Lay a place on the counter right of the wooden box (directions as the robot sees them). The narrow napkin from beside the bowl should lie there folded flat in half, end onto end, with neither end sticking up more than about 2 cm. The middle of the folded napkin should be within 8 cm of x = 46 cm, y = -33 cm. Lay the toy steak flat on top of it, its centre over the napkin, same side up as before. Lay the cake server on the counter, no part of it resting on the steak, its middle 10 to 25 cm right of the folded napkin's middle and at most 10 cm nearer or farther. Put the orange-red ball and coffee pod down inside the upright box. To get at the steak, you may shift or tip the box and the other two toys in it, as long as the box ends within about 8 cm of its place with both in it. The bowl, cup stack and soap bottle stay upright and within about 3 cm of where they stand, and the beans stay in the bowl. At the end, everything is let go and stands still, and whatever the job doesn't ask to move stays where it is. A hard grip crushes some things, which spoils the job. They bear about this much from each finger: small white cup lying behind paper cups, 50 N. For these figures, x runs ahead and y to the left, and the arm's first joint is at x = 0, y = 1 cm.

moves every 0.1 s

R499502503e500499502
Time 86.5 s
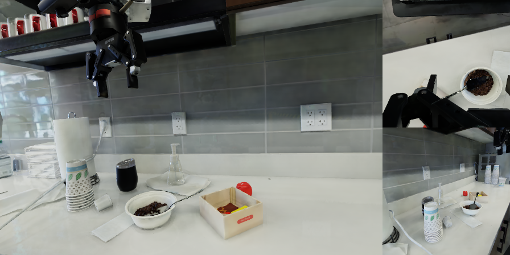C505 R462496347506599487413512549083e407436248

R495509512501499501500e499496507
R490521524502497502500e499492515
R483535539503495503500e498487524
R477550549503494504500e498482534
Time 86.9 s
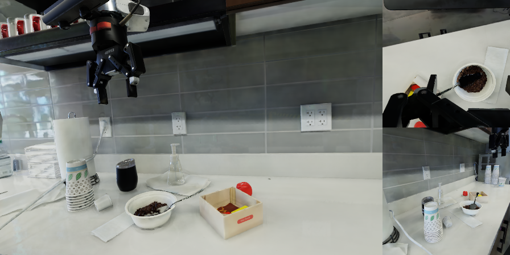C505 R458501354505599490412509546083e407434251

R473564554503494505500e498479544
R471575554503495507500e498477551
R470583551504496508500e500478557
R470588545505498508500e503479560
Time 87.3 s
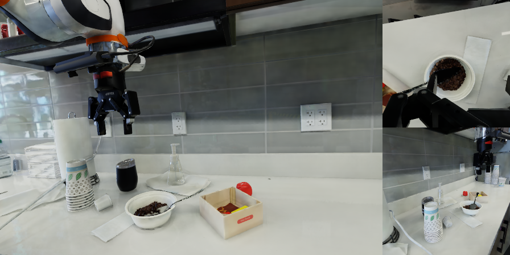C505 R448522370499600494410502543083e408428264

R470591537505499508500e507482561
R471590527505501508500e510484560
R474587517505503507500e513487559
R478581508505504505500e516490555
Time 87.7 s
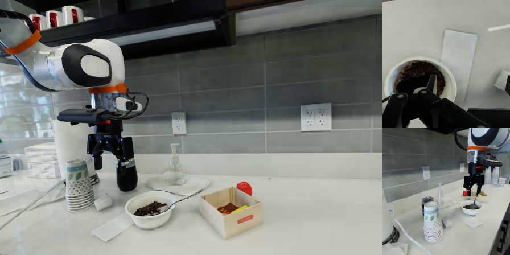C505 R438549379492600500411493544083e411424281

R483573499505505504500e517493551
R486563493504505502500e518496546
R490553488504505501500e517497539
R494542487503505500500e515499533
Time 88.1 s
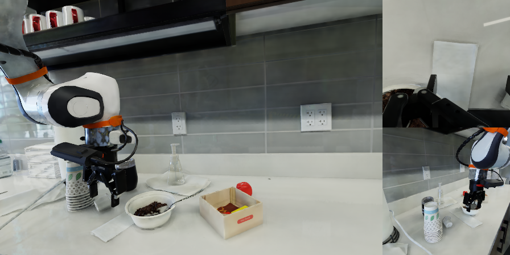C505 R433568377489599504414489549083e416422294

R497531488502504500500e512500525
R500520491e508500517
R502511496e505500510
R503505498
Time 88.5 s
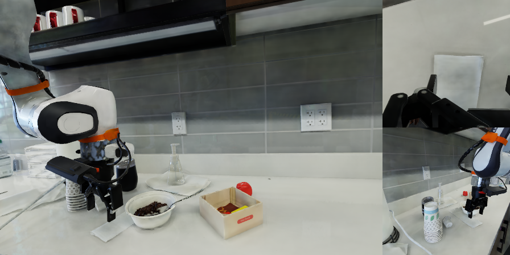C505 R431574374489599505415488552083e419422299

R504502500
R504500500
R504500500
R503500500
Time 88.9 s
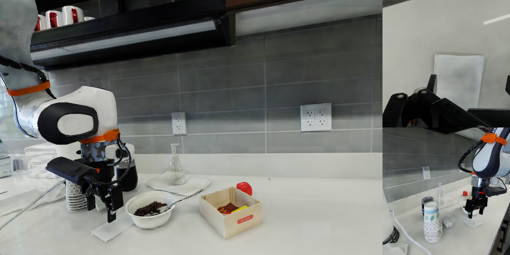C505 R432574374489599505415488552083e419422300

R503500499
R502500499
R502500499
hold
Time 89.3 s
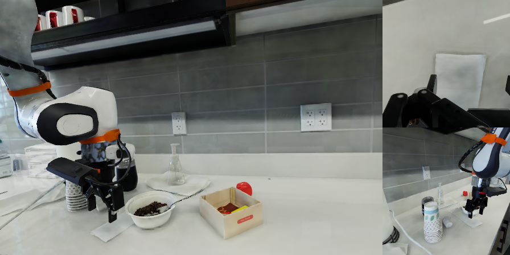C505 R432574374489599506415488551083e419422300

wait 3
R500502499
R501505499
R501508499
R500510499500499500500
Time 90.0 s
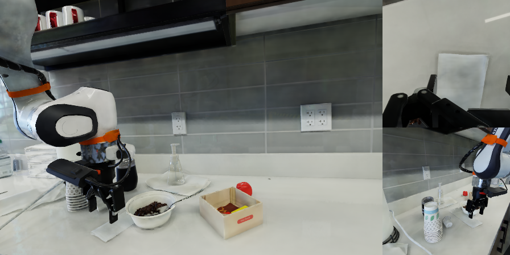C505 R433575374491599507415489551083e419422301

R499512499
R498513500
R498512500
R498512500
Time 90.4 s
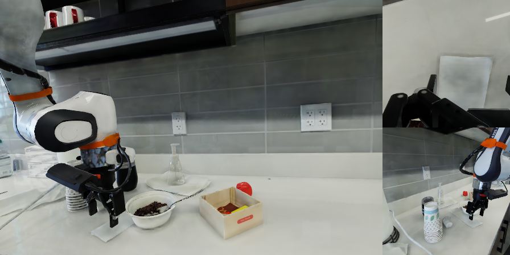C505 R433578374491599507415488551083e422422304

R498512500
R498513500
R498514500499498501500
R498514500
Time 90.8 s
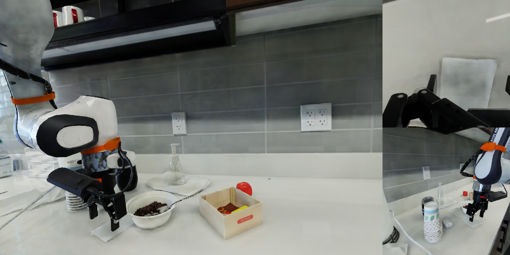C505 R434580373491599507414489550083e426423308

R497514501
R497514501
R497512501
R497512500
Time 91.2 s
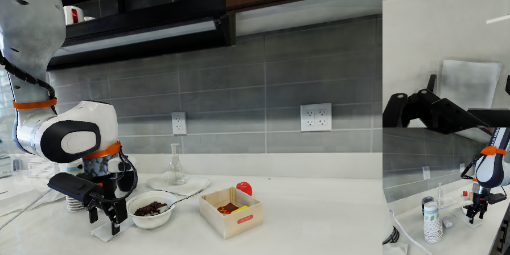C505 R433583373491599507413489548083e431424312

R498512500
R498511500
R497511500
R496512500
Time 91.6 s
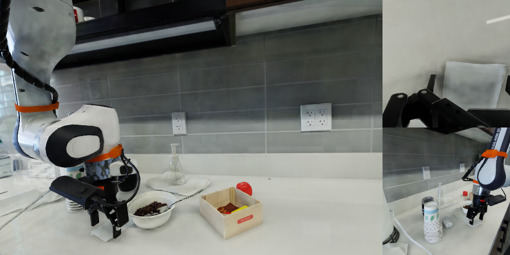C505 R434585373490599507413488548083e435424314

R495511500
R495512500
R495512500
R500500500500500500500
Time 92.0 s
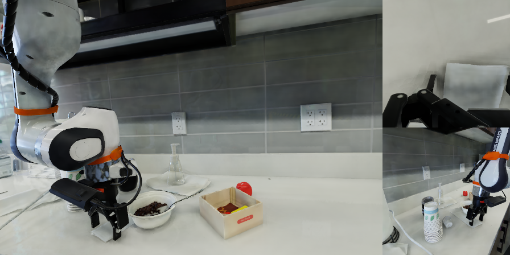C505 R434586374491599507414489549084e436425316

hold
hold
hold
hold
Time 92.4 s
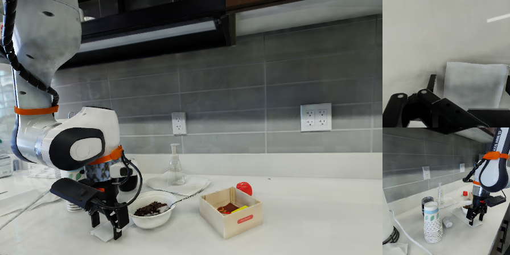C505 R434586374491599508413489549083e437425316

hold
hold
R497501499499501500500
R495501500498502500500
R494501500498502499500
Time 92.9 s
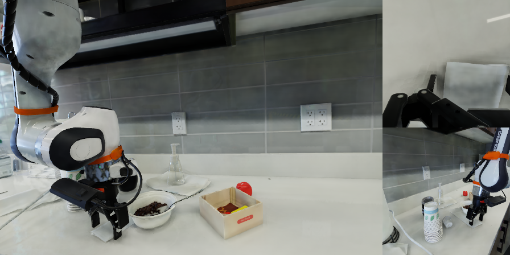C505 R434586374491599507413489549083e437425316

R492501501497503499500
R491500501497504499500
R492500502497504499500
R493500502497503499500
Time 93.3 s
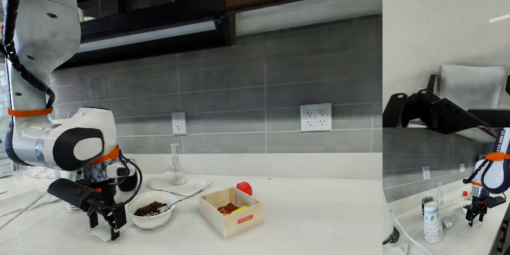C505 R433587374493600506414490550083e436425317

R494500501497502498500
R495500501496502498500
R496500501496502497500
R496500501496502497500
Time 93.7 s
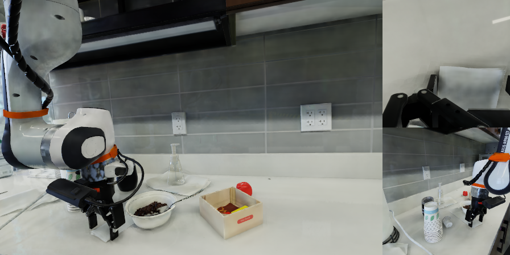C505 R432587374495600504414493551083e435425317

R497500501497502497500
R498500501497502496500
R499500502497502496500
R499500502497502496500
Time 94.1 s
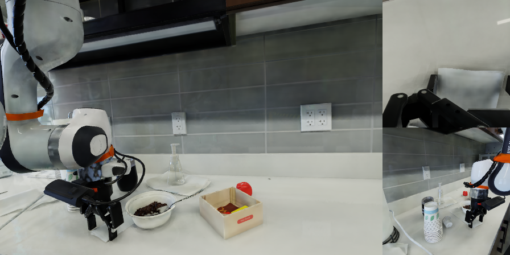C505 R432587373498600502414497551083e435425317

R500500502497502496500
R500500502497502497500
R500500502498502498500
R500500503498502499487
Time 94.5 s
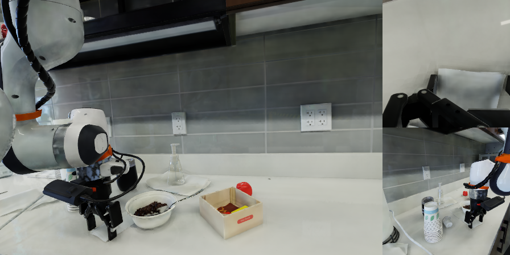C505 R431587373499600500414499551082e435425317

R501500503499502499487
R500500502499502499490
R499501501499501499491
R499501501499501500491
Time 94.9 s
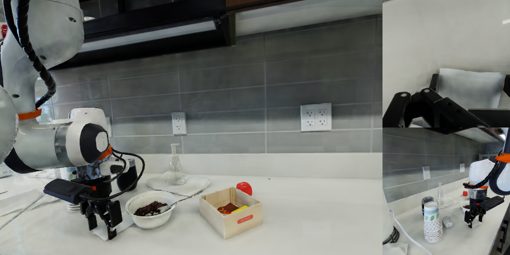C505 R432587374500600500415500552079e434425317

R500501501499501500491
hold
hold
hold
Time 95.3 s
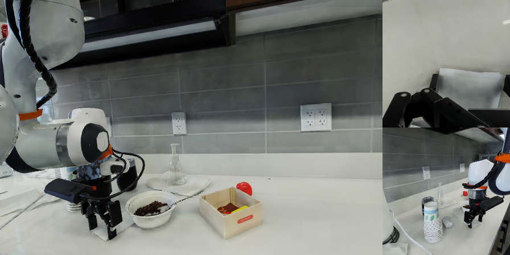C505 R432587374500600499415501552079e434426318

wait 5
R498498499501492500490
R496496499501485500490
R489492491501484500490
R482489483501487500490
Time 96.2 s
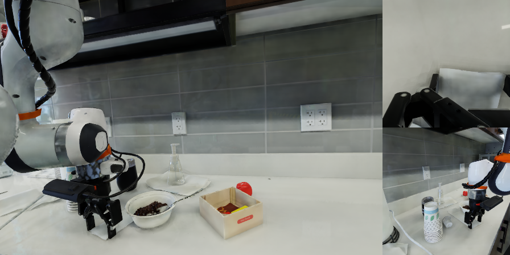C505 R429587374500600499411500545079e433425317

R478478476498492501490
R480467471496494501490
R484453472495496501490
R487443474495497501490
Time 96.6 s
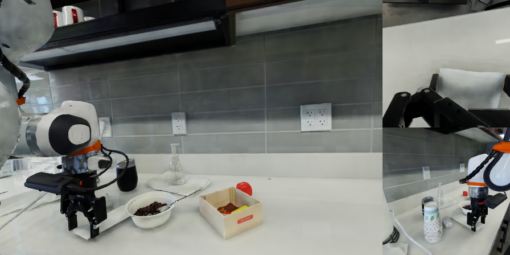C505 R421581368495600491409499542079e427423306

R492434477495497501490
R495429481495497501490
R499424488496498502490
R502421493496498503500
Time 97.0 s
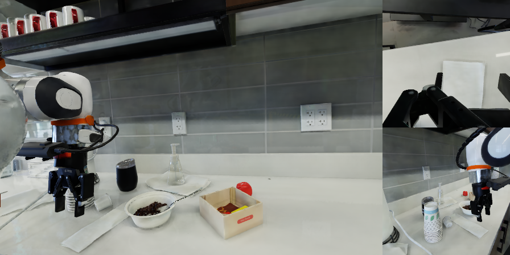C505 R418562363494598482409502542069e419422283

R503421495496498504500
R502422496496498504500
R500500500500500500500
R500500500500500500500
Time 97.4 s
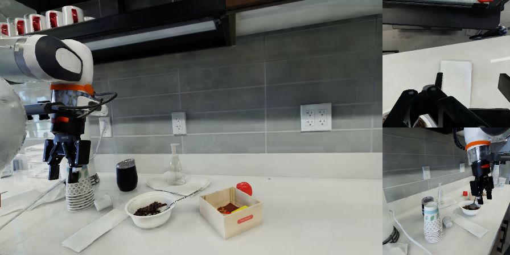C505 R417544363491597479409500541069e417424270

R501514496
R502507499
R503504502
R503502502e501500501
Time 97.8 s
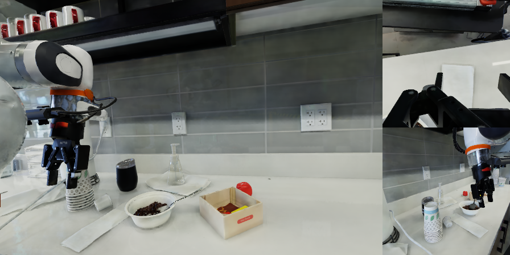C505 R416546361491597477409501541069e417424272

R502502503e501500501
R503511504503501500500
R504519505505501501500
R505533505507501501506
R505545505509500502506
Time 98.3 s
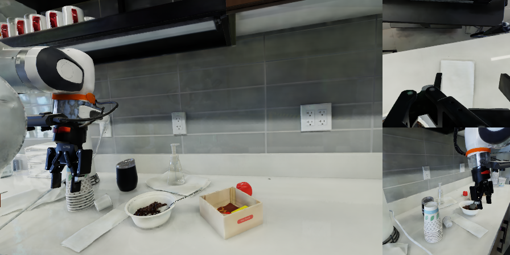C505 R417551363490598481410499543073e418423274

R504538502507499502500
R504541502507499502500
R504542504508499502500
R503535503508498501500
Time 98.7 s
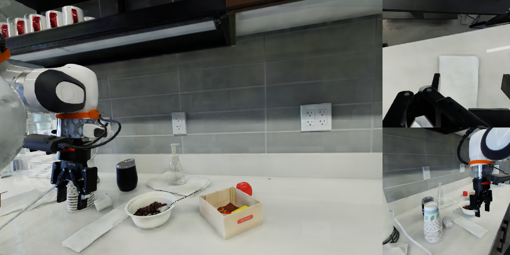C505 R419562365488599488411494544075e420422281

R503540502508498501506
R503541503508498501506
R503535502507498501505
R503534501505498501500
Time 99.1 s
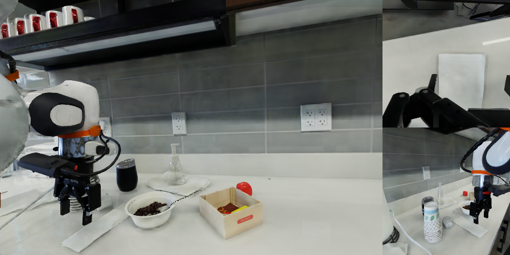C505 R419572366487599495411490544081e423421291

R503531501505498501500
R503523501504498500500
R504521500503497500500
R504519500503497499500
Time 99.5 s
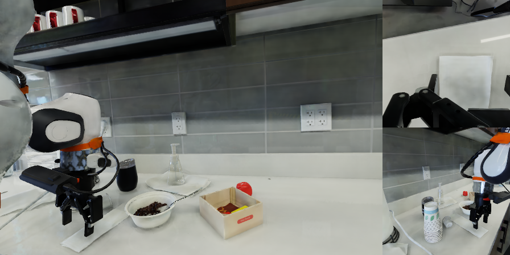C505 R419579366486599498411488544081e425422301

R503514500503498500500
R503513500502498499500
R503512501
R503512502502498499500
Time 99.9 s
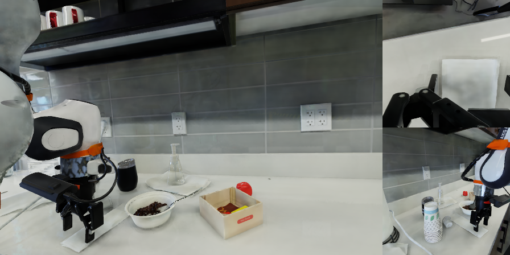C505 R420582366486599498411488544081e426422306

R502509503
R502510503
R502510503501497500500
R502511503501497500500
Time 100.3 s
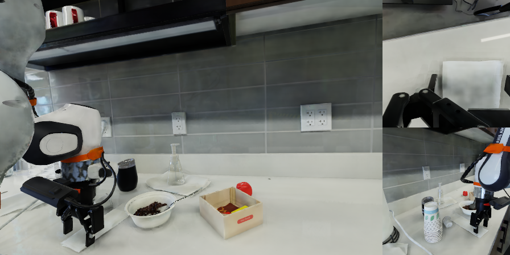C505 R420585366485599498411488544081e426423310

R502509503
R502507503
R503504503502498499500
R503503502502498499500
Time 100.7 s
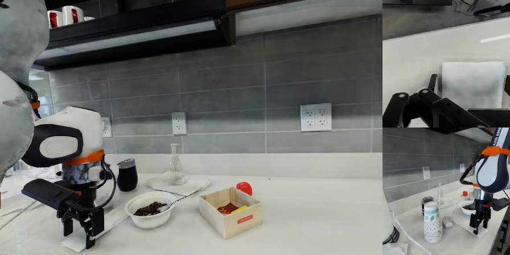C505 R419586366485599498411487544081e427424312

R503503502502498499500
R503503502502498499500
R503503501
R502503500
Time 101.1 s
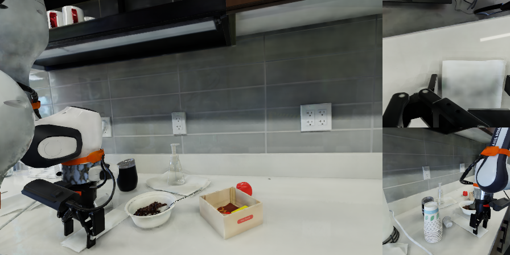C505 R420586366485599499411487543081e427424313

R500500500500500500500
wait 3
R499500500500499499500
R498500500
R496500500499498498500
R496500500499497497500
R496500500499498497500
R496500500499499497500
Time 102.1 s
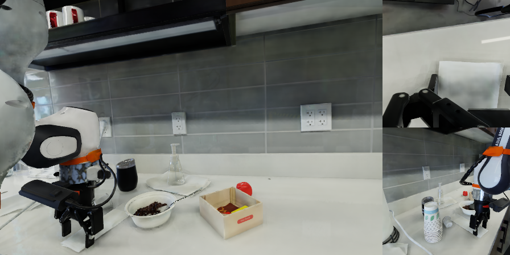C505 R418586366487599498409489540081e427424313

R498500500499500496500
R500500500499501496500
R501501499499501496500
R501501499498501496500
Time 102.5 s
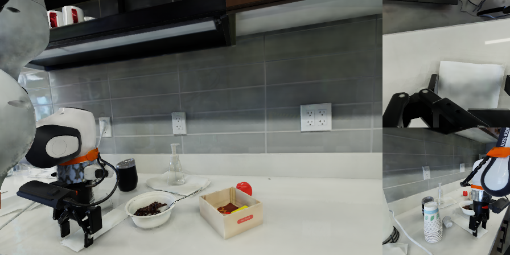C505 R418587367490599497408492539081e427424313

R501501499498501495500
R501500499498501495500
R501500498499502496500
R500500498499502496500
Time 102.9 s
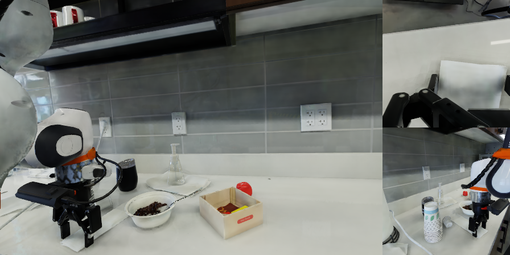C505 R418587367494600495408496539081e427424314

R500500498499501496500
R500500498499501496500
R501499499499501497500
R501499499
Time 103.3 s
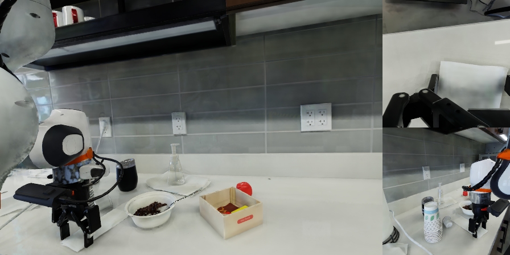C505 R418587367497600494408499539081e427424315

R501499499499502499488
R500499499499502499488
R500500500500500500490
R500500500500500500491
R500500500500500500491
R500500500
R500493498
R499486497499500499490
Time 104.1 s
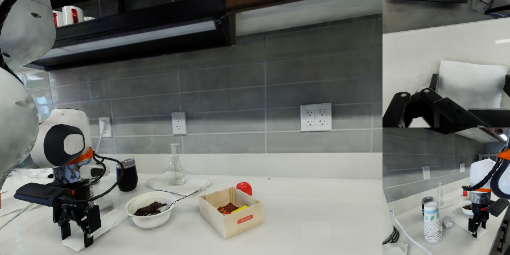C505 R418587367497600494408499539079e427424314

R499473493496500500490
R498460490494500502490
R499445490492499503490
R499435490491499504490
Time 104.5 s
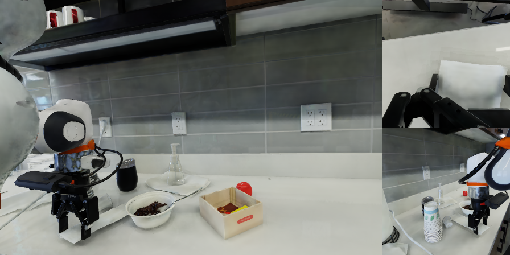C505 R417579365495599487408501540079e427422304

R500426491491499504490
R501422491492499505490
R501420492493499505490
R501420492494499505490
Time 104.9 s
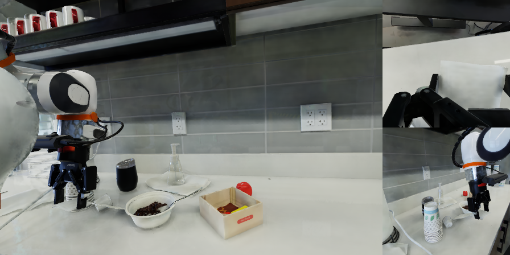C505 R417559365492597477408501540079e426421286

R501420492494499504490
R501421492494499504490
R504423491493499504490
R507424491493500503490e490507472
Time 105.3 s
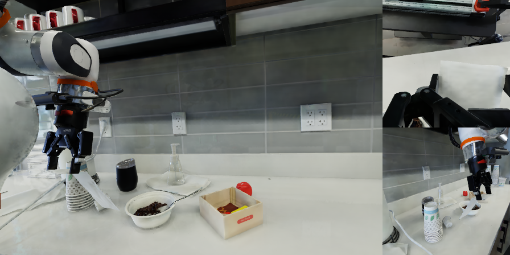C505 R416536363487595471408500540079e425422274

R521443486495500502490e489507475
R534460482497499501490
R537477480
R542489476
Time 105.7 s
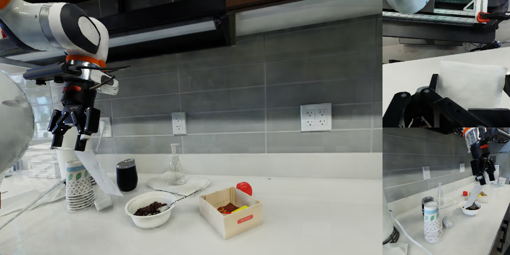C505 R424525361485594468408499540079e423424268

R544495474
R545499472
R547501470501500499490
R547502469
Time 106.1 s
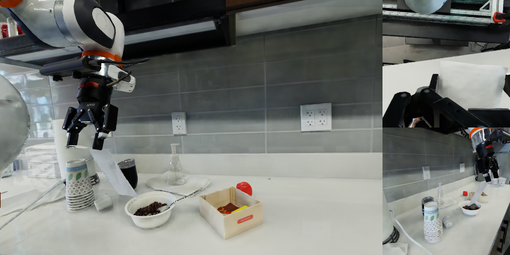C505 R436524356485593468409499540079e423425266

R546501469
R545501469
R545501469501499498490
R543502469e484508484
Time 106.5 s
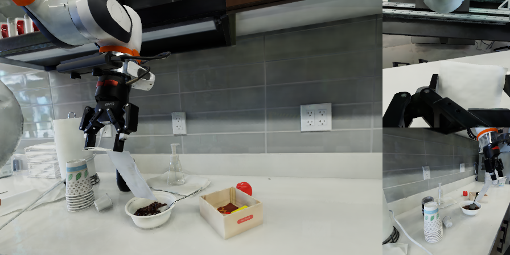C505 R450525350485594469409500541079e422426263

R544502469502499498490e483508486
R544502470
R544502471
R544503474503499498490
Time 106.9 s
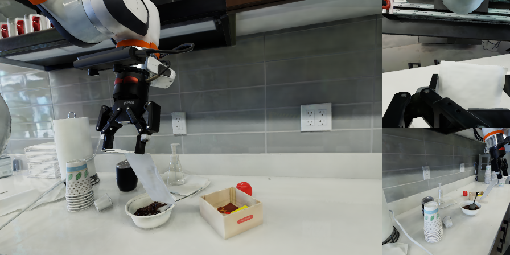C505 R463525343486594469409500541079e420426262

R545504476503498498490
R545505478503498498490
R546505480503498498490
R547506482503499498490
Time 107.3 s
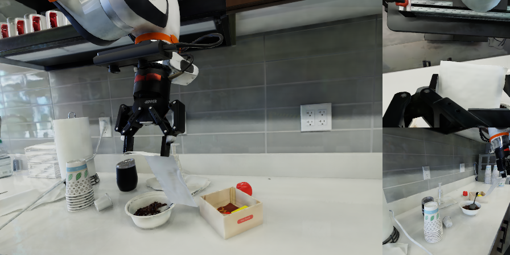C505 R476526337487595472409499541079e419426262

R547505484503499498490
R549504486503499498490
R552503487503498497490
R552503489503498497490e506493521
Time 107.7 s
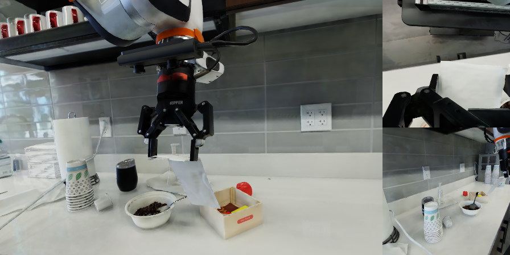C505 R489528333488596476409499541079e421425264

R553503489503498498490e508492524
R553503490503499498490
R553503490503499498490
R554503490502499497490
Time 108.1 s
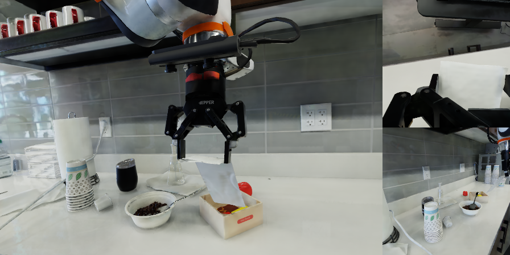C505 R503529331490597480409499542079e424423270

R554504490502498497490
R553504491502498497490
R553507494502498498490
R554509496503498498490
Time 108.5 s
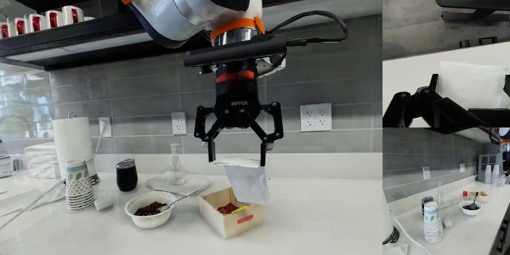C505 R517531329492598484409500542079e430422276

R552511499503498498490
R550515504503498498490
R548519509503499499490
R545521512503499499490
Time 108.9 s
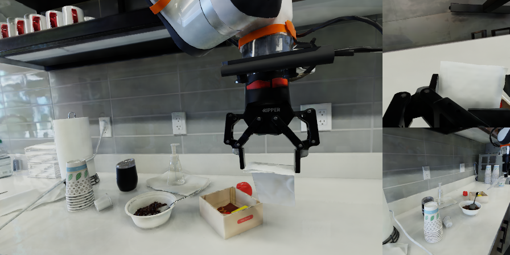C505 R531535329495599487409501541079e438421284

R544524515503499499490
R544526518503499499490
R542526519503499499490
R541530517503499499490
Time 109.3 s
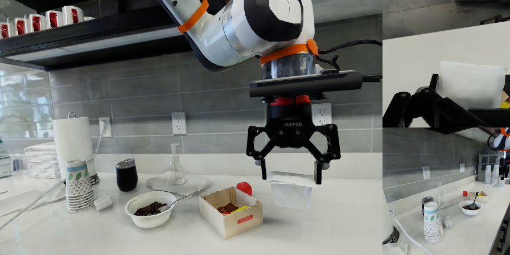C505 R542542333496599490409501541079e447423295

R539533515503499499490
R533530511503498499490
R522533500
R511536491
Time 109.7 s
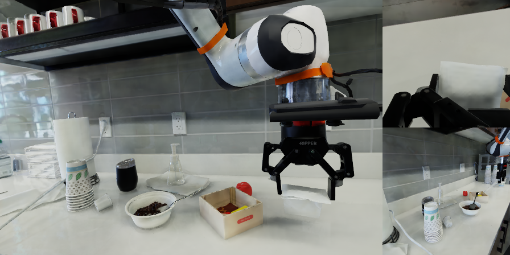C505 R550552336497600491409501541079e456426305

R503539485504499499490
R497542483507499498490
R494545486511499497490
R493546490513499495490
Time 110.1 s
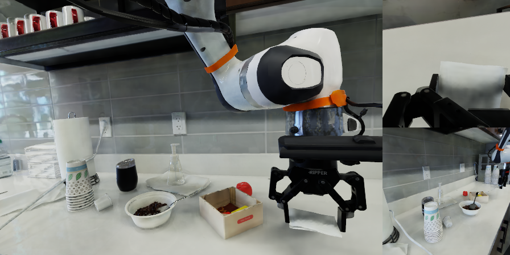C505 R551565332499600497409500541079e460429309

R494533494510499496490
R494530497510499496490
R495526500510499496490
R496525501510499496490
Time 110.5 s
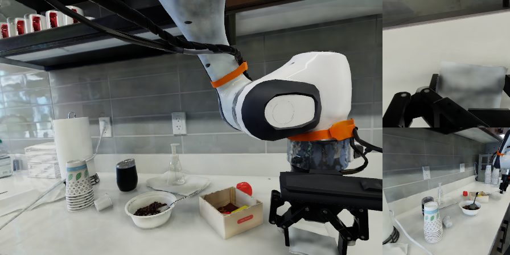C505 R550575331503600507409500541079e464431311

R497518499507499496490
R497516498505499497490
R497513499504499498490
R497512500503499498490
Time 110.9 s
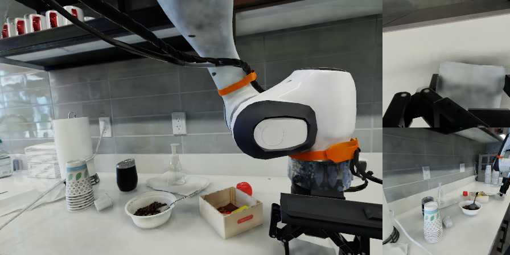C505 R550580331505599512409500541079e468433312

R497510500503499498490
R497509500e507502494
R497509499
R498508499
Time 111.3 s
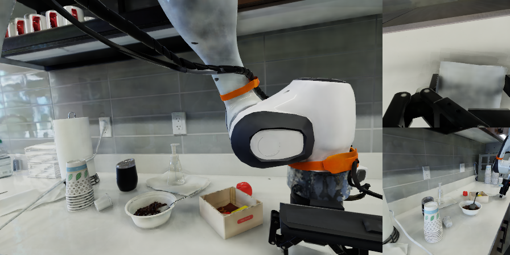C505 R550583331505599513409500541079e470434312

R498508498
R498505499
R499503500
hold
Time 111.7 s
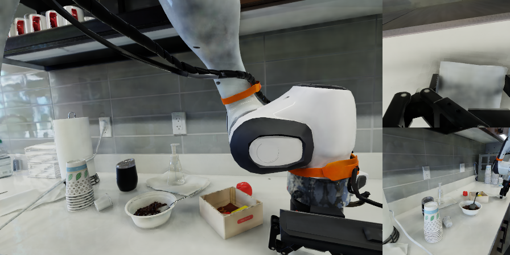C505 R549585331505599513409500541079e471435312

hold
hold
hold
hold
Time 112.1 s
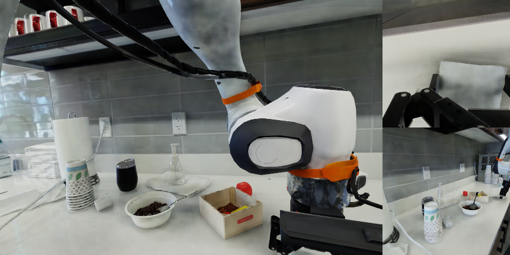C505 R550585331506599513409500541079e472435312

R499498500
R498498500
R498498500
R497498500
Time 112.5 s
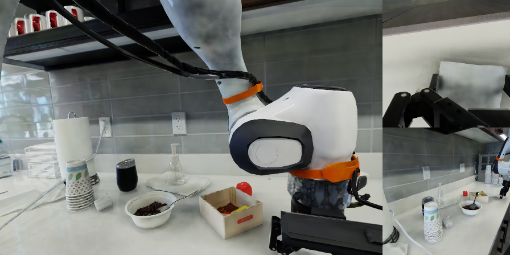C505 R550585331506599514409500540079e472435311

R497498500
R497498500
R498498500
R498498500
R499498500
R499498500
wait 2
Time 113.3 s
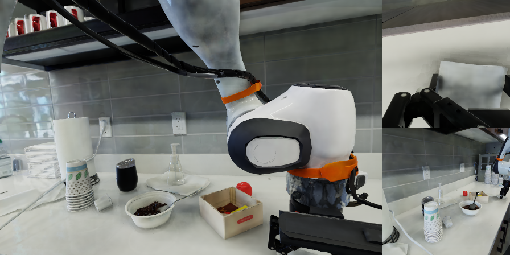C505 R549585331506599514409500540079e471435311

hold
hold
hold
R500501500500500500514
hold
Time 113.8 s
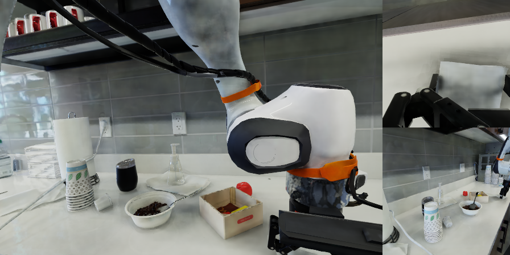C505 R549585331506599514409500540081e471435311

hold
hold
hold
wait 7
R503500504506501497500
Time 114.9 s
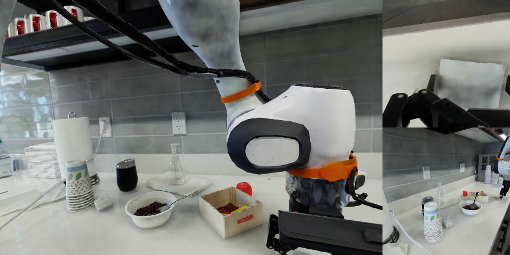C505 R549585331507599515409500541083e471435310

R505499509513502494500
R507499511518503492500
R508498510521503491500
R511497512522502490500
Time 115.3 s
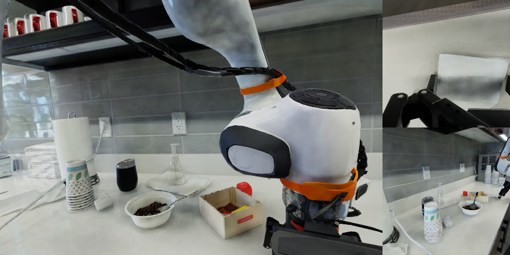C505 R549585334515594532410500544083e474435306

R515496516522501489500
R518497520521501489500
R519499523520500491500
R519501522518499492500
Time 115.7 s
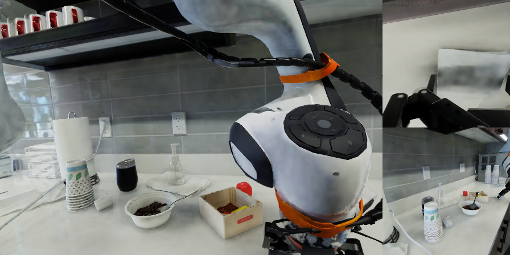C505 R551584338525584548411501546083e476435300

R517502519514499494500
R516502517512499495500
R515502517511499495500
R515501517511499495500
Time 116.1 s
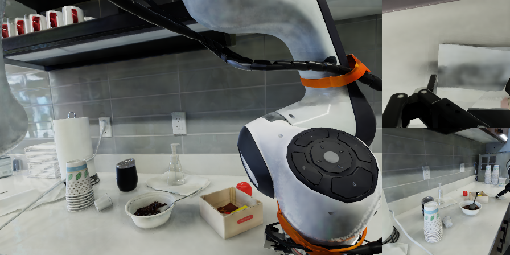C505 R553584341529577556411500546083e478437298

R515501516511500495500
R514501512509500496500
R512501509507500497500
R511501507505500498500
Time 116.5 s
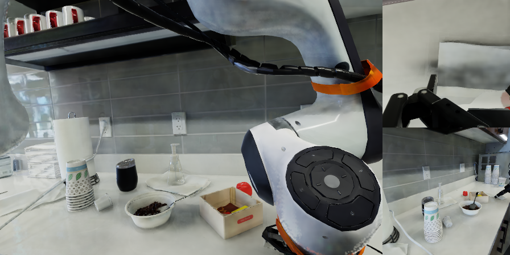C505 R554585343532573561411501546083e480438298

R510500506504499499500
R510500506503499499500
R510499506503499499500
R508501504
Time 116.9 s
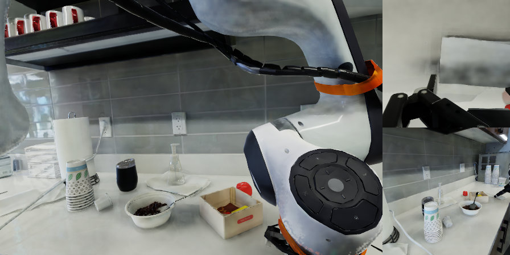C505 R555584344532571562411501546083e481438297

R505502502502500500487
R502502500501500500487
R500501499500500500490
R499501499500499500491
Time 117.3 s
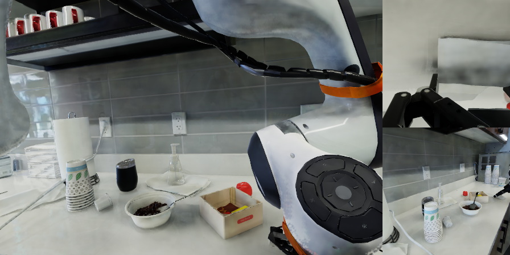C505 R557584345533570563411500546079e482439297

R499501499500500501491
R499501499500500501491
hold
hold
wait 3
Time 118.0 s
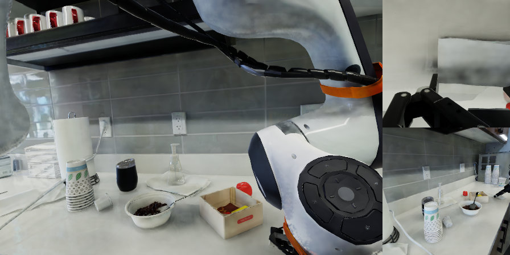C505 R557584345532570563411500545079e482439297

hold
hold
hold
R498498498493500504490
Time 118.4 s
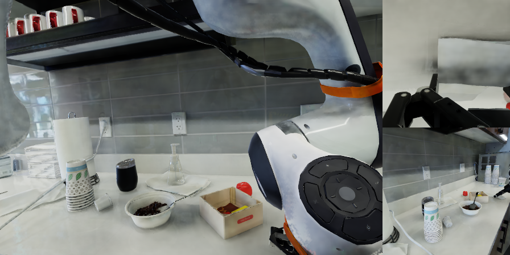C505 R557584345532570563411499545079e481439297

R497496496486500507490
R496494494479500509490
R495491493475501510490
R495489493474502510490
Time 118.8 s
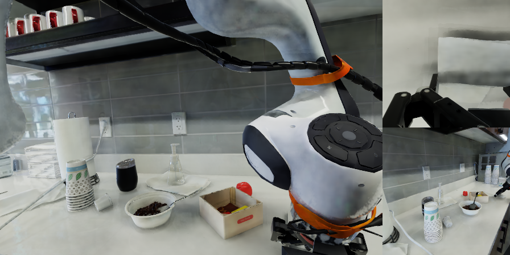C505 R556583344523583550410498543079e479438301

R494488493474502510490
R493488492475502510490
R492487490475502510490
R491487489475503510490
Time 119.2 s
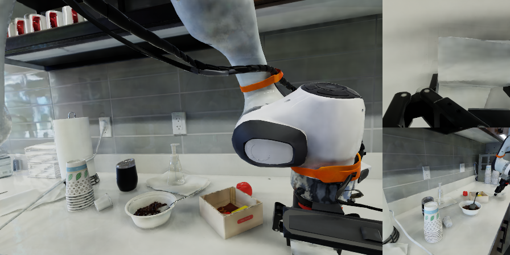C505 R557582342512595528410499543079e475436308

R489486491475503510490
R489486493476502511490
R492486496477502511490
R496486498478501511490
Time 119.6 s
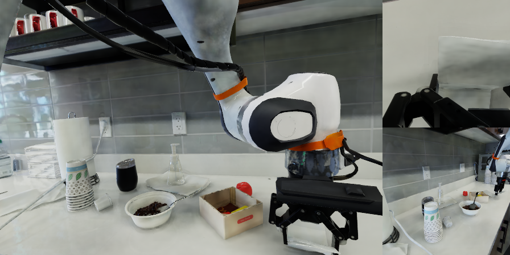C505 R553579339501600502410500545079e470436315

R500488500478501511490
R503491502478501511490
R505494504478500511490
R506496505477500510490
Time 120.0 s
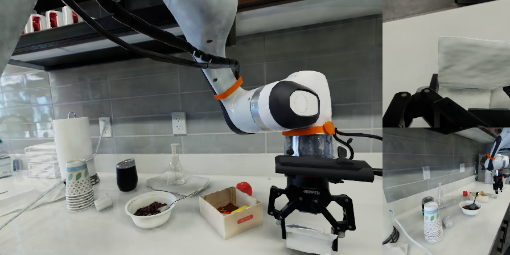C505 R552576337489597479411499545079e471439322

R506497506477500510490
R506497507477500511490
R506498508477499511490
R507499508477499511490
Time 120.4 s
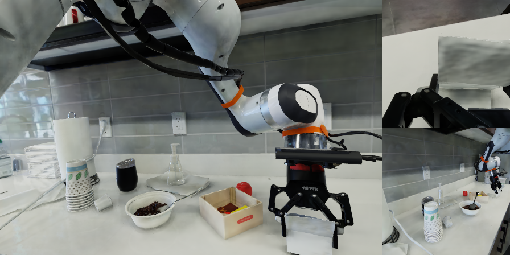C505 R552575336478587457411500546079e475448331

R507500509477499511490
R506502509477499512490
R506503510477499512490
R506504511477499512490
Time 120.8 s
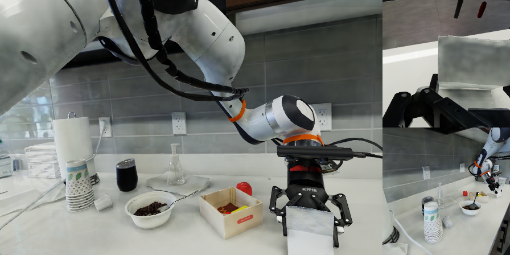C505 R552575336468571437411500546079e480462339

R506505512477499512490
R506506512479499511490
R506507512480499511490
R506506512487500508490
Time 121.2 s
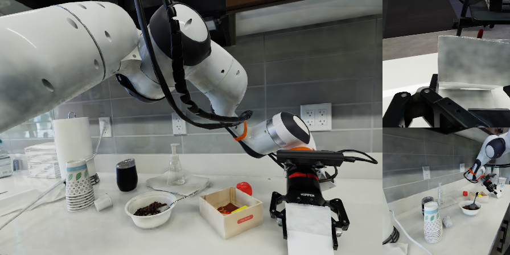C505 R552575336462550422411502545079e485479346

R506506511494500505490
R506506510500500504490
R505506509503500503490
R505506509505499502490
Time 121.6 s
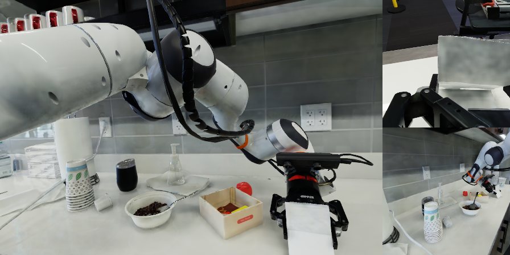C505 R553575336461544419411504546079e487488347

R503506508505499503490
R502506508505499503490
R501506508505499503490
R499506507504500502490
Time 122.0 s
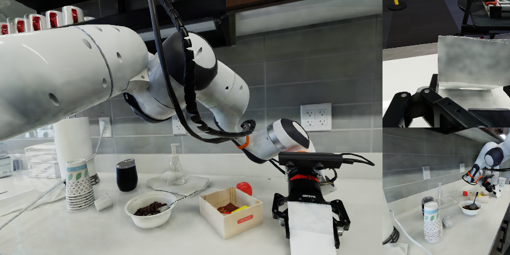C505 R554576337461545420410502544079e488489346

R498505506503501501490
R497505505
R496504504
R496504504
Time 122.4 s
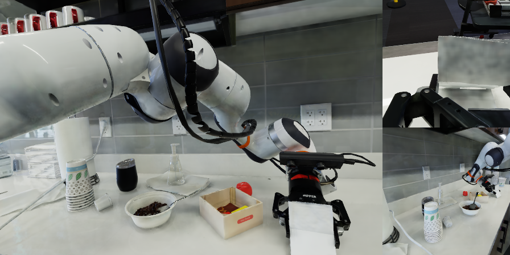C505 R554576337461546420410501544079e488489346

R496504504
R496504504
R496504504501501500514
R496504503
R496504503
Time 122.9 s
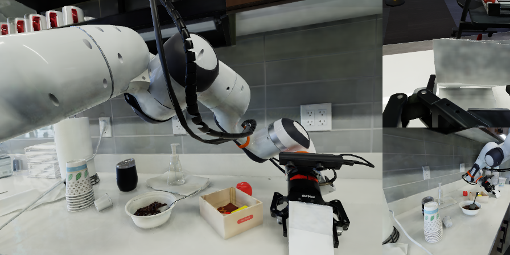C505 R553577339460547421411499545083e488490346

R498501500
R500498498
R501496498
R501495498
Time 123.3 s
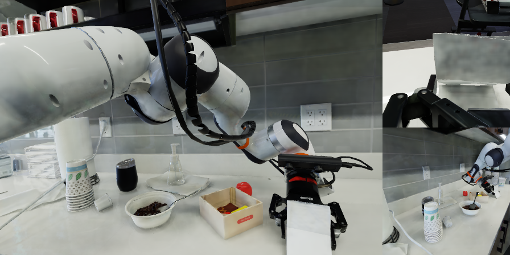C505 R553578339460547421411499545083e488490346

R501495498
R501496498
R500496498
R500496499
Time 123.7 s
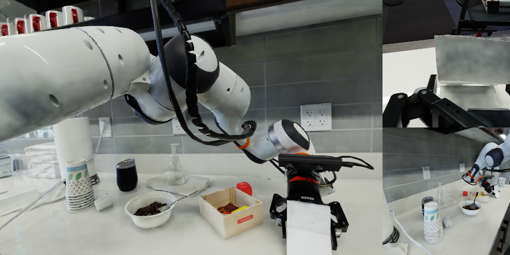C505 R553578339460547421411500545083e489490346

R500496499
R502493507
R505489515
R507479520502500500500
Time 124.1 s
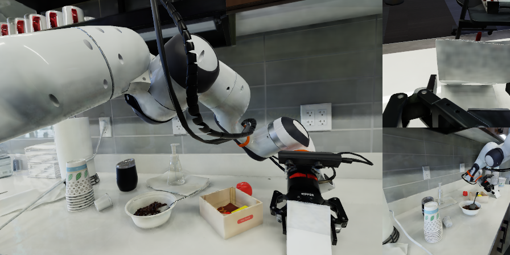C505 R554575341461548421411501545083e489489346

R508473522504500499500
R506460516511500496500
R502446510516500494500
R494444497522500493485
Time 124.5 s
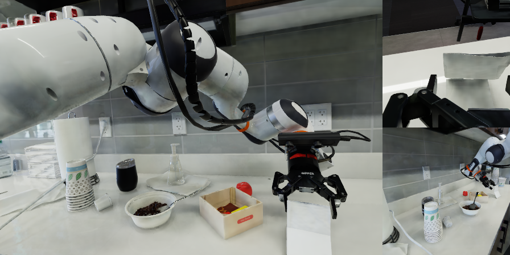C505 R560564346466557425410504544082e487482344

R483446485525500492485
R469466470526500493461
R453487455525500495471
R443510453516501502473
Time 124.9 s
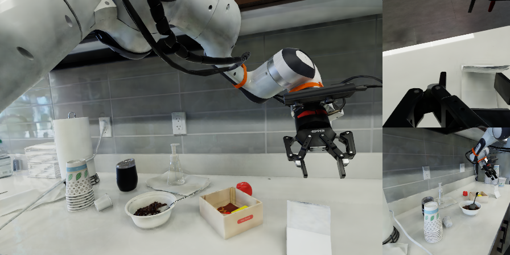C505 R567544346481581444411509544056e478455336

R436531453507501509481
R443541463501500511490
R467530482501498506500
R486526501507499500500
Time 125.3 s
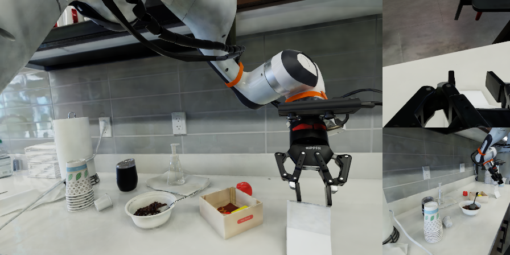C505 R553553335473580447412502547041e472445330

R496526511513501495500
R504523523516507493500
R509517531516512492500
R508509526512511494500
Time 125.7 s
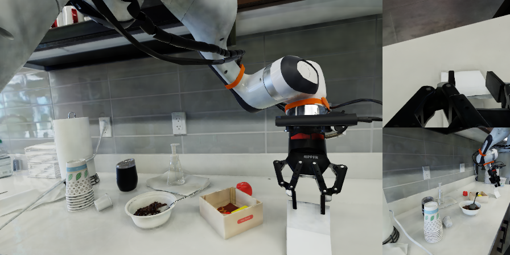C505 R555560342476588460415501553041e472444329

R510509525511513493500e506499493
R511511527510516492500e507501493
R511515526511520492500
R510517524511522492500
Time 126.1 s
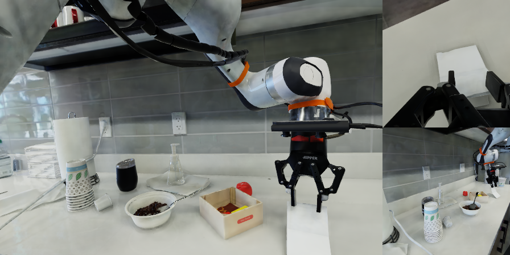C505 R559563349479594473425502567041e473444328

R508519519510523492500
R506521515508523492500
R502522511507524492500
R500522509506524492500
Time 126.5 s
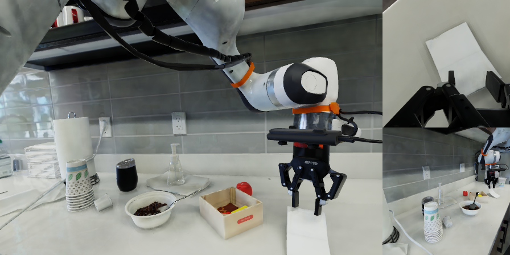C505 R562568354483597486444502583041e474444327

R498520504505524492510
R496518500504524492510
R494515497503525492513
R492513495503525492506
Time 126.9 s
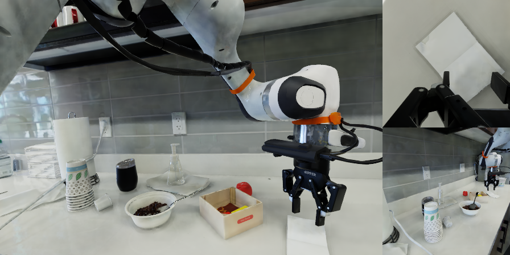C505 R563573355489599494468503595055e474444327

R491511494503525493512
R490510493502525493507
R490510492502525493512
R490511492502525492507
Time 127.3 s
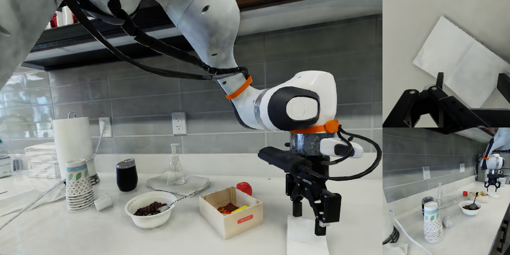C505 R562577353495600498494502600070e472443328

R490514494502521494506
R491518495501517496500
R493519496500512498500
R496520497500509499500
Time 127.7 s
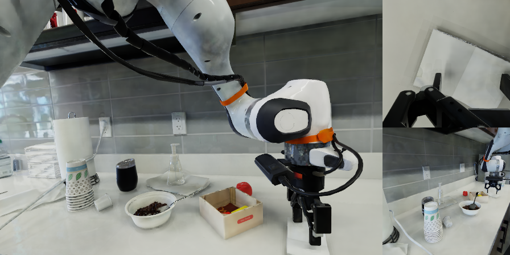C505 R560581352499600500512500599072e471443329

R498516498499505499500
R499513499
R499509500
R499506501
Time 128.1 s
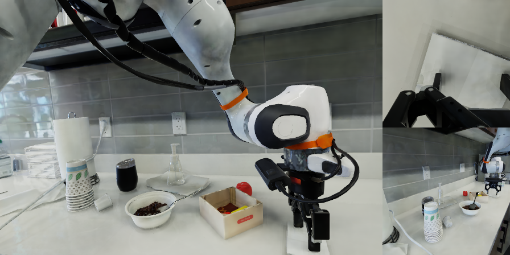C505 R560584351500600499516501599072e471444330

R500505501
R500505500
R500496500
R500487499
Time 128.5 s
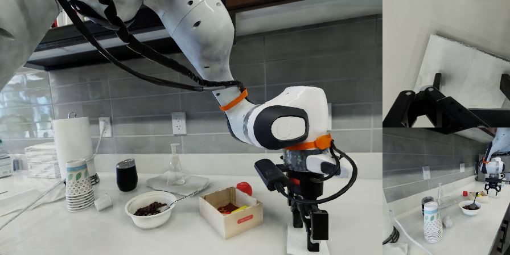C505 R560584352500600499516501599072e471444330

R500469499500499500492
R500453499500499500492
R497442499500499501473
R494437498500499502480
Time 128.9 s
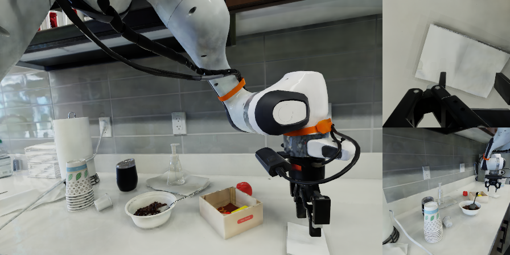C505 R562574353502600499516500599056e468441328

R492446497500499503474
R491457495500500503484
R491473494499500503493
R491485493498499502500
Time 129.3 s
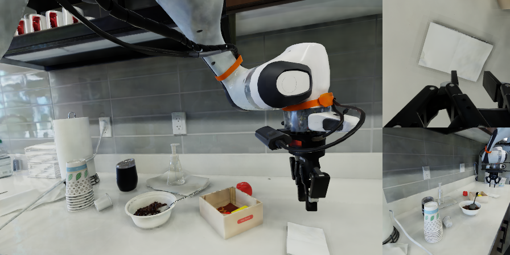C505 R562563353502600501516499599035e464436323

R491493493498499502500
R491495494498499502500
R493495494
R494494494
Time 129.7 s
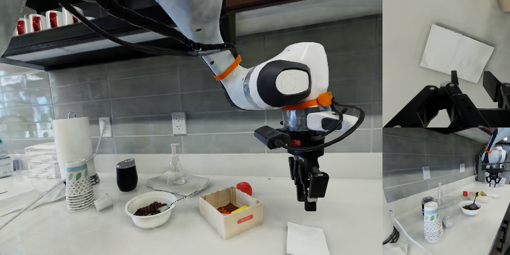C505 R561563353501600500516500599035e463435323

R495494495
R495494497
R497496498
R498498500
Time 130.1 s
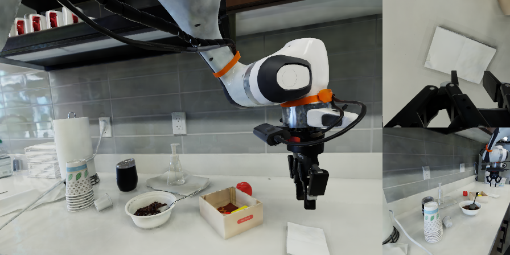C505 R560561352500600500515500599035e462434321

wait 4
R502501500
R502501500
R502501500
R502501500
R502501500
R502501500
R502501500
R502501500
R502501500
R502501500
R502501500
R500501501e501501501
R494501505499500500500e498499500
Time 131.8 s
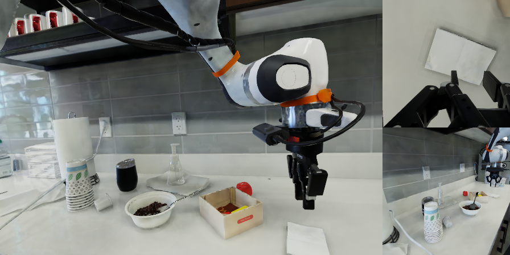C505 R559561352500600499515501599035e462434321

R485500511498501501500e495497498
R473500519e490493495
R459499527497501501500e485490491
R446496531497501501500e480485485
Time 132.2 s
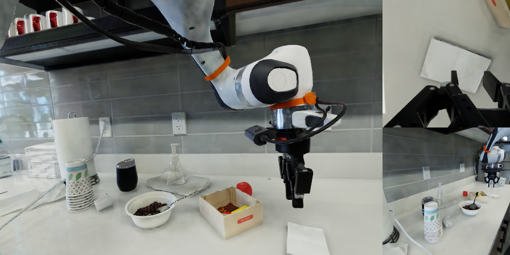C505 R554563357500600495517505598035e460433322

R437492533497501500500e475481478
R429488533498501499500e472479473
R424486532498501497500e469477468
R421484529499500495500e468477464
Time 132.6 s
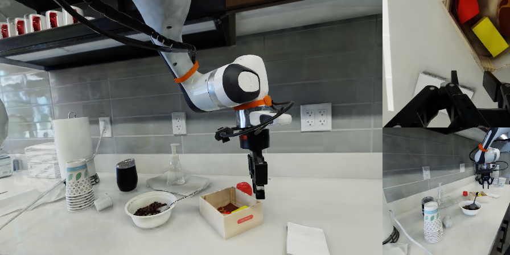C505 R536562368502599488518511598035e454430319

R419483527499499493500e468478461
R420483524500499491500e468480459
R422482520502499490500e468481457
R425482516503498489500e469483456
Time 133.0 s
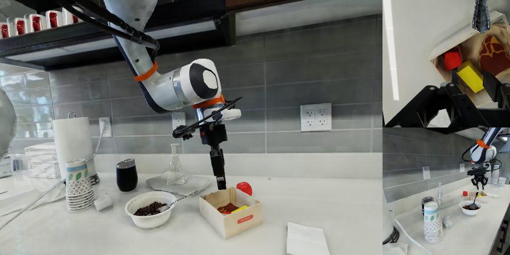C505 R515558377511598484518514597035e446425311

R429483511505498488500e471486455
R433483508506497488500e473488455
R439484504507497488500e475490456
R446485501507497489500e478492459
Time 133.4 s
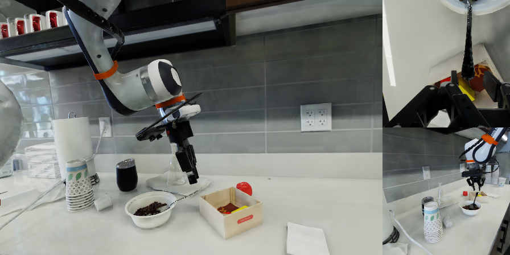C505 R496554381524596487517509598035e439422303

R453487499507497491500e481494462
R461489498507497492500e484496466
R469491497507498494500e487497471
R478493497505498496500e490498477
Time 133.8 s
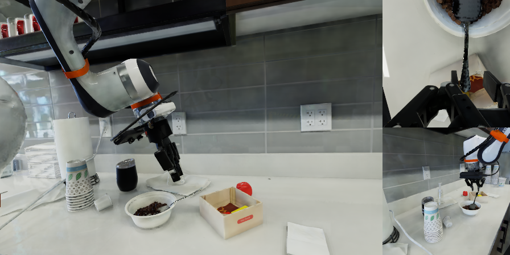C505 R486552382533594491515504599035e435421297

R486495497504499498500e493499482
R491496497503499500500
R494497498
R494498498
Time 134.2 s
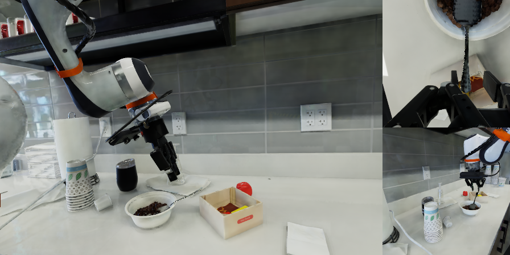C505 R485551382534594493515502599035e434421294

R494498498
R495498498
R496498498
R498498499
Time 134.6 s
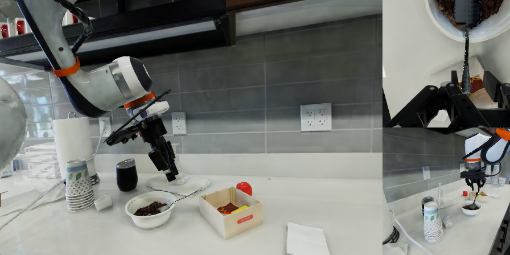C505 R484551381534594494515500599035e434421293

hold
hold
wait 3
R503510502
R506519503
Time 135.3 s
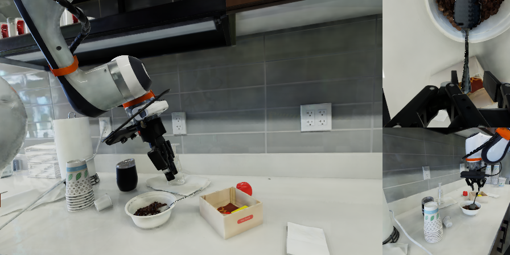C505 R483551381534594495514500599035e434421293

R510529503499501500500
R513534503
R514534503
R513530504500503499500
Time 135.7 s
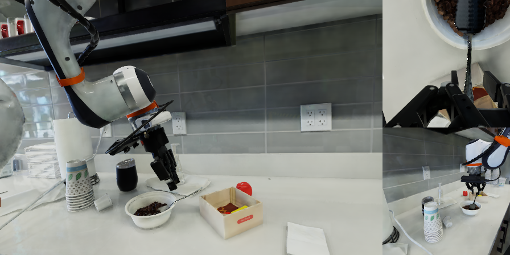C505 R484559381533594495514500599035e436421299

R513525504
R514520505
R514516505
R513513505
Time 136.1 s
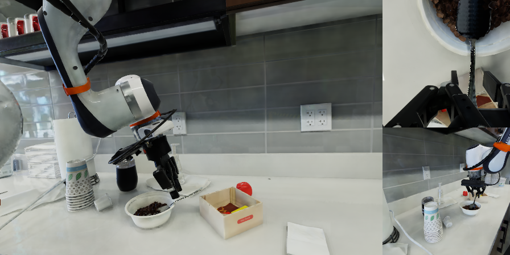C505 R485564381533594495515500599035e438422304

R513512505
R512512505
R513513505
R512511504
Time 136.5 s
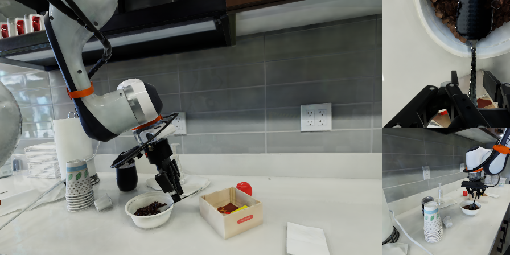C505 R486567381533594495515500599035e439423306

R511509504
R510506504
R510504505
R509503505
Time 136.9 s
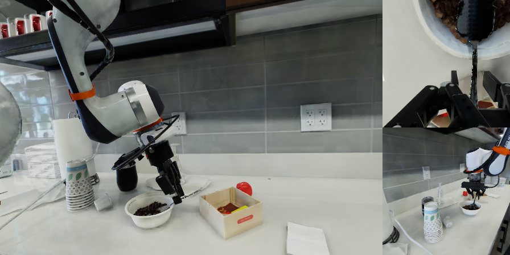C505 R487568381533594495515500599035e440423308

R509503504
R508504503
R505503503
R503502502
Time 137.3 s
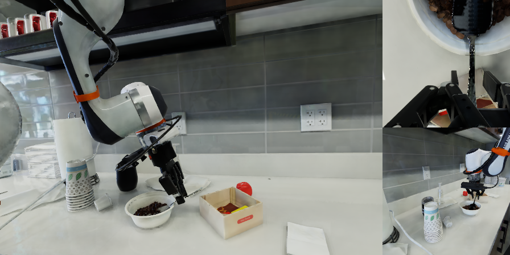C505 R489568382534594494516500599035e440424309

hold
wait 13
R499499499
R499500498
R499500498
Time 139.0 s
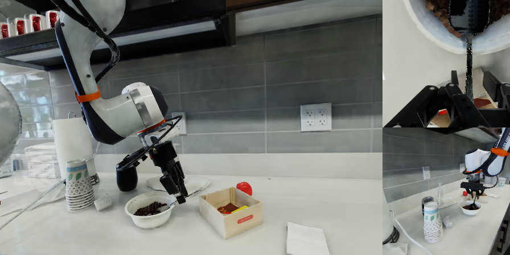C505 R489568382534594495516500599035e441424310

R498501498
R499499498499500500465
R499497499499500500465
R499497499499500500468
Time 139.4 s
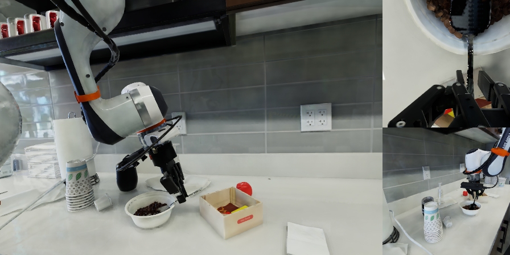C505 R489568382534594495516500599017e441424310

R499498499499500500478
R499499499499500500487
R499499498499500501490
R499499499499500500490
R499499499499500500490
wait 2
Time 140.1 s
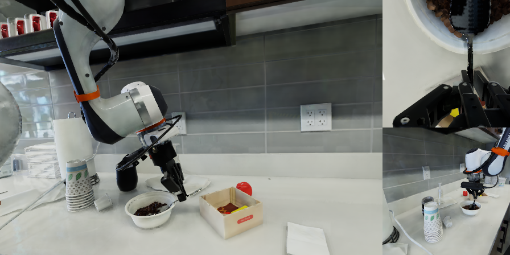C505 R489568382534594495517500599010e440423309

R499490499
R499480500
R499465501
R499454501
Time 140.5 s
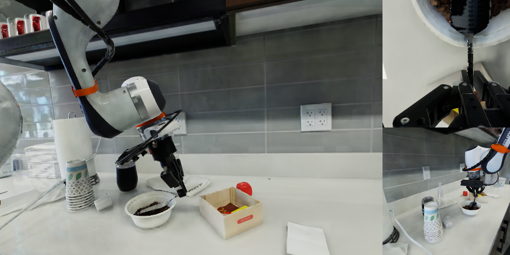C505 R489563382534594493517501599010e439423305

R509452498500496501490
R519453496500492502490
R532469492499488503490
R542484488499486504490
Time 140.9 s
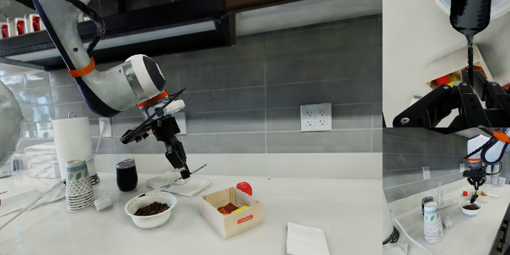C505 R494550380533594496509501600010e436421294

R547497487499485504490
R549504489499484504490
R550506492500484504490
R549507494500484504490
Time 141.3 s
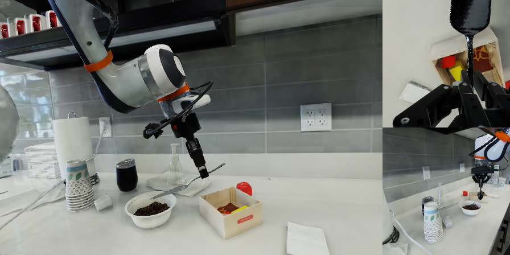C505 R507549374529596499493503600010e438421292

R552508495500484504490
R555508496499483503490
R557508497499483502490
R559508497499483502490
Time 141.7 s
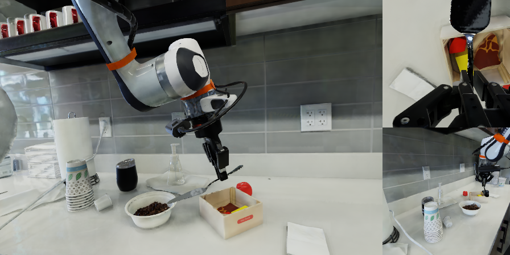C505 R518550371523597503476503597010e442421294

R561508496498483502490
R561508496498484501490
R563508495498484500490
R564508494498484500490
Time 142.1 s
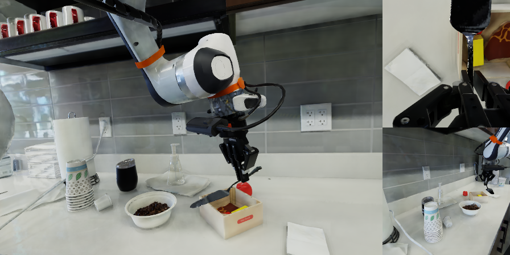C505 R531551368517598506461501592010e446423300

R563508493498484500490
R564509492497484500490
R564509490496483501490
R562510490495484501490
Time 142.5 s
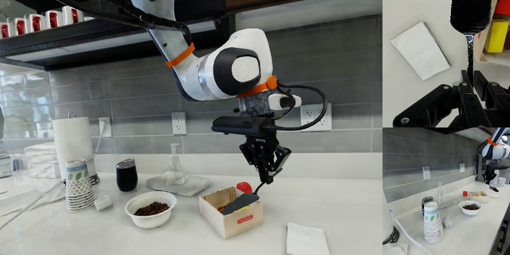C505 R545552364514599509446500584010e451425307

R562511490495484502490
R562513491496485502490
R560515491496485502490
R560518490496486502490
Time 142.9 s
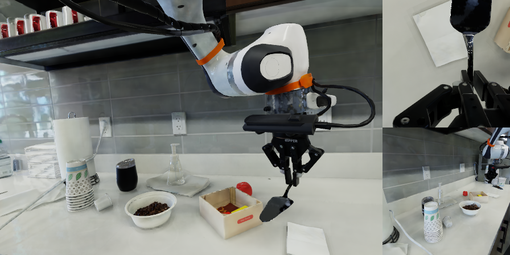C505 R559552360510599509433500575010e459429313

R560521490496487502490
R559522490496488502490
R559525489496490502490
R559528488496491501490
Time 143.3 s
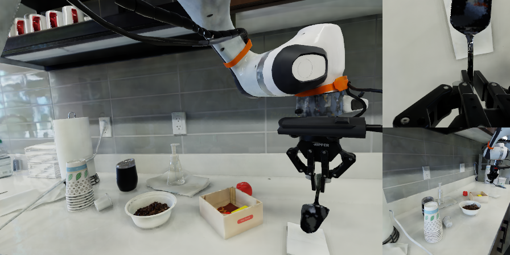C505 R572556355506599508425500566010e468435318

R557529488497491501490
R556532487497492501490
R556533486497492501490
R554534486497493501490
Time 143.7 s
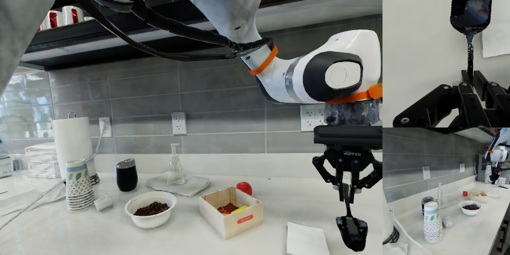C505 R585561351505600506420500560010e478443320

R554536487497494501490
R553537487498494501490
R547535489498495501490
R539536492498496501490
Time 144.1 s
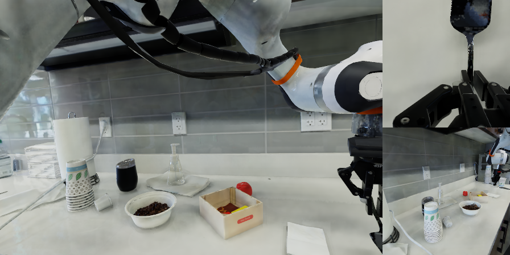C505 R596567346503600505416500555010e487452320

R532537495498497501490
R524532498
R518531499
R514530499
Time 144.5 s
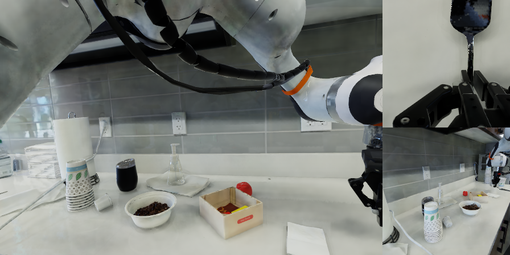C505 R600573345502600504415500553010e492458321

R511528499
R511526498
R511525498
R511525498
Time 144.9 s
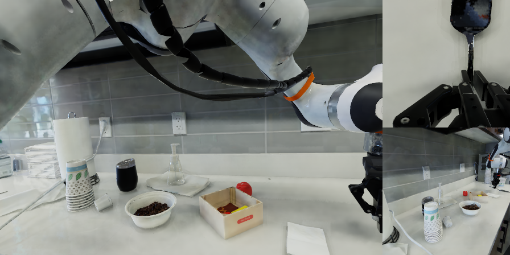C505 R600577345501600504415499553010e493461321

R511525498
R511525498
R511523498
R512521499
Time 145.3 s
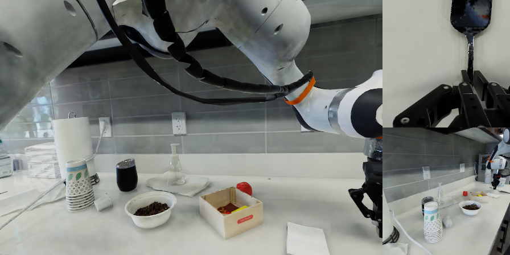C505 R600579345500600503415498553010e494462321

R512518499
R512516499
R512516498
R512515498
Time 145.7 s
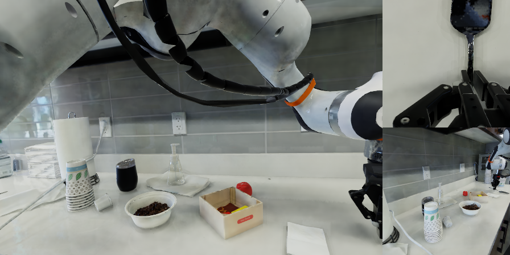C505 R601581345501600504415499553010e495463322

R510515498
R507511498500500499525
R504506500500500499525
R502503500500500499524
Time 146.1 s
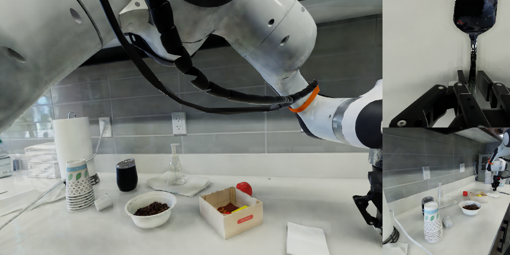C505 R603584345502600503415500553024e496466321

R500501501500500500516
R499497501500500500507
R498496501
R498496500
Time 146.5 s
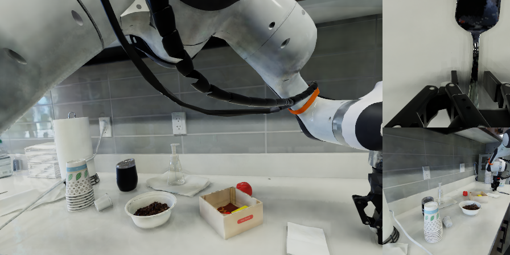C505 R604584345503600504415501553035e497466321

R497497499
R497497499
R497497499
R497497499
R497497499
R496498499
R496499499
R496500499
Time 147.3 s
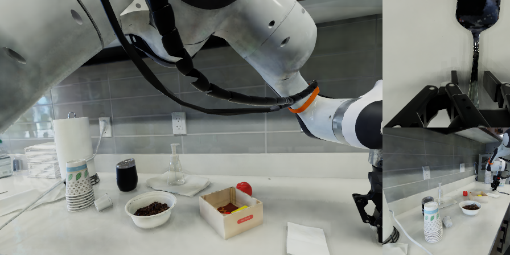C505 R604584345503600504415501553035e496466321

R496500499
R496500499
R497500499
R497500500
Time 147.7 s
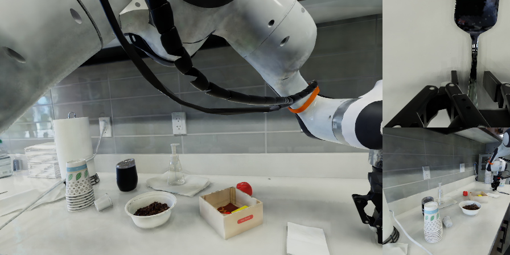C505 R603584345503600504415500553035e496466321

hold
hold
hold
hold
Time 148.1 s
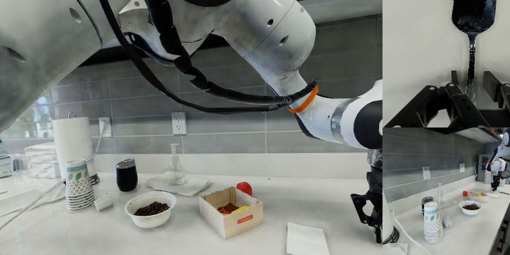C505 R603584345503600504415500553035e496465321

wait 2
R501491499
R501481499
R501464499
R500451498
R489448501499506500500
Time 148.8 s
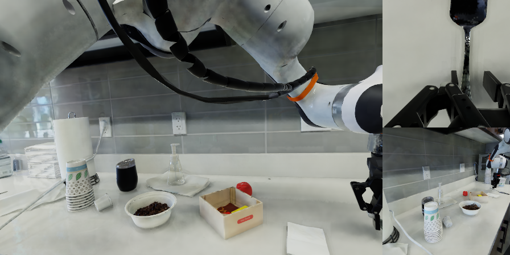C505 R603574346502600505415499553035e494461321

R477450504498511500500
R463465508498517501500
R454479511497520501500
R460491508497517501500
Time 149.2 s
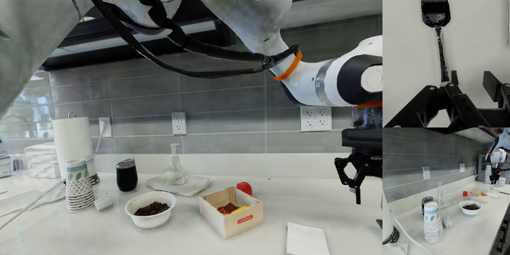C505 R594563350501600505424497565035e486451321

R461495507497518500500
R463495506497520498500
R472495503498518497500
R469493506498518497500
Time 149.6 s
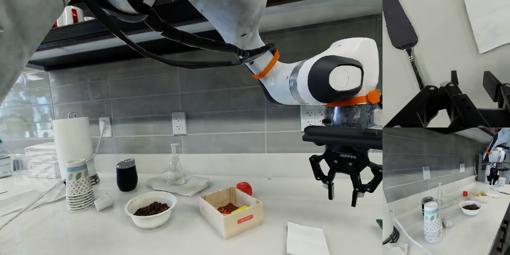C505 R582562354499600504437497577035e479445322

R466491507498520497500
R473492505498517497500
R470491507498518497500
R468490509498520497500
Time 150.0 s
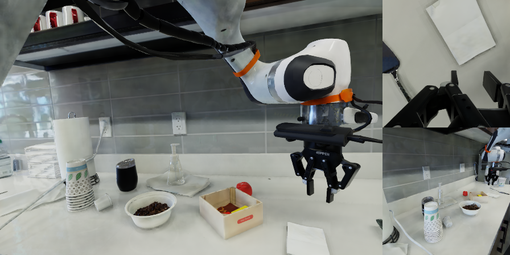C505 R571561358498600503451497587035e472439321

R475491506498517496500
R472490509498518496500
R470490510498520496500
R476491507499517496500
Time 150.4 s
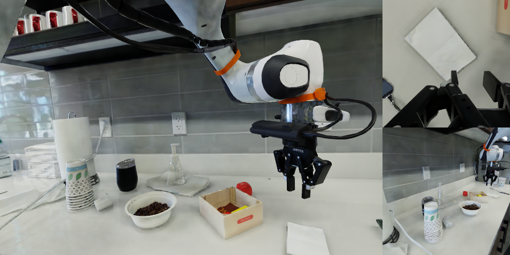C505 R560560361498600501468498595035e465435320

R473490509499518496505
R471489510499520497505
R477489508499517496500
R475488510499518496500
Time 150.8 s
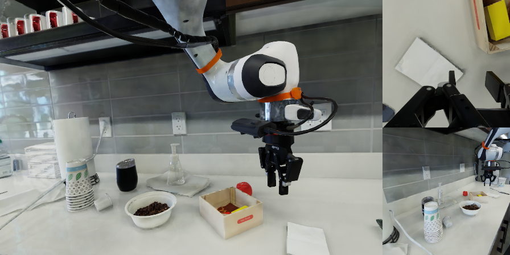C505 R549558365498600500485499599040e459431318

R472488511499520496500
R478489509500518496500
R476489511500518496500
R475488511500519496500
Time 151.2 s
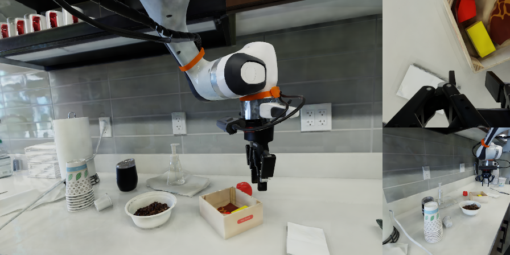C505 R538556368497600499502501600040e454428315

R480489510500517496500
R482489511500516496500
R486490509501515496500
R490490508501513496500
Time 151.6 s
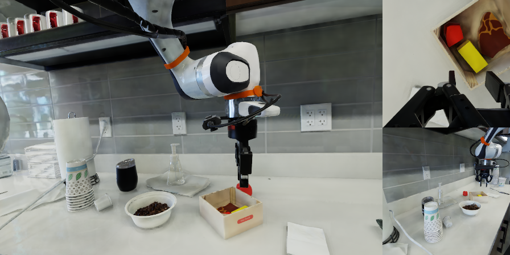C505 R529555371497600499517502598040e450426312

R493491507501511496500
R496491507500509496500
R501492506500507496500
R503493506501506496500
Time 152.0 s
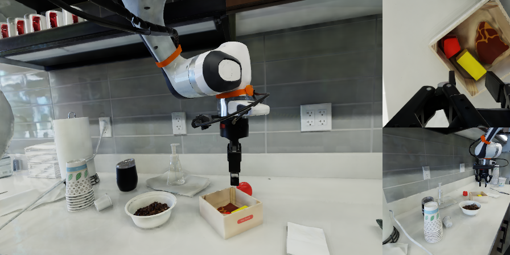C505 R525554373496600499525502597040e449425310

R504493506501506496500
R503493506501506496500
R502493507500506496500
R503493507500506496500
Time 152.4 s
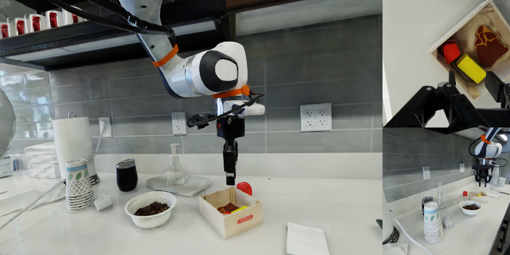C505 R522554373496600499529502596040e448425309

R505493507501504496500
R508494506501503496500
R510494505501502496500
R511494505501502496500
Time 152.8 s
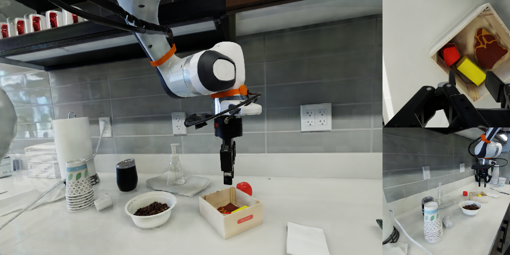C505 R522554374497600499531502595040e447424308

R511494505501502496500
R510495504500501496500
R507496503
R505498502
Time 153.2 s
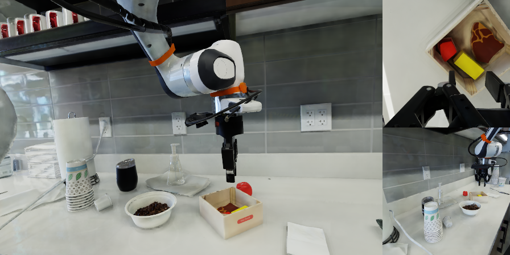C505 R523552374500600499532501595040e447424308

R503499502
R502500502
R502500501
hold
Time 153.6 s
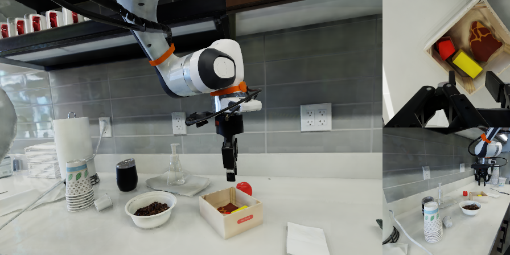C505 R524552375500600499532500595040e447424308

hold
hold
hold
hold
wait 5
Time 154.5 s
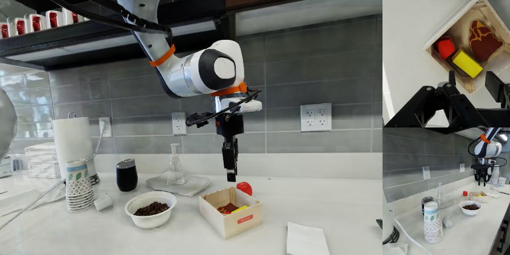C505 R524552375501600499532501595040e447425308

hold
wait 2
R496507499496498502500
R494514498492495503500
R491524499488491504500
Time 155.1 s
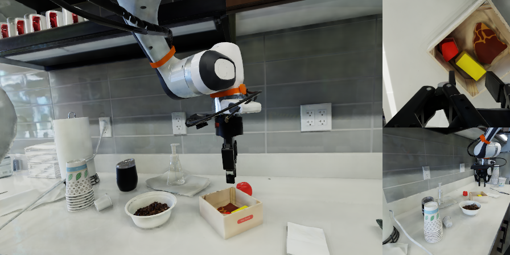C505 R523554374499600495530505595040e448425310

R490532500484489504500
R491536500483488504500
R493535501485488504500
R496528501488490503500
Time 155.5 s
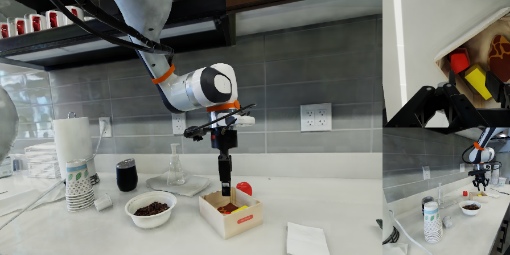C505 R519564373496598479521521595040e451429320

R498523500492492502500
R499517499495494502500
R499513498497495502500
R499510498498496501500
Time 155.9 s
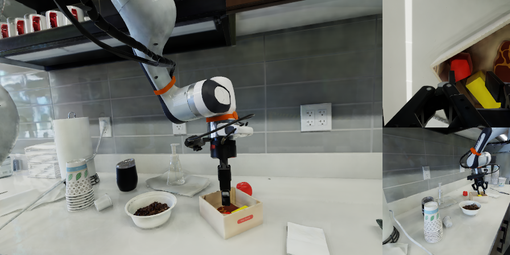C505 R519570373496596473517527595040e452432326

R499506499499496501500
R499506500500496501500
R499507500500497501500
R499509500501497501500
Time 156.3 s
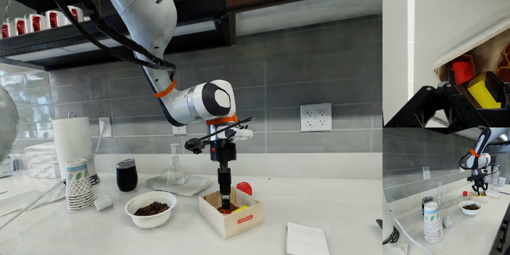C505 R518571372495596471516529594040e453433327

R500510500501497500500
R500508501501497500500
R500505502502497500500
R501503503502497500500
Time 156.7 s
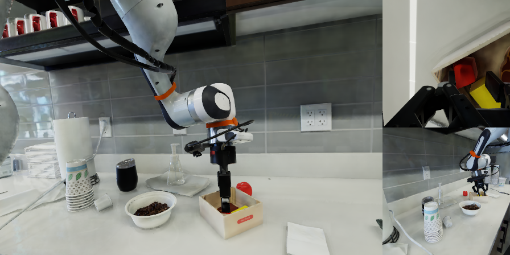C505 R518573371495595470516530594040e453434328

R501502503503497500500
R501502503503497500500
R501502503503497500500
R500502502
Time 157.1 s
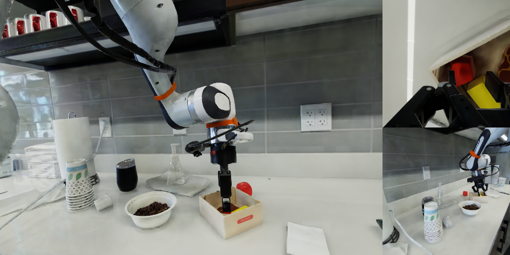C505 R519573372496596471514529595040e453434328

R499502500
R498502499
R497501499
R498501499
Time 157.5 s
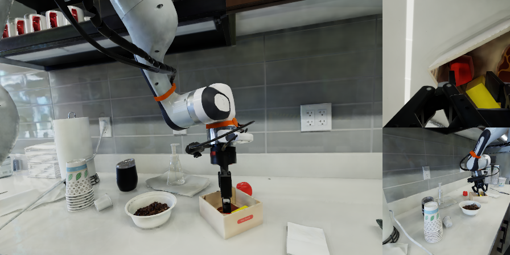C505 R518574372496596472513528595040e453434328

hold
hold
hold
hold
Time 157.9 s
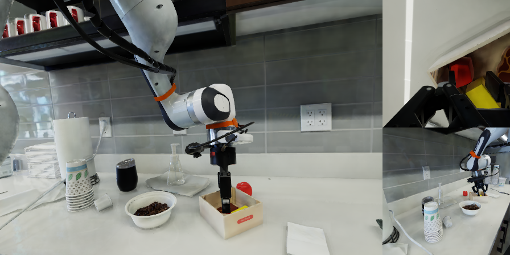C505 R518574372496596472514528595040e453434328

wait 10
R498500496
R496501493
R495504491
R496506490
R497508493
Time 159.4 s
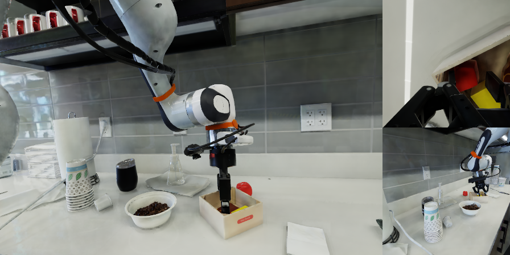C505 R517575370495596473514528595040e453433328

R499509496
R500508499
R501509500
R501512501
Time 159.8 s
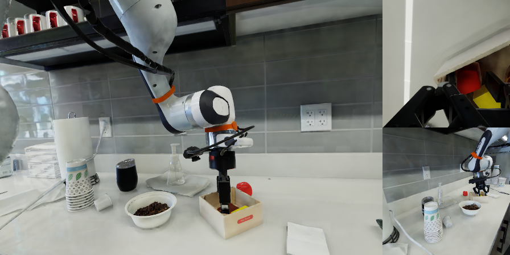C505 R517576369496596473514527595040e453433328

R501512501
R501511501
R501510501
R501508502
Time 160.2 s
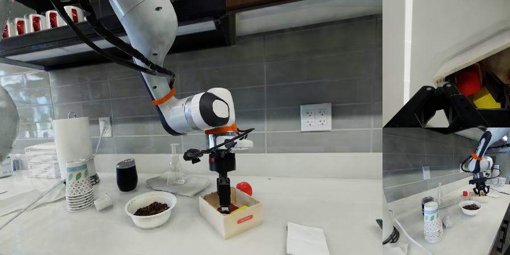C505 R517578369496596473514527595040e453434328

R501507502
R502504502
R502502502
R502500503
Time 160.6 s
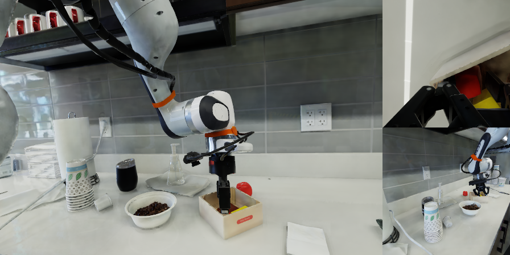C505 R517579369496596473514528595040e454435329

R502499503
R502498502
hold
hold
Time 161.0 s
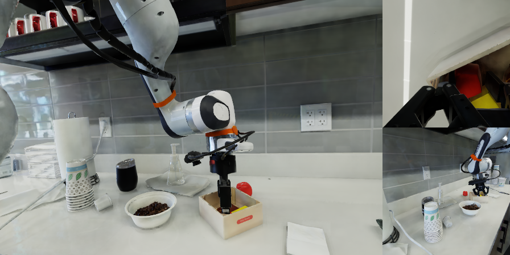C505 R517579370496596473514527595040e454435330

hold
R499500498
R499500499
R499500499
R499499499
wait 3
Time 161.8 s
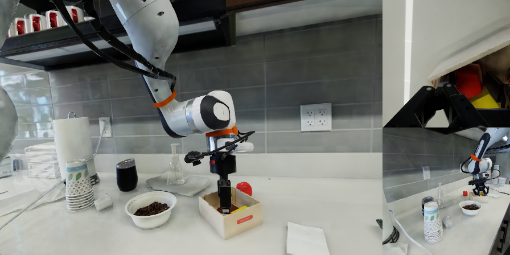C505 R517579370496596473514528595040e454435330

hold
R499499500500501500475
R499500500500501500475
R499500500500501500478
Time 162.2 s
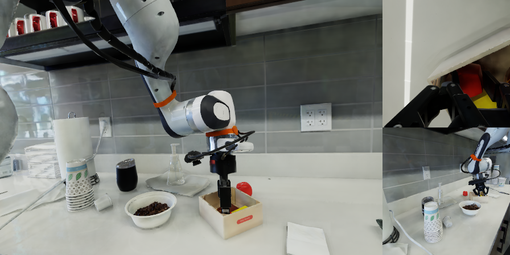C505 R517579370496596472514528595032e454435330

R500500500500500499483
R500500500500500499483
R500500500500500499483
hold
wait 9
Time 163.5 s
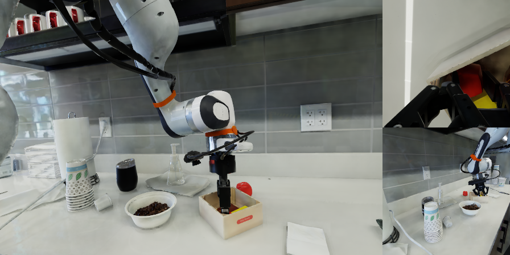C505 R517579370496596472514528595032e454435330

hold
hold
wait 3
R499490499
R499480500
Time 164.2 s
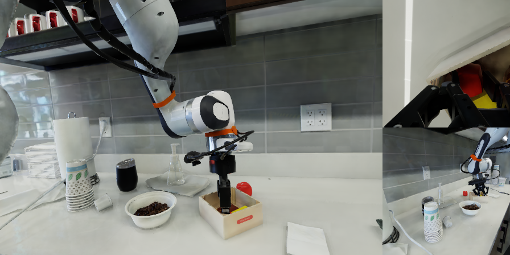C505 R517579370497596472514528595032e454435329

R498467501
R496456500
R495450497
R496447495
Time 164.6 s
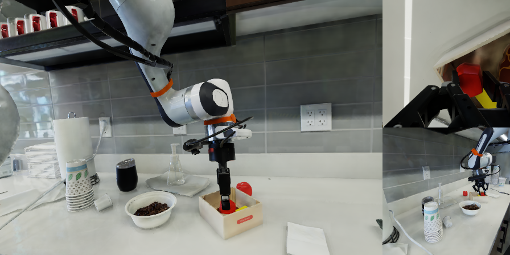C505 R518569371498596473514527595032e451431324

R500459480
R504472466
R505484461
R506492455499501503490
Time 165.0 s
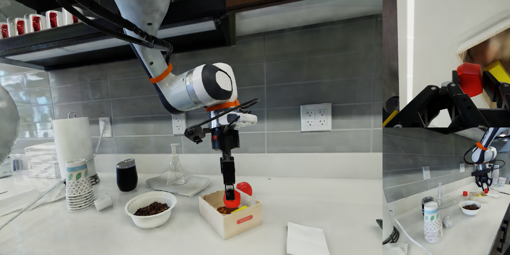C505 R520561363498596473516527595032e450427316

R507495453499500503490
R508496454500498503490
R509500453501498502490
R510504455502497502490
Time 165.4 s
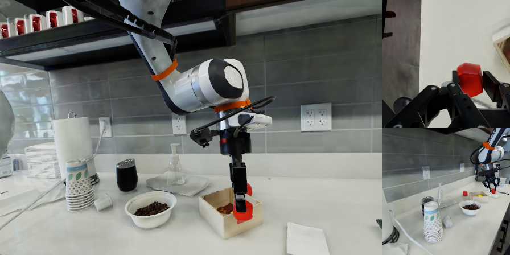C505 R523562349497596471517529594032e450426311

R508505464502497502490
R505516475502497502490
R503523486502498501490
R502522493
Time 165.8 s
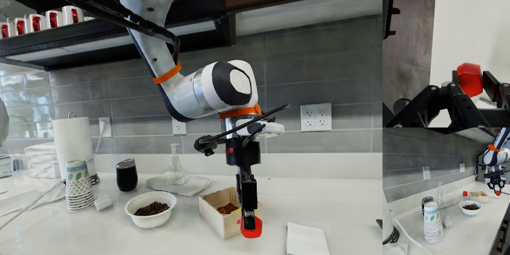C505 R524566342497596472516528595032e451426309

R503525497
R504524499
R505523500
R504521501
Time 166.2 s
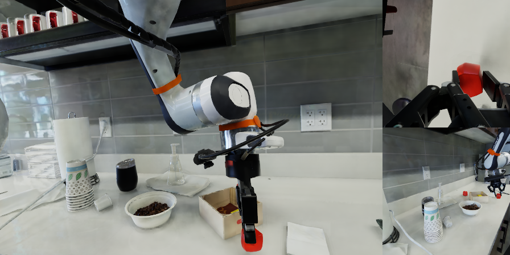C505 R524572341498596471516529594032e453427313

R504518502
R504515502501499502490
R504513502501499503490
R504513503501499503490
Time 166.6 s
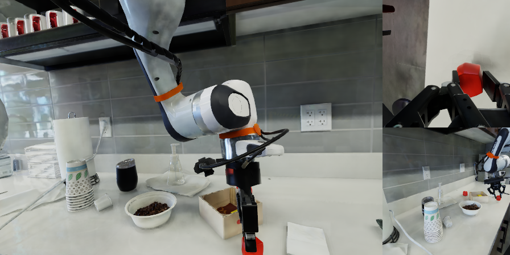C505 R524576340497596471516529594032e454429316

R504513503501499502490
R505512503
R505509503
R504506503502499502490
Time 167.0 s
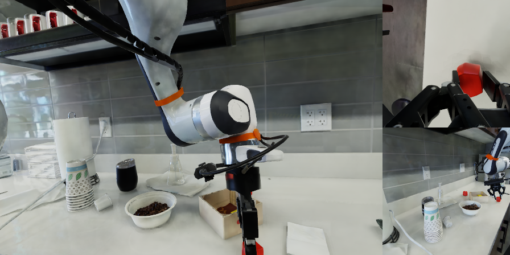C505 R524579340498596471516529594032e455430318

R504504504502499502490
R504503504502499503490
R504503503502499503490
R504503503502499503490
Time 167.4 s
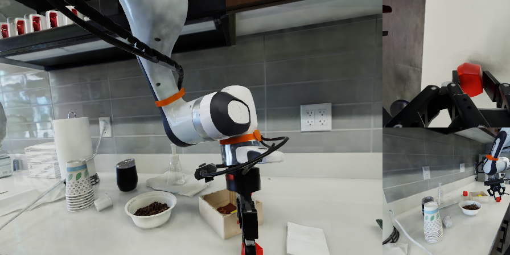C505 R524579340497596472515528595032e456430319

R505502502501499502518
R505501502500499501518
R503501502500500500518
R501500502499500500510
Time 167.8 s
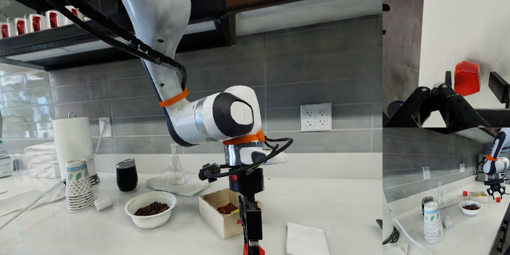C505 R525580341496596473514528595049e457431319

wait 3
R499499499
R499499499
R499499499
R499499499
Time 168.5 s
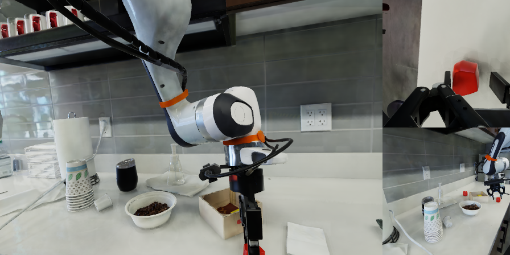C505 R525580341496596472514528595050e457431320

hold
hold
hold
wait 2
R499490500
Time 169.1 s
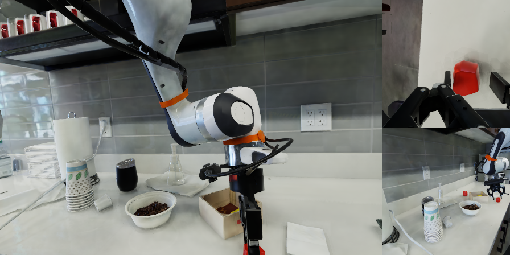C505 R525580341496596472514528595050e457431319

R499481500
R499464501
R499449501
R499450514504502498489
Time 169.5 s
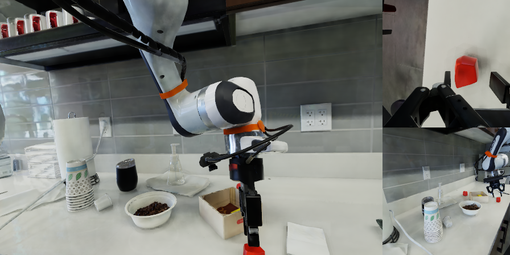C505 R525572342495596471514529595049e454429316

R498457526508504498489
R497470527507504498492
R495483534508506498488
R495492541508507498488
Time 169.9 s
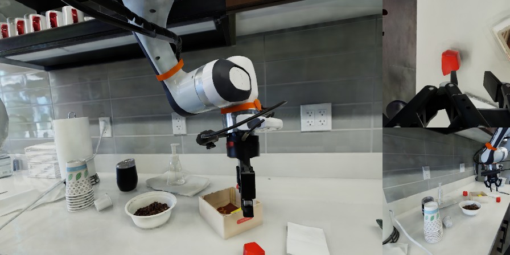C505 R526563351496598478519522596031e451426310

R495496544509507498490
R498498548509507497487
R501500549510507497487
R503502548510507496487
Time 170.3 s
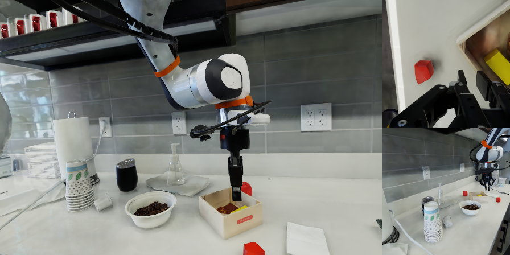C505 R524560364496599487525514596015e450426312

R505504534507506497500
R505504529506505497491
R505504527506505497491
R505503527506505497493
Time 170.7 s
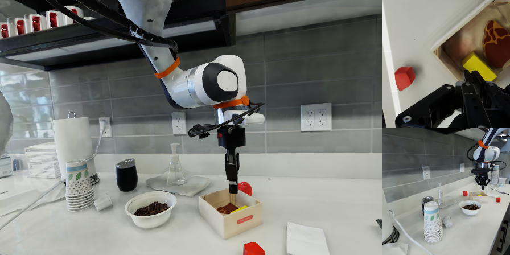C505 R524560372498600492530508595004e450427314

R504503525505504497500
R504503522505503498500
R504504517504503498500
R505504515504503498490
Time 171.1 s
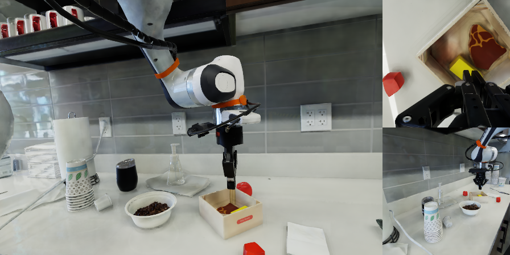C505 R524560378498600496532505595003e450427316

R505504514503503498496
R504504514503503498500
R504504515503502498500
R504504514503502498500
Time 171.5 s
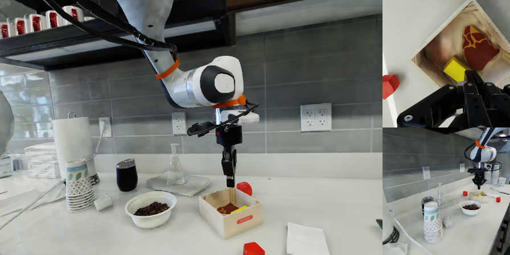C505 R524560380498600497534503594000e451428317

R504504511503502498500
R504504508503502498500
R504504506502501498500
R504504505502501498500
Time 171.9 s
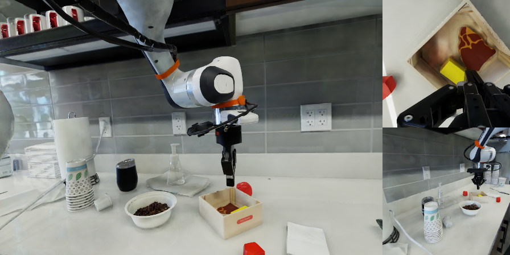C505 R524560381499600498534503594000e451428318

R504504505502501498500
R504504504
R502504503
R501503502
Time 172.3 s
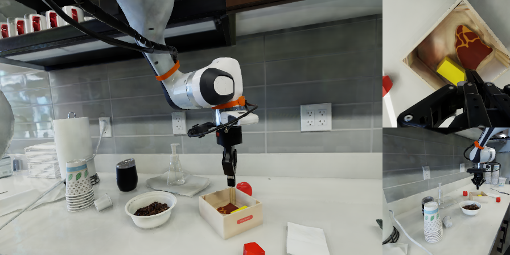C505 R525561383500600499535501594000e451428318

hold
hold
hold
hold
R499499498
R499499498
R499499498
R499499498
R499499498
R499499498
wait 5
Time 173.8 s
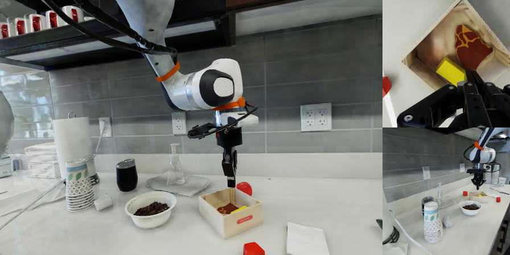C505 R525561382500600499535500594000e451429318

hold
hold
hold
hold
hold
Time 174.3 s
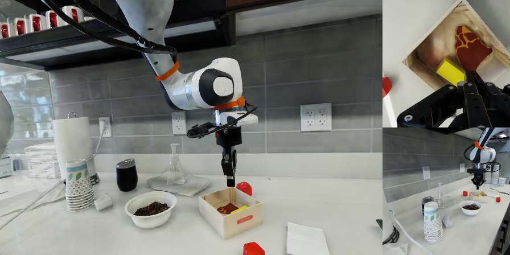C505 R525561382500600500535500594000e451428318

R505502504500507499514
R508503509501514499509
R512505513501520499516
R515506516502523498508
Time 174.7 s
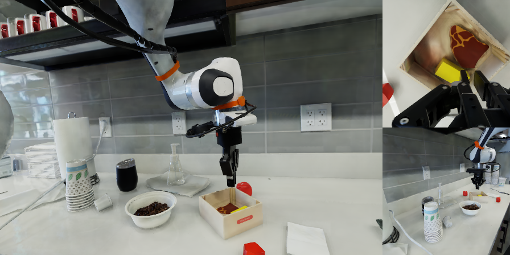C505 R526560384501600501547498588016e451429318

R518508519501524498517
R519510520501525498510
R520510522501525498519
R520511522500526498510
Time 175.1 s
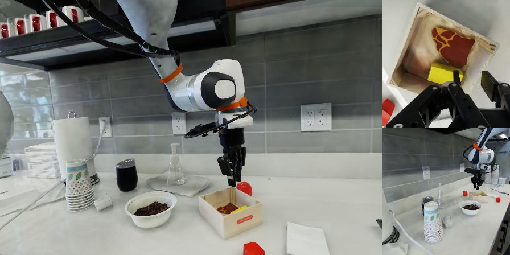C505 R529561387503600504567495574034e452430321

R520510523500526498519
R521510523500525498511
R522512522500525498522
R522513522500525497513
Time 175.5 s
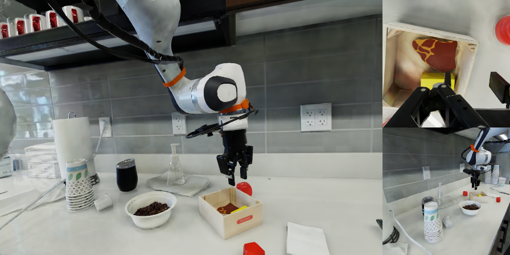C505 R533563392505600504584493555053e453433326

R520520519500520497512
R517527516499514498500
R514532512499508499500
R513532510499505499500
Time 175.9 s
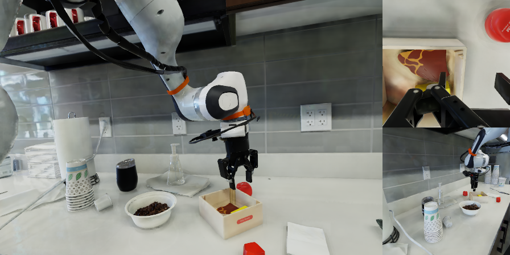C505 R535568394507600504590492542061e455436331

R511526509499503499500
R509522510
R508518510
R508516510
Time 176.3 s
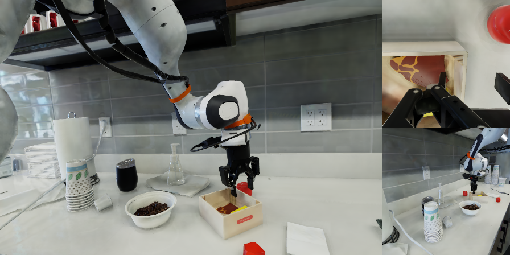C505 R536574394507600504591492541061e456439335

R508514509
R508514508
R508515508
R508516508
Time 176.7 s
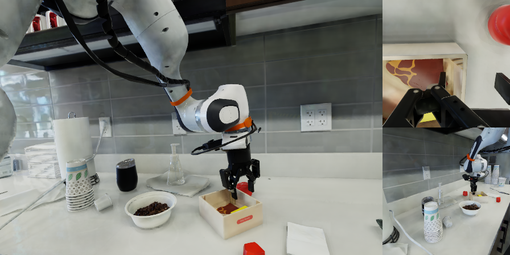C505 R537576395507600504591492540061e457440336

R508515508
R507512508
R507510507
R506507507
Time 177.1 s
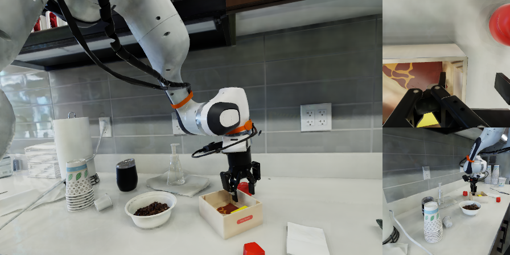C505 R537578395508600504591492540061e458442337

R506506507
R506506507
R506506507
R505506506
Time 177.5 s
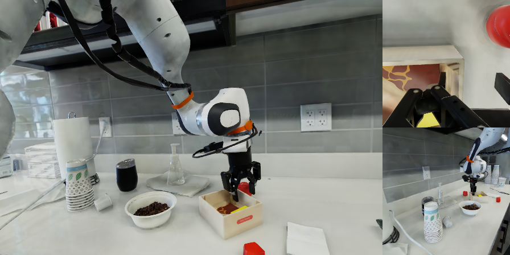C505 R538578396508600504591491540061e458442338

R504505504
R502504502
hold
hold
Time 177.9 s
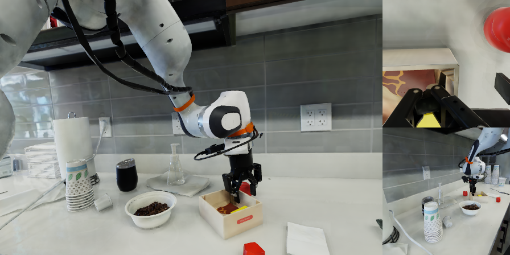C505 R539580397508600503591491540061e459444339

R498498499
R498497499
R497497499
R497498498
R497498498
R497497498
R498497499
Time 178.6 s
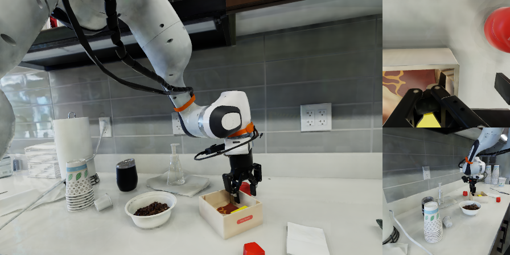C505 R539580397508600503591491541061e459444339

R498497499
R499498499
R499498499
R499500498
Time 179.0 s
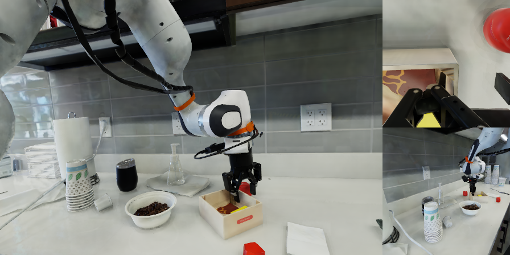C505 R539579397508600504591492541061e459444339

R499500498
R499501498
R499501498
R500503499
R501505500
R502508500
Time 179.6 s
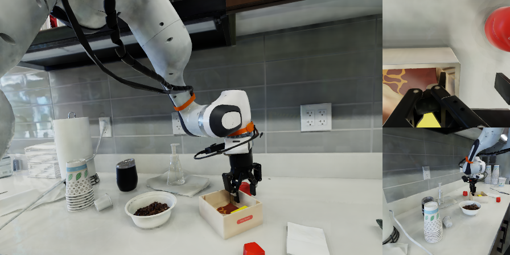C505 R539580397507600503591492540061e459444339

R503510501
R503513501
R504515502
R504513502
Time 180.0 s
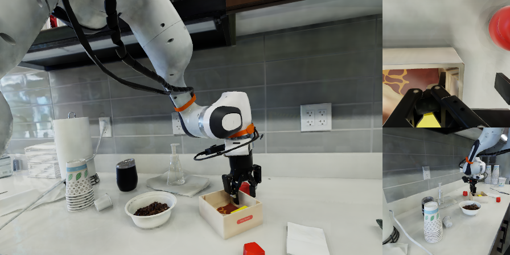C505 R538581396506600503591493541061e460444339

R505511503
R506509504
R506508504
R506507500
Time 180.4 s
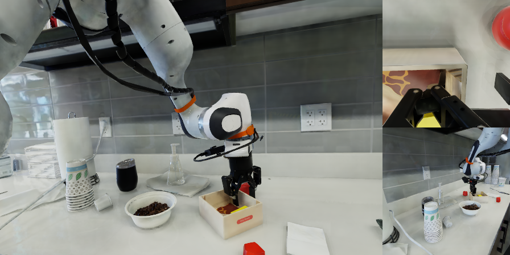C505 R538582396506600503591494541061e460444339

R506507496
R504507492
R502506490
R499506488
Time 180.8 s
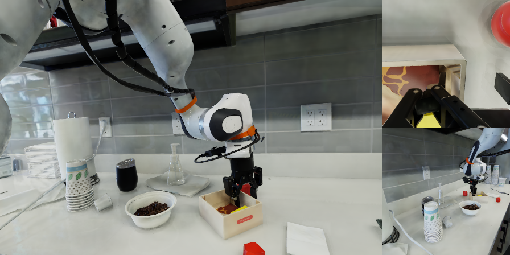C505 R539582395507600503591493540062e460444339

R497506485
R494506484
R492506483
R490506484
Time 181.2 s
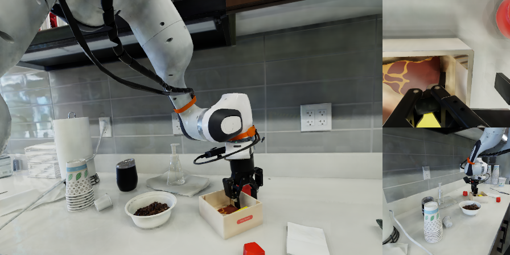C505 R538582392507600504591492540062e460443338

R490506484
R491506487
R491506487
R491506488
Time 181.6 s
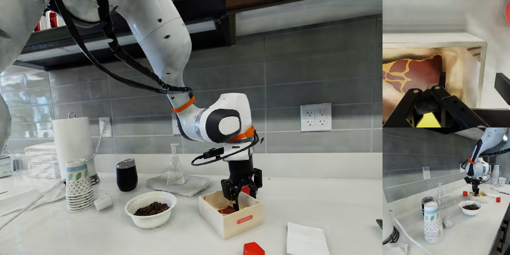C505 R536582390507600504591492540062e459442336

R492506489
R491506488
R491506488
R491506489
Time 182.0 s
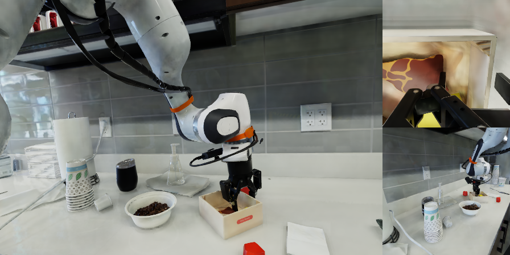C505 R535582388507600504591492540062e459441335

R493506491
R494506493
R495506494
R496506495
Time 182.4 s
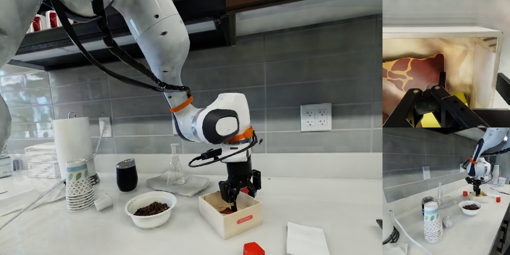C505 R534582387507600504591492540062e459440335

R496506496
R496506496
R496506496
R496506496
R497502497
R498499498
R499496498
R499492499500500500500
R499493499
R499493499
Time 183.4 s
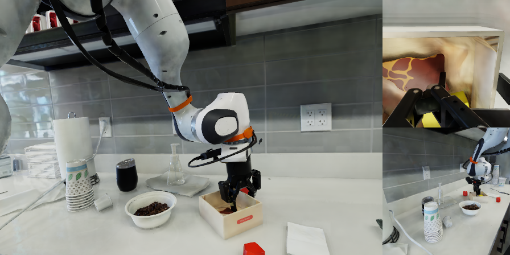C505 R534582387507600505591492540062e458440334

R505494499499504500500
R511494498498508501500
R517495497498512502500
R522495499497514502500
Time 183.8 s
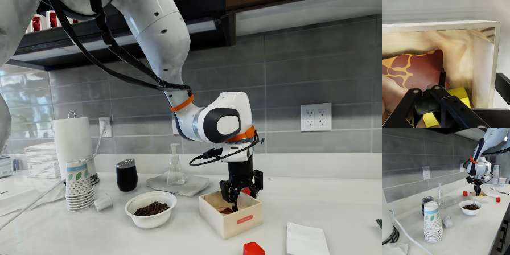C505 R535581385506600504593493535062e459440334

R522499501497513502500
R520505503498511501500
R516510504498508500500
R513514504498506500500
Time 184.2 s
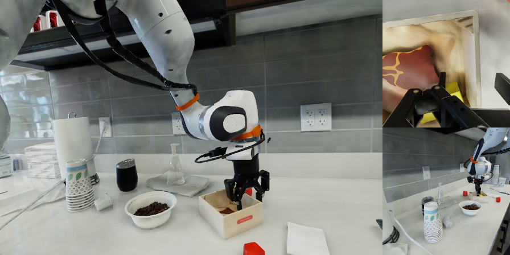C505 R538582384505600502596495528062e460441335

R510511505498504500500
R510507506499504500500
R509503507499503500500
R509501507500503500500
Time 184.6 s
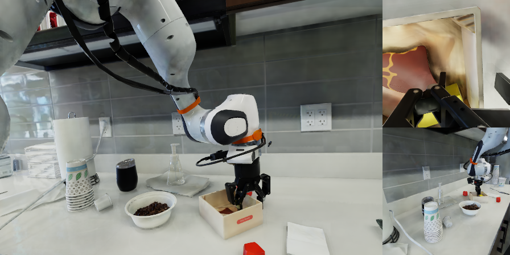C505 R539584384505600501596495528062e461443337

R506500505500503500500
R503500502500503500500
R500501499
R497501498
R495501496
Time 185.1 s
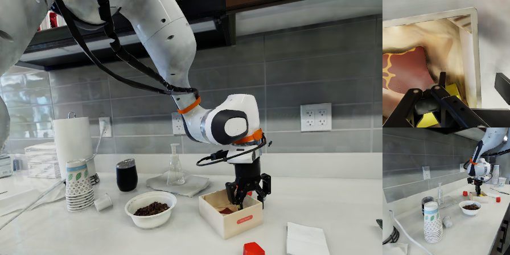C505 R539584384505600501596495527062e461443337

R493500494
R494499495
R493498495
R492497495
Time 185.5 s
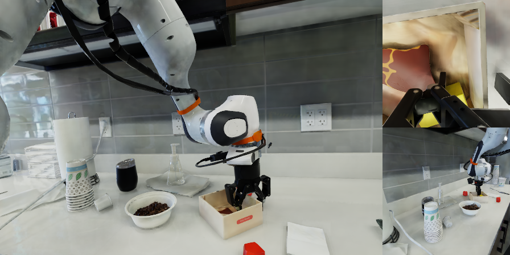C505 R538585383504600500596496527062e461442337

R492497495
R491497494
R490497494
R492497495
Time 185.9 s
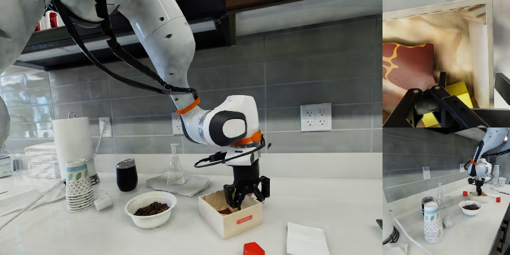C505 R537585381504600500596496526062e460442336

R493497497
R494497498
R495497499
R496497499
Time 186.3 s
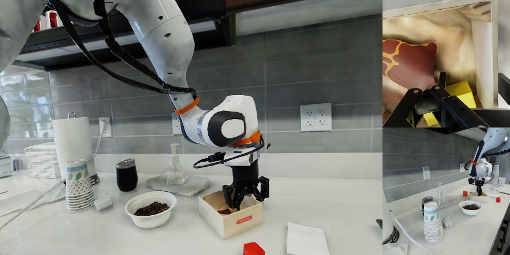C505 R536585381504600501597496526062e460441335

R496497499
R497497500
R500497500
R502497500
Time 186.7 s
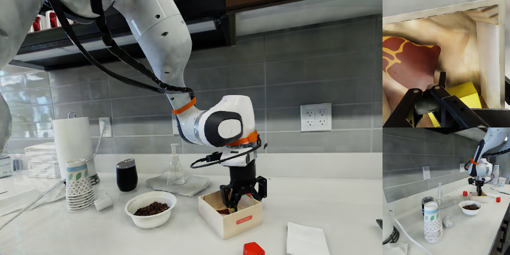C505 R534584381504600501597496525062e459440335

R503498499
R503499499
R502500499
hold
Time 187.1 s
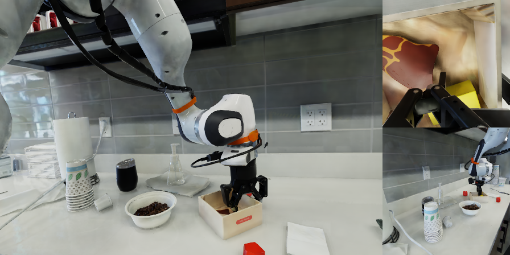C505 R535584381505600501597495525062e459440335

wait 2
R501491500
R502482500
R501468501
R499458501
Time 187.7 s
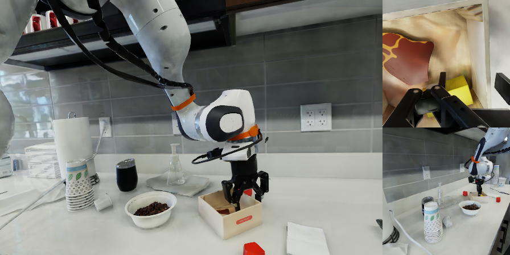C505 R536579381507600501596493525062e457438333

R497452500
R495450500500499502500
R491463498500492503500
R486477498500485504500
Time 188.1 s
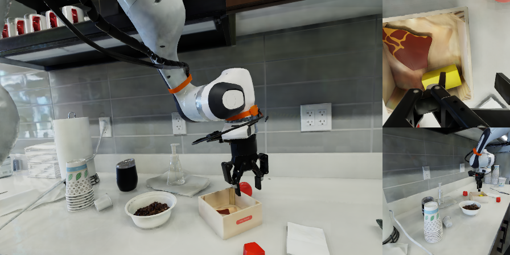C505 R537566382507600502596493528062e454433326

R483491496500479505500
R482499496500475505500
R482503497500473506500
R483503498501473506500
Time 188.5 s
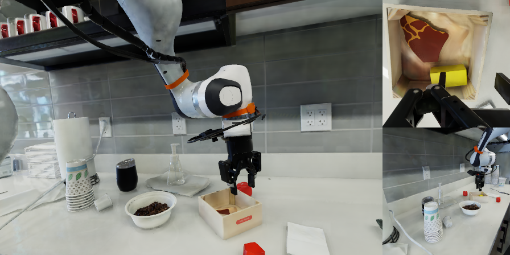C505 R532566381504600502587496549062e453431323

R484502498501473506505
R483501499502473506505
R483501499503473507500
R482500500503473507500
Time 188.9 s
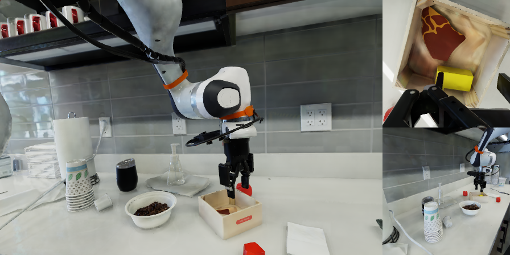C505 R529567380500600502571499570067e454431322

R482500500503473507500
R482500500503473507500
R482505501503473507500
R482509501503474507500
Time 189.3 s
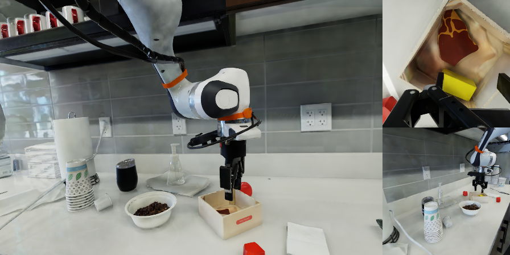C505 R525568380496600502551500586067e454431321

R486514501502481506500
R490517501502488505500
R494518502502493504500
R497518503502496503500
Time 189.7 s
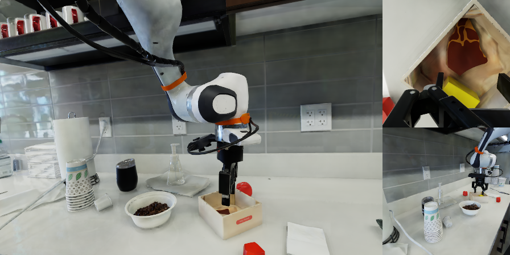C505 R521571379492600502540502592067e455431322

R499517504502497502500
R501517505502498502500
R501517505
R502516505
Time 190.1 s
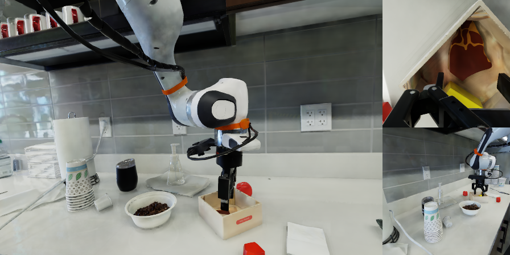C505 R520575379491600501539502592067e456432323

R503515506
R503512506
R503509506
R504507506
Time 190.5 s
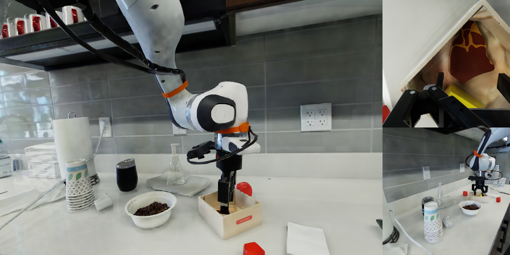C505 R520576379491600501539502592067e456433324

R504506506
R504505506
R504505506
R504505505
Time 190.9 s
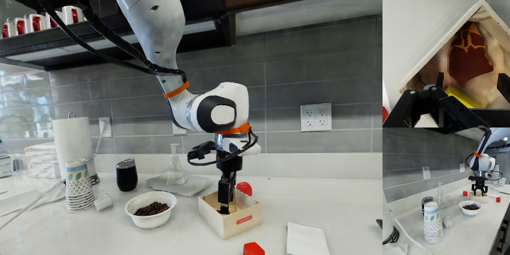C505 R520577380491600503538501592067e457433325

R504504504
R503503504
R502501503
hold
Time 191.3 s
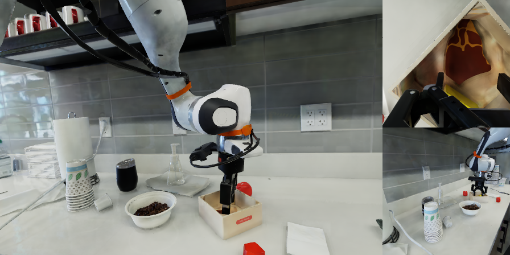C505 R521578381490599503538501593067e458434325

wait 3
R499499499
R499499499
R499499499
R499499499
R499499499
R499499499
R499499499
R499499499
R499499499
R499499499
R499499499
R499499499
R499499499
R498502498500500500505
R498505498500499499505
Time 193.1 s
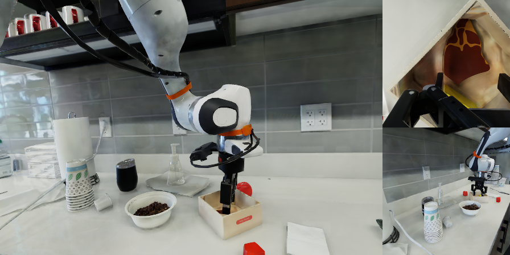C505 R521578381490599503538501593070e458434326

R497506498
R497508498
R498510499500498499500
R499509500
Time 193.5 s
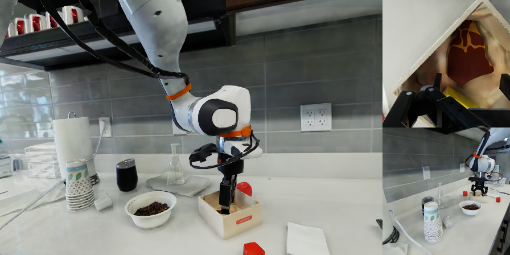C505 R520579380490599503537501593072e458434326

R500508501
R500507502
R500507502
R500506502
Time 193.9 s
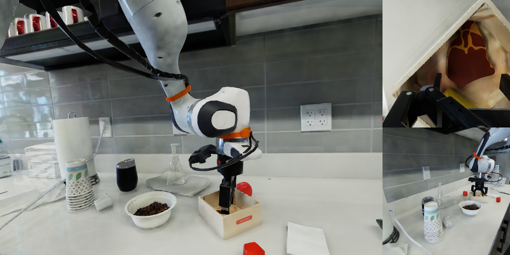C505 R520580380490599503536501593072e458435326

R501505501
R501502500
hold
hold
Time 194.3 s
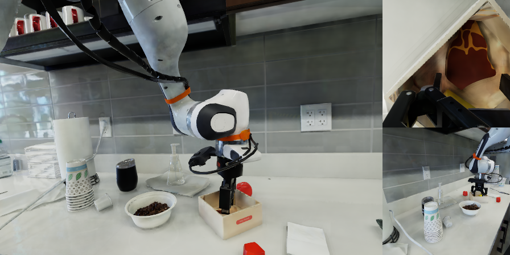C505 R520581380491600503536501593072e459435327

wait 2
R500501501
R500504501501500501500
R500506501
R500509501
R500510500
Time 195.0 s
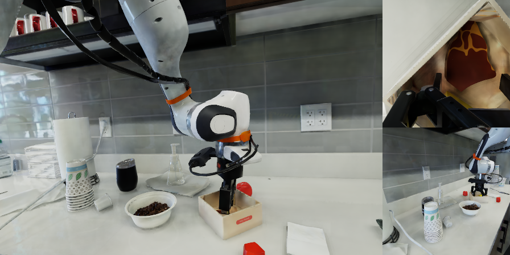C505 R520582381490599504536500593072e459436327

R500511501
R500508501
R501505501
R501503501
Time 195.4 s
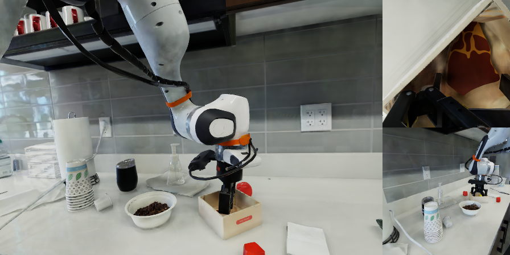C505 R520584380490599504536500593072e460436328

R502502501
R502501501
R502501501
R501501501
R501501502
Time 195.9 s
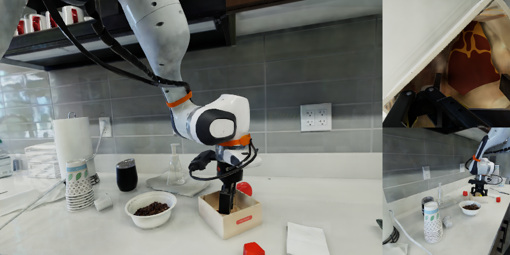C505 R520584380490599504536500593072e460437328

R501501502
R501501502
R502501501
hold
hold
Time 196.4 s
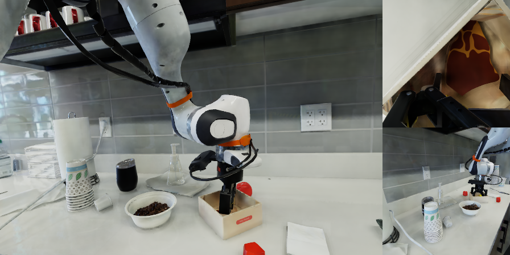C505 R520585381490599504536500593072e460437329

hold
hold
hold
R499499500499500500478
R499498500499500500478
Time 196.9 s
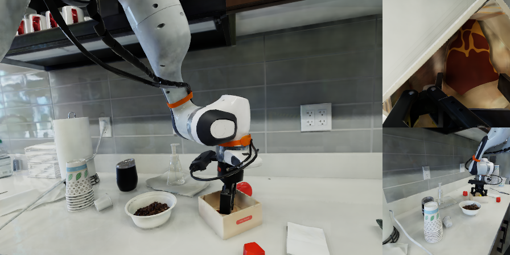C505 R520585381490599504536500593067e460437329

R499498500499500500482
R498499499499500500485
R498499499499500500485
R498499499499500500485
R498499499
R498499499
R498499499
R499499498
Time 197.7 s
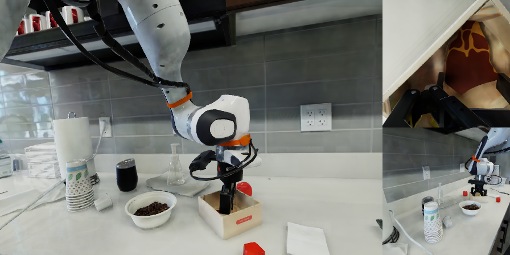C505 R520585381490599504535500593065e460437329

R500499498
R500499498
R500499498
R500499498
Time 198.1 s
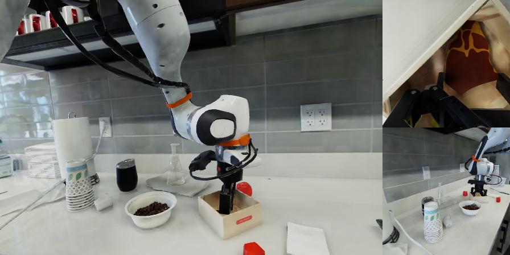C505 R520585381491599503536500593065e460437329

R500499498
hold
hold
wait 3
R500492500
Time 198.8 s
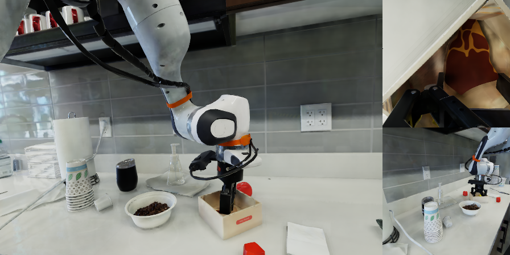C505 R520585381490599503536501593065e460437329

R501485499
R503478500
R504474500
R503467501
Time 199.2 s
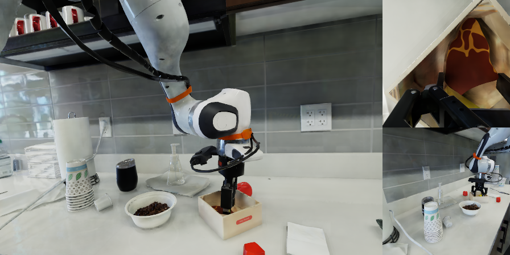C505 R521580380490599502536502593065e459435326

R501463501
R501455501
R500449501
R512457493
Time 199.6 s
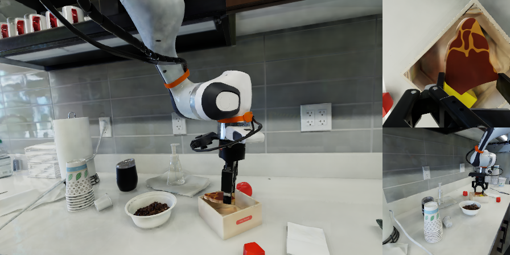C505 R522568379490599502536502593065e455431320

R523467486
R524481485
R531493481
R535500480
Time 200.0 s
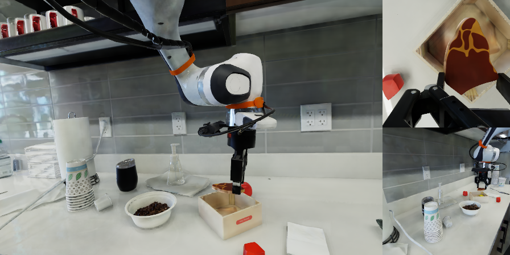C505 R529561374490600502538501592065e454429315

R537503480501497500490
R541505479501497500490
R544507479501497500490
R542508482501497500490
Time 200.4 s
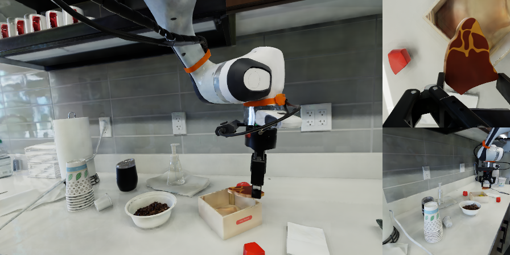C505 R539560365491600502538502592065e458430315

R543508482501497501490
R544508482501497501490
R543508484502497501490
R544510484503498501490
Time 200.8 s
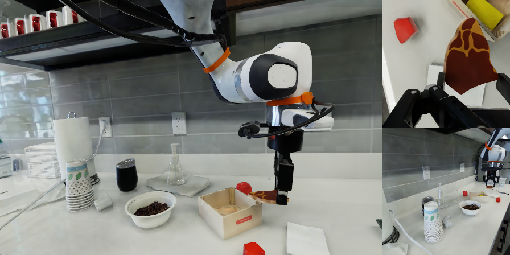C505 R550561357491600501538503593065e463432316

R545513484503498501490
R541514486503498501490
R537525490502497501490
R531534495502497501490
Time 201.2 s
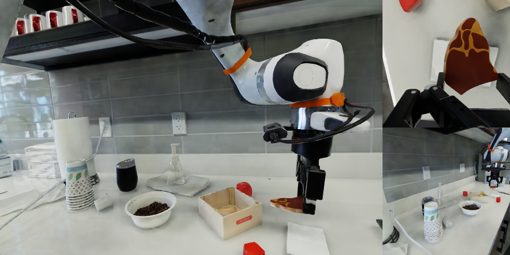C505 R560564350490600501538503593065e469436317

R524535500503497501490
R519537504503498500490
R517535507503498499490
R515530509504498498490
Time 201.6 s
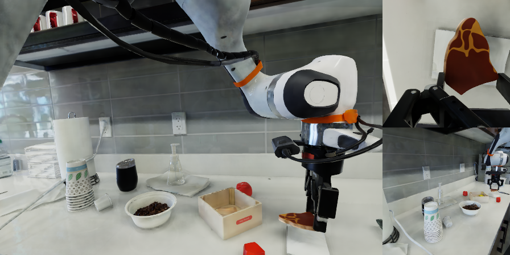C505 R563572348489599499537505593065e474440321

R514528509504498498490
R512525509504498498490
R511522509505498498490
R511519509505498498490
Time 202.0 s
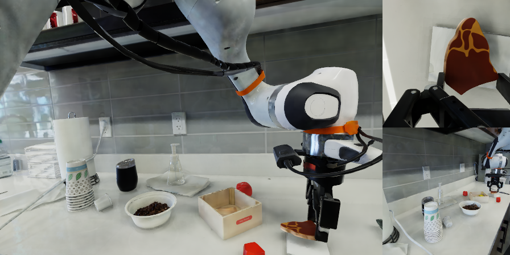C505 R564577348489599499537505593065e477443322

R510518509505498499490
R510518508504498498490
R509518508504498498490
R509519509504498498490
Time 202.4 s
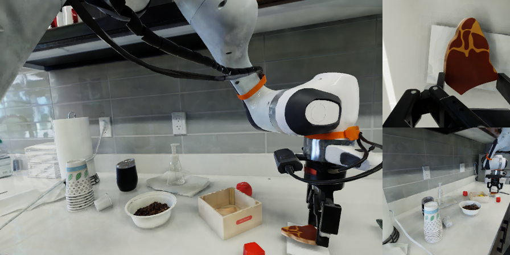C505 R564580348489599499537505593065e478445323

R509516509504499498490
R509513509505499498490
R509510508505499498490
R509509508505498498490
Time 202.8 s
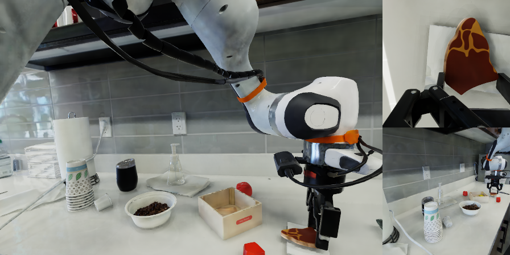C505 R564581348489599499537505593065e479445323

R509509508504498498490
R508509508504498498490
R507508506503499499514
R505506504502499500511
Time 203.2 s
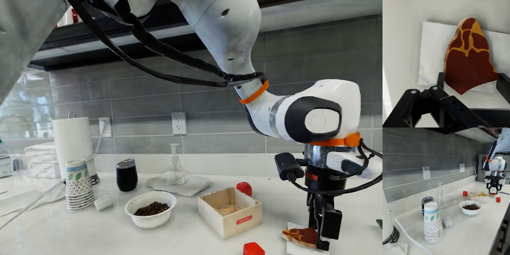C505 R566583350490599502536502593069e480446323

R503503502501500500511
hold
hold
hold
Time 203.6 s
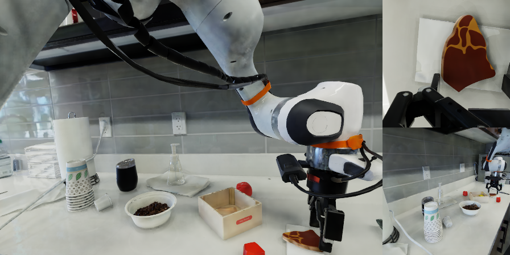C505 R566583350490599503536501593076e481447323

hold
hold
R498499499
hold
R498499499
R498499499
R498499499
R498499499
R498499499
R498499499
R498499499
R498499499
R498499499
R498499499
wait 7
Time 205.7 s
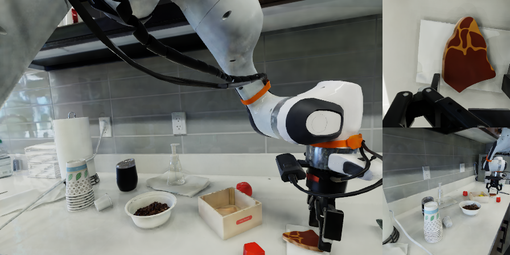C505 R566583350490599503536501593076e480447323

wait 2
R500491500
R501482500
R496467499499499500500
R491456498498498500500
R475461494495495500492
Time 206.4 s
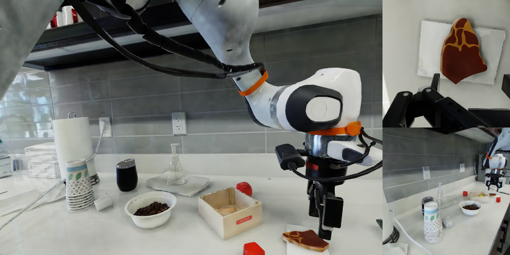C505 R566575350491600503535501594075e477443322

R461471492492492500492
R455484491491491500495
R450492490490490500494
R450496489490490499494
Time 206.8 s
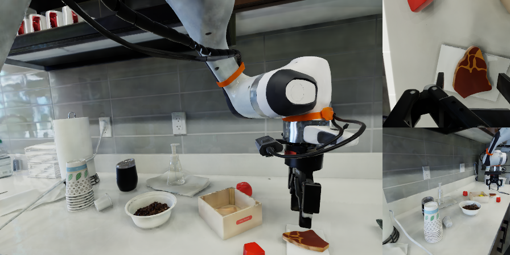C505 R553570349491599493527509596064e468436319

R454497488490490498495
R455496489491490497494
R456495489491490496493
R458495490492490496493
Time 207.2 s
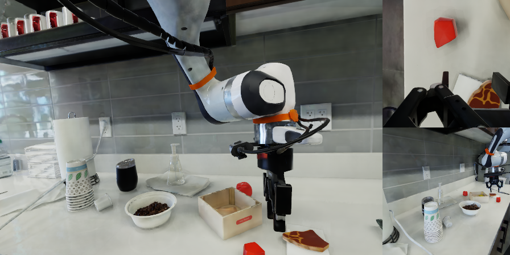C505 R539570347492598482518519597055e461431317

R457496490492490496495
R460497490492490496495
R471497492494492497500
R483504493497495497500
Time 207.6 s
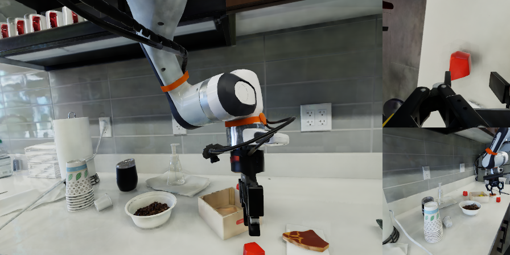C505 R525571344495596473510527596050e455428313

R494511493499496497500
R502510493499498497500
R506513494499498497500
R509513496499499497500
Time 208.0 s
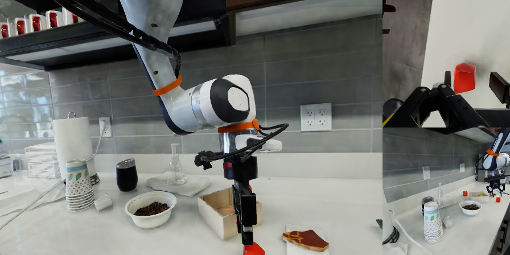C505 R522573342496596473508527596050e454428313

R511515497
R512514497
R512514497
R512513497
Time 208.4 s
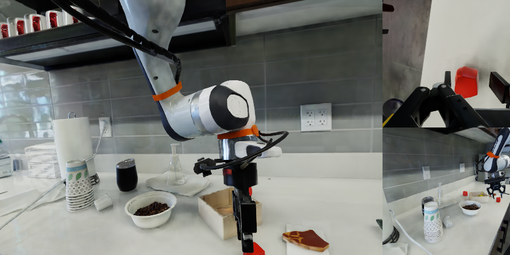C505 R522577341496596473508528596050e455428315

R512512498
R512512498
R512510498
R512508499
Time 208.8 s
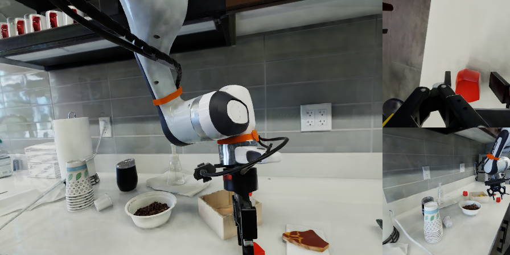C505 R522579341497596472508528596050e456429316

R512506499
R512504500
R512503500
R512503500
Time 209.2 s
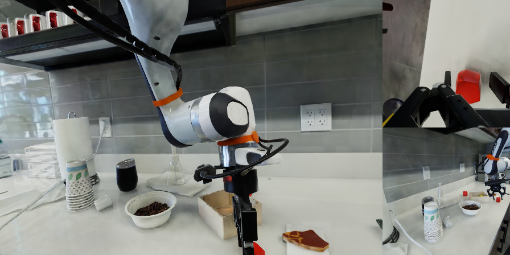C505 R522580340497596472508528596050e457430317

R512503500
R511503500
R509502501
R506501502
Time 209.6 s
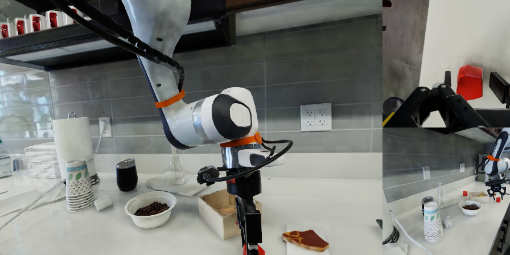C505 R524581340498596472509528596050e457430317

R504500503
R501500503
R500499501
R499499500
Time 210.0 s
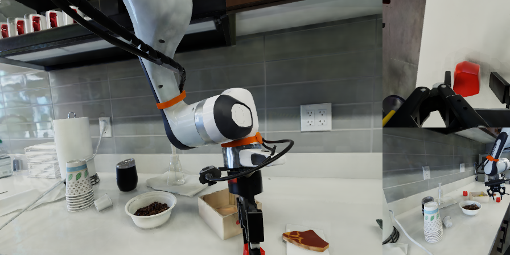C505 R525581341499596472508528596050e458431318

hold
hold
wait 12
R499499500501500500465
R500499500501500500465
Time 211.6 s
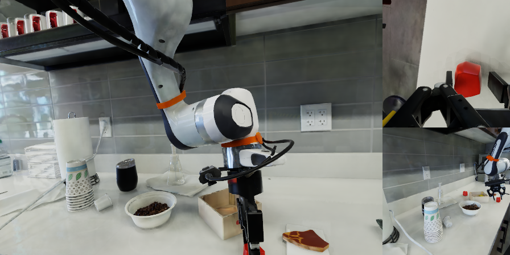C505 R525581340498596472508528596042e458431318

R499499500501500500468
R499500500500500500478
R499500500500499501483
R499500500500499501483
R499500500500500500483
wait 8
R500491499
R500481499
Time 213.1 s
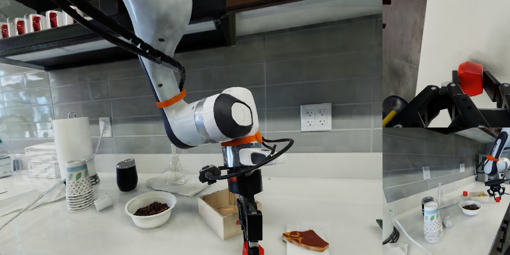C505 R525580341498596472508528596032e457430317

R500464499
R500451499
R499445506
R497444514
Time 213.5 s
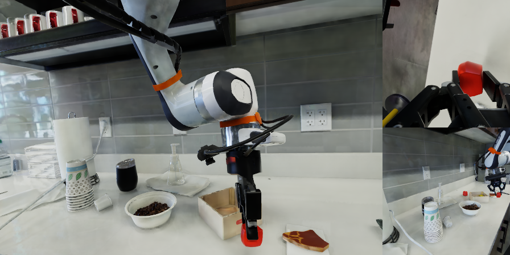C505 R524568341498596472508528596032e452426309

R494461528501502500490
R491478540500503500490
R490492547499503500490
R489501552499504500490
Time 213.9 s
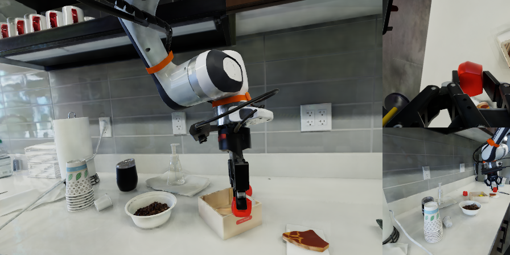C505 R521558350498596473509527596032e448424306

R490505554499504501490
R492507553499505501490
R493511553498505501490
R493514554498505501490
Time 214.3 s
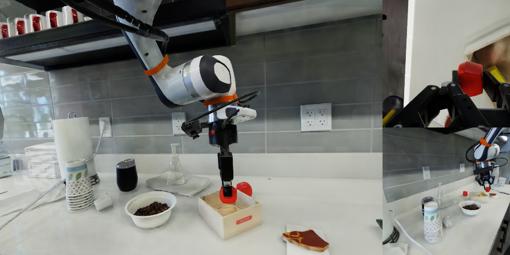C505 R517558364498596474512526596032e449426311

R496515545498504501490
R498525530498503501490
R501534516499503501490
R502540506499503501490
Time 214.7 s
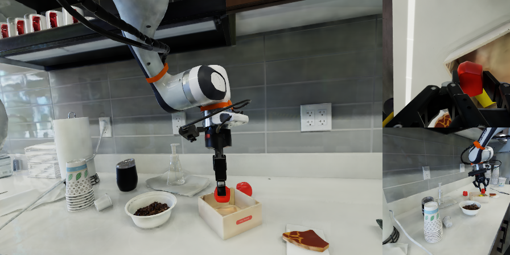C505 R515562370497596472513528595032e450428318

R503541505
R504534505
R504531505
R503527505
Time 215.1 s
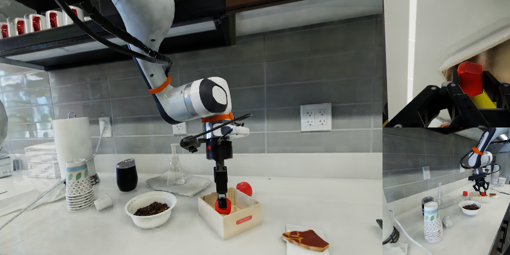C505 R516570370496596471514529595032e453431322

R503524506
R502522506
R502521506
R501521505
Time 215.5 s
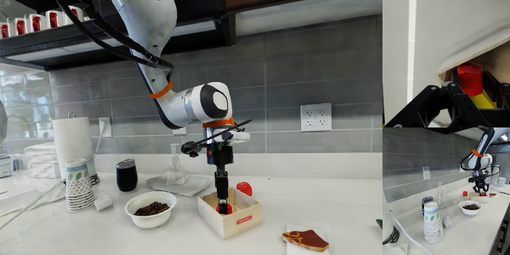C505 R516573369496596471514529595032e454432324

R501521505
R501522505
R501519505
R501517506
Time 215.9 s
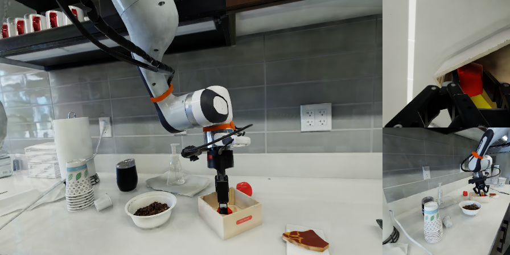C505 R516575369496596471514530594032e454433326

R501514506
R501512507
R501511507
R501511507
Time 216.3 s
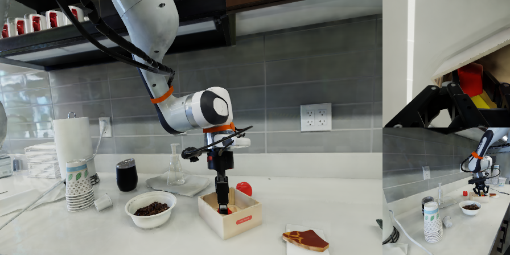C505 R516576370496596472515529595032e455433326

R501510505
R501508503501500501514
R501504502500499501513
R502501502500499501513
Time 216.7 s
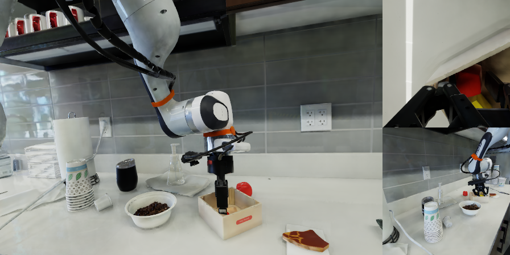C505 R516579370496596472516528595042e456434328

R502498502500499500505
R502497502
R501498501
hold
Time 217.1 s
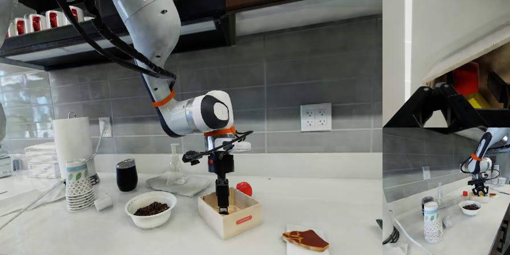C505 R516579371496596473515527595045e456435328

hold
hold
R499499498
R499499498
R499499498
R499499498
R499499498
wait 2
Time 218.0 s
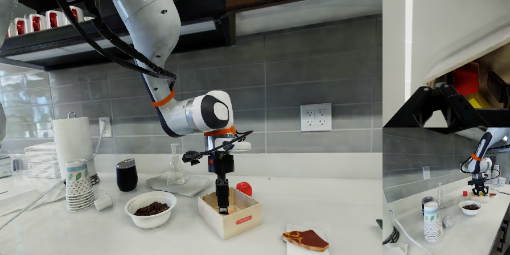C505 R516579371496596472515528595045e456435328

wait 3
R500491500
R500482500
R501469503
R501459505
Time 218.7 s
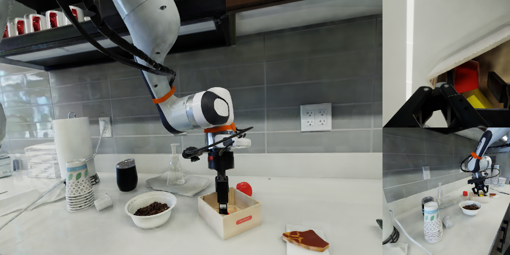C505 R516575371495596472515528595045e455433326

R505450512502499499500
R507446519502498499500
R514459528504496499508
R519475535506494499508
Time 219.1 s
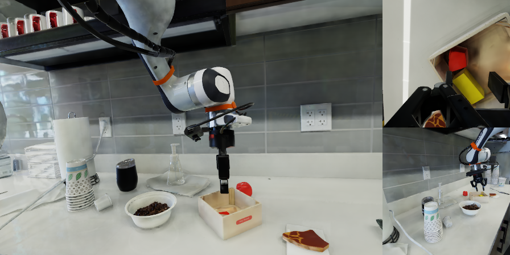C505 R519561377496597475514525596050e452430322

R520490536506494499505
R521501539506494500506
R524507543507494500506
R526510543507494500506
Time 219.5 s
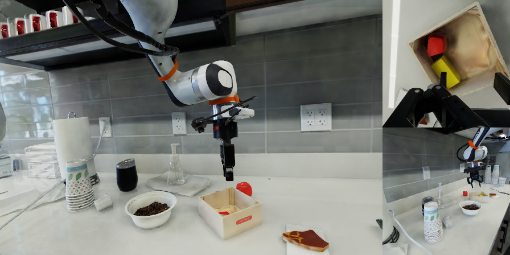C505 R524558387498598481507519598059e454432324

R530511546508494500506
R532512548509493500507
R531511547509494500505
R531511548509494499506
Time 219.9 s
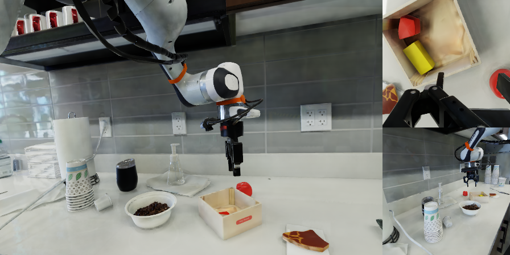C505 R531558398498599488501512599067e458437330

R531512549510493499506
R529512547509494499505
R526519542508495499500
R524527537507496499500
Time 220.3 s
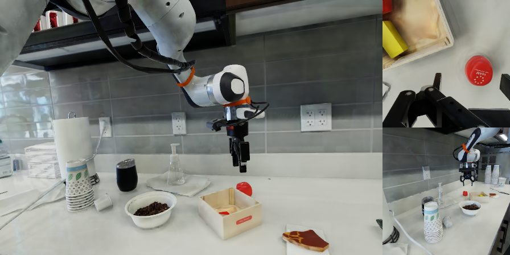C505 R538560409499600495495505600072e463442334

R517536528506497500500
R512540520504498500500
R509534514503499500500
R507530511503500499500
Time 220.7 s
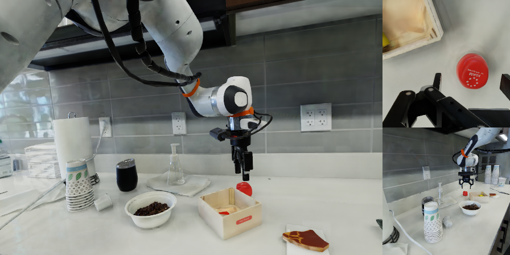C505 R541569412499600497493503600073e467448339

R505525510503500499500
R504523509503500499500
R503521509503500499500
R503517508503500500500
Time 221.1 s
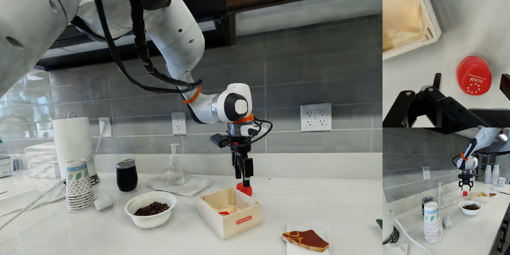C505 R541574413500600497492503600073e468450340

R503516508503500500500
R504515507503501500500
R504516507503501499500
R504516508503500499500
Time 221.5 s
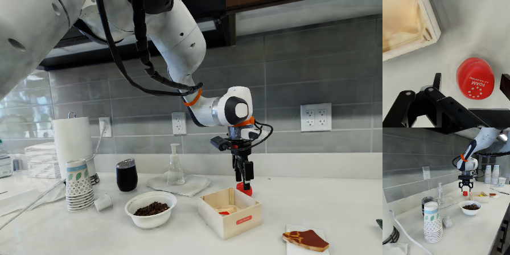C505 R541577413499600497493503600073e469451341

R503515508
R503513507
R503510507
R503508507
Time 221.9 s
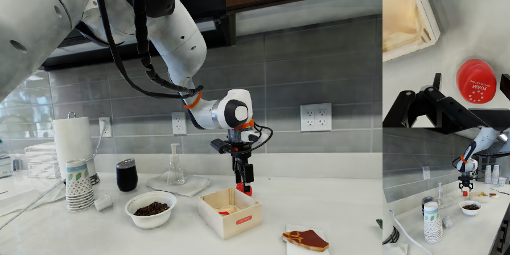C505 R541579413500600497492503600073e469452341

R503507507
R503506507
R503506506
R502505504
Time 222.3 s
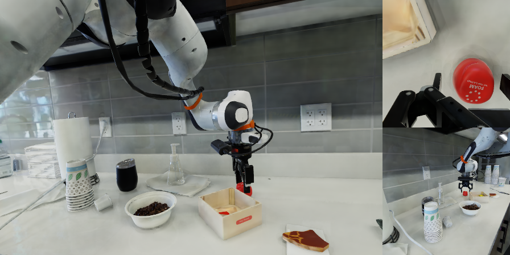C505 R542580414500600499492501600073e470453342

R501503502
hold
hold
hold
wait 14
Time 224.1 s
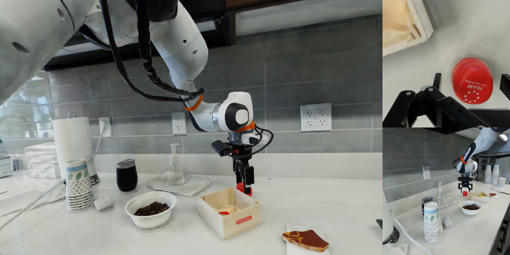C505 R542580415500600500492500600073e470454342

R499499499500500500461
R499499499500500500461
R499499499500500500465
R499499499500500500474
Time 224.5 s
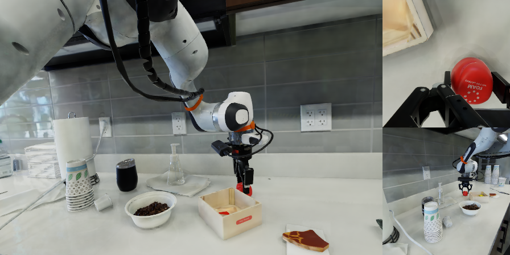C505 R542580415500600500492500600046e470454342

R499499499500500500483
R499500499500500500493
R499500499500500500494
R499500499500500500494
R499500499500500500494
hold
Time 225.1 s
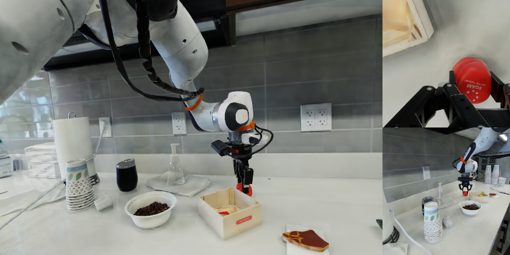C505 R542580415500600500492500600039e470453342

hold
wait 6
R500491501
R500482501
R500466500
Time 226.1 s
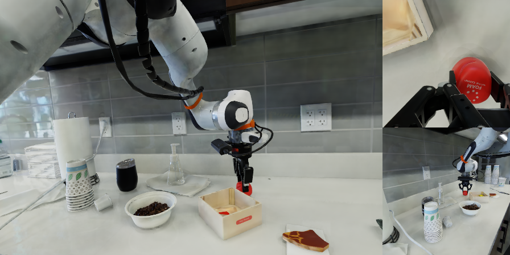C505 R542578415501600501492499600039e469452341

R499454499
R497445495
R496441491498499501490
R490453478497495501490
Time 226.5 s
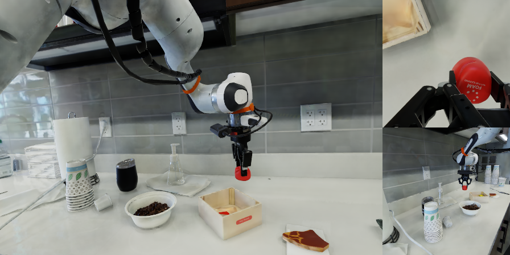C505 R542563416500600503492497600039e466446336

R484466465496491500490
R484481461496490500490
R481491455496489499490
R480495452497487499490
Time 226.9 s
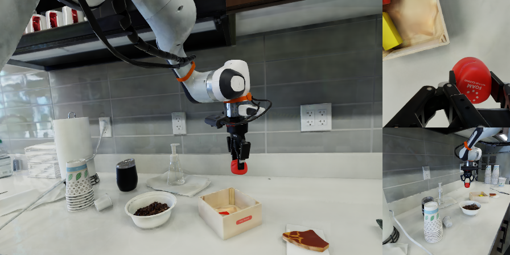C505 R536556408498600501482499598039e462438329

R480497453498487498490
R480497452499486498490
R479497452499485498490
R481496457499486498490
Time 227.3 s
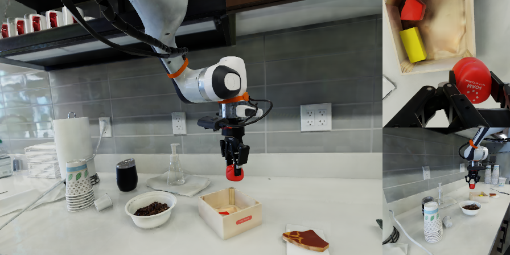C505 R529557395498600500469499595039e457432322

R485503465500489497490
R490510473500491497490
R496519483500494497490
R501525491499496497490
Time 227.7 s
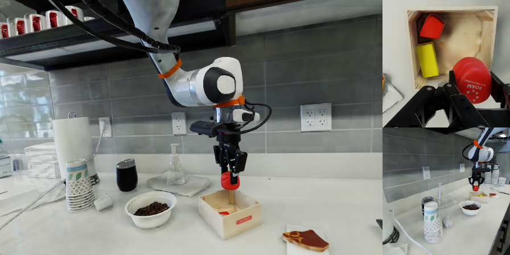C505 R524560387498600500461499592039e454429318

R505529498499498498490
R509530502
R511524504
R512523504
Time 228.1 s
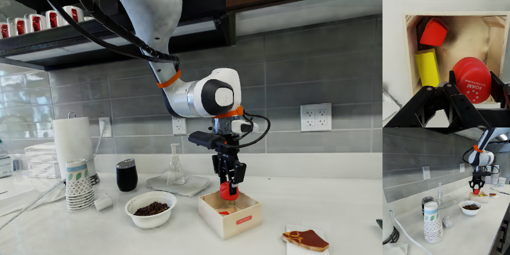C505 R523567386498600499460500592039e456431320

R512520505
R511519506
R511517506
R511513506
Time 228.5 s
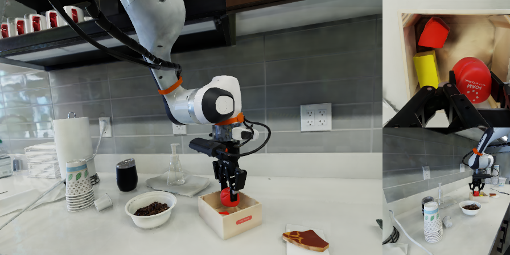C505 R523572386499600499460500592039e458432322

R511511506
R511511506
R511512507
R510513507
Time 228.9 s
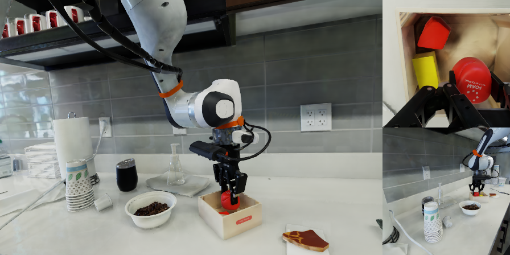C505 R523574385499600499460501592039e459433323

R510512507
R510509507
R510506507
R511504507
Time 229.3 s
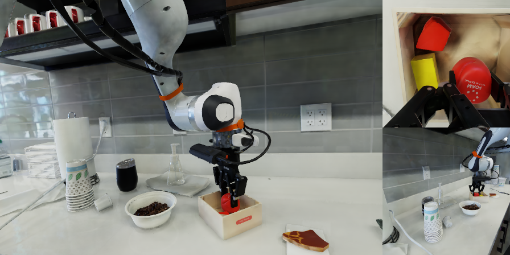C505 R523576385499600499460501591039e460434324

R511504507
R510503507
R508503506
R505503504500500499524
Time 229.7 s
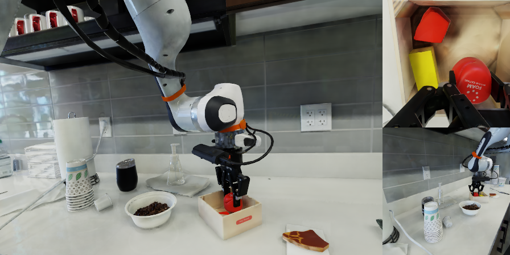C505 R526577387500600499460500592040e461435325

R502502502500500500524
R500500500500500500523
R499499499500500500514
R499498499500500500505
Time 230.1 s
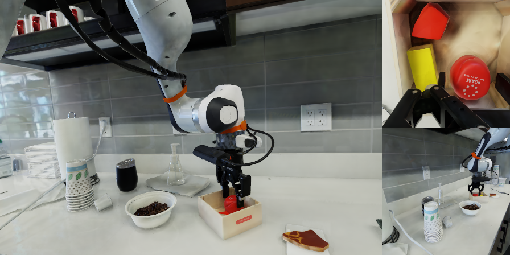C505 R526577387500600499460500592063e462436326

R499498499
R499498499
R499498499
R498498499
R498498499
R499498499
R499498499
R499498499
R499498499
R498499498
R498499498
R498500498
R498500498
R498500498
R498500498
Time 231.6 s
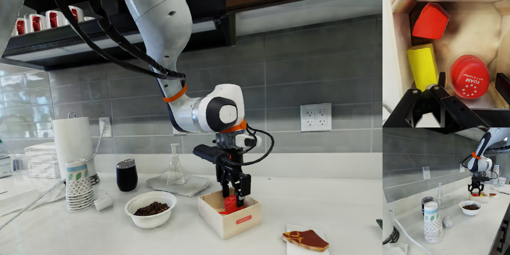C505 R526577387500600500460500592063e461436325

R498500498
hold
hold
hold
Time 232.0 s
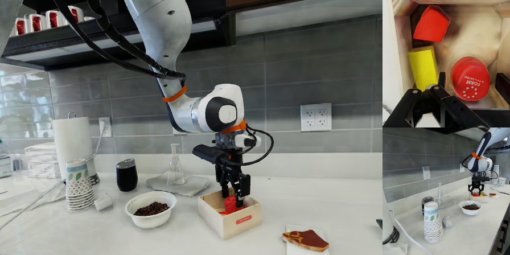C505 R526577387500600500460500592063e461435325

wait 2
R501491500
R501482500
R500464500
R500450499
R488447502500499501500
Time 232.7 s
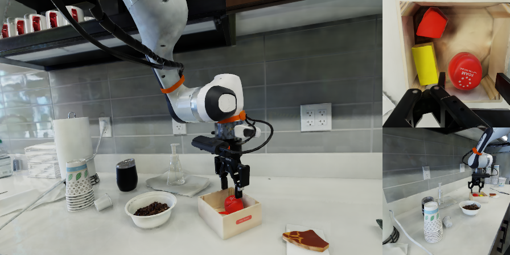C505 R525568388499600500459500591063e458432321

R476450504500498502500
R463468506500497503500
R454485507500496504500
R452498507500497505500
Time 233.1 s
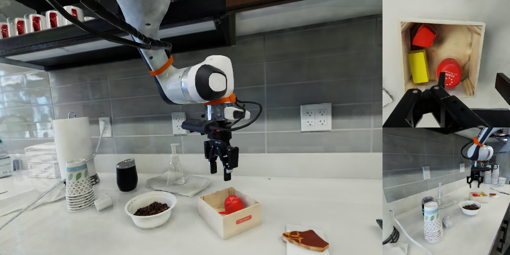C505 R516557390497600501455498589063e451427315

R451503509500498505500
R451504510501498506500
R453502510501498506500
R452501510501498506500
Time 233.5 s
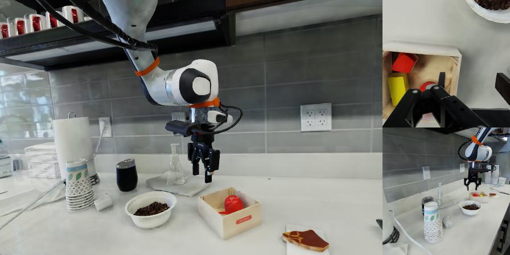C505 R502559392492600500451496587063e448426314

R451500511502498506500
R453500510502498505500
R452500511502497506500
R452500511502497506500
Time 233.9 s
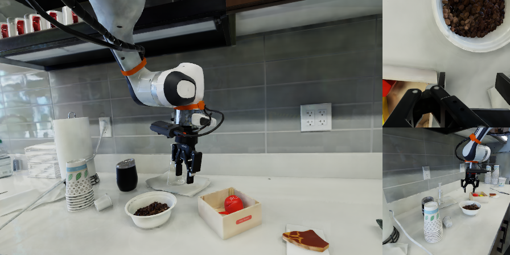C505 R488559395487599501448492585063e445425313

R454500511502497506500
R453500511502497506500
R453499511502496506500
R454499511502496506500
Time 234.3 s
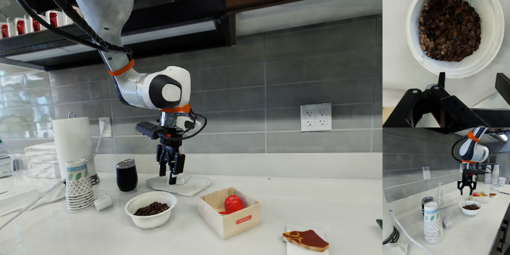C505 R474560398482598501445489583063e442425313

R453499511502496506500
R453499511502496506500
R454500511502496506500
R453500512502496506500
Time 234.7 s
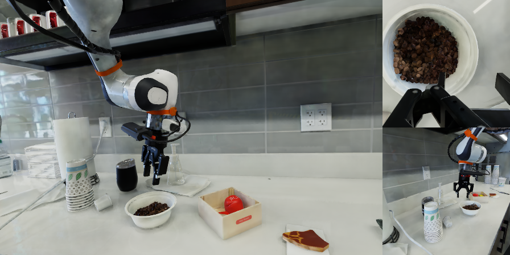C505 R460560401477597501441485580063e439424313

R453500512502496506500
R455500512502497506500
R454500512502497506500
R453500513502496506500
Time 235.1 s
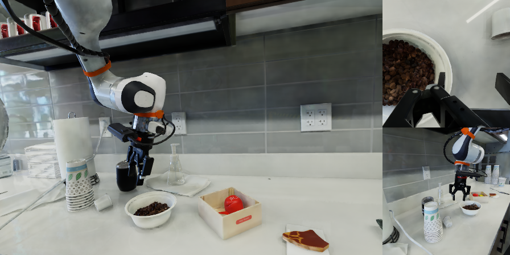C505 R446561403472596500439482577063e437424313

R455501513502496506500
R468501511502498505500
R473502511502498505500
R477503511502499504500
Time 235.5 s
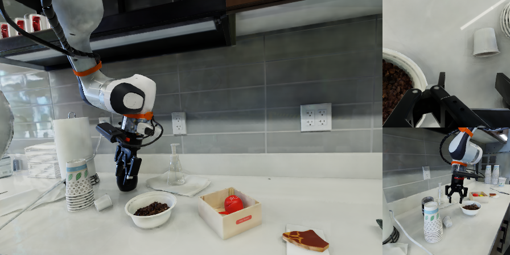C505 R436560405468595500437479574063e435424314

R477504511502499504500
R477504511501499504500
R480505511501499503500
R485505511501500503500
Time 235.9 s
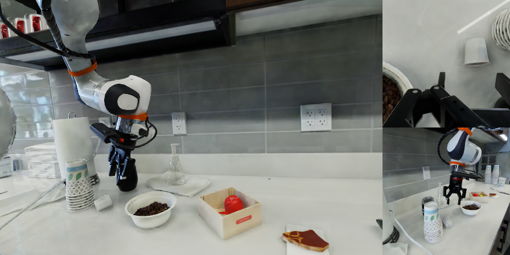C505 R430560406467594500435477573063e435424314

R487504512501500503500
R488504512502501503500
R488504513502500503500
R487504513502500503500
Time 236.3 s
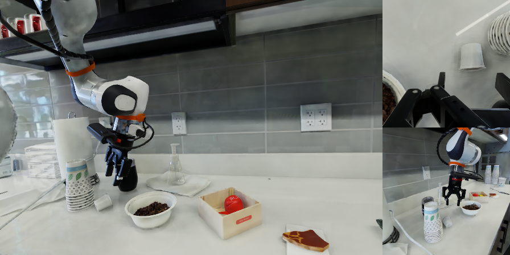C505 R427560406465594500435476572063e434424314

R488504513502500503500
R491504513
R494504513
R496504513
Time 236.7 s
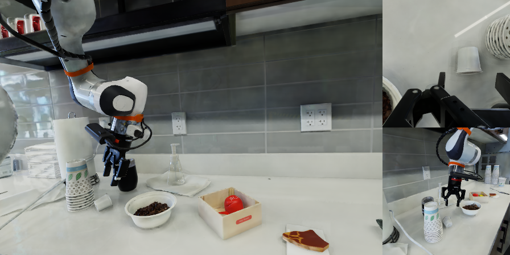C505 R425560406464593500435475572063e434425315

R497504513
R497504512
R499503510
R500502506
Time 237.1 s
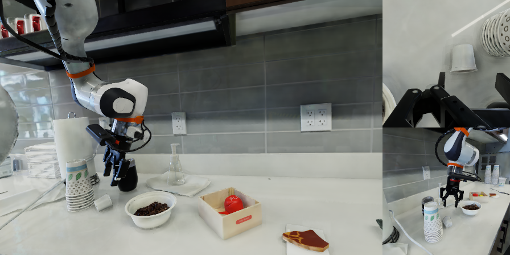C505 R424561409463593501436473572063e435425317

R501501503
hold
R501499499
R501498498
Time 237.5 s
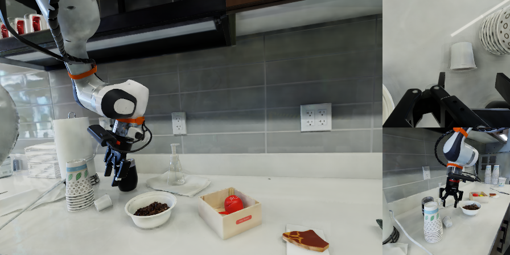C505 R425562409463593501436473572063e435426318

R500498498
R500498498
R500498498
R500498498
R500498498
R500498498
R500498498
R500499498
R500499498
R500500497
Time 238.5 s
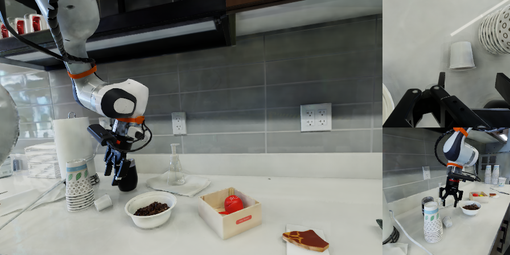C505 R425561410463593502436473572063e435426318

R500500497
R500501497
R500501497
hold
hold
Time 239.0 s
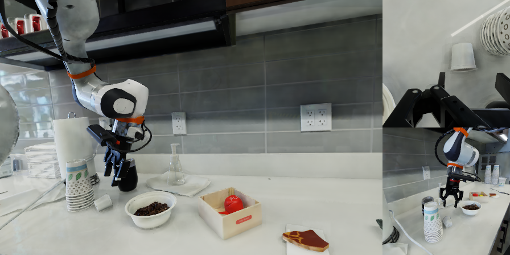C505 R425561409463593501436473572063e435425317

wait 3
R496507500
R493515500
R488526500
R485534501500499499500
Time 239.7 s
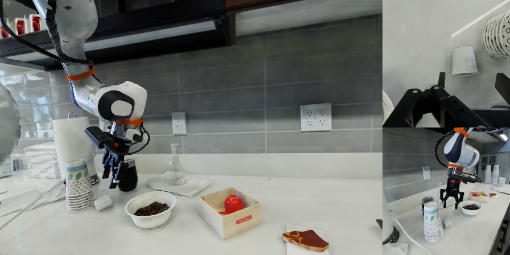C505 R423564408463593501436474572063e435426318

R487532503
R487531505
R489529506
R491523507
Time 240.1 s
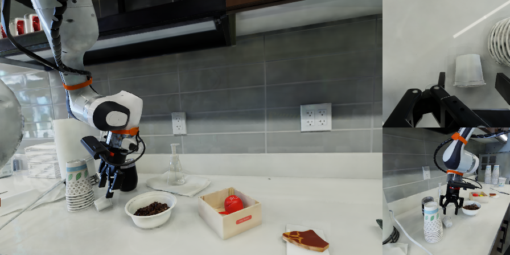C505 R420571407464593500435475572063e435428323

R492522507
R492520507
R492519507
R492518507
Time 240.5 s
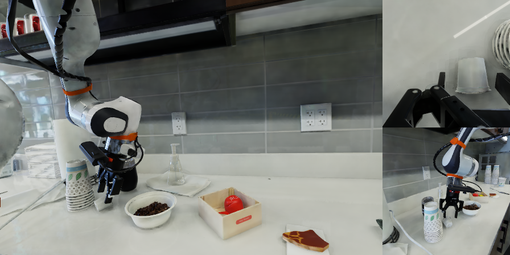C505 R418575407464593500435475572063e436429326

R492517508
R493516508
R493516508
R492515509
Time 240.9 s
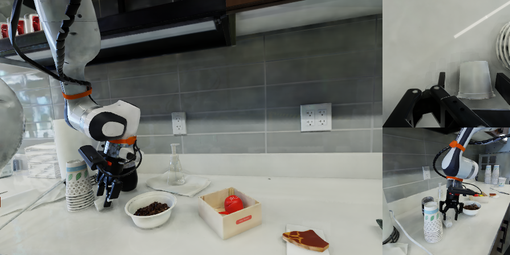C505 R417578406464593500435475572063e436430328

R493513509
R494510509
R495508509
R495506510
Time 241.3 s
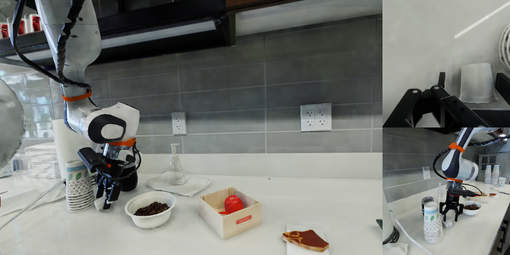C505 R417580406464593500435475572063e436431330

R495506510
R495506510
R496506509
R498505506
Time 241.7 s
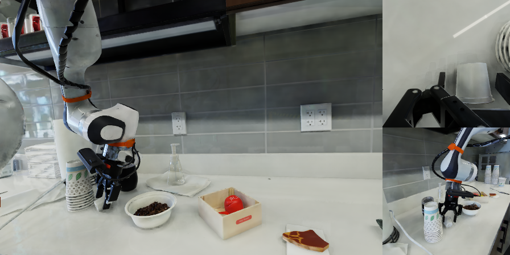C505 R416581408464593501435474571063e436432331

R500503504
R501501502
hold
R501498499
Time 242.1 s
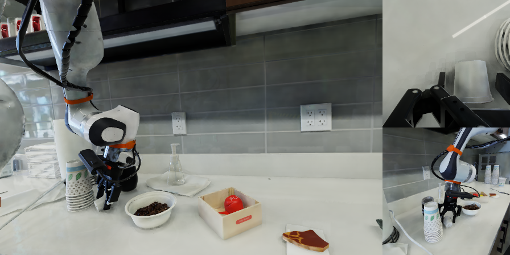C505 R416582409464593501435474571063e437433332

R501498498
R501498498
R500498498
R500498498
R500498498
R500498498
R500498498
R500498498
R500498498
R500498498
R500499498
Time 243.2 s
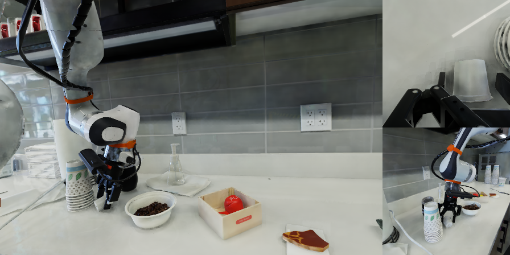C505 R416581409463593501435474571063e437433332

R500499497
R500500497
R500500497
hold
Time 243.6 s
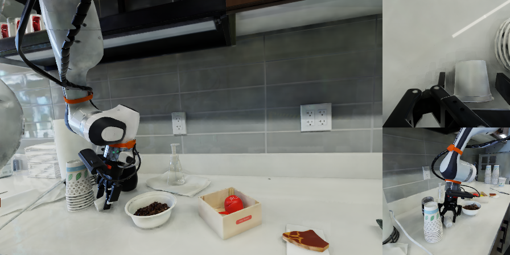C505 R416581409464593501435474571063e437433332

R500499499499500500467
R500499500499500500467
R500499500499500500471
R500499500499500500480
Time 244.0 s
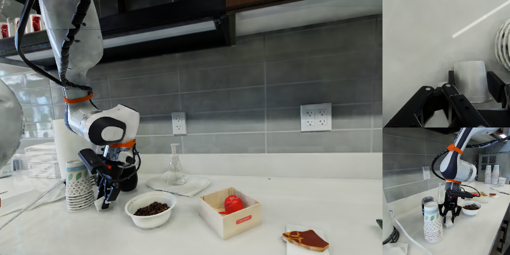C505 R416581408463593501435474571042e437432332

R500500500500500500488
R500500500500500500489
R501500501500500500489
R504491501
R508482501
R514467501
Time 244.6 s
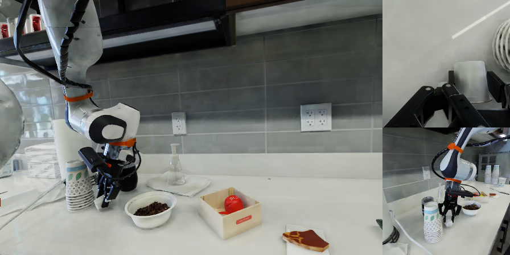C505 R416579408463593500435474571042e437431330

R520455500
R527449499
R531447497499502498490
R538458493499503497490
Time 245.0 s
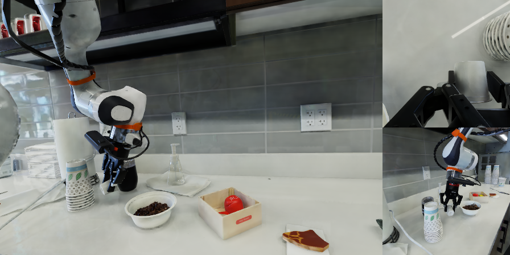C505 R423565408463593500435474571042e436427320

R542470490498504496490
R541482488498504496490
R543492486498505496490
R544498485498505496490
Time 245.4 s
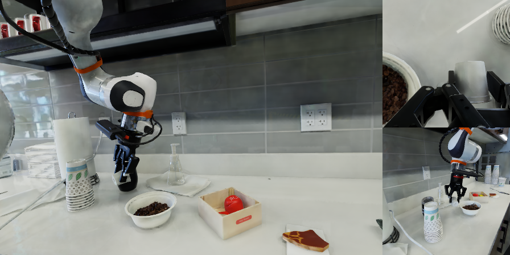C505 R436558405466594501437477574042e435424313

R544500486497505495490
R546500486497505495490
R546499487497506495490
R545498487498506495490
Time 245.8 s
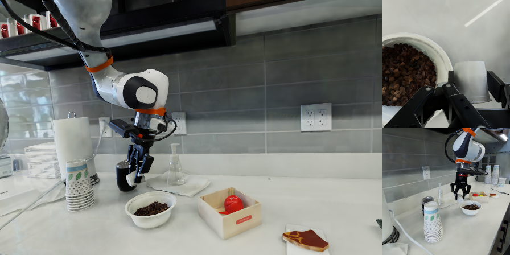C505 R450558401470595500440482578042e437424311

R546498487498506495490
R546498487498505495490
R545498487498505496490
R546498487498505496490
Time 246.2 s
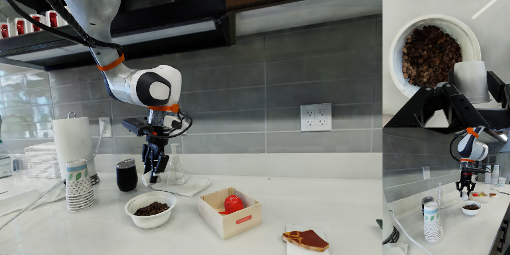C505 R464557396474597499444486581042e439423310

R547498488498505495490
R546497490498505495490
R547497492497505495490
R547497493497505496490
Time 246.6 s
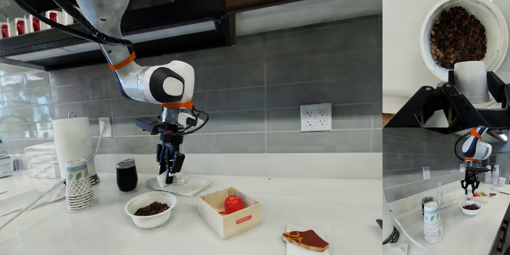C505 R477557391479598498447490584042e441423308

R547497494497505496490
R549499494497505496490
R550501494497505495490
R550503495497505496490
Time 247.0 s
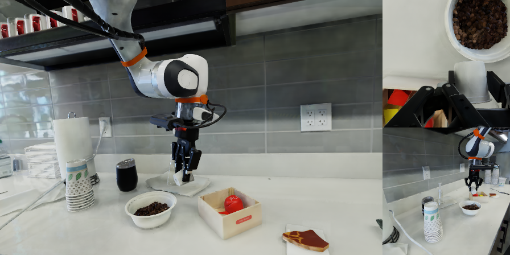C505 R490555387483598498452494587042e443424308

R551504495497505496490
R552504495497505496490
R551504495497505496490
R547510497497504496490
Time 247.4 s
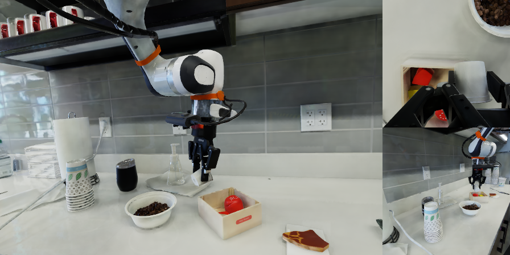C505 R504554382486599497456497590042e446424309

R543517498497504496490
R531526502497502497490
R522534505498501498490
R515539509
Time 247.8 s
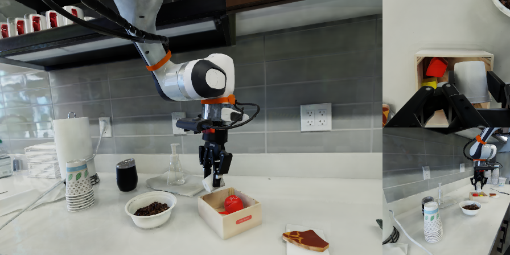C505 R510559380487599495459500591042e450426312

R511541510
R510532511
R509529511
R508525512
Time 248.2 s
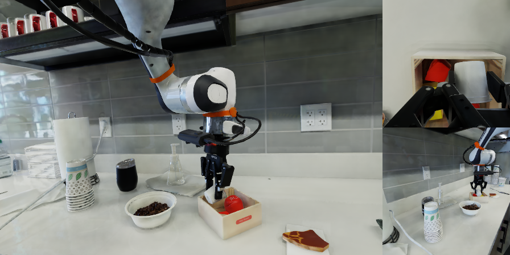C505 R511567379488599493459501591042e453428316

R507524512
R506522512
R505521512
R505520512
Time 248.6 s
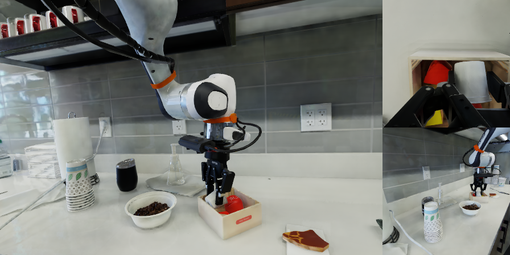C505 R511571379488599493459502591042e455430318

R505519512
R505519512
R505518512
R504515512
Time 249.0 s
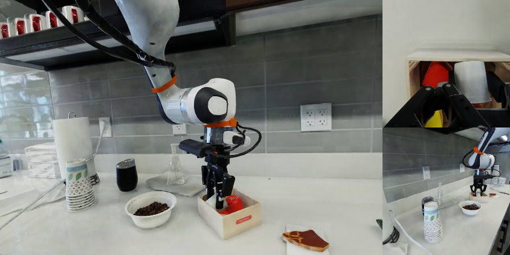C505 R511573379488599493459502591042e456431320

R504512512
R504510512
R504509512
R504509512
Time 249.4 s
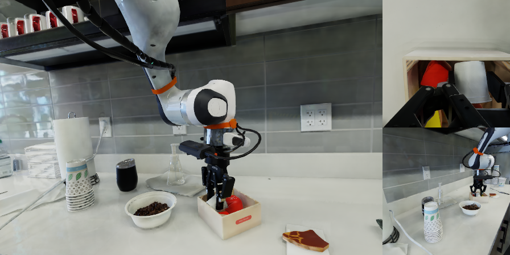C505 R511574380489599493459502591042e456431321

R504509510
R504507507501500500514
R503504504501500500511
R502501501500499500510
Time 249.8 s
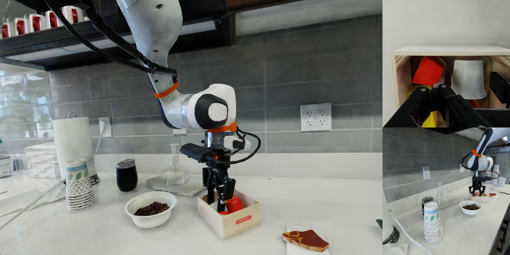C505 R512577383489599494459501591051e458433323

hold
R500498499
R499498498
R499498498
R499498498
R499498498
R499498498
R499498498
R499498498
R499498498
R499498498
R499498498
R499498498
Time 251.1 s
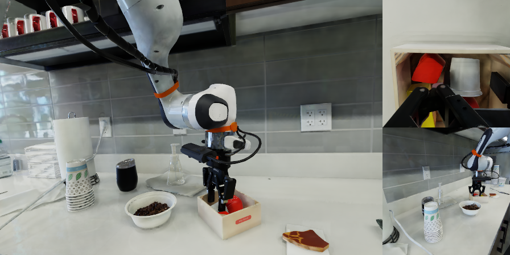C505 R513577383489599495459500591051e458433323

R499498498
R499499498
R499500498
R500501498
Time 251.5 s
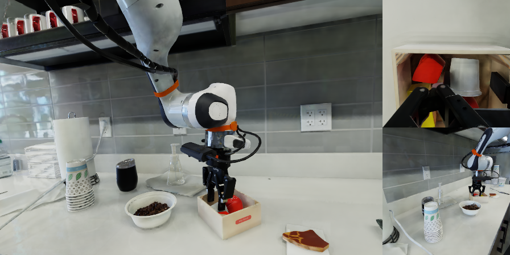C505 R512576383489599494458501591051e458433323

R500501498
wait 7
R501490501
R502480502
R503467501
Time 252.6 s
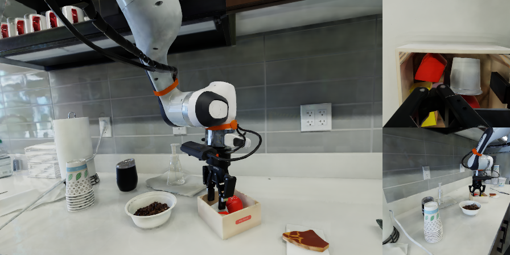C505 R513574382489599494458501591051e457432321

R504458499
R507451492501498498508
R509448484502497497508
R510447471503494495516
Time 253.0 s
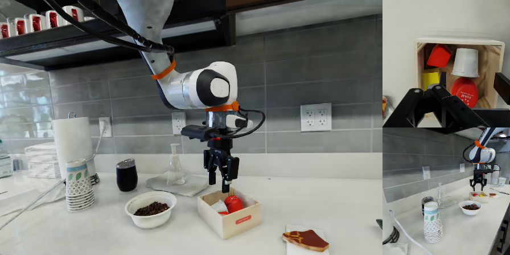C505 R515561380492600495456501590061e452427313

R509447460504491495511
R507449454504490495517
R505451454504489495509
R502460463504491495511
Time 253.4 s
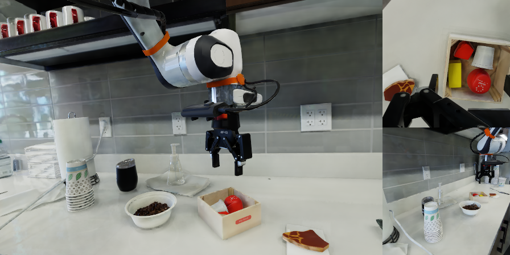C505 R519546368498600498448501586080e443422300

R500469472503493496500
R498482484502495498500
R498492492501497499500
R500498498
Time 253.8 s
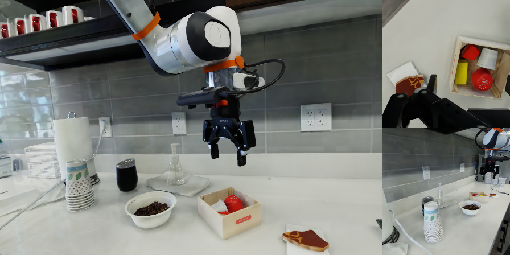C505 R519540362500600500445500584083e437421292

hold
R502501501
R503500501
R503500501
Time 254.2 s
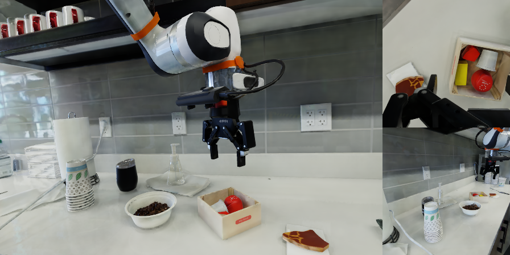C505 R518540362500600500444500583083e437421292

R503500501
R503500501
R502500502
R502500502
R502500503
R502500503
R502500503
R502500502
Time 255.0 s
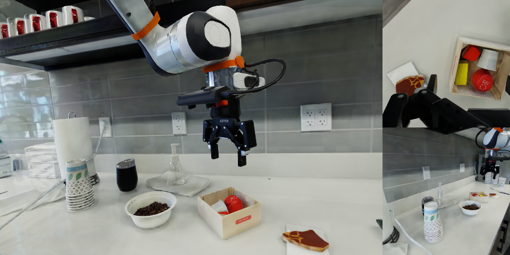C505 R519539362501600500444500583083e437421292

R501501502
hold
hold
hold
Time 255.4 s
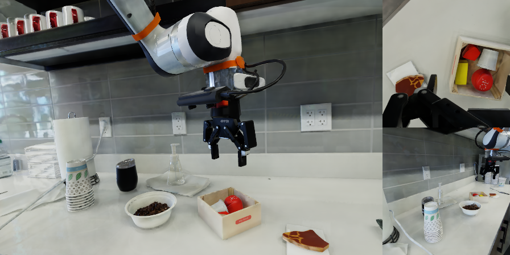C505 R519540362501600500444501583083e437421292

hold
hold
hold
hold
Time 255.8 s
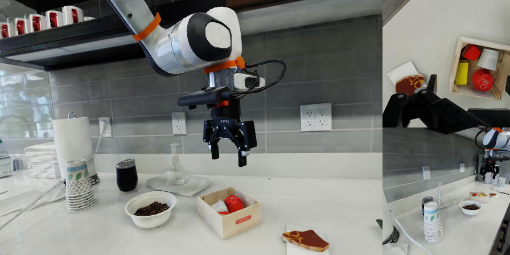C505 R519540362500600500444501583083e437421293

hold
hold
hold
hold
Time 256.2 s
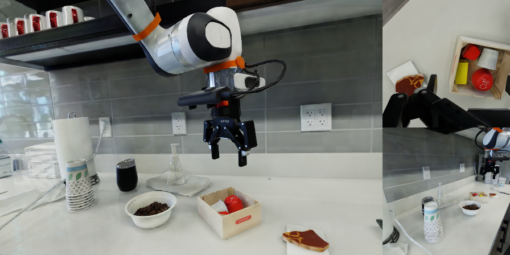C505 R519540363501600500444501583083e437421293

hold
hold
hold
hold
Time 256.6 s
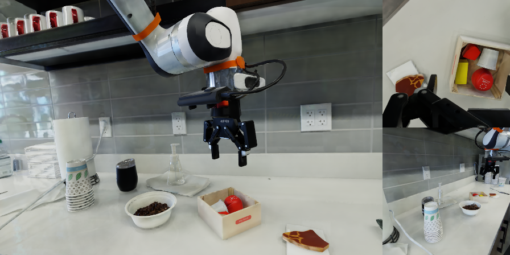C505 R519540363501600500444501583083e437421293

done
